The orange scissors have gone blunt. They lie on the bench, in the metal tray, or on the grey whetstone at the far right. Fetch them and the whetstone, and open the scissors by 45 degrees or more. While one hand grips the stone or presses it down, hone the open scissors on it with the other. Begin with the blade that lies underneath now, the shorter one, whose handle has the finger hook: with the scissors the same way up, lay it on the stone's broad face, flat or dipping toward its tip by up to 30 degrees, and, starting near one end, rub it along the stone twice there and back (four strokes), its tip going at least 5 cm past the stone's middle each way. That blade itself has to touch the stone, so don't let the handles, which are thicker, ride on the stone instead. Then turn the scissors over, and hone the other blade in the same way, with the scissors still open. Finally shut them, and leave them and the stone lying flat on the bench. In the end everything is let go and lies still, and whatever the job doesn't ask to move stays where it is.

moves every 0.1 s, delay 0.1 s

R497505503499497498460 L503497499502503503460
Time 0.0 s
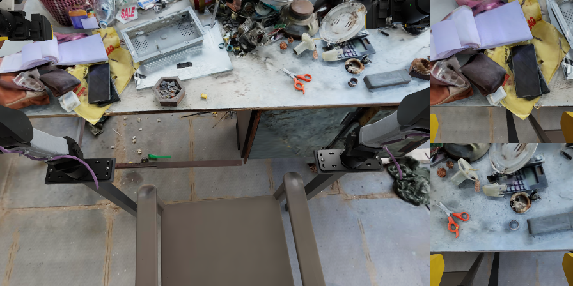C566 R617648398497588547600500505093 L377648392499586551600500501093

R494511505498494496460 L506495498504506506460
R486525509494489495464 L515492496506510509470
R479534513491485495484 L522487495509514511490
R471543514490480494492 L533483494512520513495
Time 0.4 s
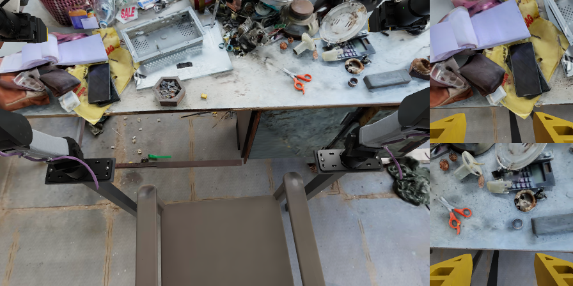C566 R614653399495590543599500512043 L380648391499586552600504495046

R466546513490477493500 L539482493514523515500
R464549511490475492500 L550484492516528518500
R465548511491474492500 L556484492519531520500
R468551511492473492500 L561487493523532521500
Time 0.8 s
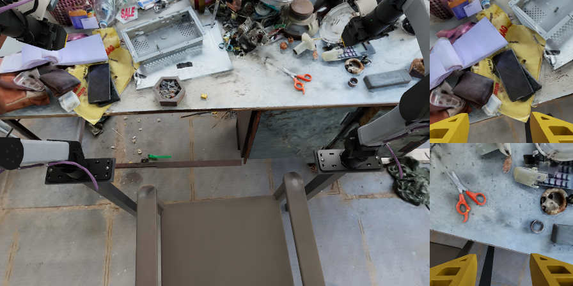C566 R602669401491596528593499536039 L398644389506580560592519467044

R470553510492472492500 L561489495525531521500
R472554510492472493500 L562493497528529520500
R473555510492471493500 L562494499530527518500
R478552508492473494500 L563498501532525516500
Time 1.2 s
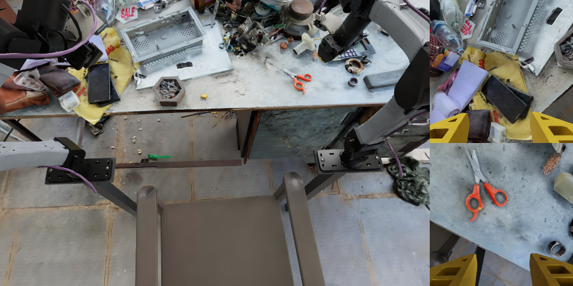C566 R592686402490599513580499560039 L424645385518571569564544437044

R481549506493474494500 L563498501533524513500
R486541504495479495500 L568509503533525513500
R490535503496482496500 L573518504532525513500
R494525501498490497500 L574520503533525510500
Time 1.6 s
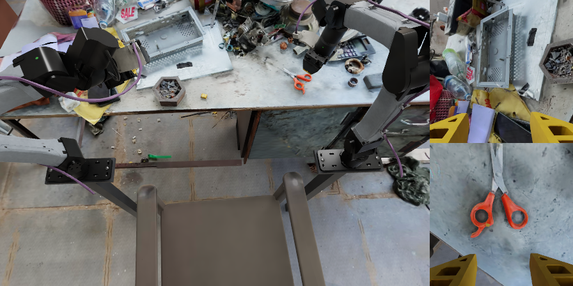C566 R585701404493600503564502577039 L447654382530558575530569434044

R497519501499497497500 L574518501533525507500
R499512499 L573513495533527501500
R501508498 L576509491532530496500
R502499498499500500500 L571506491531528494500
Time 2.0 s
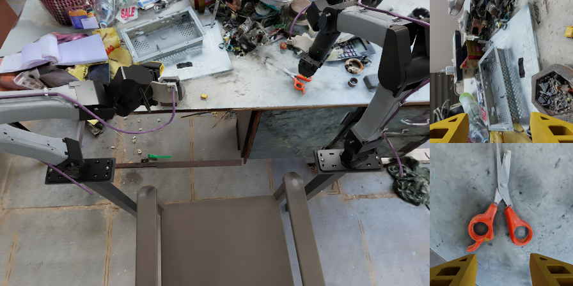C566 R583706405493600504560501580039 L469671379545547576497586449044

R502492498499500501500 L566503490530526491500
R502492497 L559498490528523489500
R501492497 L553494489526521487500
R501492498 L550482491524518484500
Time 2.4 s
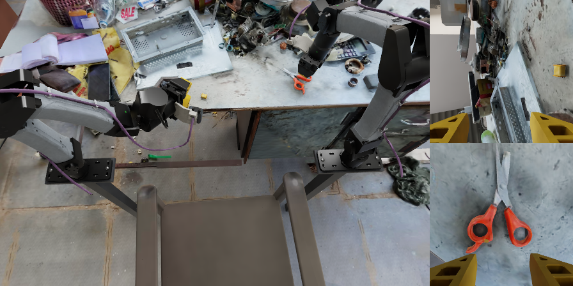C566 R583706405493600504560501580039 L487685377561534571482594471044

R501492498 L548473492522516482500
R501492498 L540472492519513483500
R501492498 L535474492517511484500
R501493498 L528474493514509486500
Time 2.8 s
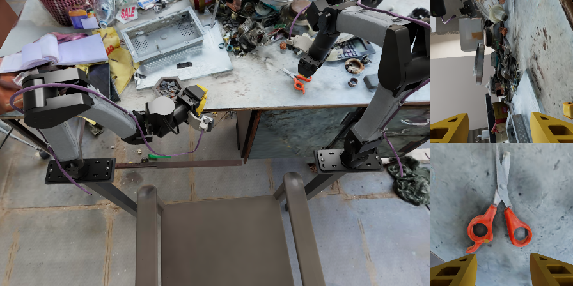C566 R583706405493600504560501580039 L499689375572520566483598488044

R501493498 L522477494511508488500
R500494499 L516476495508506489500
R500494499 L513477496506504490500
R500494500 L505480501504501492500
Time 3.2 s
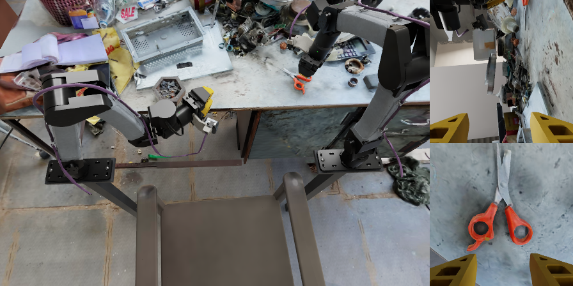C566 R584705405493600503560501580039 L503688374576512564488599497044

R500495499 L499483505502498494500
R500495499 L499485505501498495500
R500495499 L500486503501499495500
R500495499 L500486502501499495500
R500495499 L500486502501499495500
R500495499 L500486503501499495500
R500496500 L501486502501500495500
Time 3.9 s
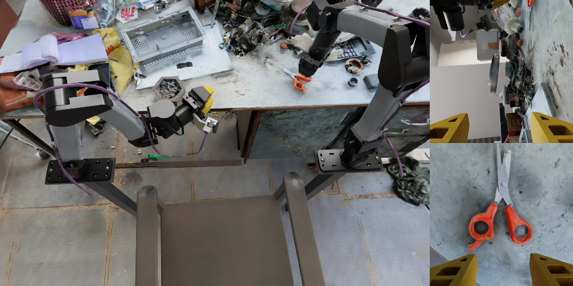C566 R584705405493600503560501580039 L503687374576510564489599497044

R500497500 L501486502501500495500
L500486502501499495500
L500486503501499495500
L500486503501499495500
L501486502501500495500
L501486502501500495500
L500486502501499495500
R494502503 L500486503501499495500
R489505507499501500500 L500486503501499495500
R481509515500501501500 L501486502501500495500
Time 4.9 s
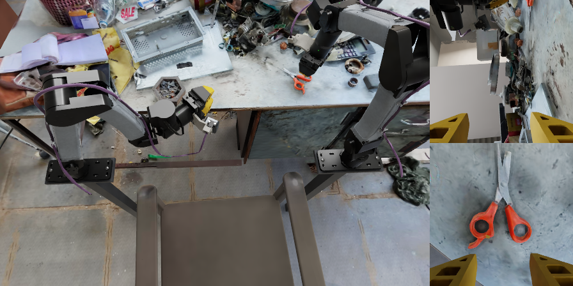C566 R583704405492600504559501580039 L503687374576510564489599497044

R476515521501502501500 L501486502501500495500
R475525520 L500486502501499495500
R476529521499503498500 L500486503501499495500
R479532521500503498500 L500486503501499495500
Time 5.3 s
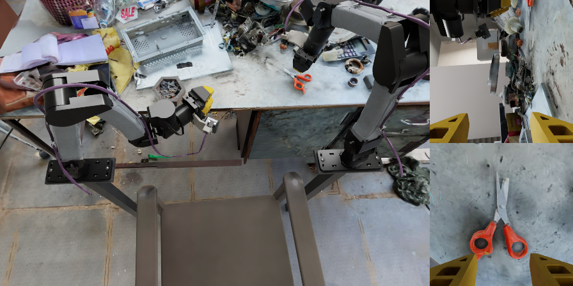C566 R578705410492600505559501581039 L503687374576510564489599497044

R482533521501503498500 L500486502501500495500
R490540509499503496500 L501486502501500495500
R496546501497503495500 L500486502501499495500
R498544498498503496500 L500486503501499495500
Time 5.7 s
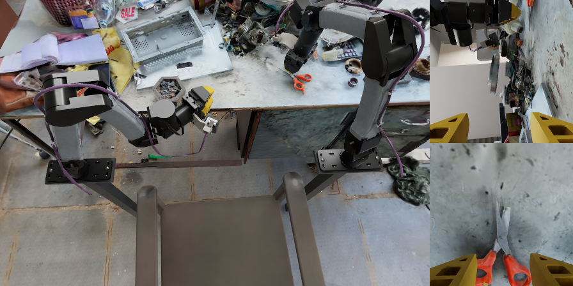C566 R573712413492600504559502581039 L503687374576510564489599497044

R500543496498503496500 L500486503501499495500
R501538497498503496500 L501486502501500495500
R501534498499502496500 L500486502501500495500
R501531498499502496500 L500486502501499495500
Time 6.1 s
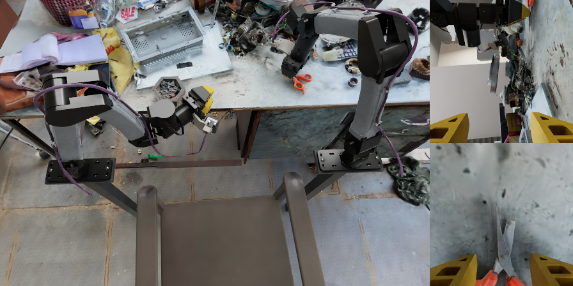C566 R573718413492600503560502580039 L503687374576510564489599497044

R502529495498502496500 L500486503501499495500
R502526495498502496500 L500486503501499495500
R502525494497502496500 L501486502501500495500
R502514497498501498500 L500486502501500495500
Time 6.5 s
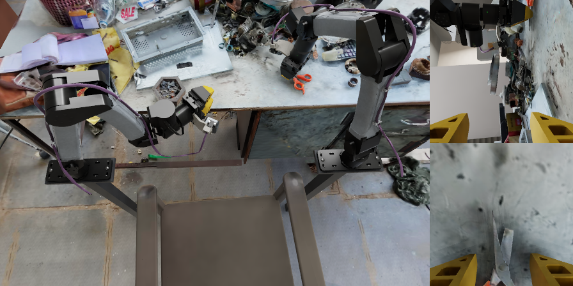C566 R572720414492600504560502580039 L503687374576510564489599497044

R501505499499500500500 L500486503501499495500
R501505499 L500486503501499495500
R499506500 L500486503501499495500
R499506500 L500486503501499495500
R499506500 L500486502501499495500
R499506500 L501486502501500495500
R499506500 L501486502501500495500
R499506500 L501486502501499495500
R499505500 L500486503501499495500
R499505500 L500486503501499495500
R500505499 L501486502501500495500
R500505499 L501486502501500495500
R500505499 L500486502501499495500
R500505499 L500486503501499495500
R500503499500500499495 L500486503501499495500
R500500500500500500495 L500486502501500495500
R500500500500500500490 L501486502501500495500
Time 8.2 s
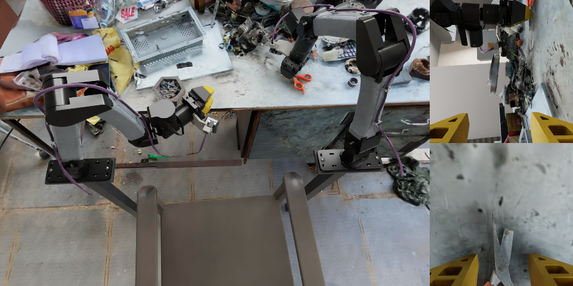C566 R572720414492600504560501580035 L503687374576510564489599497044

R500500500500500500490 L500486502501499495500
R500500500500500500490 L500486503501499495500
R500500500500500500490 L500486503501499495500
R500500500500500500490 L501486502501500495500
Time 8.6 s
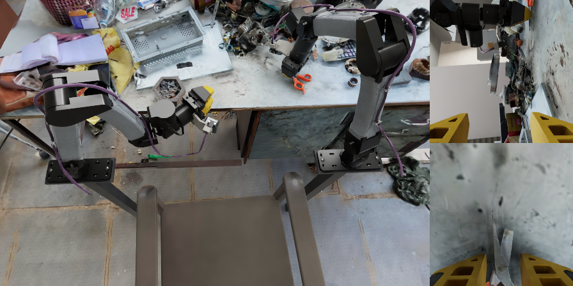C566 R572720414492600504560501580021 L503687374576510564489599497044

R500500500500500500491 L501486502501500495500
R500500500500500500493 L501486502501499495500
R500500500500500500494 L500486503501499495500
R500500500500500500494 L500486503501499495500
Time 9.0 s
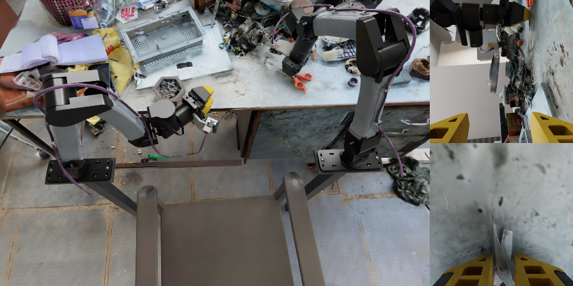C566 R572720414492600504560501580012 L503687374576510564489599497044

R500500500500500500495 L501486502501500495500
R500500500500500500505 L501486502501500495500
L500486502501499495500
L500486503501499495500
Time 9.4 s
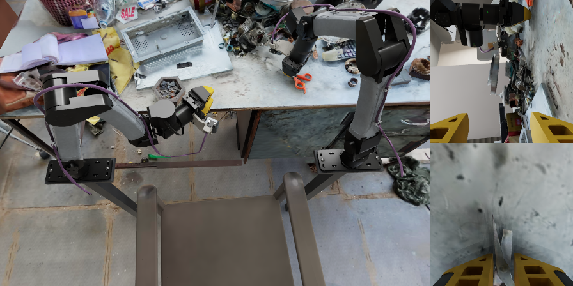C566 R572720414492600504560501580012 L503687374576510564489599497044

R500488502501500500500 L500479504502499493522
R499476504503500501500 L501473505503499491522
R498468504504500501500 L505491500501499496511
R499462502503500501500 L509509495500498502500
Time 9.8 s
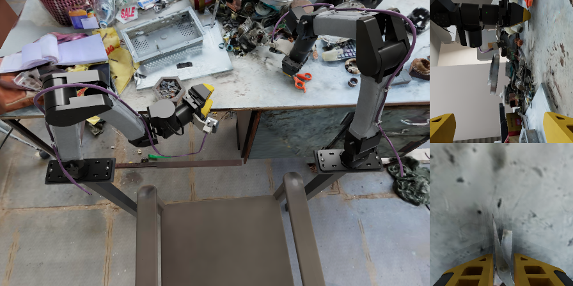C566 R572719415491599505560501580012 L503687374576510564489599497065

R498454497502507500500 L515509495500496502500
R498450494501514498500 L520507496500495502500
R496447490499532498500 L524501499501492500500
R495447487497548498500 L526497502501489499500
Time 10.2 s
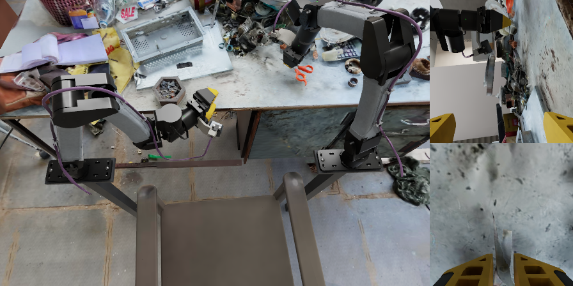C566 R570708416490599508565500576010 L507690372575512565486599497065

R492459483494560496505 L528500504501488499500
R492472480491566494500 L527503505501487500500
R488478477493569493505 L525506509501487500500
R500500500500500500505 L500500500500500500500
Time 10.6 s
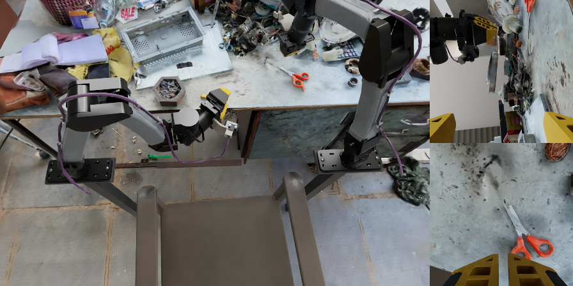C566 R563695414493599509593503536002 L516690373569510572488599497065

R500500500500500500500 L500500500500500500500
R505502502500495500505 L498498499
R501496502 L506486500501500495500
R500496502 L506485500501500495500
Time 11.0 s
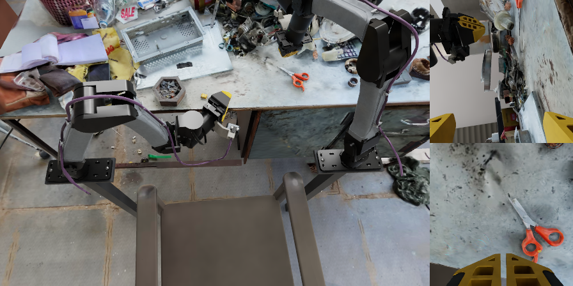C566 R562695412494600507595503531000 L515694373567514573484599497065

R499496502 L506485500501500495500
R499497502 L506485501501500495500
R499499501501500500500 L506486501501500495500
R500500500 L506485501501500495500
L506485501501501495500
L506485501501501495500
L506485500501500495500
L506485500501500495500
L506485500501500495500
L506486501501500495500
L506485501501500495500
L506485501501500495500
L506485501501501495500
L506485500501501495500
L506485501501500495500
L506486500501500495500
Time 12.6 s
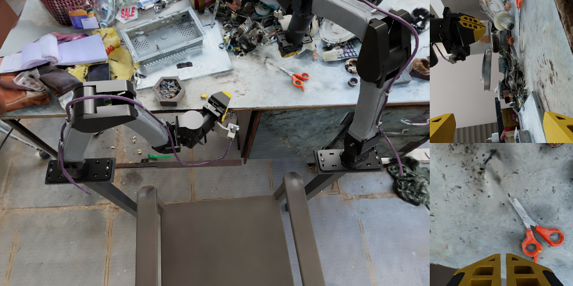C566 R562695412494600507595503531000 L515694373567514573484599497065

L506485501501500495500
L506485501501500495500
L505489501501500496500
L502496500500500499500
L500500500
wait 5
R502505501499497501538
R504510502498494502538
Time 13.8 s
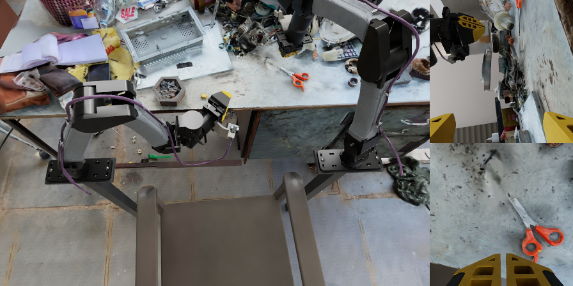C566 R562695412494600508595503531008 L515694373567514573484599497065

R507521502498486501522
R511528504498479500500
R513533505498472500500
R512534507500467500500
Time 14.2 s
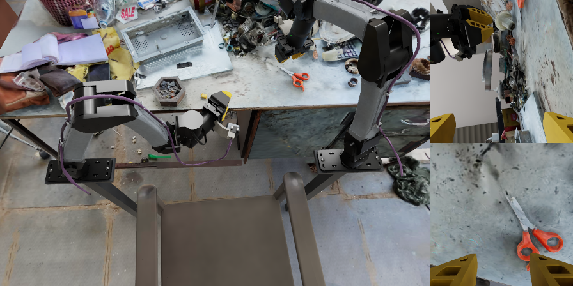C566 R565700411493600505591504540038 L515694373567513573484599497065

R509537507500464500500
R508541506500463500500
R505541506500464500500
R505543505499466500500
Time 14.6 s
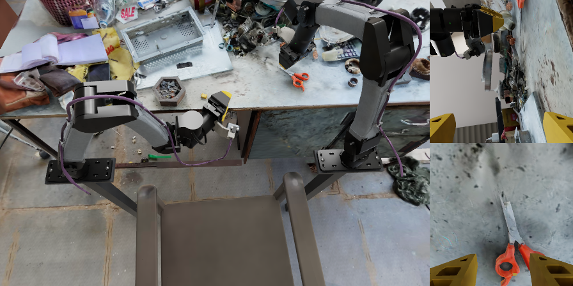C566 R569708413492600504575503566038 L515694373567513573485599497065

R503541504499475500500
R502538504498484501500
R501534503498491501500
R501532502498494501500
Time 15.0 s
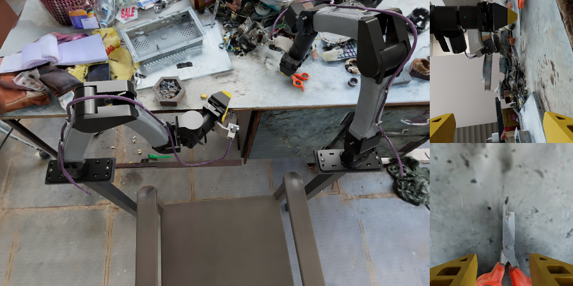C566 R571716414491600503560503580038 L515694373567513573485599497065

R501530500497496500500
R501528499497496500500
R501525500497497500500
R501523498496497500500
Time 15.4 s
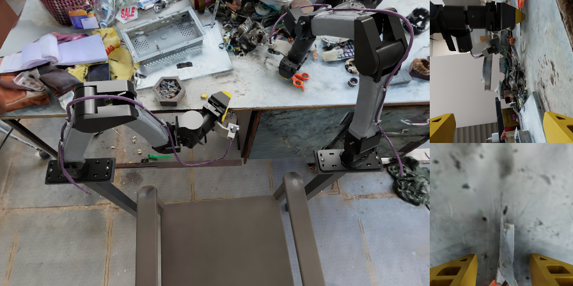C566 R571720414491599504558502581038 L515694373567513573485599497065

R501523498496497500500
R501523498496497500500
R500517500498498499500
R498510502500498498500
R498510502
R499511502
R501511500
R501511499498498498500
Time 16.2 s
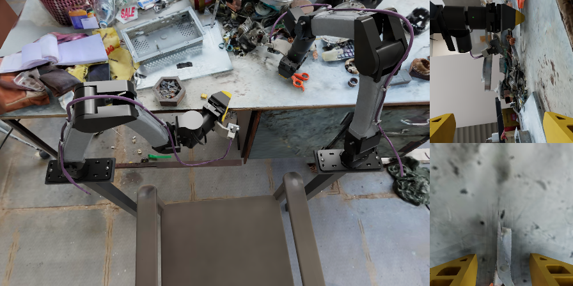C566 R570720415490599505558501581038 L515694373567513573485599497065

R502511499497498498500
R502511498497499498500
R502511498497499498500
R501511498497499498500
R502511499497498498500
R502511499497498498500
R502511499497499498500
R502511499498498497500
R502511498497498497500
R501498498497498496495
R501485497497498494495
R501485498496498492500
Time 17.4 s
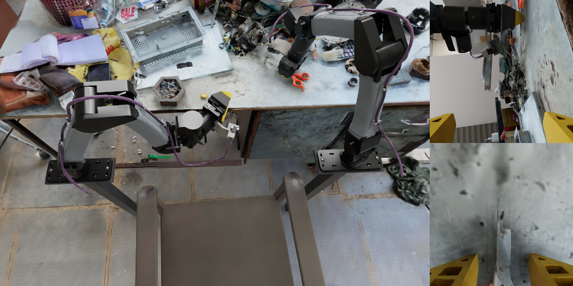C566 R570720415490599505558501581035 L515694373567513573485599497065

R503489497494498491500
R506498495493499491500
R508506494493499492500
R507510493493500493500
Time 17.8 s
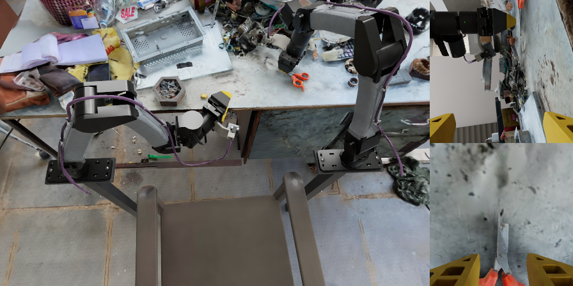C566 R570715416494600505557499582034 L515694373567513573485599497065

R505511495494500494500
R505516496494500496500
R505522498494500497500
R504521498494500497500
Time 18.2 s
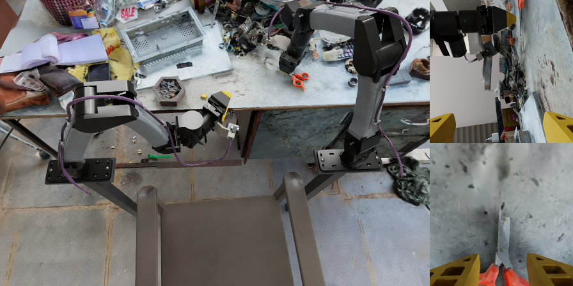C566 R570715415496600503557499582034 L515694373567513573485599497065

R503519498494500497500
R502515498495500497500
R502513499496500498500
R502512499496500498500
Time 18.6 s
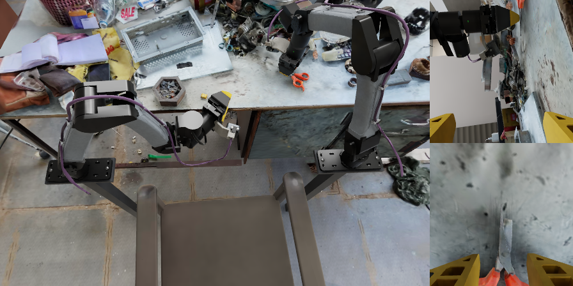C566 R571717415497600502557500582034 L515694373567513573485599497065

R502512499496500498500
R502512499496500498500
R502512499496500498500
R502512499496500497500
R502512499496500497500
R502512499496500497500
R502512499496500498500
R502512499496500498500
R501510499497500498500
R501506500
R501506500
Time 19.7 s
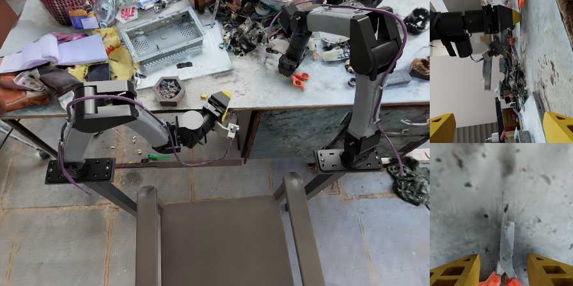C566 R571719414498600500557501582034 L515694373567513573485599497065

R501506501
R501506500
R501506500
R501506500
R501506501
R501506500
R501505501
R501503501
R501503501
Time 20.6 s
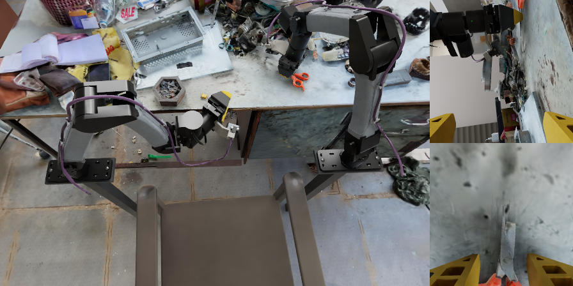C566 R571719414498600499557502582034 L515694373567513573485599497065

R501503501
R500503501
R501503501
R501503501
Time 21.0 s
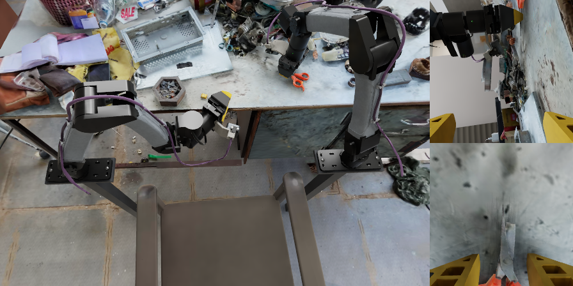C566 R571719414498600499557502582034 L515694373567513573485599497065

R501502501
hold
hold
hold
hold
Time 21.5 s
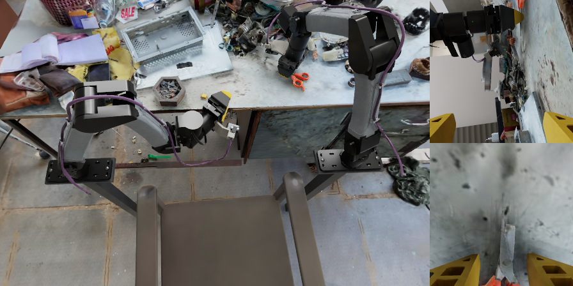C566 R571720414498600499557502582034 L515694373567513573485599497065

hold
hold
hold
hold
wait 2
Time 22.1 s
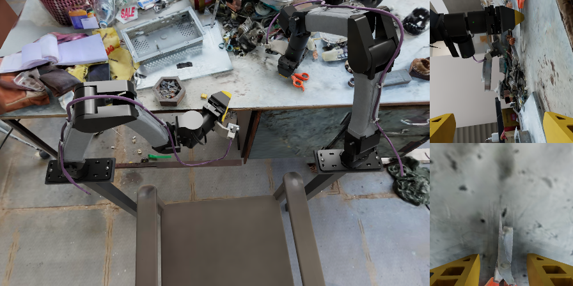C566 R571720415499600499557502582034 L515694373567513573485599497065

hold
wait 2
R499500501500500500495
R499500501501500501495
R499500501501500501490
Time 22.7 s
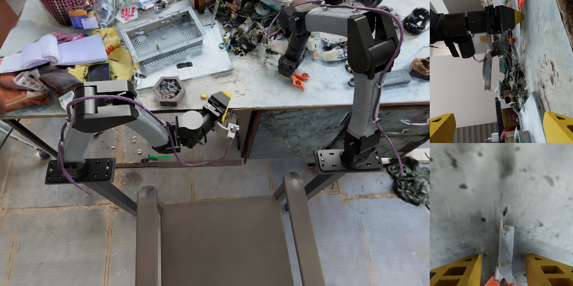C566 R571720415499600498557502582031 L515694373567513573485599497065

R499500500501500501490
R499500500501500501490
R499500500501500501490
R499500500501500501491
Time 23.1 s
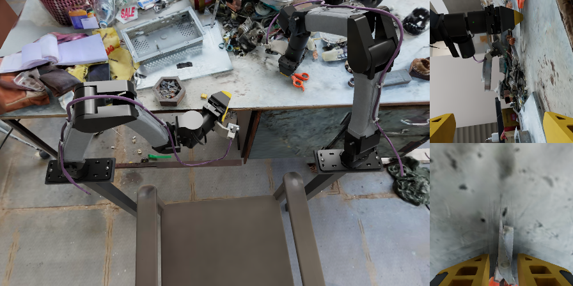C566 R571720415499600498557502582016 L515694373567513573485599497065

R499500500501500501493
R499500500501500501494
R499500500501500501495
R498483504505500502495
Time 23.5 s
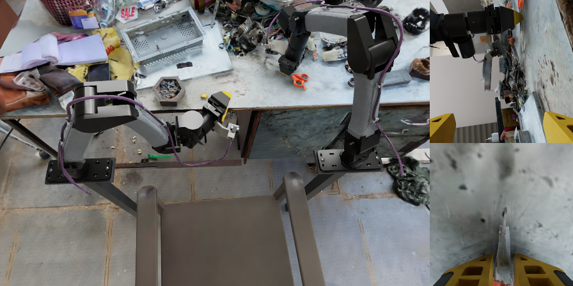C566 R571720415499600499557502582012 L515694373567513573485599497065

R497466508510500504505
R497462509511500505500
R497461508511500505500
R497470506509500504500
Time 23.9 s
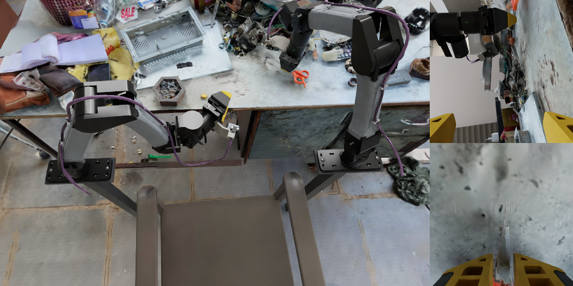C566 R570714416496600504557499582012 L515694373567513573485599497065

R498478504506500503500
R499484503504500502500
R499486502504500502500
R500501500500500500500
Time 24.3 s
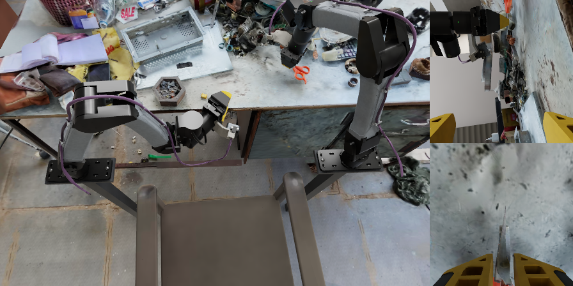C566 R570711417495600508557497582012 L515694373567513573485599497065

R501516497495500498500
R501515497496500498500
R501514497496500498500
R501507499
R501504500
R500504500
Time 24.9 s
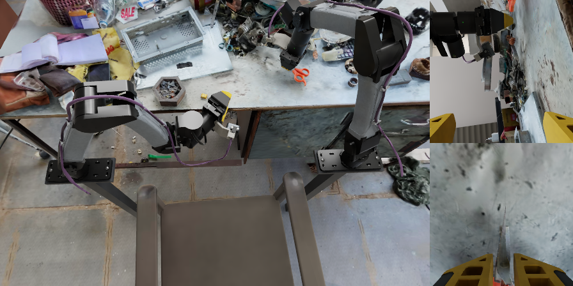C566 R570714416496600505557498582012 L515694373567513573485599497065

R500504499
R500504499
R501504500
R501504500
R501504500
R500504499
R500504500
R500503500
R500503500
R500502500
R500502500
R500499501 L500501500500500502500
R499495502 L500503500
R499481504503500501500 L500502500
R498467505505500502500
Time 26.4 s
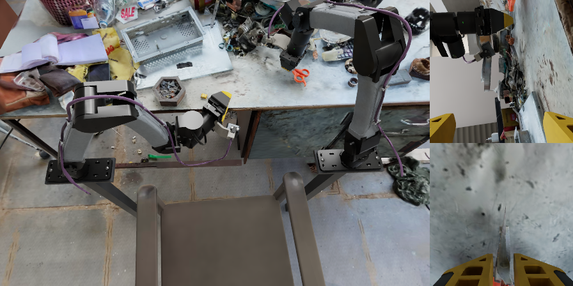C566 R570714416496600504557498582012 L515694373567513573484599496065

R495460502505501502500
R491453499505502502500
R491449496503518504500 L501499501500502501500
R491448493501533504500 L502496502500503500500
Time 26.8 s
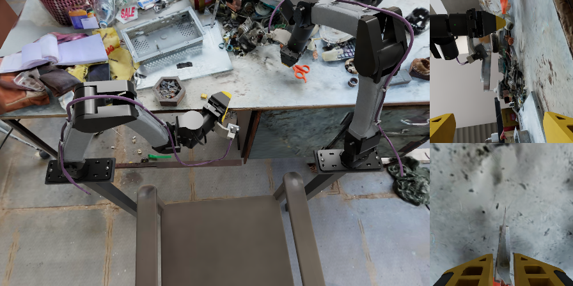C566 R569708417496600506559498581012 L515694373567514573483599496065

R491451489499549505500 L497500504499503501500
R490454486497559505500 L491504507499504503500
R487464482495565504500 L495492514499504500500
R484473481493568502500 L504476518500505495500
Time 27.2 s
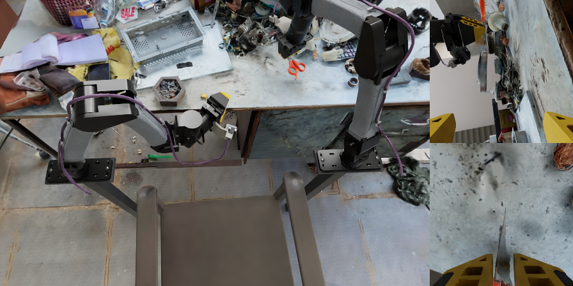C566 R564698415495600506587501549012 L514698374567517572480598495065

R482480479493569501500 L511464520501506491500
R480485478492570500500 L514459519502506489500
R479491477492571500500 L517473519501507492500
R478494477493571499500 L517489519500507495500
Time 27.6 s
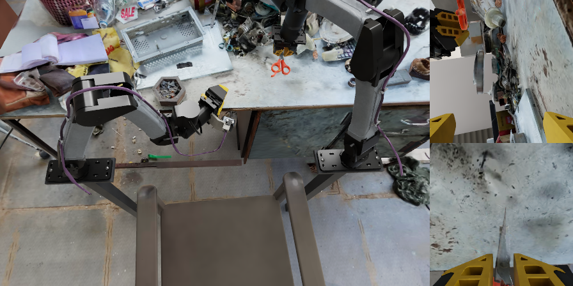C566 R555692410496600505599504487012 L513697381569518570481598494065

R479495478495567499500 L519488519501507493500
R480495481496563499500 L520487518502507491500
R483497483497551499500 L521488515503507491500
R486498486497540499500 L521486513503506491500
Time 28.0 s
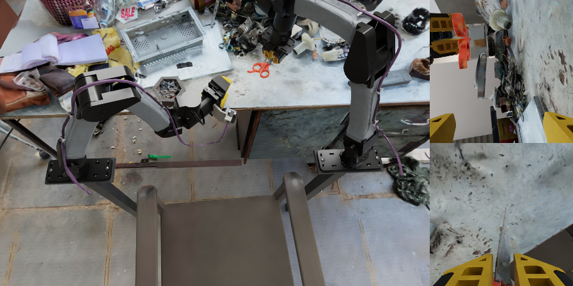C566 R546691405498600502574503433012 L517697388572516567484598494065

R487499490498526500500 L519485511503506491500
R486499495500515501500 L516486509503505492500
R487498497501508501500 L513486507503504492500
R488497500502505502500 L512486505503503493500
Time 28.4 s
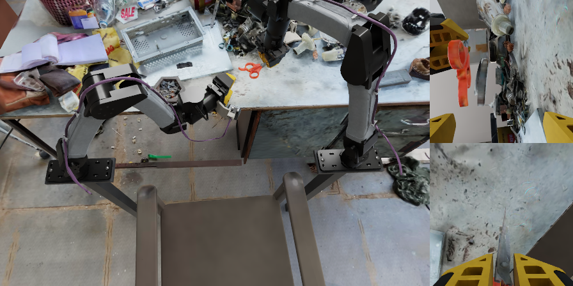C566 R542692403499600501555502416012 L520697391575514565486599495065

R491497502502503502500 L510485504503503493500
R494496503 L508483503503502493500
R501497501499500500500 L506474504503500493500
R508498497497499498500 L504466505503499493500
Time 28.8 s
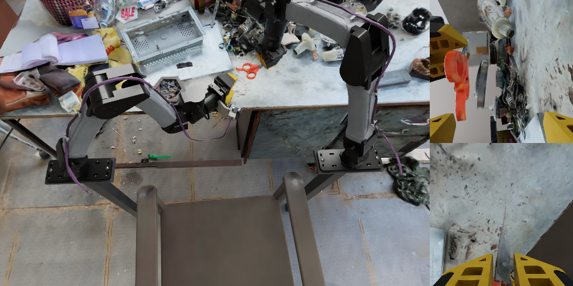C566 R540692402499600502552502415012 L521698391576513563487599495065

R507497497497498498500 L504467505503499493500
R505497496498498498500 L504467505503499493500
R505498496498498498500 L504467505503499493500
R505497496498498499500 L504467505503499493500
R505497497498498499500 L505467505503499493500
R505497497498498499500 L505467504503499492500
R505497497498498499500 L505466504503499492500
R505497497498498499500 L505466504503500492500
R505497497498498499500 L505466504503500492500
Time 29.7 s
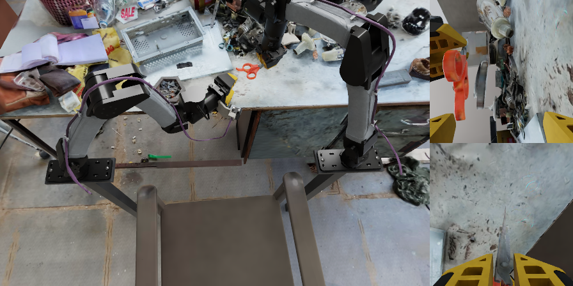C566 R541692402499600502553502415012 L521698391576513563486599495065

R504498497 L505466504503500492500
R503498497 L504466505503499492500
R501498498 L504466505503499492500
R501498499 L503469504503499493500
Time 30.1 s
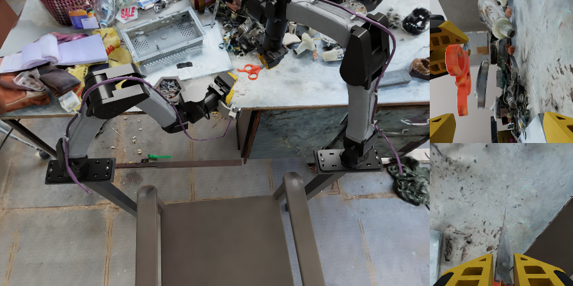C566 R542692402500600500554500416012 L522697391576512564488599496065

R500497499 L503474504503499494500
R500497499 L502477504502499495500
R500498499 L502477503502499495500
R500498499 L502477503502500495500
R500498499 L502477503502500495500
R500498500 L502477503502500495500
R500498500 L502478504502499495500
R500497500 L502478504502499495500
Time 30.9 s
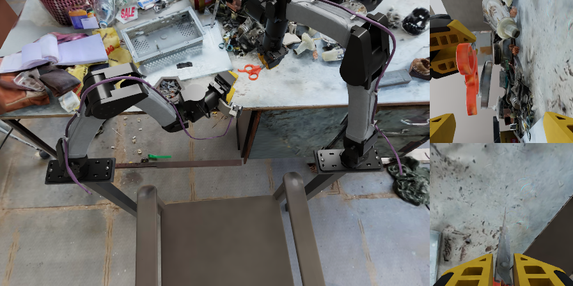C566 R542692401500600500554500416012 L522695391576511564489599496065

R500497500 L502480504502499495500
R499498499 L501484503502499496500
R499498500 L501485503502499496500
R500498500 L501485503502499496500
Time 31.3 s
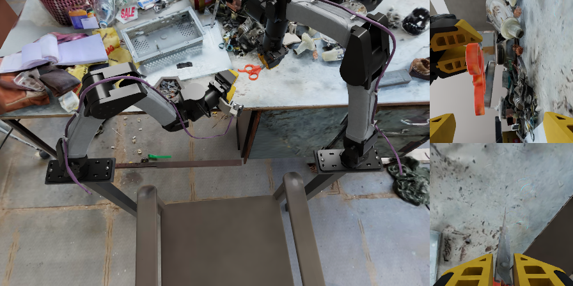C566 R542692401500600500554500416012 L522693391576510564490599497065

R500497500 L501485503502500496500
R500497500 L501485503502500497500
R499498499 L501485502502500497500
R499498499 L501486503502499496500
R500497500 L501485502502499496500
R500497500 L501485502502499496500
R499498500 L501486502502499497500
R499498500 L502486502502500497500
R500499500 L504481504502500495500
R500500500 L506477507503499493500
L511495509499500496500
L515517510494501500500
L517523512493501501500
L517529512493502503500
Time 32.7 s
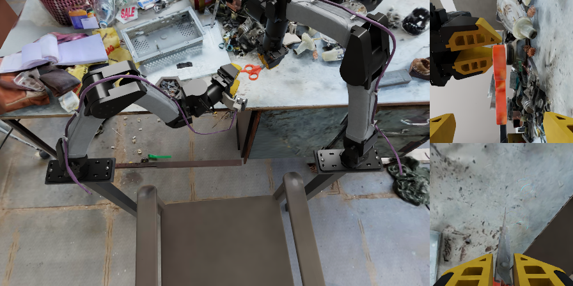C566 R542692401500600500554500416012 L525688394576505564496600497065

L517527512494502503500
L517521512496502501500
L516517511496502500500
L514519509497502501500
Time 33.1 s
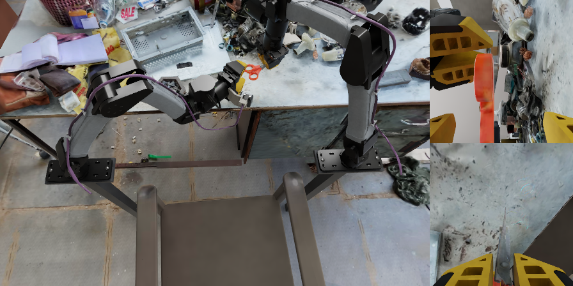C566 R542692402500600500554500416012 L530691399576506564497600494065

L511520507497502502500
L509520505497502502500
L506520502497501502500
L504519501497501502500
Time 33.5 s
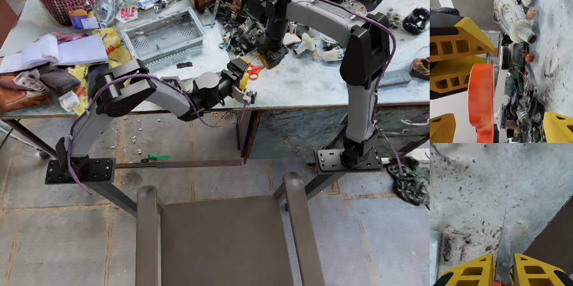C566 R542692401500600500554500416012 L532691401577506564498600493065

L502504501501500500500
L500488502504499498500
L500489501504499498500
L500490501504499498500
L500490501504499498500
L500490501504500498500
L500490501503500497500
L500490501503500497500
L500490501503499497500
L500490501504499498500
L500490501504499498500
L500490501504500498500
L500490501503500497500
L500490501503500497500
L500490501503499497500
L498486503505498497500
L496483505507496496500
L497483504507496496500
L497485504506497496500
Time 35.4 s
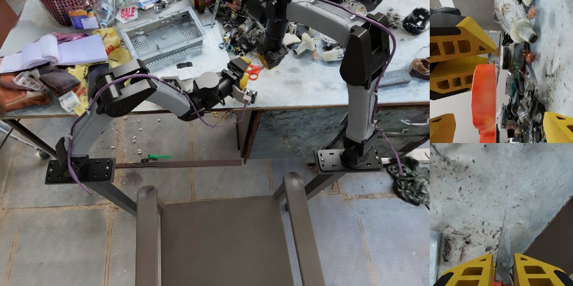C566 R542693401500600500554500416012 L532690401576505565498600494065

L500492501503499497500
L502497499501502499500
L502498499
L502498499
L502498500
L501498500
L502498500
L502498499
L502498500
L501498500
L502498500
L502498499
L502498500
L502498500
L502498500
L502498499501501499460
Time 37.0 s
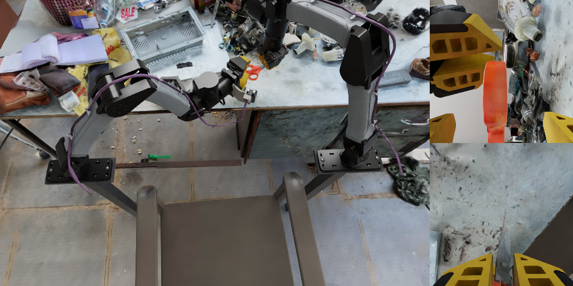C566 R542693401500600500554500416012 L532689402576503565499600496065

L502498499501501499460
L501497499501501499460
L501498499501501499473
L502498499501501499486
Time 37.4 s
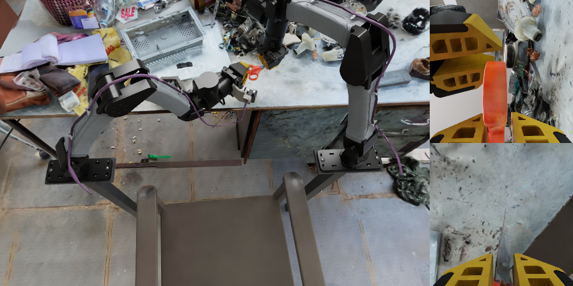C566 R542693401500600500554500416012 L532689402576503565499600496011

L502498499501501500491
L501498500501501500491
L501498500501501499491
L501498499
L502498499
L501498499
L501498499
L502498499
L502498499
L501498500
R502497501501500498540 L502498499
R504494502502500497540 L501498499
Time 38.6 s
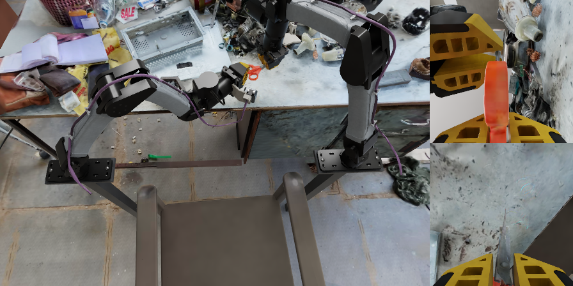C566 R542693401500600500554500416020 L532689402576503565499600496009

R509500506500500495528 L502498499
R513506510498499494506 L502498499
R517507514498499493500 L501498499
R520510517497499492500 L501498500
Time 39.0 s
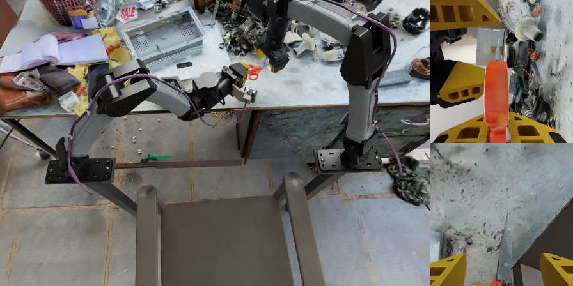C566 R543691403500600501554501416056 L532689402576503565499600496009

R520514517496499491500 L501498499
R520518517495498490500 L502498499
R520518516494498490500 L502498499
R519517514494498491500 L502498499
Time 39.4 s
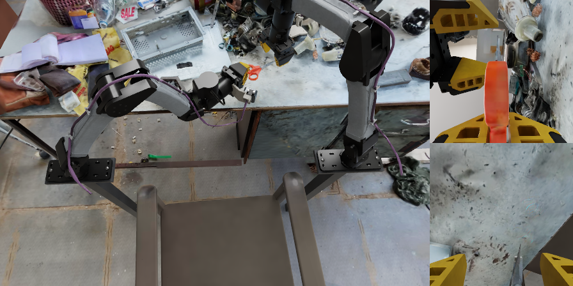C566 R548692409502600501553500415056 L532689402576503565499600496009

R516515511495498492500 L501498500
R513514507495498492500 L501498500
R509514503495498493500 L501498500
R506514501495498493500 L501498500
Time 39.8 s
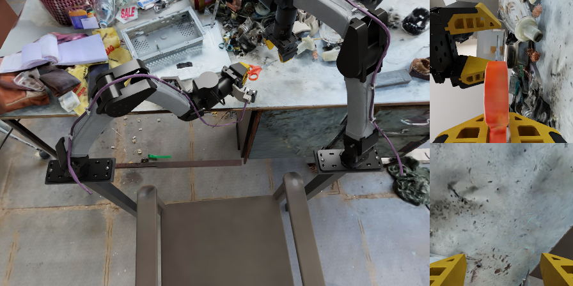C566 R551692413504600500553498416056 L532689402576503565499600496009

R501512498496499496500 L501498500
R496509496497500498500 L501498500
R496509497497500498500
R497509497497500498500
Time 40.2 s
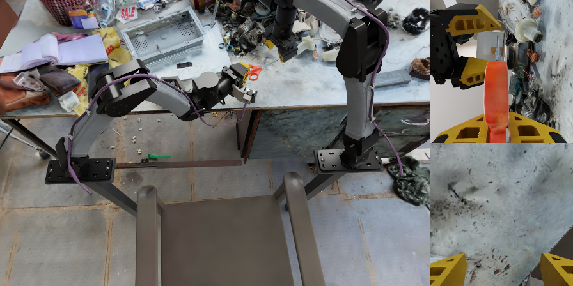C566 R551693413505600500554497416056 L532689401576503565499600496009

R498509498497500498500
R498509498497500498500
R497509497497500498500
R497509497497500498500
R497509497497500498500
R498509498497501498500 L500503500
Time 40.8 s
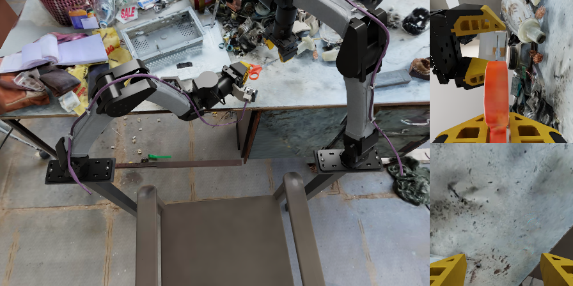C566 R551693413505600500554497416056 L532688402576502565501600496009

R498509498497501498500 L500503500
R499509498498500498500 L500503500
R499509498498500498500 L500503500
R499509498497501498500 L500503500
R499509498497501498500 L500503500
R500514495496501495495 L500503500
R501519492494501492495 L500503500
R501518493494501492490 L500503500
R502518493494501492490 L500503500
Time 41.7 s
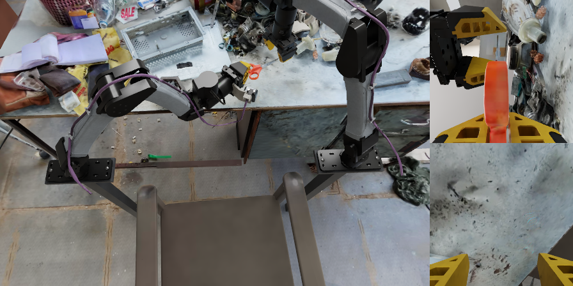C566 R551693412505600499554497416050 L532688402576501565501600497009

R503511498496498494490 L500503500
R502503501498495495490 L500503500
R498503503498492496490 L500502500
R495505504498489496490
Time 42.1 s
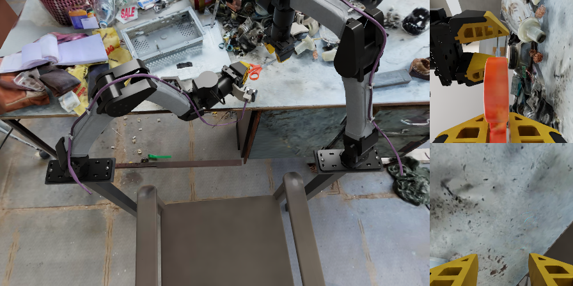C566 R550693412506600498555495417035 L532688402576502565501600497009

R490510502496485496494
R487513500495483496500
R484513498495481496500
R483512496495480497500
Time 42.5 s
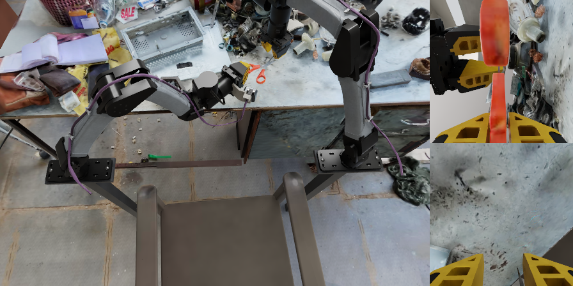C566 R547693413505600499565496424027 L532688402576502565501600497009

R482512494494480497500
R482512492494479497500
R482513490493480498500
R482513487493480498500
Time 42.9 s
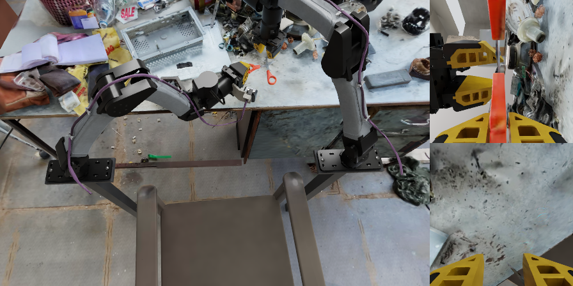C566 R542693412505600499578496437027 L532688402576502565501600497009

R483513487493483498500
R485513487493484498500
R489513489493488498500
R489513489493490499500
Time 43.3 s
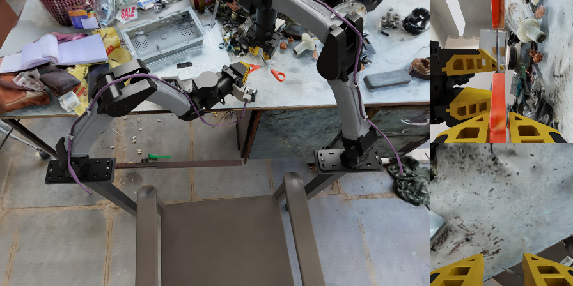C566 R539693410505600499586495450027 L532688402576502565501600497009

R489513489494493499500
R490513489494495499500
R493511493496498499500
R496508497499500499500
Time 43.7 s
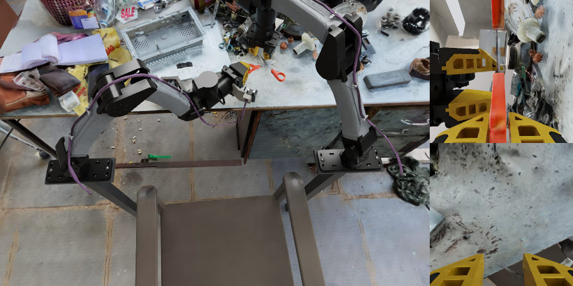C566 R539693410506600499588494454027 L532688402576502565501600497009

R496508497
R495508497
R495507497
R495507497
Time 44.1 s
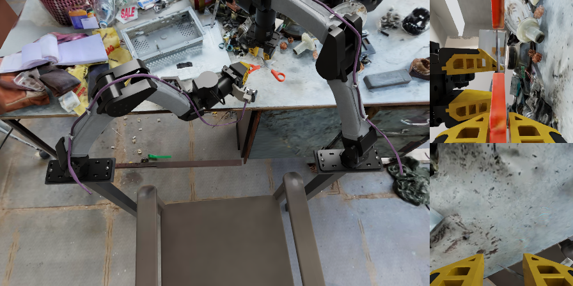C566 R539693410506600499588494454027 L532688402576502565500600496009

R495507497
R495507496
R495507496
R495507497
R495507497
R495507496
R495507497
R495507497
R495507497
R494489495502500503500 L500501500499499501491
R493470494506500506500 L499502501
R494456493509500508500 L499502501
R496445493512501510500 L499502502
R524446495512507503500 L499502501
R551452497510514496500 L499502501
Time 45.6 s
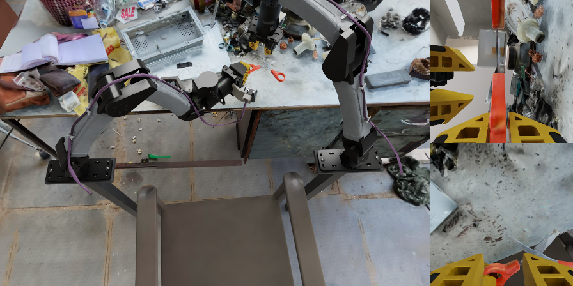C566 R537682408498600507589505455027 L532688402576502565500600496009

R569467500510520490500 L499502501
R581479505511525487500 L499502501
R585491502511526485500 L499502501
R584495500513526485500 L499502501
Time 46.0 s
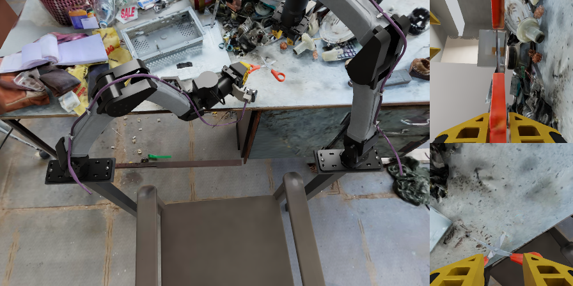C566 R556671407505599515580505440027 L532688402576502565500600496009

R583497500515525485500
R583497501516525484500
R582500502516525483500 L495499504501502503491
R583502502515525483500 L491498507502504506491
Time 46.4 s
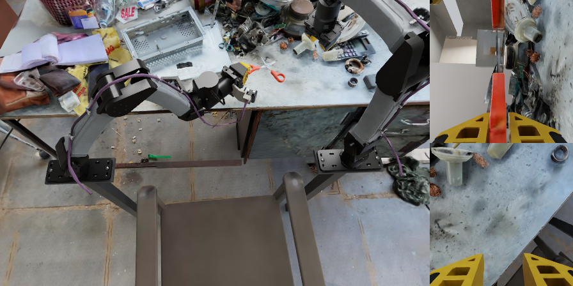C566 R582672405523595519564500423027 L532689402576503565499600496009

R583505501514525482500 L487494513502507509491
R583507500514524481500 L484489517502509511491
R580509499512521480500 L484469523504512511491
R578511499510519479500 L487451526505515510491
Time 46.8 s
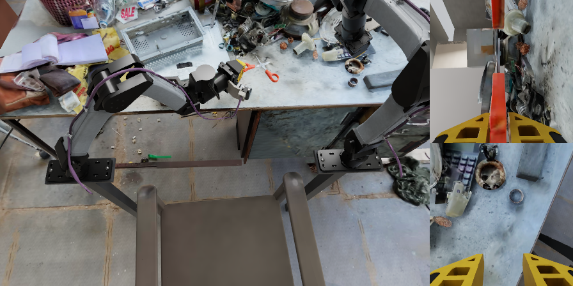C566 R607677403541589518542499409027 L529692408577511562489599495009

R568513501510517480500 L485452526504518511491
R561515502509515481500 L485457525503520513491
R546522505506510484500 L483467522500522514491
R537527507503507487500 L482475519498523514491
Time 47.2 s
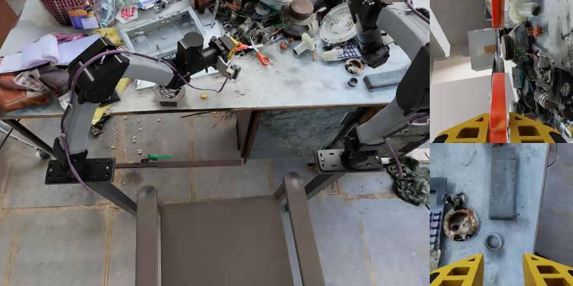C566 R627686400557581512523498403027 L522681420582519554478598499009

R524524509501503490500 L482496519493524515491
R517522509500501492500 L482512519490525515491
R511514509500500494500 L482513518489524512491
R510507507500500494500 L482518517488524511491
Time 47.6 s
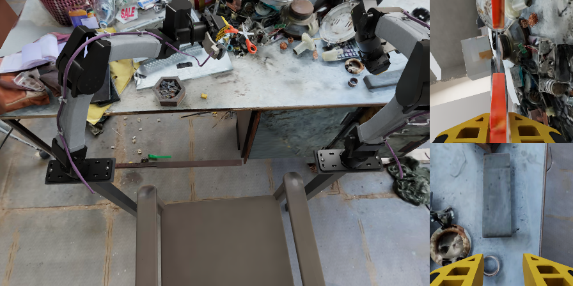C566 R632693401561579511520498402027 L515675432587530539467595501009

R505500507501500496500 L482528512486522509491
R500497507501500497500 L484528507486521507491
R500497506 L487529500487518505491
R501497505 L491529495488516503491
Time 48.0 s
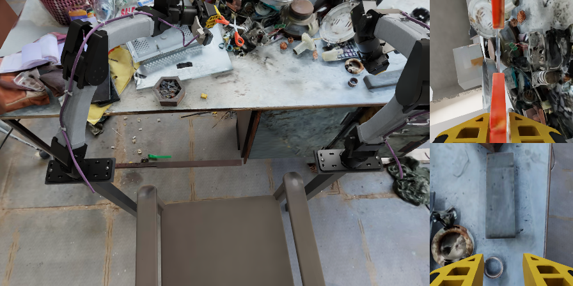C566 R632694402561578512520500402027 L509677441590537523462592499009

R503497505500501497500 L495527490490514502491
R503497505500501497500 L498523489492512501491
R503497505500501497500 L499517490493509500491
R503497505500501497500 L499511491495507500491
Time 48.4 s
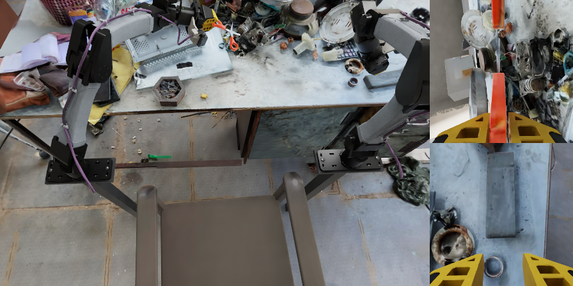C566 R632694402561578512520500402027 L507683441591540513460592497009

R503497505500501497500 L503500490497504499491
R503497505500501497500 L506491489498502499491
R503498504500501497500 L506492490
R503498502 L504492492
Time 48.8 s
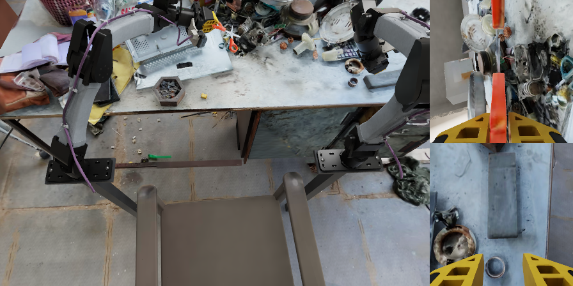C566 R632694403561578512520500402027 L507683440591540511460592497009

R502498500 L503492493
R502498500 L502492494
R502498500 L501492494
R502498500 L501492494
R502498500 L501492494
R502498500 L501492494
R502498500 L501492494
R502498500 L501492494
R502499500 L501493494
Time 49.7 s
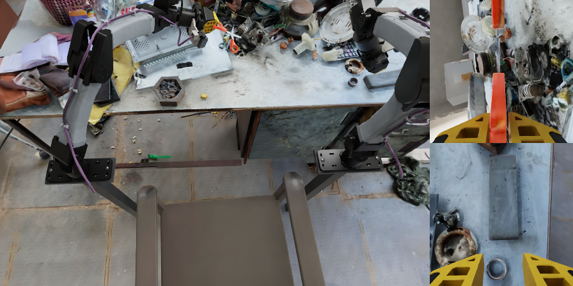C566 R633694404562577512519500402027 L508683440591540511460592497009

L501493495
L500493496
L499493496
L499493497
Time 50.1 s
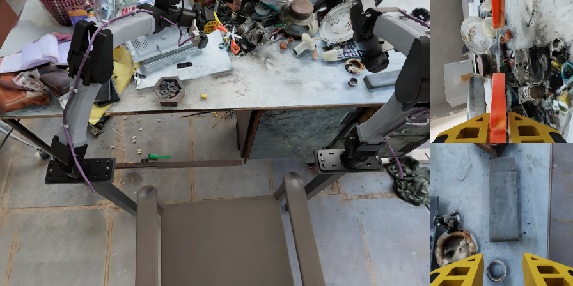C566 R633693404563577512519500402027 L508683439591540510460592496009

L499493497
L499493497
L499493497
L499493497
L499493497
L499495497
L500498498
L500501498
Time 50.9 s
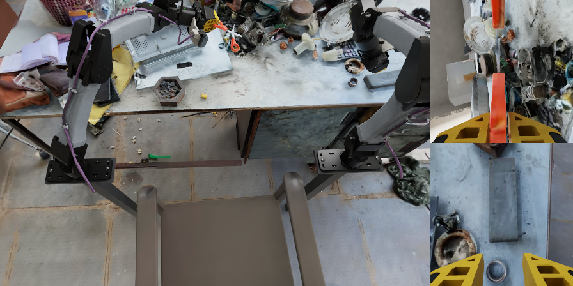C566 R633693404563577512519500402027 L508681439591539510461592496009

L500503498
L500503499
L500503498
L500503498
L500503498
L500503498
L500503498
L500503499
L499503499
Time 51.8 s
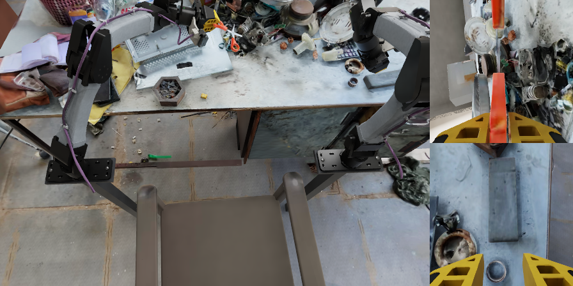C566 R633693404563577512519500402027 L508681439592539510461592496009

L500503499
L499503500
L499503500
R504504499500500501540 L499503500
R509509498499500502540 L499503500
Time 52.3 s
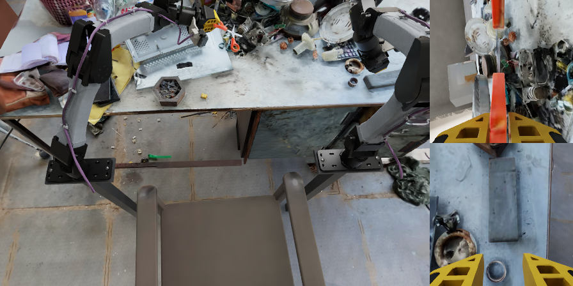C566 R633693404563577512519500402036 L508680439592539509461592496009

R514516499498499502531 L499503500
R519523501497499503510 L499503500
R524530503497498503505 L499503500
R527532506499497503500 L499503500
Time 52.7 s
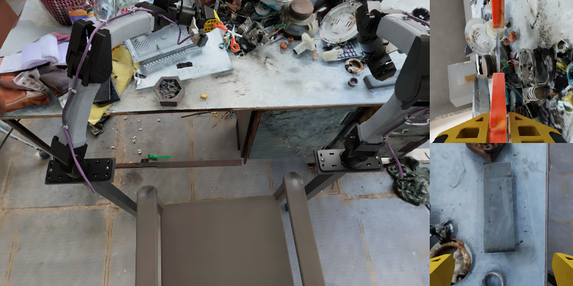C566 R638696403563577509517498401076 L508680438592539509461592496009

R529535507501496503500 L500503500
R530536510502495503500 L500502500
R529538512502494502500 L500502500
R528538514503493501500 L500502500
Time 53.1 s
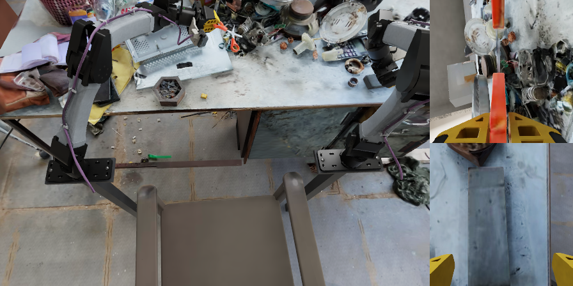C566 R648706402563578505515494401076 L508681438592539509461592496009

R522535513504493501500 L500502500
R518532513505494501500 L500502500
R513528513505495501500
R510526511504495502500 L500502500
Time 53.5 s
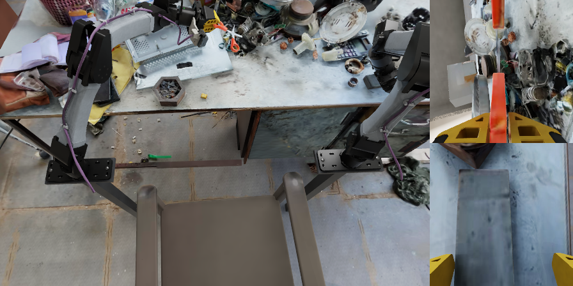C566 R656716404563577506517494402076 L508681438592539509461592496009

R506523506503496502500
R503517506504496502500
R501511506504496502500
R500509505503497502500
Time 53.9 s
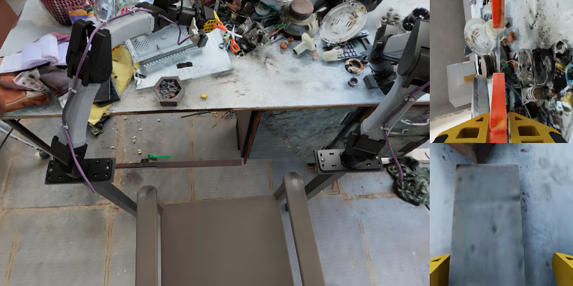C566 R658721405563577508518495402076 L508681438592539509461592496009

R497503506503498501500
R495498508504498501500
R495498507504498501500
R497498506504499501500
R497499506504499501500
R498499505504499501500
R498499505504499501500
R498499505504499501500
R498499505504499501500
R498499505504499501500
R498499505504499501500
R498499505504499501500
R498499505503499501500
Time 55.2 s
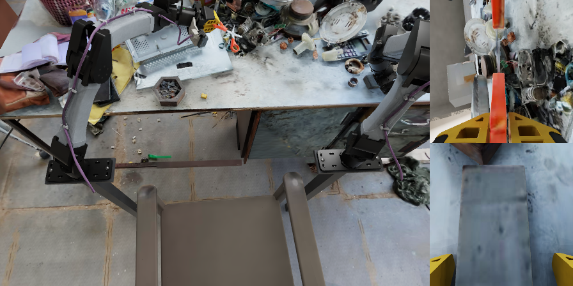C566 R658721406563577509519496402076 L508681438592539509461592496009

R498499503
R498499502
R499499501
hold
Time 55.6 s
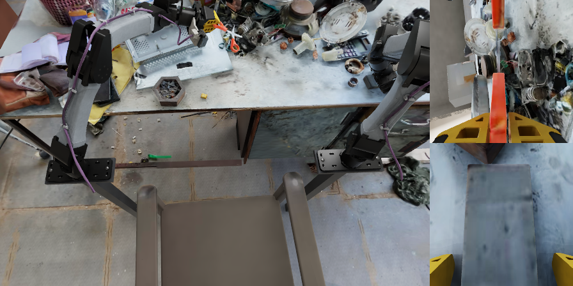C566 R657721407562577511519498402076 L508681438592539509461592496009

hold
hold
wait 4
R500498500
R500498500
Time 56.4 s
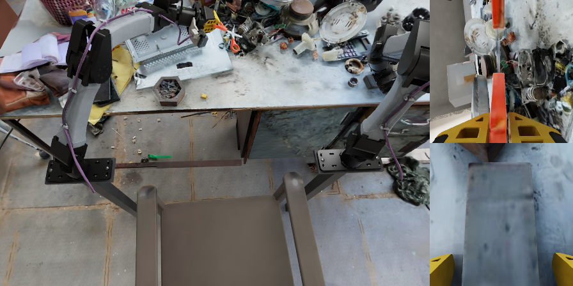C566 R657721407562578511519499402076 L508681438592539509461592496009

hold
hold
hold
hold
R500501500500500500460
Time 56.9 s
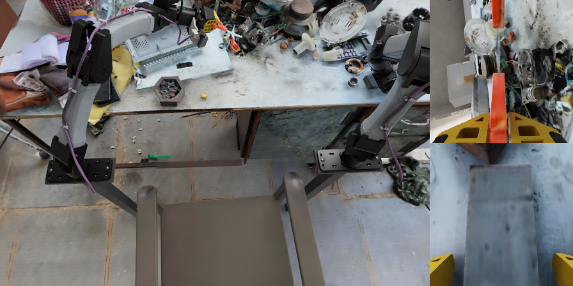C566 R657721407562577512519499402076 L508681438592539509461592496009

R500502500500500500460
R500502500500500500460
R500502499500500500460
R500502499500500500460
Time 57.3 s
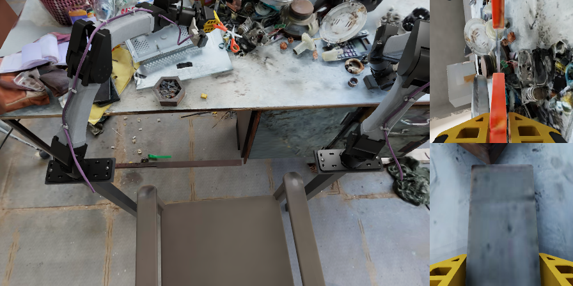C566 R657721407562577512519499402049 L508681438592539509461592496009

R500502499500500500460
R500502499
R500502499
R500502499
R500502499
R500502499
R500502499
R500502499
R500502499
R500502499
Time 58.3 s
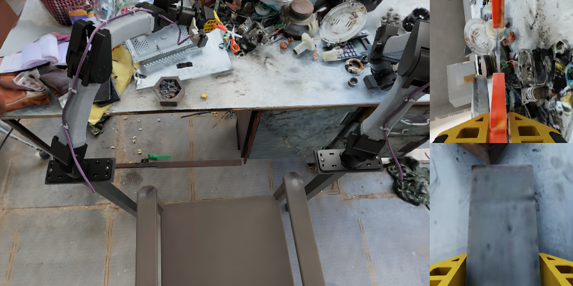C566 R657721407562577512519500402049 L508681438592539509461592496009

R503485503502500498490
R505467507504501496490
R505446508505502494490
R506427508507503491490
R493414510508501491490
R480411508507499492490
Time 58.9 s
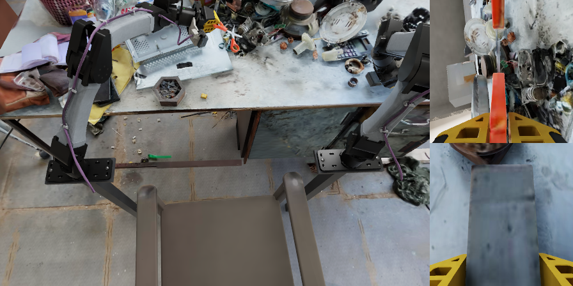C566 R656712407562577514520501402049 L508681438592539509461592496009

R455436499500483497490
R438462491494467502490
R430475494495458501490
R427480502497453500490
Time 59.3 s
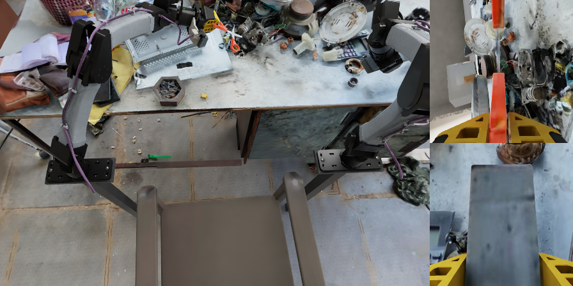C566 R640695408557577530540506409049 L508681438592539509461592496009

R426480510501452499490
R425479513503451498490
R424481512505451498490
R423481513507451498490
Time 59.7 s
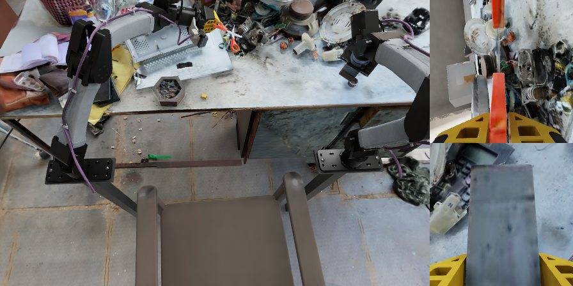C566 R615694404534580549580503440049 L508681438592539509461592496009

R422482515509450499490
R419481516511450499490
R417489517510449499490
R414496517509449500490
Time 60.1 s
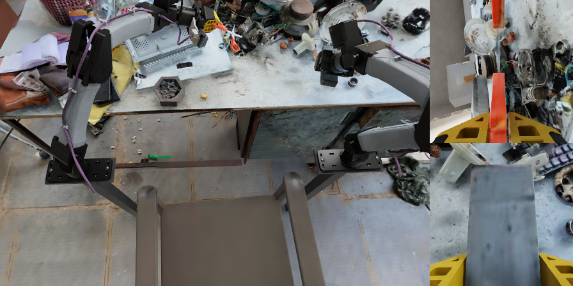C566 R592696401506581558599503487049 L508681438592539509461592496009

R413498518511448501490
R411497517513448502490
R413486523517459504490
R413474531521471506490
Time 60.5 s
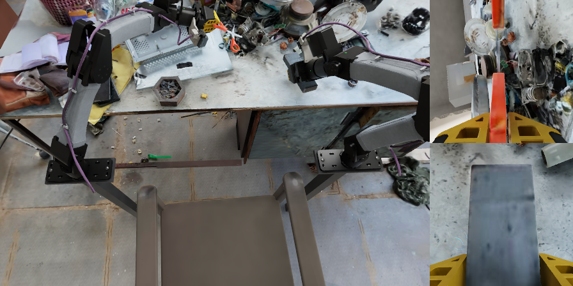C566 R570702399478582553593501536049 L508681438592539509461592496009

R420478532519484508490
R425480533517494511490
R445494528515500510490
R463509522511503508490
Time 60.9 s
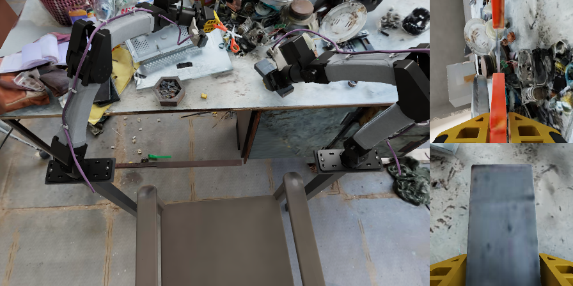C566 R551709398467581549583500556049 L508681438592539509461592496009

R477510521510504508490
R484509520510504507490
R486501521510504507490
R484493523511503508490
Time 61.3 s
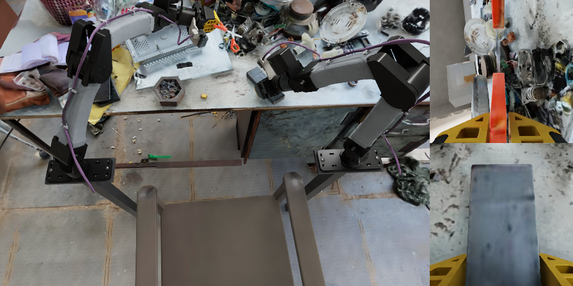C566 R547719398468581549583499556049 L508681438592539509461592496009

R488495519509503507490
R493500513506503504490
R496506508503502502490
R499512504500502500490
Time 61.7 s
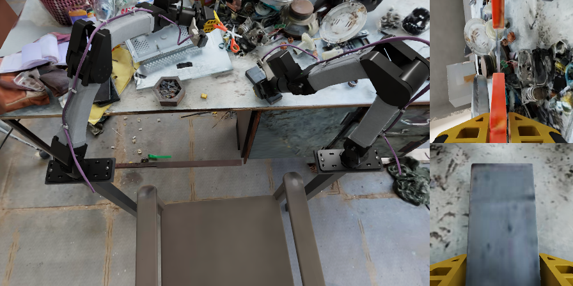C566 R546721400466578552584499555049 L508681438592539509461592496009

R499512504
R499511503
R497507503499500501490
R495502504499499502490
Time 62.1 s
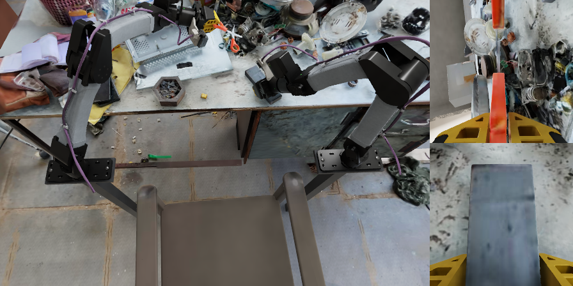C566 R545721400466577553584499554049 L508681438592539509461592496009

R495503504
R495503504
R495503504
R495503504
R495503504
R495503504
R495503504
R495503504
R495502504
R496502504
R496502503
R496503503
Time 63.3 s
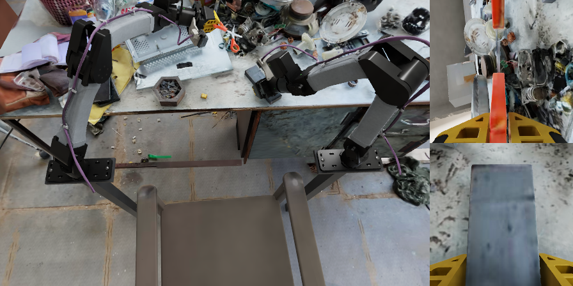C566 R545721400466577554584499554049 L508681438592539509461592496009

R496502503
R498501502500500500530
R500500500500500500530
R501489499501500501526
R502477498502500502500
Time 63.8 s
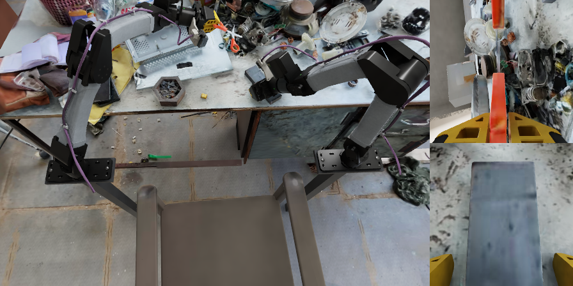C566 R545721400466578553584499555078 L508681438592539509461592496009

R505474494508501503500
R508473489513501505500
R512480483516501506500
R512481483518502508500
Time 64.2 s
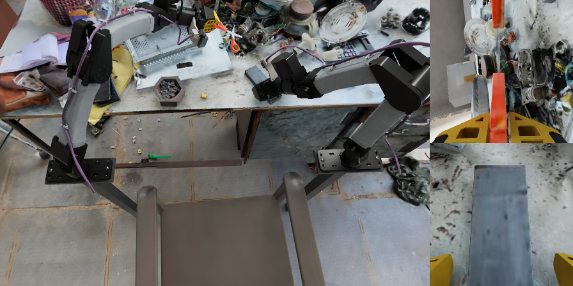C566 R548718397464574556584499555078 L508681438592539509461592496009

R510479486520503512500
R508476489521504515500
R508485491518505514500
R508495492516505512500
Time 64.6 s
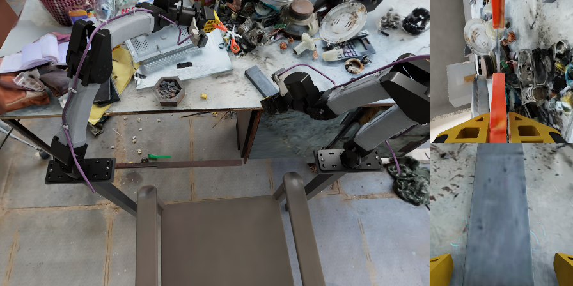C566 R554720388459566564583498556078 L508681438592539509461592496009

R504495497513504510500
R501494501510504508500
R501496501507503504500
R501497502505503503500
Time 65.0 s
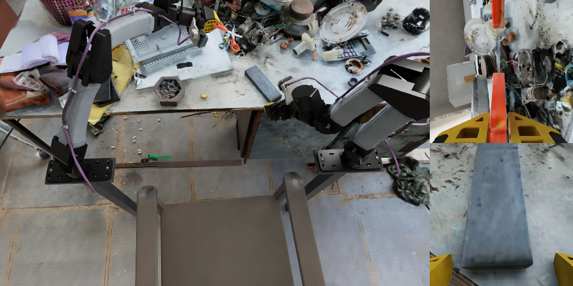C566 R556721385455556570584500554078 L508681438592539509461592496009

R501497502503502502500
R502497502502502501500
R498496504502501500500
R494495505502499501500
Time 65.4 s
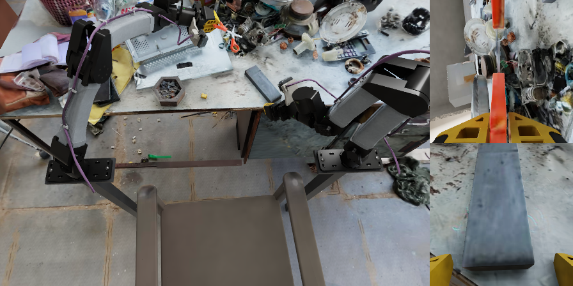C566 R556722385455554571584500554078 L508681438592539509461592496009

R494495505
R494495505
R494495504
R494495504
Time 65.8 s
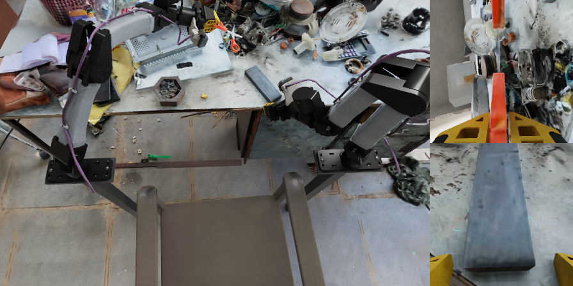C566 R555722386454554571584500554078 L508681438592539509461592496009

R494495504
R494495504
R494495504
R494495504
R495495504
R496496503
R498497502
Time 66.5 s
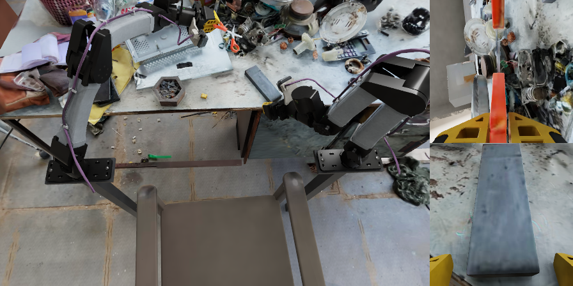C566 R554721386453553571584501555078 L508681438592539509461592496009

R499498502
R499498502
R499498502
R499498502
R499498502
R500498501
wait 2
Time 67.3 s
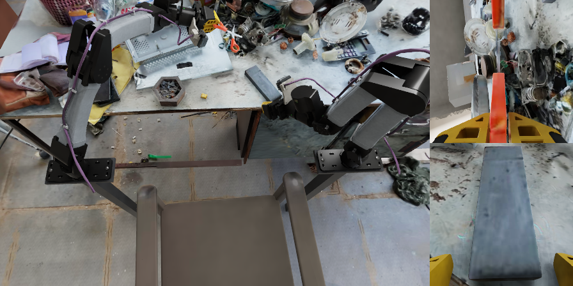C566 R554721386453553571584501555078 L508681438592539509461592496009

R500499500500500500460
R500500500500500500460
R500500500500500500460
R500500500500500500460
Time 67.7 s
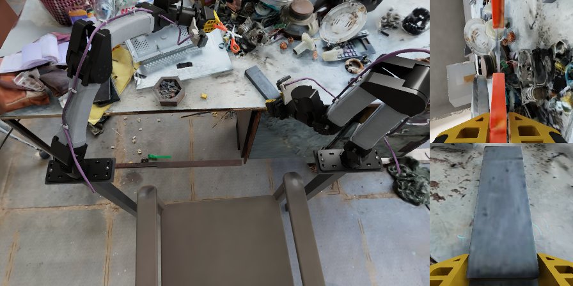C566 R554721386453553571583500555048 L508681438592539509461592496009

R500500500500500500460
R500500500500500500460
L505497499504500498491
L510494498507501496491
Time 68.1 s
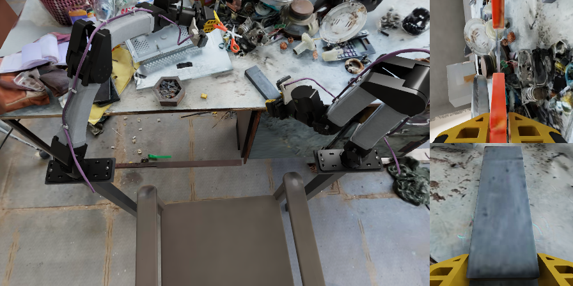C566 R554721386453553571583500555048 L508681438592539509461592496009

L517511495507502496491
L522527493506503496491
L524530490507504496491
L525530489507504495491
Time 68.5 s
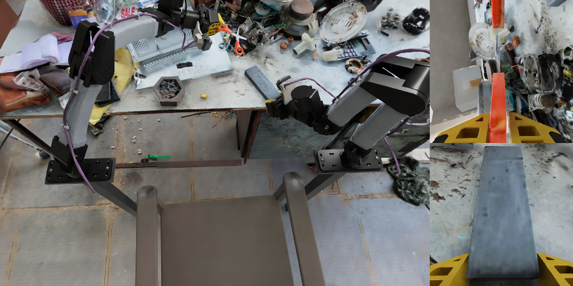C566 R554721386453553571583500555048 L513683436593536509464593502009

L524524487509505493491
L524515486511506491491
L520514484510508490491
L517518483509509491491
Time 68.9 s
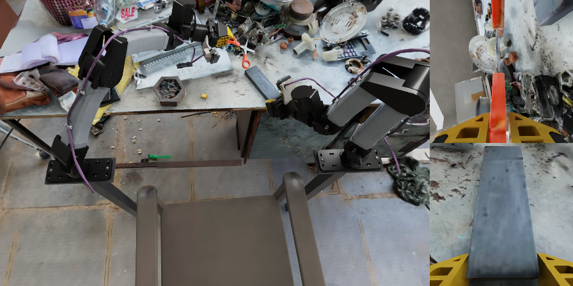C566 R554721386453553571583500555048 L521690430595531505468594510009

L511524487505507494491
L507528491502504497491
L503530495499501500491
L501532496496499503491
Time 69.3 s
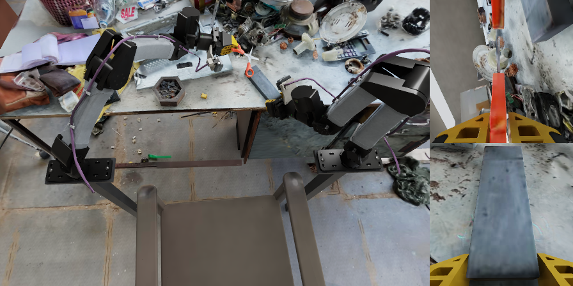C566 R554721386453553571583500555048 L524697427596527502473595515009

L499531496494499505491
L497532496492499506491
L497527497493499505491
L497525498494499505491
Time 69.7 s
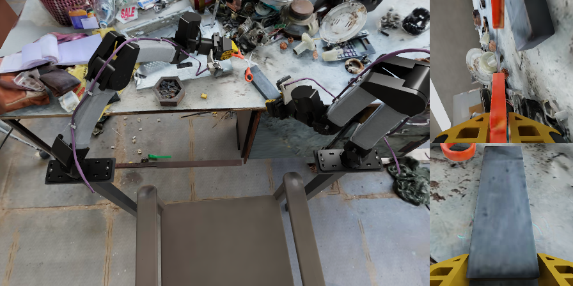C566 R554721386453553571583500555048 L524701426596529501471595512009

L497503503499498502491
L497483508503498499491
L497483508504498499491
L497483507503498499491
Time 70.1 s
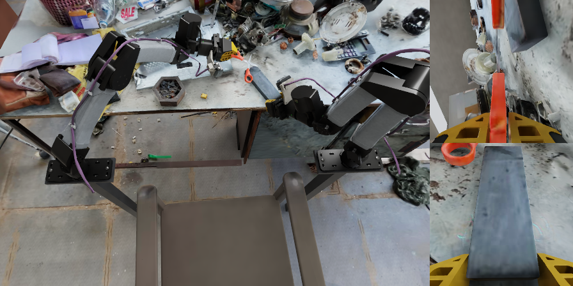C566 R554721386453553571583500555048 L524702426595530501470595511009

L499483505503499498491
L499483505503499498491
L499483505503499498491
L499483505504499498491
L499483505503499498491
L499483505503499498491
L499483505503499498491
L499483505504499498491
L499483504503499498491
L499483504503499498491
L499483504503499498491
L498495501500500501491
L497507498496500503491
L495511493493502504491
L494513489491504505491
L488514494490503505491
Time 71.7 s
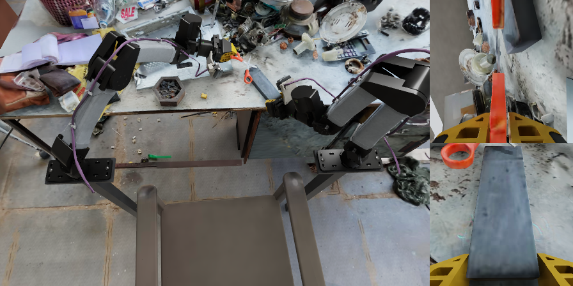C566 R554721386453553571583500555048 L524704425595533500467594508009

L483514500489502506491
L484512501491501505491
L486513500491501505491
L489511499493500505491
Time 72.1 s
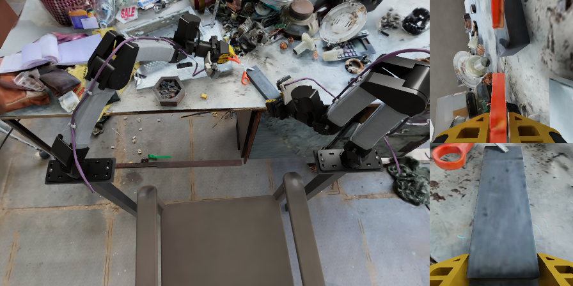C566 R554721386453553571583500555048 L521706425594534497466594504009

L491510499494500504491
L497508498497500503491
L503505497499499502491
L503506497499499503491
L502506498499499503491
L500506499499498503491
L501506499499498503491
L500506499499498503491
L500506499499498503491
L500506499499499503491
L500506499499499503491
L500506499499498503491
L501506499499498503491
L500506499499498503491
L500506499499498503491
L500506499499499503491
L500505496498501502491
L499503494497503501491
L502503489497504501491
L506503485497505501491
L514503473497507501491
L523502461497510501491
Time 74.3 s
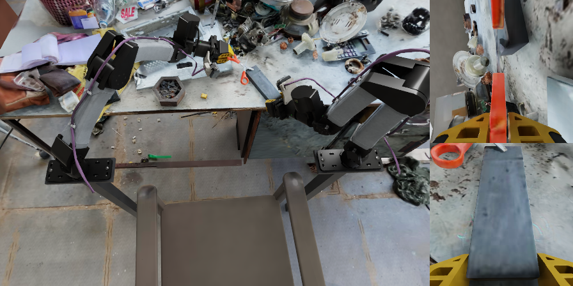C566 R554721386453553571583500555048 L521706425594534497466594504009

L532503447497513501491
L534503441497514501491
L530502444497513501491
L524502451498512501491
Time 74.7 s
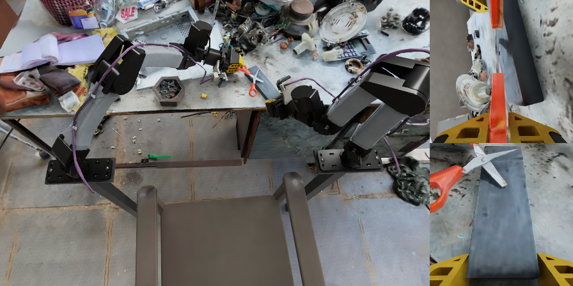C566 R554721386453553571583500555048 L532706410593535486466594507009

L517499465499509499491
L512495476501507497491
L507495486501505497491
L503495492501503498491
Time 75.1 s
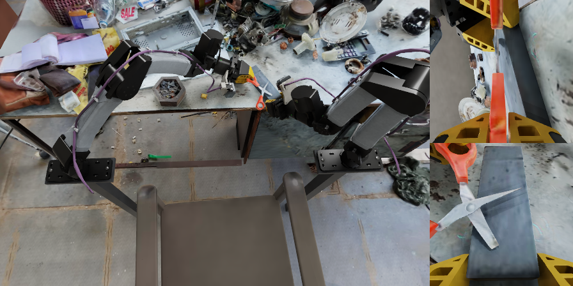C566 R554721386453553571583500555048 L538706400592535479467594509009

L501498499501501499491
L500500503501499500491
L500500502
L500500502
hold
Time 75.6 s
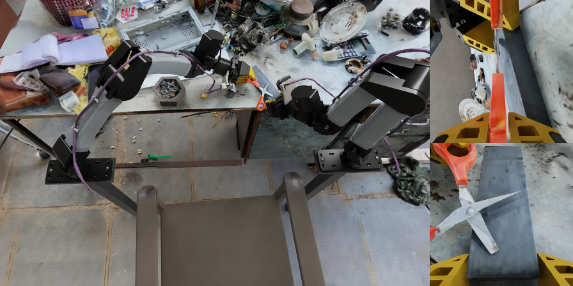C566 R554721386453553571583500555048 L538706400592535479467594509009

hold
L493501509499499500491
L485503517497498501491
L481503524497497501491
L477503531497495501491
L475503534497495501491
L475502533498495501491
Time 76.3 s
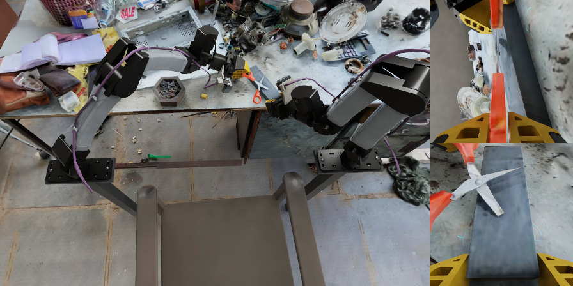C566 R554721386453553571583500555048 L533706408593535484466594507009

L474502531498495501491
L473502532498494501491
L474502531498494501491
L475502528498495501491
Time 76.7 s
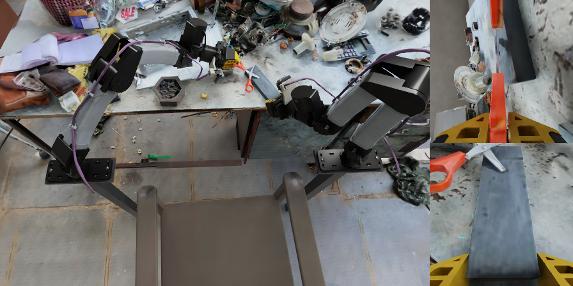C566 R554721386453553571583500555048 L525706419593535491466594504009

L482499521500497499491
L489496515502498498491
L495495507
L499496503
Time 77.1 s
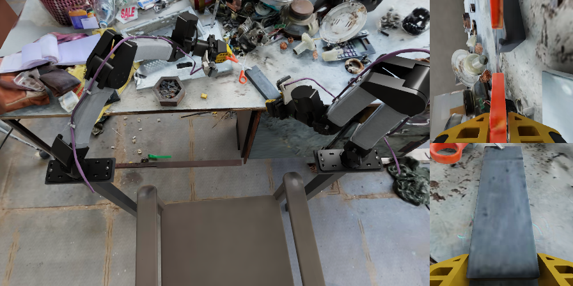C566 R554721386453553571583500555048 L519706426594535497465594502009

L504498497
L509500492502501500491
L508500493
L506501495
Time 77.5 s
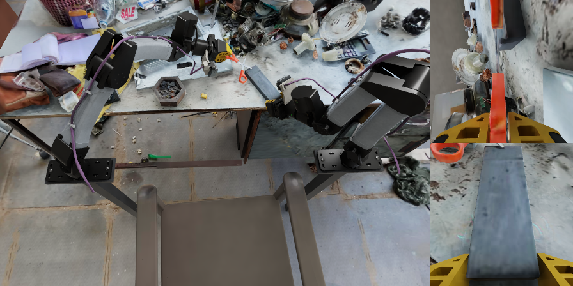C566 R554721386453553571583500555048 L520706426594535497466594502009

L504500496
L503500497
L502500498
L502500497
L502500498
L502500498
L502501497
L502501497
L502500498
L502501498
L502501498
L504502491499503501491
L506503485497505501491
L515503472497508501491
L524503459497511501491
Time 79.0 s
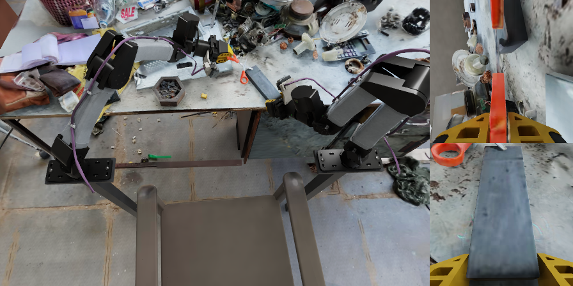C566 R554721386453553571583500555048 L521706425594535497465594503009

L533503445497514501491
L536503438497515501491
L531503442498514501491
L526502448498512501491
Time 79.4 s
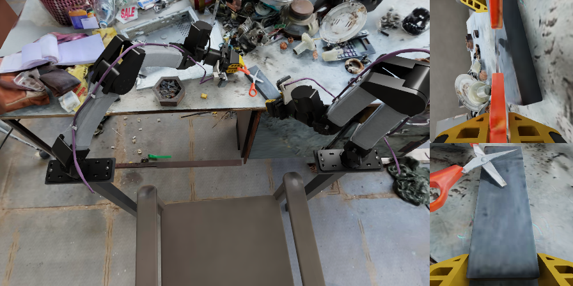C566 R554721386453553571583500555048 L531706410593535486466594506009

L518499463499509499491
L513496474501507498491
L507496486501505498491
L503496493501504498491
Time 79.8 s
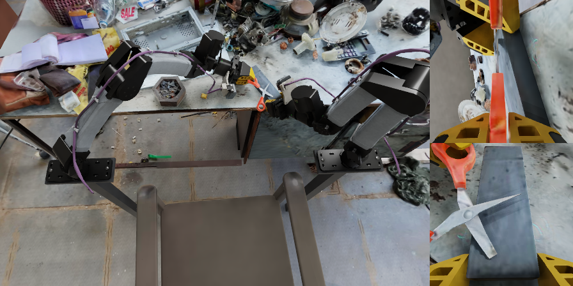C566 R554721386453553571583500555048 L539706398591535478466594509009

L493499509499500499491
L484502521498497501491
L477502533498495501491
L472502541498493501491
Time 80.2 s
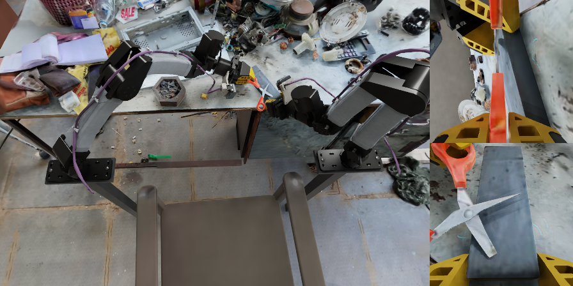C566 R554721386453553571583500555048 L537706401592535480466594508009

L468502545498492501491
L467502544498492501491
L468502540498493501491
L469502537499493501491
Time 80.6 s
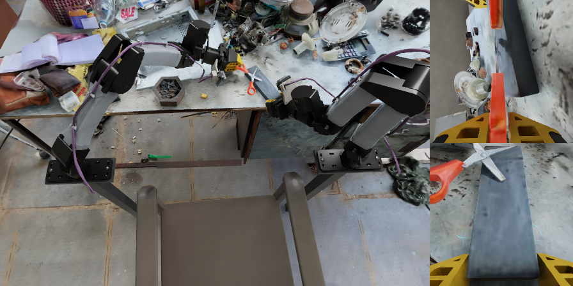C566 R554721386453553571583500555048 L527706416593535490465594504009

L477499528500495499491
L484496522502497498491
L492496511502499498491
L498496504502501498491
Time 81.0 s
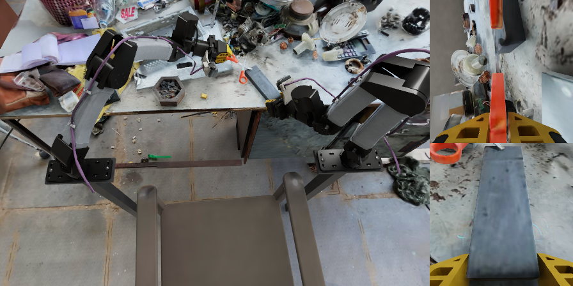C566 R554721386453553571583500555048 L519706426594535497465594501009

L505498496502501499491
L510500491502501500491
L509500493
L507500494
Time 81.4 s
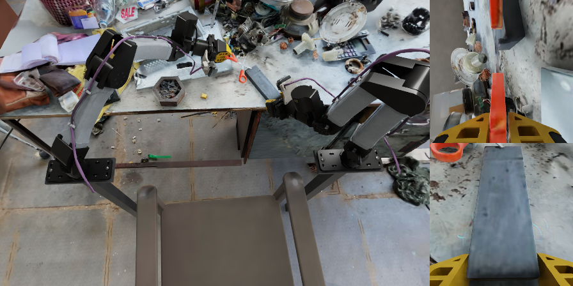C566 R554721386453553571583500555048 L520706426594535497465594501009

L505500495
L502500497
L502501498
L502501498
L502501498
L502501498
L502501498
L502500498
L502500498
L501501498
L501501498
hold
L504472503506501496491
L508443507511501492491
L507433506511501492491
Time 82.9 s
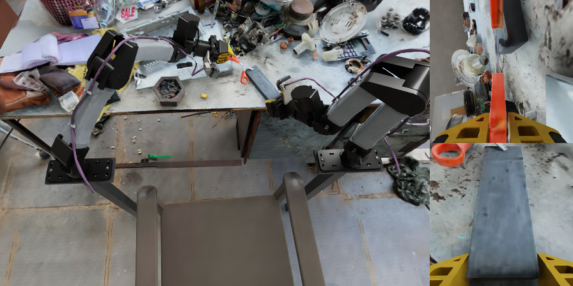C566 R554721386453553571583500555048 L521705425594535498465594503009

L506425505510501492491
L503429503502499494491
L501440501494497497491
L500461496482494500491
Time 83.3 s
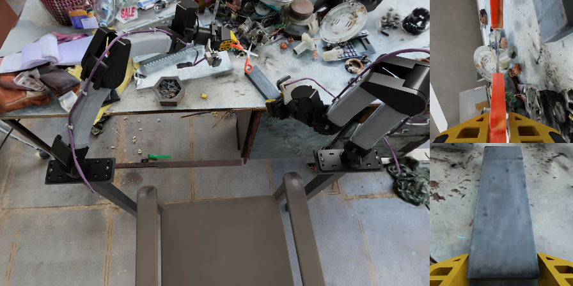C566 R554721386453553571583500555048 L523689427596529500471595510009

L499475491472492502491
L501475490464489499491
L501471491458486496491
L501472492450484495491
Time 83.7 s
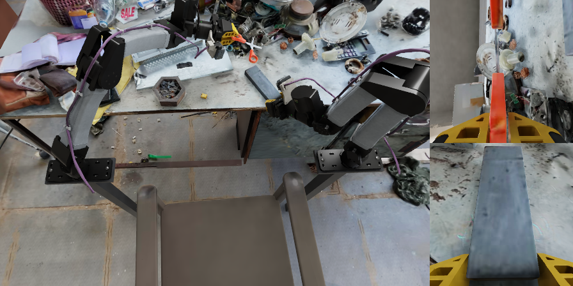C566 R554721386453553571583500555048 L524681426596529501472595485009

L501471494445481493491
L501472494441480492491
L501473494438480490491
L502476494437480489491
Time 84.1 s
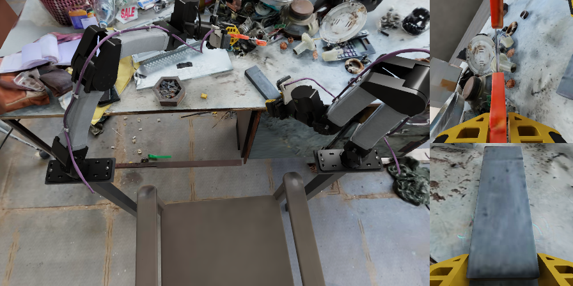C566 R554721386453553571583500555048 L524678424597526504483574435009

L502479495437480487491
L501481495437481486491
L501481496437481485491
L502479496438482483491
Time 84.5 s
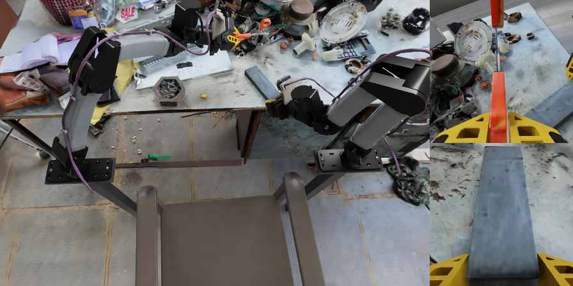C566 R554721386453553571583500555048 L525679423597521509504523403009

L502476497440482480491
L502476496441483478491
L502477496441484477491
L503494499444485479491
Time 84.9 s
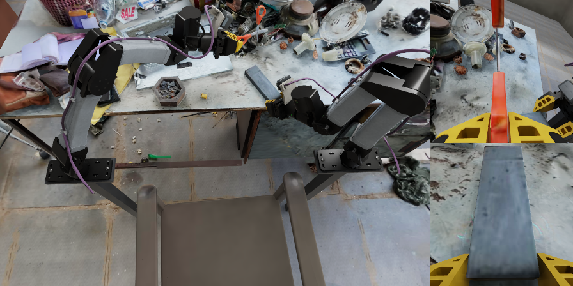C566 R554721386453553571583500555048 L525682420597516517522462410009

L504510501446486481491
L503511502455489482491
L502513502462491484491
L501520503471493488491
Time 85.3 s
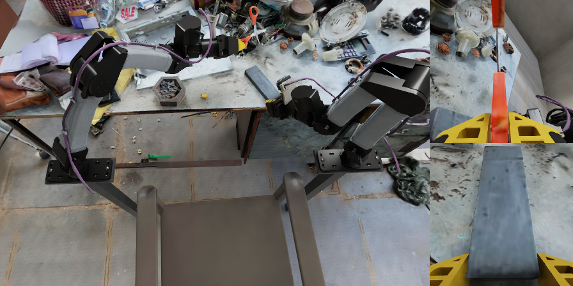C566 R554721386453553571583500555048 L526685418597509523521421443009

L501524503478494491491
L500527503485496494491
L500530503491497497491
L499532503494497499491
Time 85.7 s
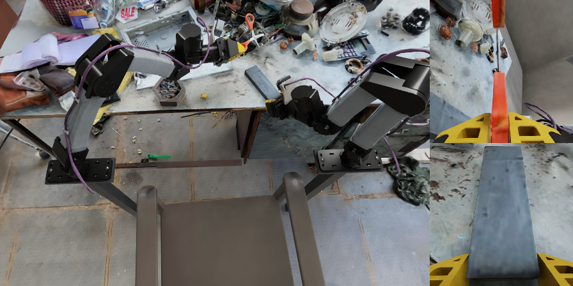C566 R554721386453553571583500555048 L526690417596507526517409462009

L499532503496498500491
L498536502495498503491
L497539501494498506491
L497533501495499505491
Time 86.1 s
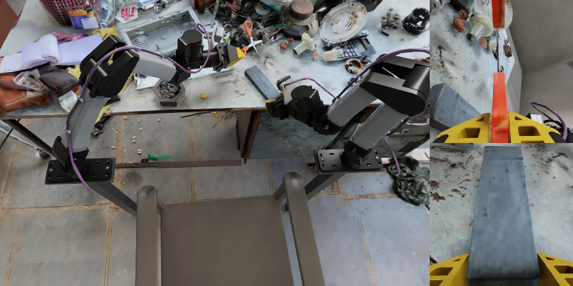C566 R554721386453553571583500555048 L526697417596509527518407467009

L498527501496499504491
L497523501498499505491
L495520501499500506491
L495519501499500505491
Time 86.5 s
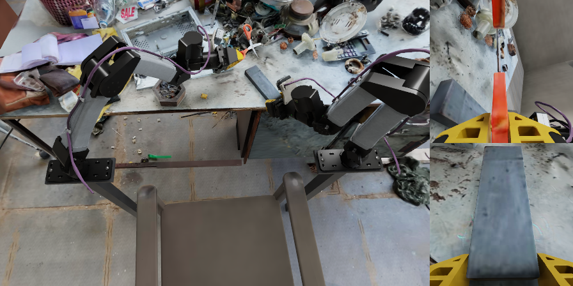C566 R554721386453553571583500555048 L526699417596512527520407469009

L496517501500500504491
L496513502501499503491
L497512503502499503491
L497512503502499502491
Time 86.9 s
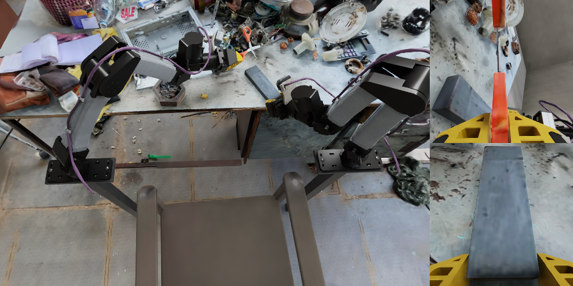C566 R554721386453553571583500555048 L526701416595514527522407471009

L497511503
L497510503
L497510503
L497510503
L497510503
L497510503
L497509502
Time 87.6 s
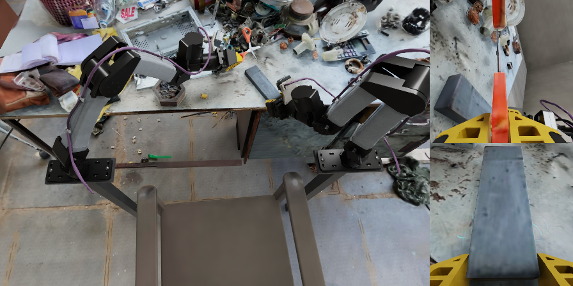C566 R554721386453553571583500555048 L525701416595515526523407471009

L498508502
L499506501
L500505502
L500505502
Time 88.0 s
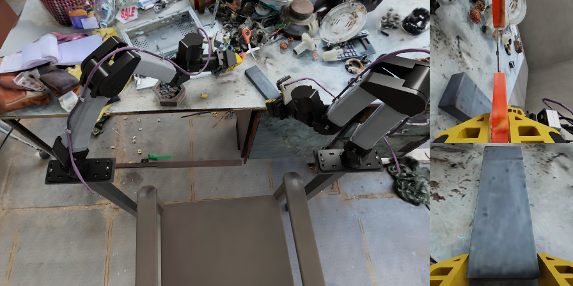C566 R554721386453553571583500555048 L525702416595516526524408470009

L500505502
L500505501
L500505501
L500504501
L500503501
L500503501
L500502501
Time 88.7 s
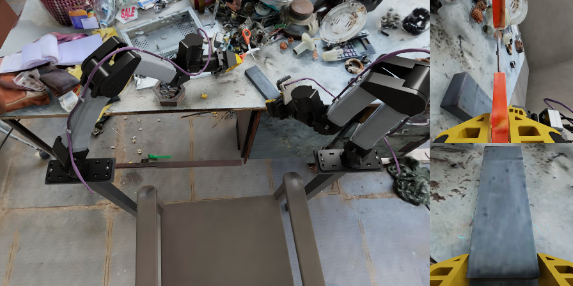C566 R554721386453553571583500555048 L525703416595516526524408470009

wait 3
L499506499498500502491
L497512497496500505491
L495520496493500508491
L493528494490500511491
L493529494489500512491
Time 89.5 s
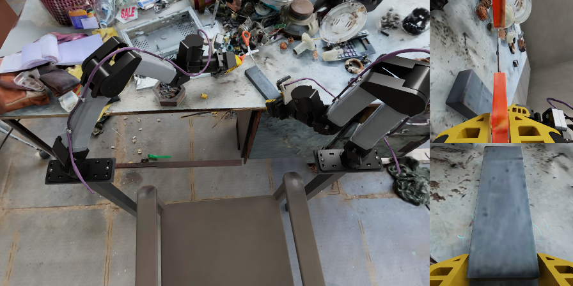C566 R554721386453553571583500555048 L524705416595519526526408472009

L493529494490500512491
L494524494491500510491
L495519496493500508491
L496513497495500506491
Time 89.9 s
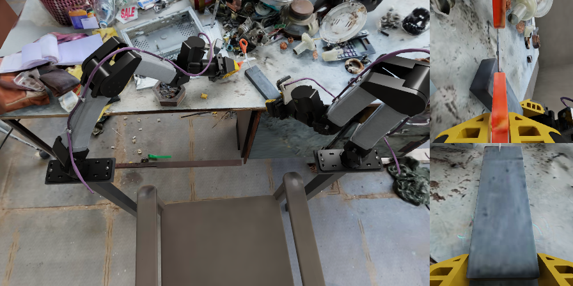C566 R554721386453553571583500555048 L523711414593528525534408478009

L496512497495500505491
L498507498497500503491
L499502499499500501491
L499503499
L499503499
L499503499
L499503499
L499503499
L499503500
L499503500
L499503500
L499503499
L499503499
L499502499
L499503499
L499503499
L499503499
L499504498
L504504491499502501491
L508504484499504501491
L514504474499506501491
L521504461499508501491
L526504450499511501491
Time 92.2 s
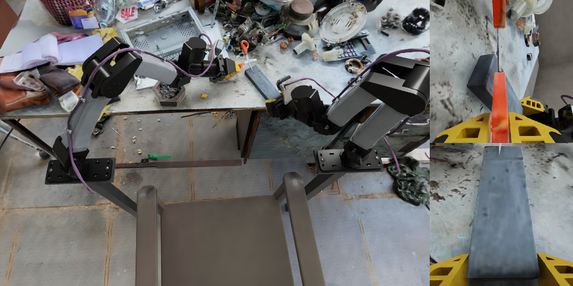C566 R554721386453553571583500555048 L525711411593528523533408478009

L527504446498512502491
L524504449498511502491
L521504453498510502491
L516499464500508500491
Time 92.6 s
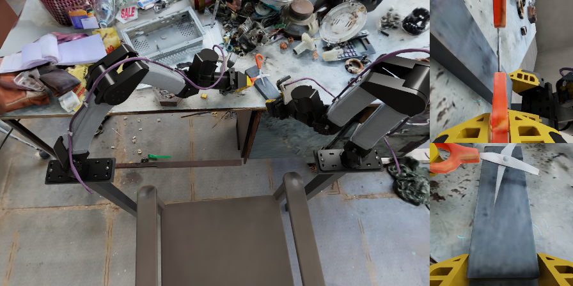C566 R554721386453553571583500555048 L534712396595528513530408474009

L513495473501506498491
L508496484500504498491
L504496493500502498491
L499498502500500499491
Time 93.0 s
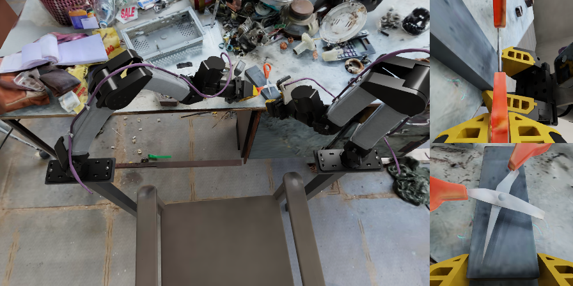C566 R554721386453553571583500555048 L538712388596528507529408472009

L497501507499499501491
L497501506
L498501504
L498500504
L498500504
L498501504
L498500504
L498500504
L498500504
L498501504
L498500504
L498501504
L498501504
L498501504
L498502505500498501491
L498504507500497502491
L492504520500494502491
L486503533500492502491
L479503545500489502491
L476504550500488502491
L475503548500488502491
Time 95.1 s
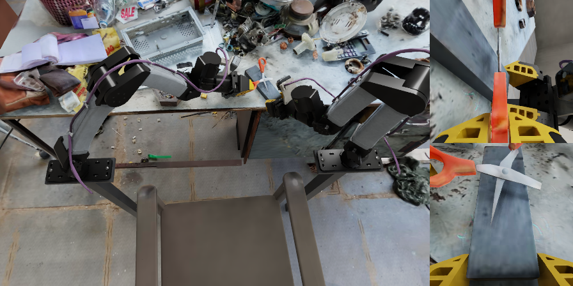C566 R554721386453553571583500555048 L534712396595528513531408474009

L476503544500489502491
L478503538500491502491
L479503534499492502491
L485499527501493500491
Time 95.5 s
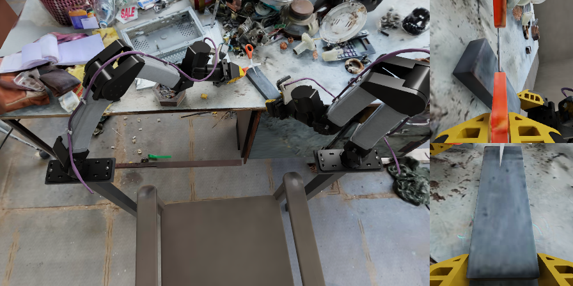C566 R554721386453553571583500555048 L526712410593528523533409477009

L490495521502495498491
L495495513502496498491
L499495506
L502498500501499500491
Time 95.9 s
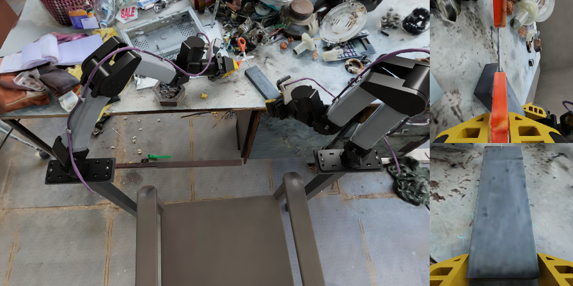C566 R554721386453553571583500555048 L522712416592528528535409478009

L503500496500500501491
L503500496
L503500496
L503500497
L502500497
L502500498
L502500498
L502500498
L502500498
L502501498
L502501498
L502500498
L502500498
L502500498
L506502490499502501491
L510504483498504502491
L517504470498507502491
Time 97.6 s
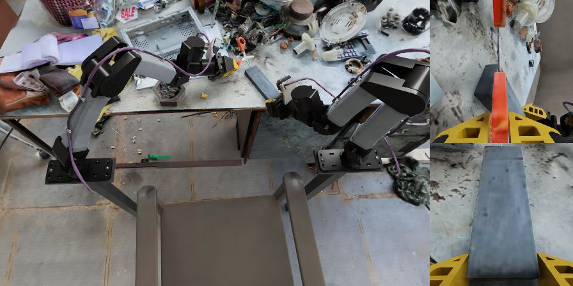C566 R554721386453553571583500555048 L522712416592528528535409478009

L523504459498509502491
L529504446498512501491
L531504439498514501491
L527503441498513501491
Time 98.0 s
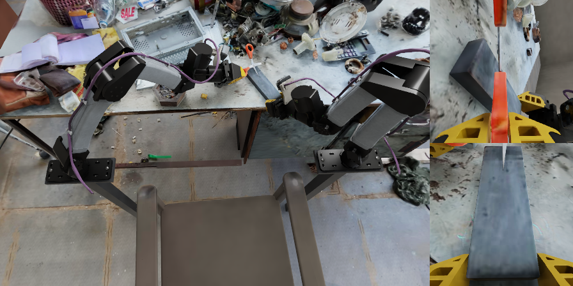C566 R554721386453553571583500555048 L530712405593528523534409475009

L523503447498512501491
L516499461499510499491
L512495471500508497491
L507495483500506498491
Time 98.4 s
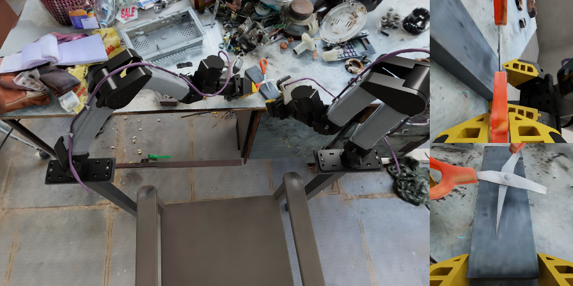C566 R554721386453553571583500555048 L538712391595529513531409472009

L504495490500504498491
L500497498499502499491
L497500503499501500491
L497500503
L498500502
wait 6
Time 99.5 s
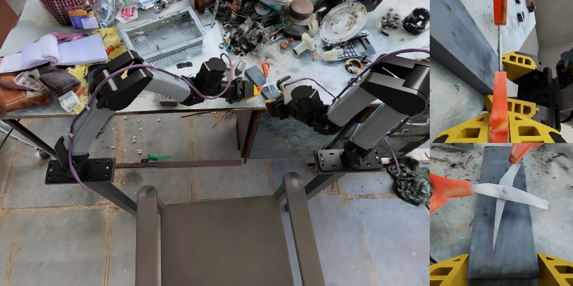C566 R554721386453553571583500555048 L539712389595529511531409472009

hold
hold
hold
hold
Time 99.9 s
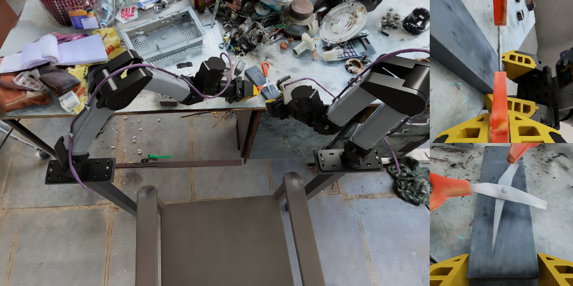C566 R554721386453553571583500555048 L538712389595528510530409472009

hold
L496502508499498501491
L492504515499496502491
L488504524499495502491
L485504532499492502491
L480504540499490502491
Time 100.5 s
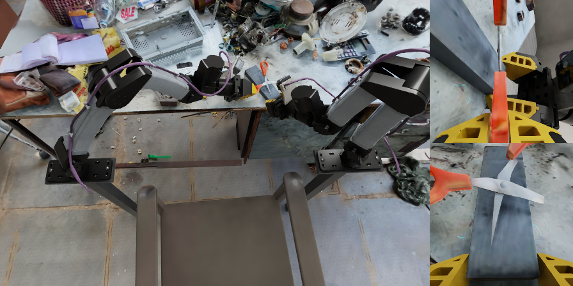C566 R554721386453553571583500555048 L537712391595528509530409473009

L478503545500488502491
L476503548500487502491
L475503548501487502491
L476503545501487502491
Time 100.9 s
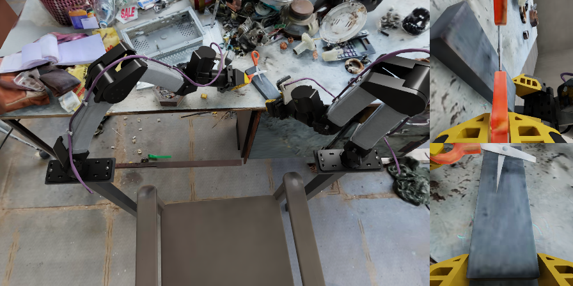C566 R554721386453553571583500555048 L530712402594529516532408476009

L477503541501488502491
L483499533502490500491
L488495526503491498491
L493495519503493498491
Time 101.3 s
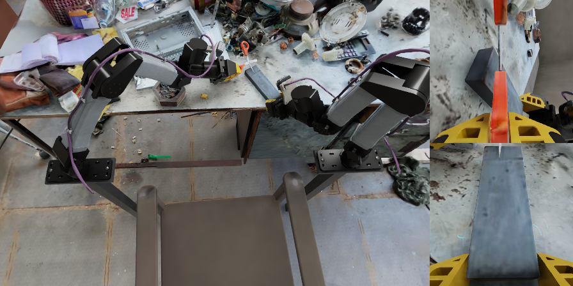C566 R554721386453553571583500555048 L524712412593529523534408478009

L497495513503494499491
L500498505502496499491
L502500500501497500491
L502500501
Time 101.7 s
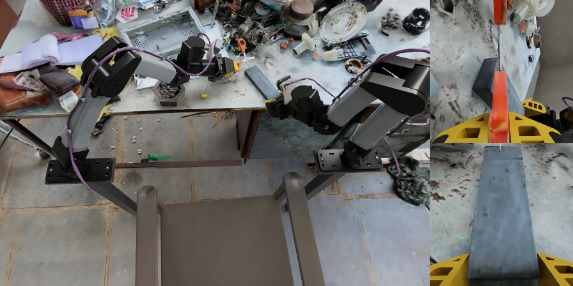C566 R554721386453553571583500555048 L522712414593529525534408479009

L502500501
L501500502501497500491
L501500502501497500491
L501500502501497500491
hold
L502500501
L501500502501497500491
L500500503501497500491
L500500502
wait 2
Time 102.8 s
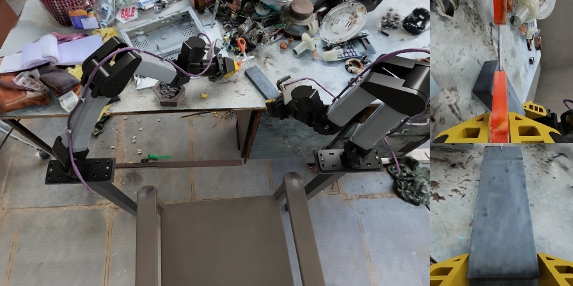C566 R554721386453553571583500555048 L523712415592529527535409478009

hold
R500500500500500500533 L500483504503498497491
R500500500500500500533 L501466507506497494491
R500500500500500500528 L501461506505498494491
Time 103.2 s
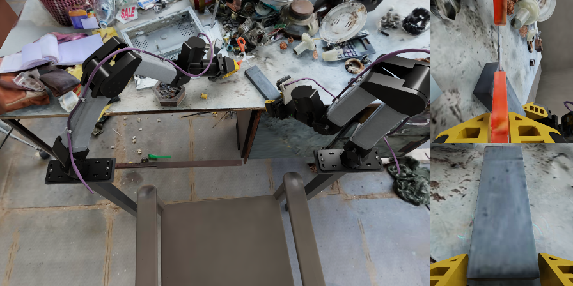C566 R554721386453553571583500555065 L522712416591529529536409478009

L501457504505499494491
R501496500 L504442503505500493491
R502493499 L507426503507501491491
R500482499501501501500 L508416498504504489491
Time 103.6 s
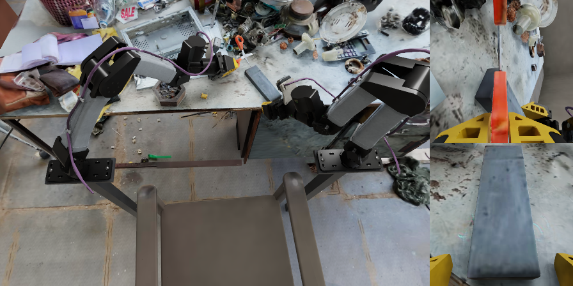C566 R554721386453553570583500555080 L522710417590530532538410479009

R497472500503502503500 L509410493502507487491
R499466498502502502500 L507411490499507486491
R502465497 L506415487497508485491
R507461495500503498500 L508419480496509485491
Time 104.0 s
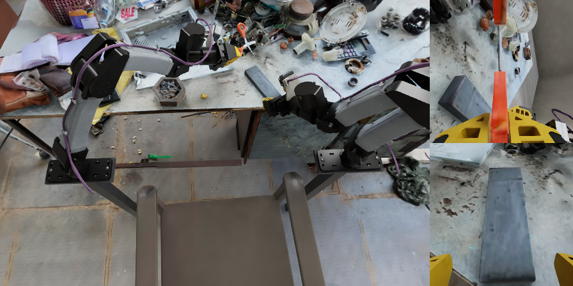C566 R553712386450549572583504555080 L523696417591526532533408479009

R510461493499503496500 L510420475495509485491
R512462493495496488500 L508429471494508486491
R512464493492490481500 L507435467493507487491
R510473493487484474500 L508438464495505485491
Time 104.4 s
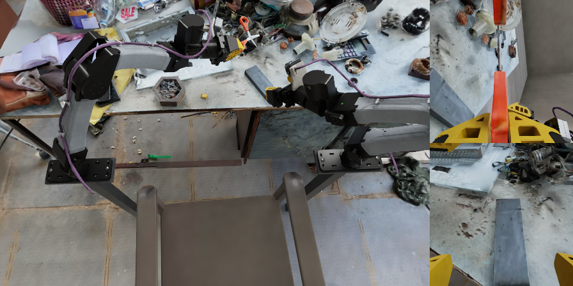C566 R553695385449547572583505556080 L525685414593522529527405486009

R509485491483481469500 L507442463496503483491
R506487489481478470500 L509474463494503485491
R504483489481476472500 L513501465492503487491
R502476492482476477500 L511508470493503487491
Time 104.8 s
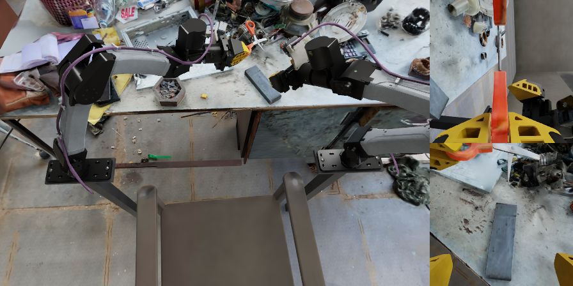C566 R553682388452564560575495566080 L529681403595517525519402493009

R499471496483475481500 L510508475494503486491
R494477502483475484500 L507508479494504486491
R490482508483475487500 L505506481495505486491
R487499510483476490500 L504501486498504488491
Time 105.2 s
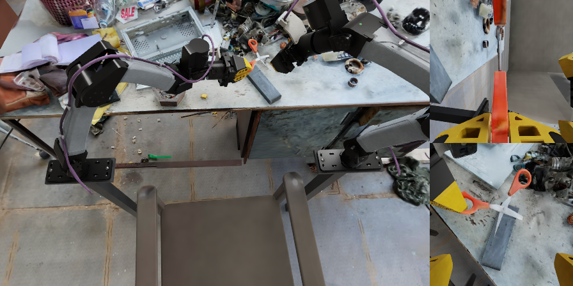C566 R551669394453578542560494579080 L531690395596514523514401502009

R486512511483476492500 L504499490500502489491
R489524506484478494500 L503496492502502490491
R491527503486480497500 L503497493502502492491
R492528500490483500500 L502496493502503493491
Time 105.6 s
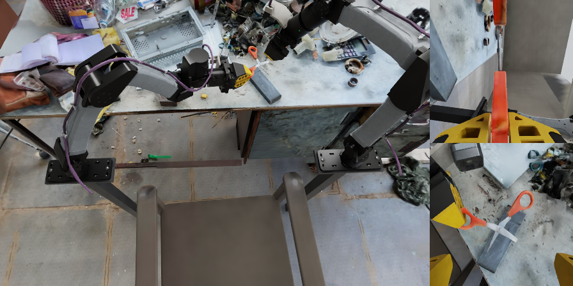C566 R546672402454586521546503589080 L532695394597511524510401504009

R491526502494484503500 L502495493502503493491
R493524499496488503500 L501492493502503494491
R496525497497491502500 L501491493501503494491
R498521495498494501500 L500493494501504497491
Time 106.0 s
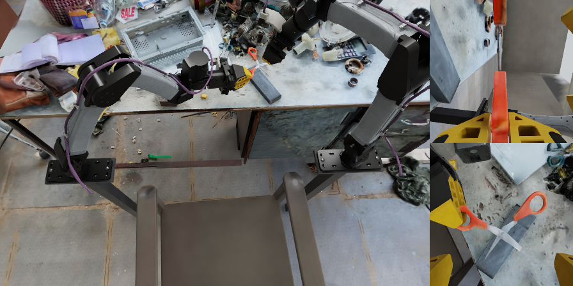C566 R545679403452587510536509593080 L532696394597509524509400503009

R498517496499495501500 L499496497500505500491
R498510498499496501500 L499496496500505500491
R498507498499496501500 L499496496500504500491
R499500496500497500500 L500492495501505498491
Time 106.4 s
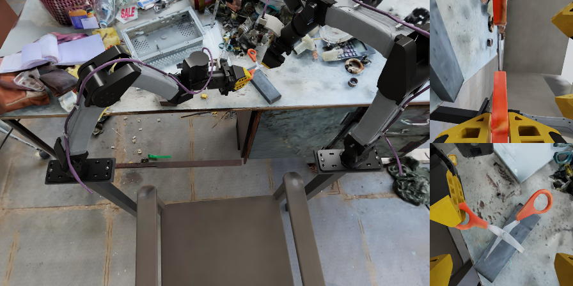C566 R544683403452587509535510593080 L532698394596512524511401505009

R499494494501497499500 L500490495502505497491
R500495494 L501489495502505497491
R500495495 L501489495502505497491
R501495496 L501489495502505497491
R501495496 L501488495502505497491
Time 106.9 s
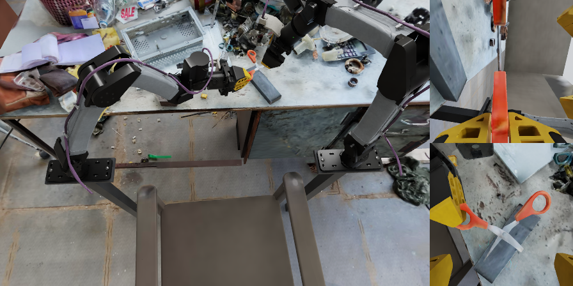C566 R544683403451587509535510593080 L532698394596513524512401505009

R501495496 L501488495502505497491
R501495496 L501488496502504497491
R502495496 L500488497502504497491
R501495496 L500488497502504497491
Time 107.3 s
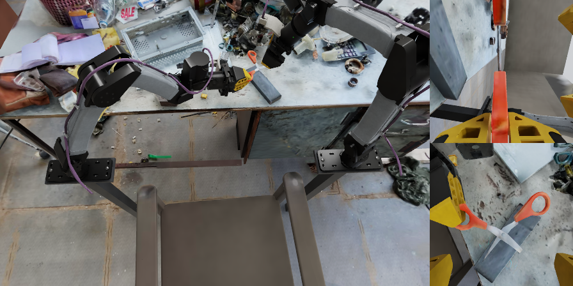C566 R544683402452587509534510593080 L532698393596513523512401505009

R501495497 L500488497502503497491
R501495498 L500488497502503497491
R500495498 L500488497502503497491
R500495499 L500488497502503497491
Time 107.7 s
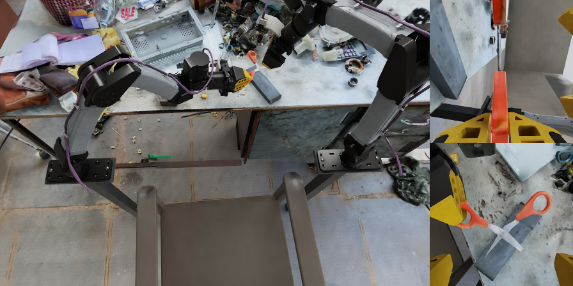C566 R545682402452587508534510594080 L532698393597513523512401505009

R500496499 L500488498502503497491
R500496499 L500488497502503497491
R500496498 L500489498502503497491
R500496498 L500488498503503497491
R500496498 L500488498503502497491
R501496499 L500488499503502497491
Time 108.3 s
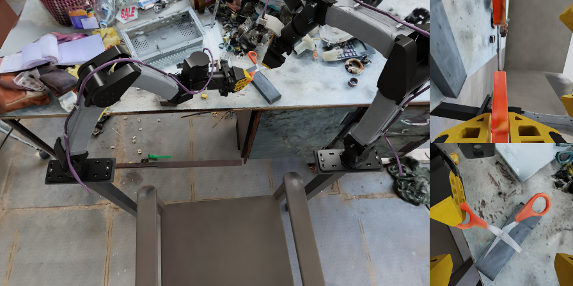C566 R545682402452587508534510594080 L532698393597513522512401506009

R501496499 L500489499502502497491
R500499499503499501500 L500494499501501498491
R499502499504498501500 L500500500500500500491
R494521496501496501500
R489542493496494501500
R489550493495494501500
R490549496496494502500
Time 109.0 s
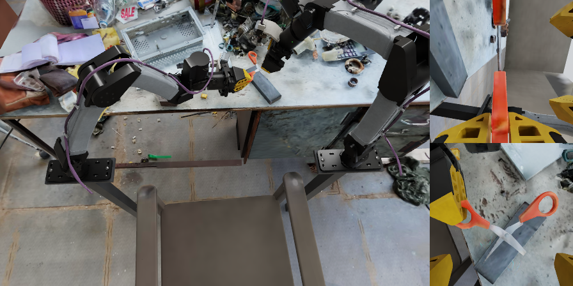C566 R544687400452588507531510595080 L532699393597513522512401506009

R493546498498495503500
R494542500499496503500
R496538502499497504500
R498535504499498503500
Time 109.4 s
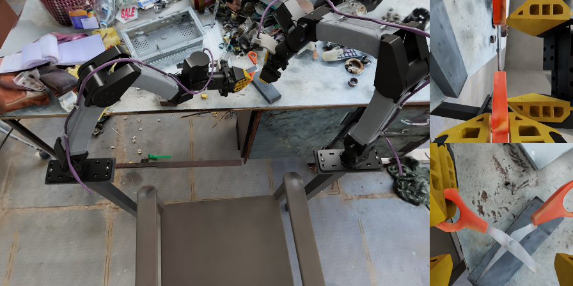C566 R543698399452588504528511595080 L532699393597513522512401506009

R500529503498498503500
R501524503498499503500
R501519502498499503500
R501517500497499502500
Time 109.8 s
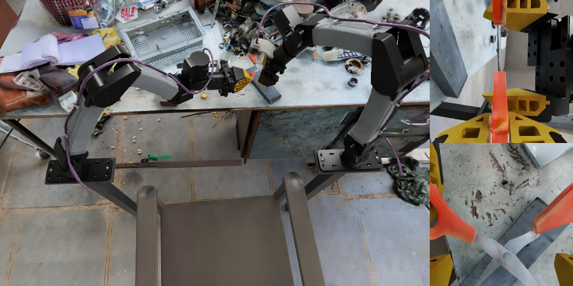C566 R543703401451587504526510596080 L532699393597513522512401506009

R501511499497495502500
R501506498496491501500
R503505499498481502500
R504504500499472503500
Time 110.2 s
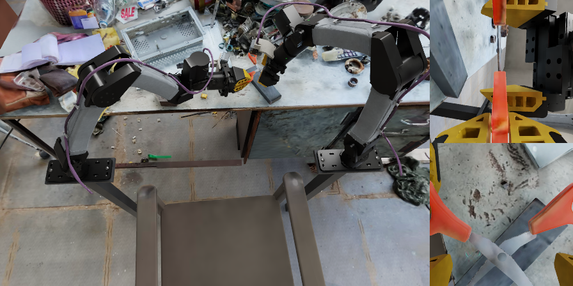C566 R543704402450587502521510597080 L532699393597513522512401506009

R506506498499465504500
R507508496499460504500
R507508493498459504500
R506507492498460504500
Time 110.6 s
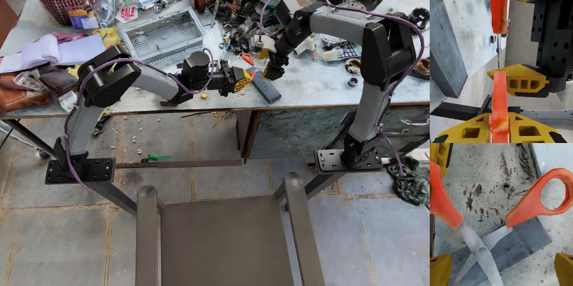C566 R544703407449585491490504599080 L532699393597513522512401506009

R506507488497468504500
R506507486495475503500
R506508485493484502500
R504508487493491501500
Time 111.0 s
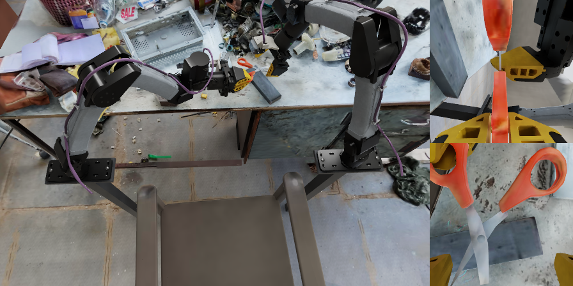C566 R544702409452585480461499592080 L532699393597513522512401506009

R504506487494496500500
R502503487496498499500
R502503488496499499500
R503503488496500499500
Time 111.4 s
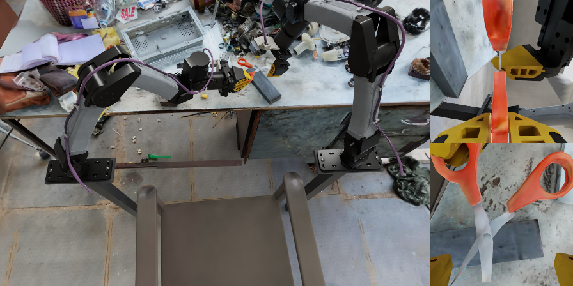C566 R545702408452585478456499590080 L532698393597513522512401506009

R504503490496500499500
R504503490496500499500
R504503490496500499500
R504503490496500499500
R504503490496500499500
R504503490496500499500
R503501492497500500500
R502499494
R501498496
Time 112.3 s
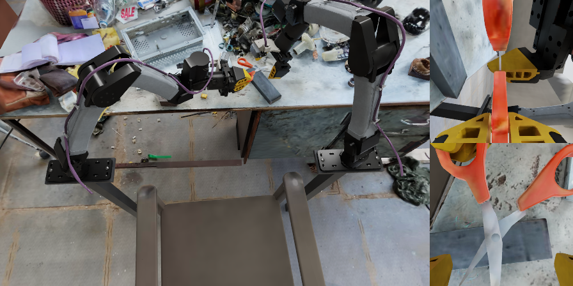C566 R545704407453585476456501590080 L532698393597513522512401506009

R500497496
R500498497
R500498497
R500498497
R500498497
R500498497
R500498497
R500498497
R500499497
R500500498
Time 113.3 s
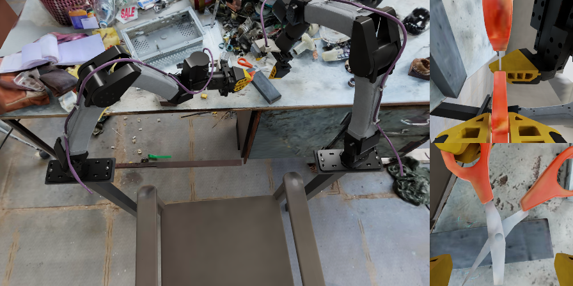C566 R546703406453585476456501590080 L532698393597513522512401506009

hold
hold
hold
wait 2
R499498500499500500460
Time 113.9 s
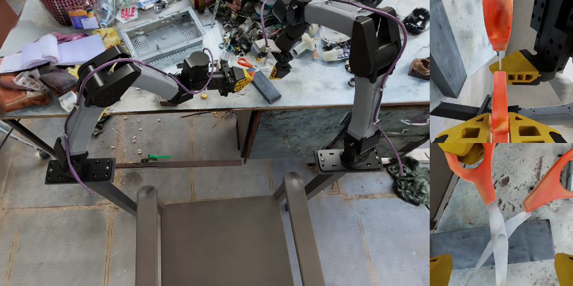C566 R546703406453585475456502590080 L532698393597513522512401506009

R499497500499500500460
R499498500499500500468
R499498503501500500488
R493498503501501500494
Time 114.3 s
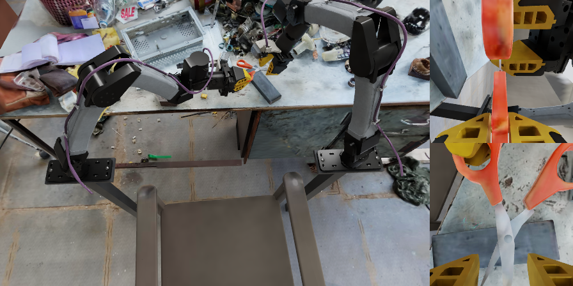C566 R546703405454585474456503590032 L532698393597513522512401506009

R488498503
R481489504504501503500
R476481506507502505500
R478481509507503505500
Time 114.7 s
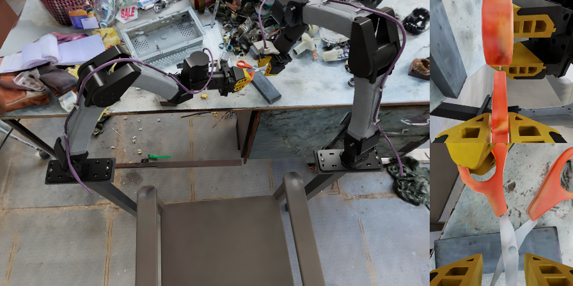C566 R544703403454585473454504589029 L532698393597513522512401506009

R482482511507503505500
R487487512505503504500
R489490512505503503500
R495498508502502501500
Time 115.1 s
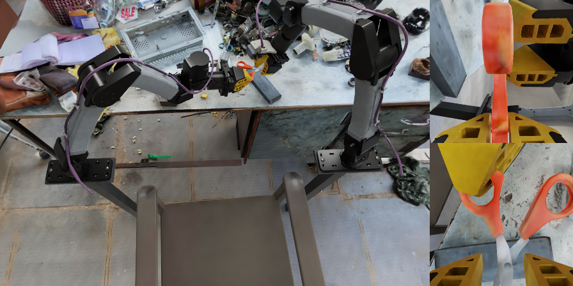C566 R541700402452584475455501589029 L532698393597513521512401505009

R500504505499501498500
R500504505
R500504505
R499504505
R499504504
R499504504
R499504505
R499504505
R499504505
R499504505
R499504505
R499504505
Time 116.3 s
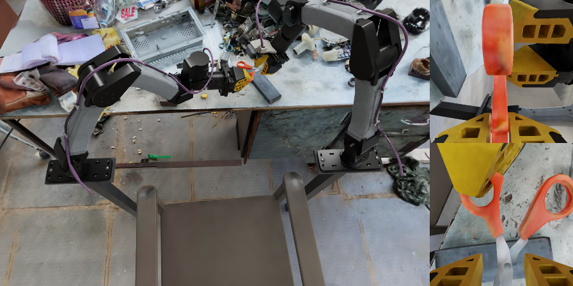C566 R541700402452584475455501589029 L532698393597513521512401505009

R500506504
R501507503
R501506502
R500505502
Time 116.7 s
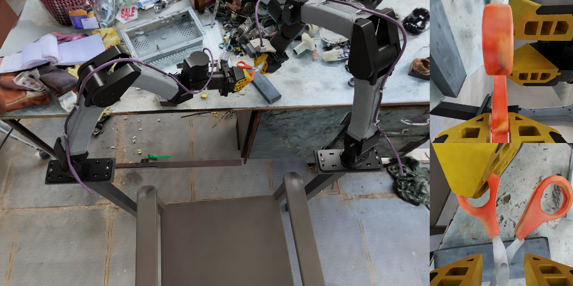C566 R541700403452584475455501589029 L532698393597513521512401505009

R500505501500501499495
R500505500500501499495
R501505500500501499490
R501505501500501499490
R501505500500501499490
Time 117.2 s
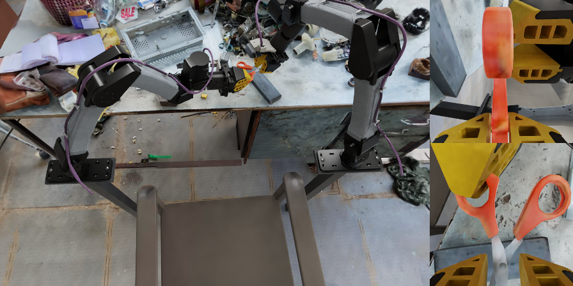C566 R541700403452584475455501589019 L532698393597513521512401505009

R501505500500501499492
R500505500500501499493
R500505501500501499494
R501505501500501499495
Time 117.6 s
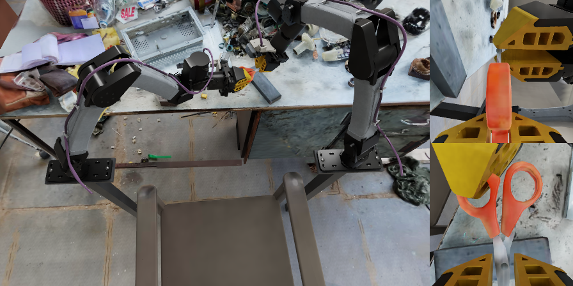C566 R541700403452584475455501589013 L532698393597513522512401505009

R501505501500501499495
R500505501500501499505
R500505501
R501505501
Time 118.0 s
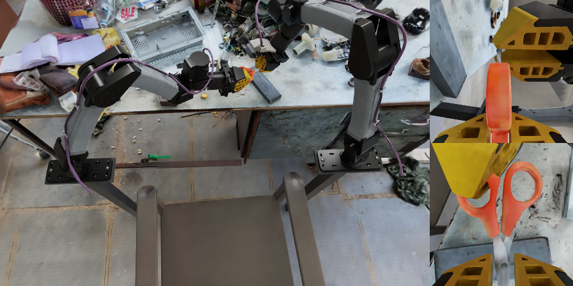C566 R541700403452584475455501589013 L532698393597513522512401505009

R501505501
R501505501
R500503500500501499514
R500500500500500500510
R500504499500500500505
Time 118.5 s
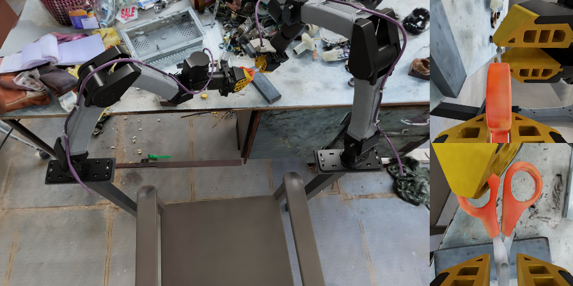C566 R541700403452584475455501589020 L532698393597513522512401505009

R501508499
R501509499
R501510499
R500508500
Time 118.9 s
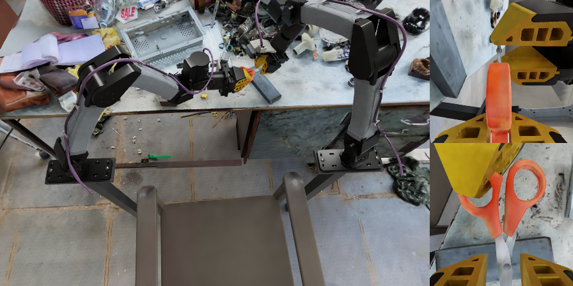C566 R541700402453584474455502589023 L532698393597513522512401505009

R499507501
R499504502
R498501503
R499501503
R498501503
R498501503
R498501503
R499501503
R499501503
R498501503
R498501503
R498501503
R499501503
R499501503
R499501503
R498501503
R499501502501500500495
R500500501500500500495
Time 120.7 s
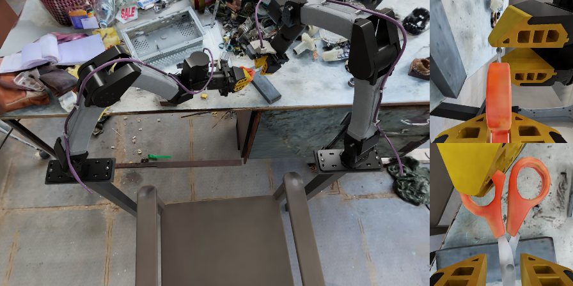C566 R541701402453584474455503589022 L532698393597513522512401505009

R500500502500500500490
R500500501500500500491
R499500501500500500493
R499500501500500500494
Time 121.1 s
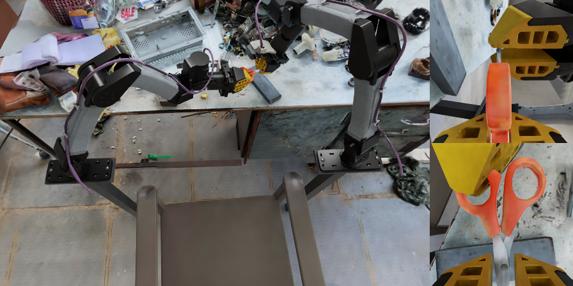C566 R541701402453584474455503589013 L532698392597513520512401505009

R499500501500500500495
R500500501500500500495
R500500501500500500505
R498500503 L499500504500497500535
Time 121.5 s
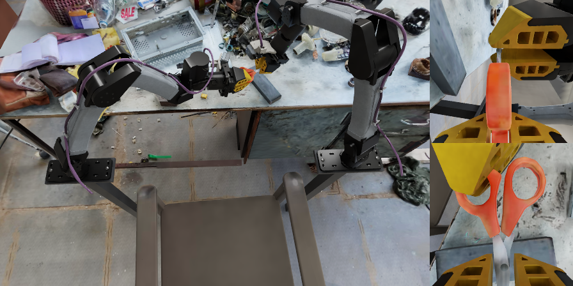C566 R541701402453584474455503589013 L532698392597513520512401505009

R497500505 L499501507501496500535
R497500505 L499501505500496500525
R499501503 L500500503
L496494499501501498500
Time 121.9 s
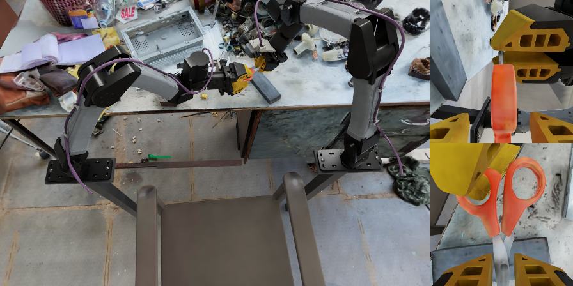C566 R540700403453584474455502589013 L532698394596513524512401505043

L492489495502504496500
L484487493502505496500
L479481491502505496500
L474469488504505495500
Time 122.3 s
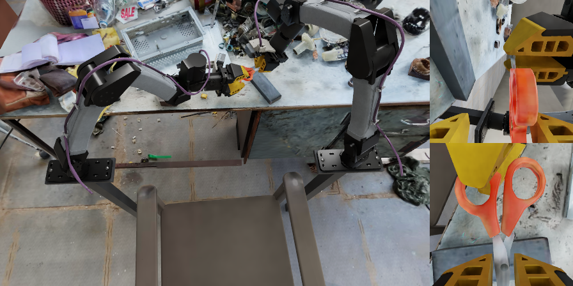C566 R540700403453584474455502589013 L528701394596515525514401507043

L472460486505505494500
R505488500503500501500 L470462486504506496500
R510476499505499502500 L470469486501506498500
R519480493502499501500 L470471486501505499500
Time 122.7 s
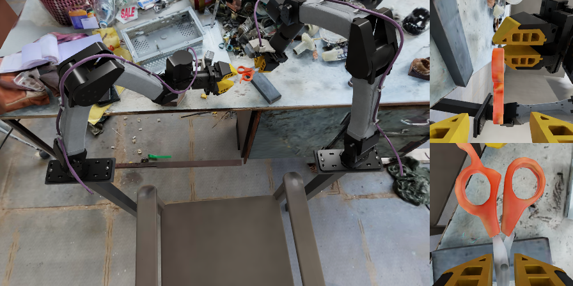C566 R541701403453584473455503589013 L518695392596514525513401506043

R527483489501499500500 L471473485500505500500
R535486495503507499500 L472472485500505500500
R539491499504513497500 L473471486500506500500
R542493500505524494500 L475474486499505500500
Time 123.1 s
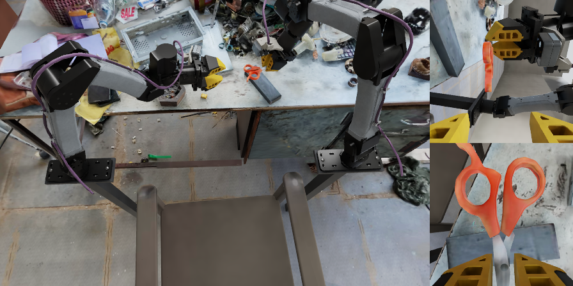C566 R548698402453584474458504590013 L509686391596513525512401505043

R542493503506533492500 L476478486499505501500
R543495503506540492500 L480486485499506501500
R543496506506545492500 L482492486499506502500
R543501509506547493500 L490507489498505502500
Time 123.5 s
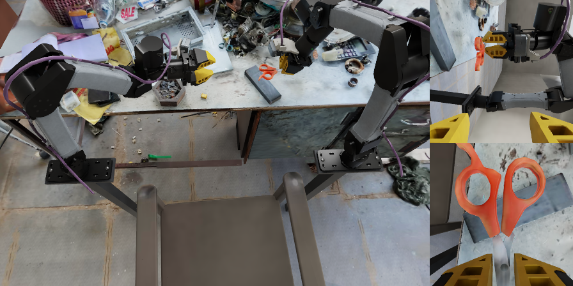C566 R561697399455588488486507599013 L502678389596512525511401505043

R543504510506549494500 L496519492498505502500
R542508511507549496500 L500517492499505501500
R541511512508550498500 L501512493499505500500
R536514514510548499500 L501500493500504499500
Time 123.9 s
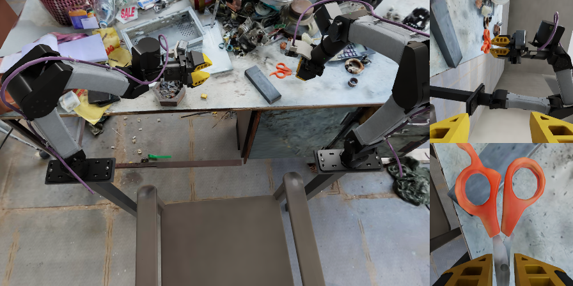C566 R574700396461592505530507595013 L500681389596514524513401506043

R531516516511547500500 L501488492501503498500
R523517518512539501500 L501488492501503498500
R518517520513532501500 L501489493501503498500
R512522518510519501500 L501489493501503498500
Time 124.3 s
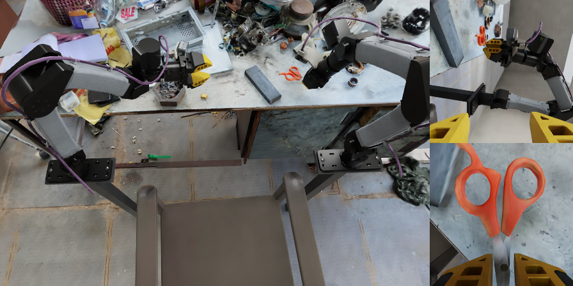C566 R582709394469593519565506576013 L500681389596514524513401506043

R508527515507509500500 L501490493500503498500
R505524515507504500500 L501490493500503498500
R504522513506503500500 L501490493500503498500
R503514512508503500500 L501490493500503498500
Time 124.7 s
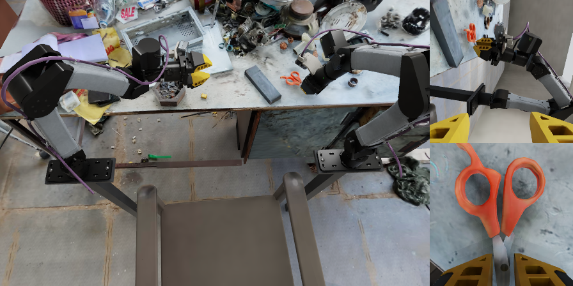C566 R583717394471593521571506570013 L500681389596514524513401506043

R503510513509503501500 L501490493500503498500
R503508511508502500500 L501491493500503498500
R504507510507502500500 L501494494
R503504509506502500500 L501498496
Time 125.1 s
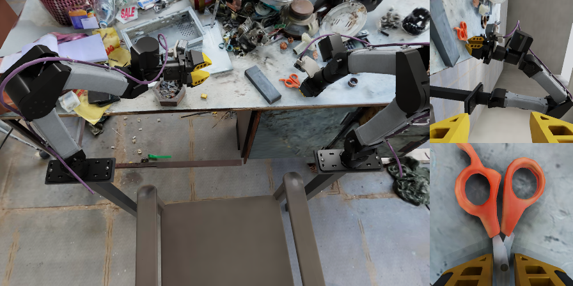C566 R583721395471593523571505570013 L500679388596512524511401505043

R504503507506502500500 L501499497
R502500507505503500500 L501499497
R500496508505503500500 L501499497
R500496507505503500500 L501500497
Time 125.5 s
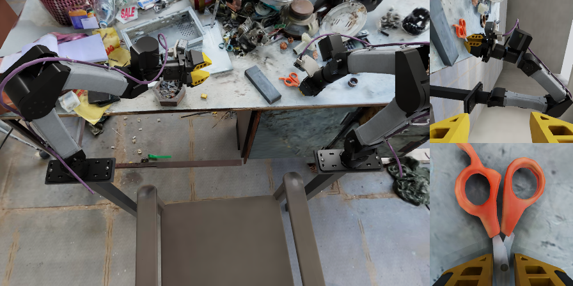C566 R583721396470592525571504570013 L500679388596512523511401505043

R500496507505503500500 L501499498
R501496508505503500500 L501500498
R502496508505503500500 L501500498
R502496508505503500500 L501500498
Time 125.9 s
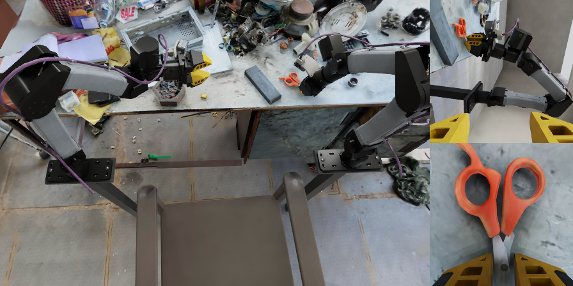C566 R583721396470592525572505569013 L500678388597512523511401505043

R502496508505503500500 L501500498
R501496508505502500500 L501500498
R501496508505502500500
R501496507505502500500
R501496507505502500500
R501496507505502500500
R501496508505502500500
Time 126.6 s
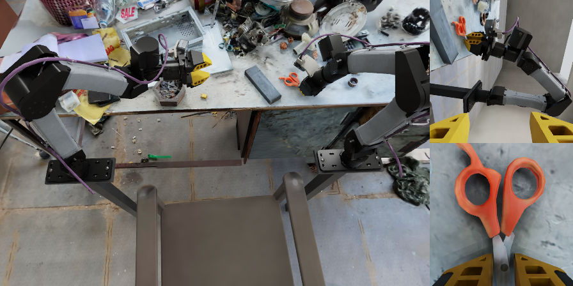C566 R583721396470592525572505569013 L500678387597512522511401506043

R501496508505502500500
R501498500505502499528
R501500492504502498528
R502501492504502498517
R503501494503502498500
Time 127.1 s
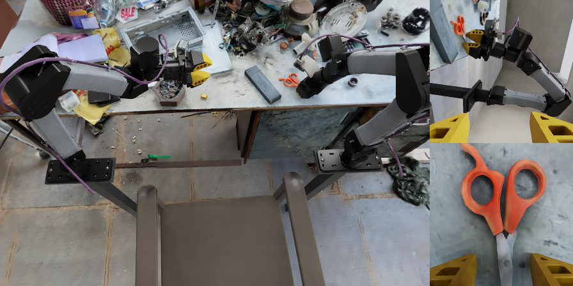C566 R582721395470592525572504569040 L500678387597512522511401506043

R504492500502503498500
R503483503502502498500
R505470502502502498500
R506458504504502499500
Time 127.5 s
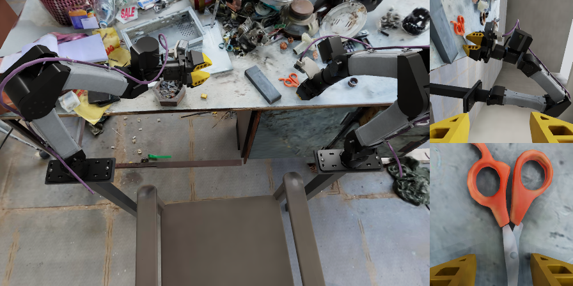C566 R582720393471593524573505568040 L500678387597512522511401506043

R508451502504501500500
R508451497503499500500
R507453491501499501500
R504454487500497502500
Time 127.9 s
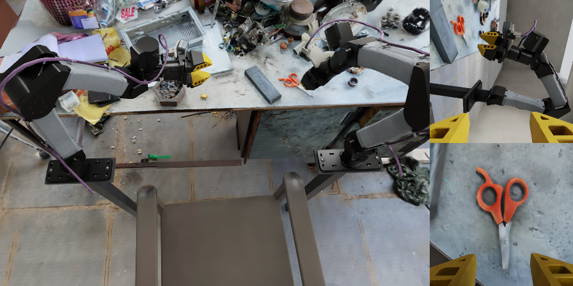C566 R583706395471592527573503568040 L500678387597512522511401506043

R504458486500497502500
R505462486
R506472488
R505479490
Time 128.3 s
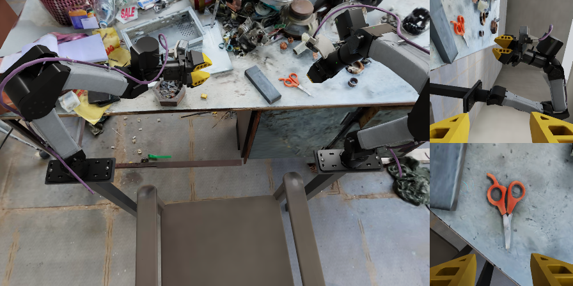C566 R584694393469591526573505569040 L500678387597512522511401506043

R504486493
R502490497
R501495505505500499500
R501500513507502498500
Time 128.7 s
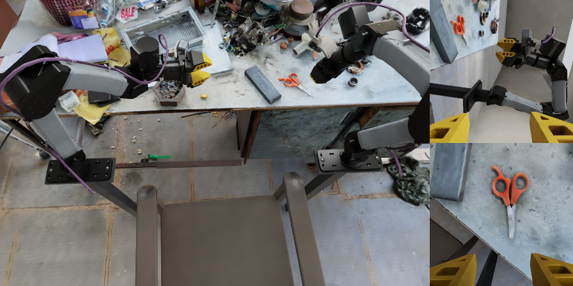C566 R585692390469592523572507569040 L500678387597512522511401506043

R501499513507502498500
R502499513507502499500
R502500510506502499500
R502501508505502499500
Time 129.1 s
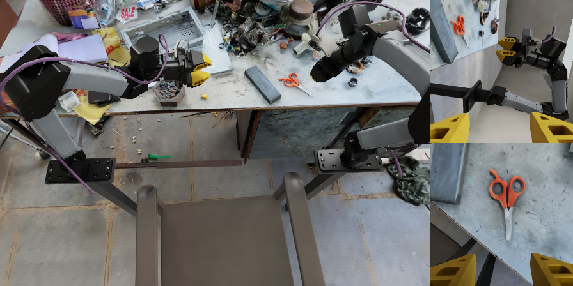C566 R585692391470592525573505568040 L500678387597512522511401506043

R502501507505502499500
R502501507504502499500
R503501506504502499500
R503501506504501499500
R502501506504501498500
R502501506504501498500
R502501506504501498500
R502501506504501499500
R502501506504501499500
R502501506504501499500
R502501506504501499500
R502501506504501499500
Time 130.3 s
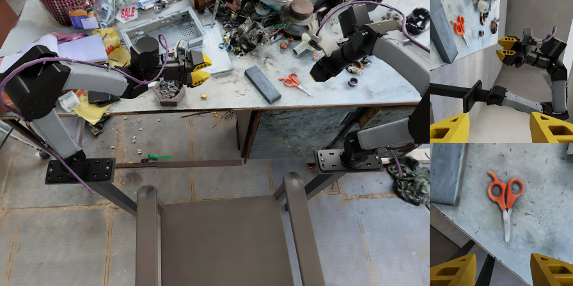C566 R585691392470592526573505568040 L500678387597512522511401506043

R502502505504501499500
R502501503503501499500
R502500502
R501498502
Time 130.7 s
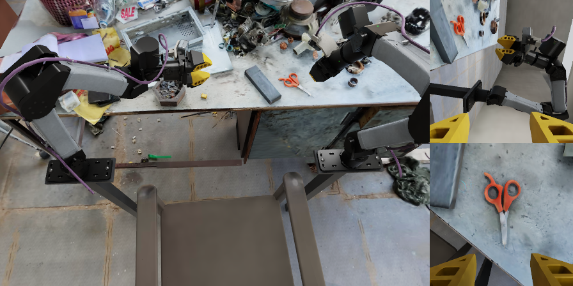C566 R585692393470591528573503568040 L500678387597512522511401506043

R501498501
hold
hold
hold
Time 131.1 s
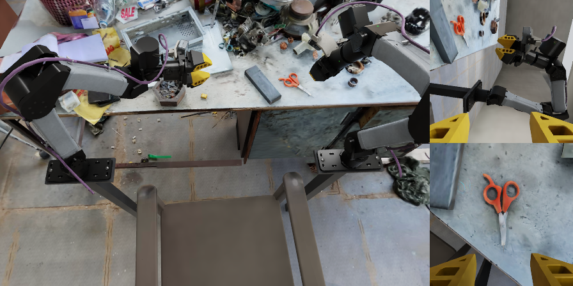C566 R585692393470591529573502568040 L500678387597512522511401506043

hold
hold
hold
hold
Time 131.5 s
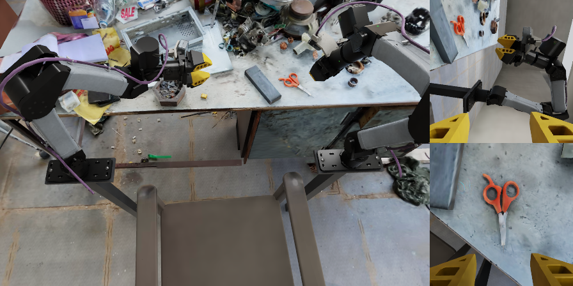C566 R585692393471591529573502568040 L500678387597512522511401506043

done
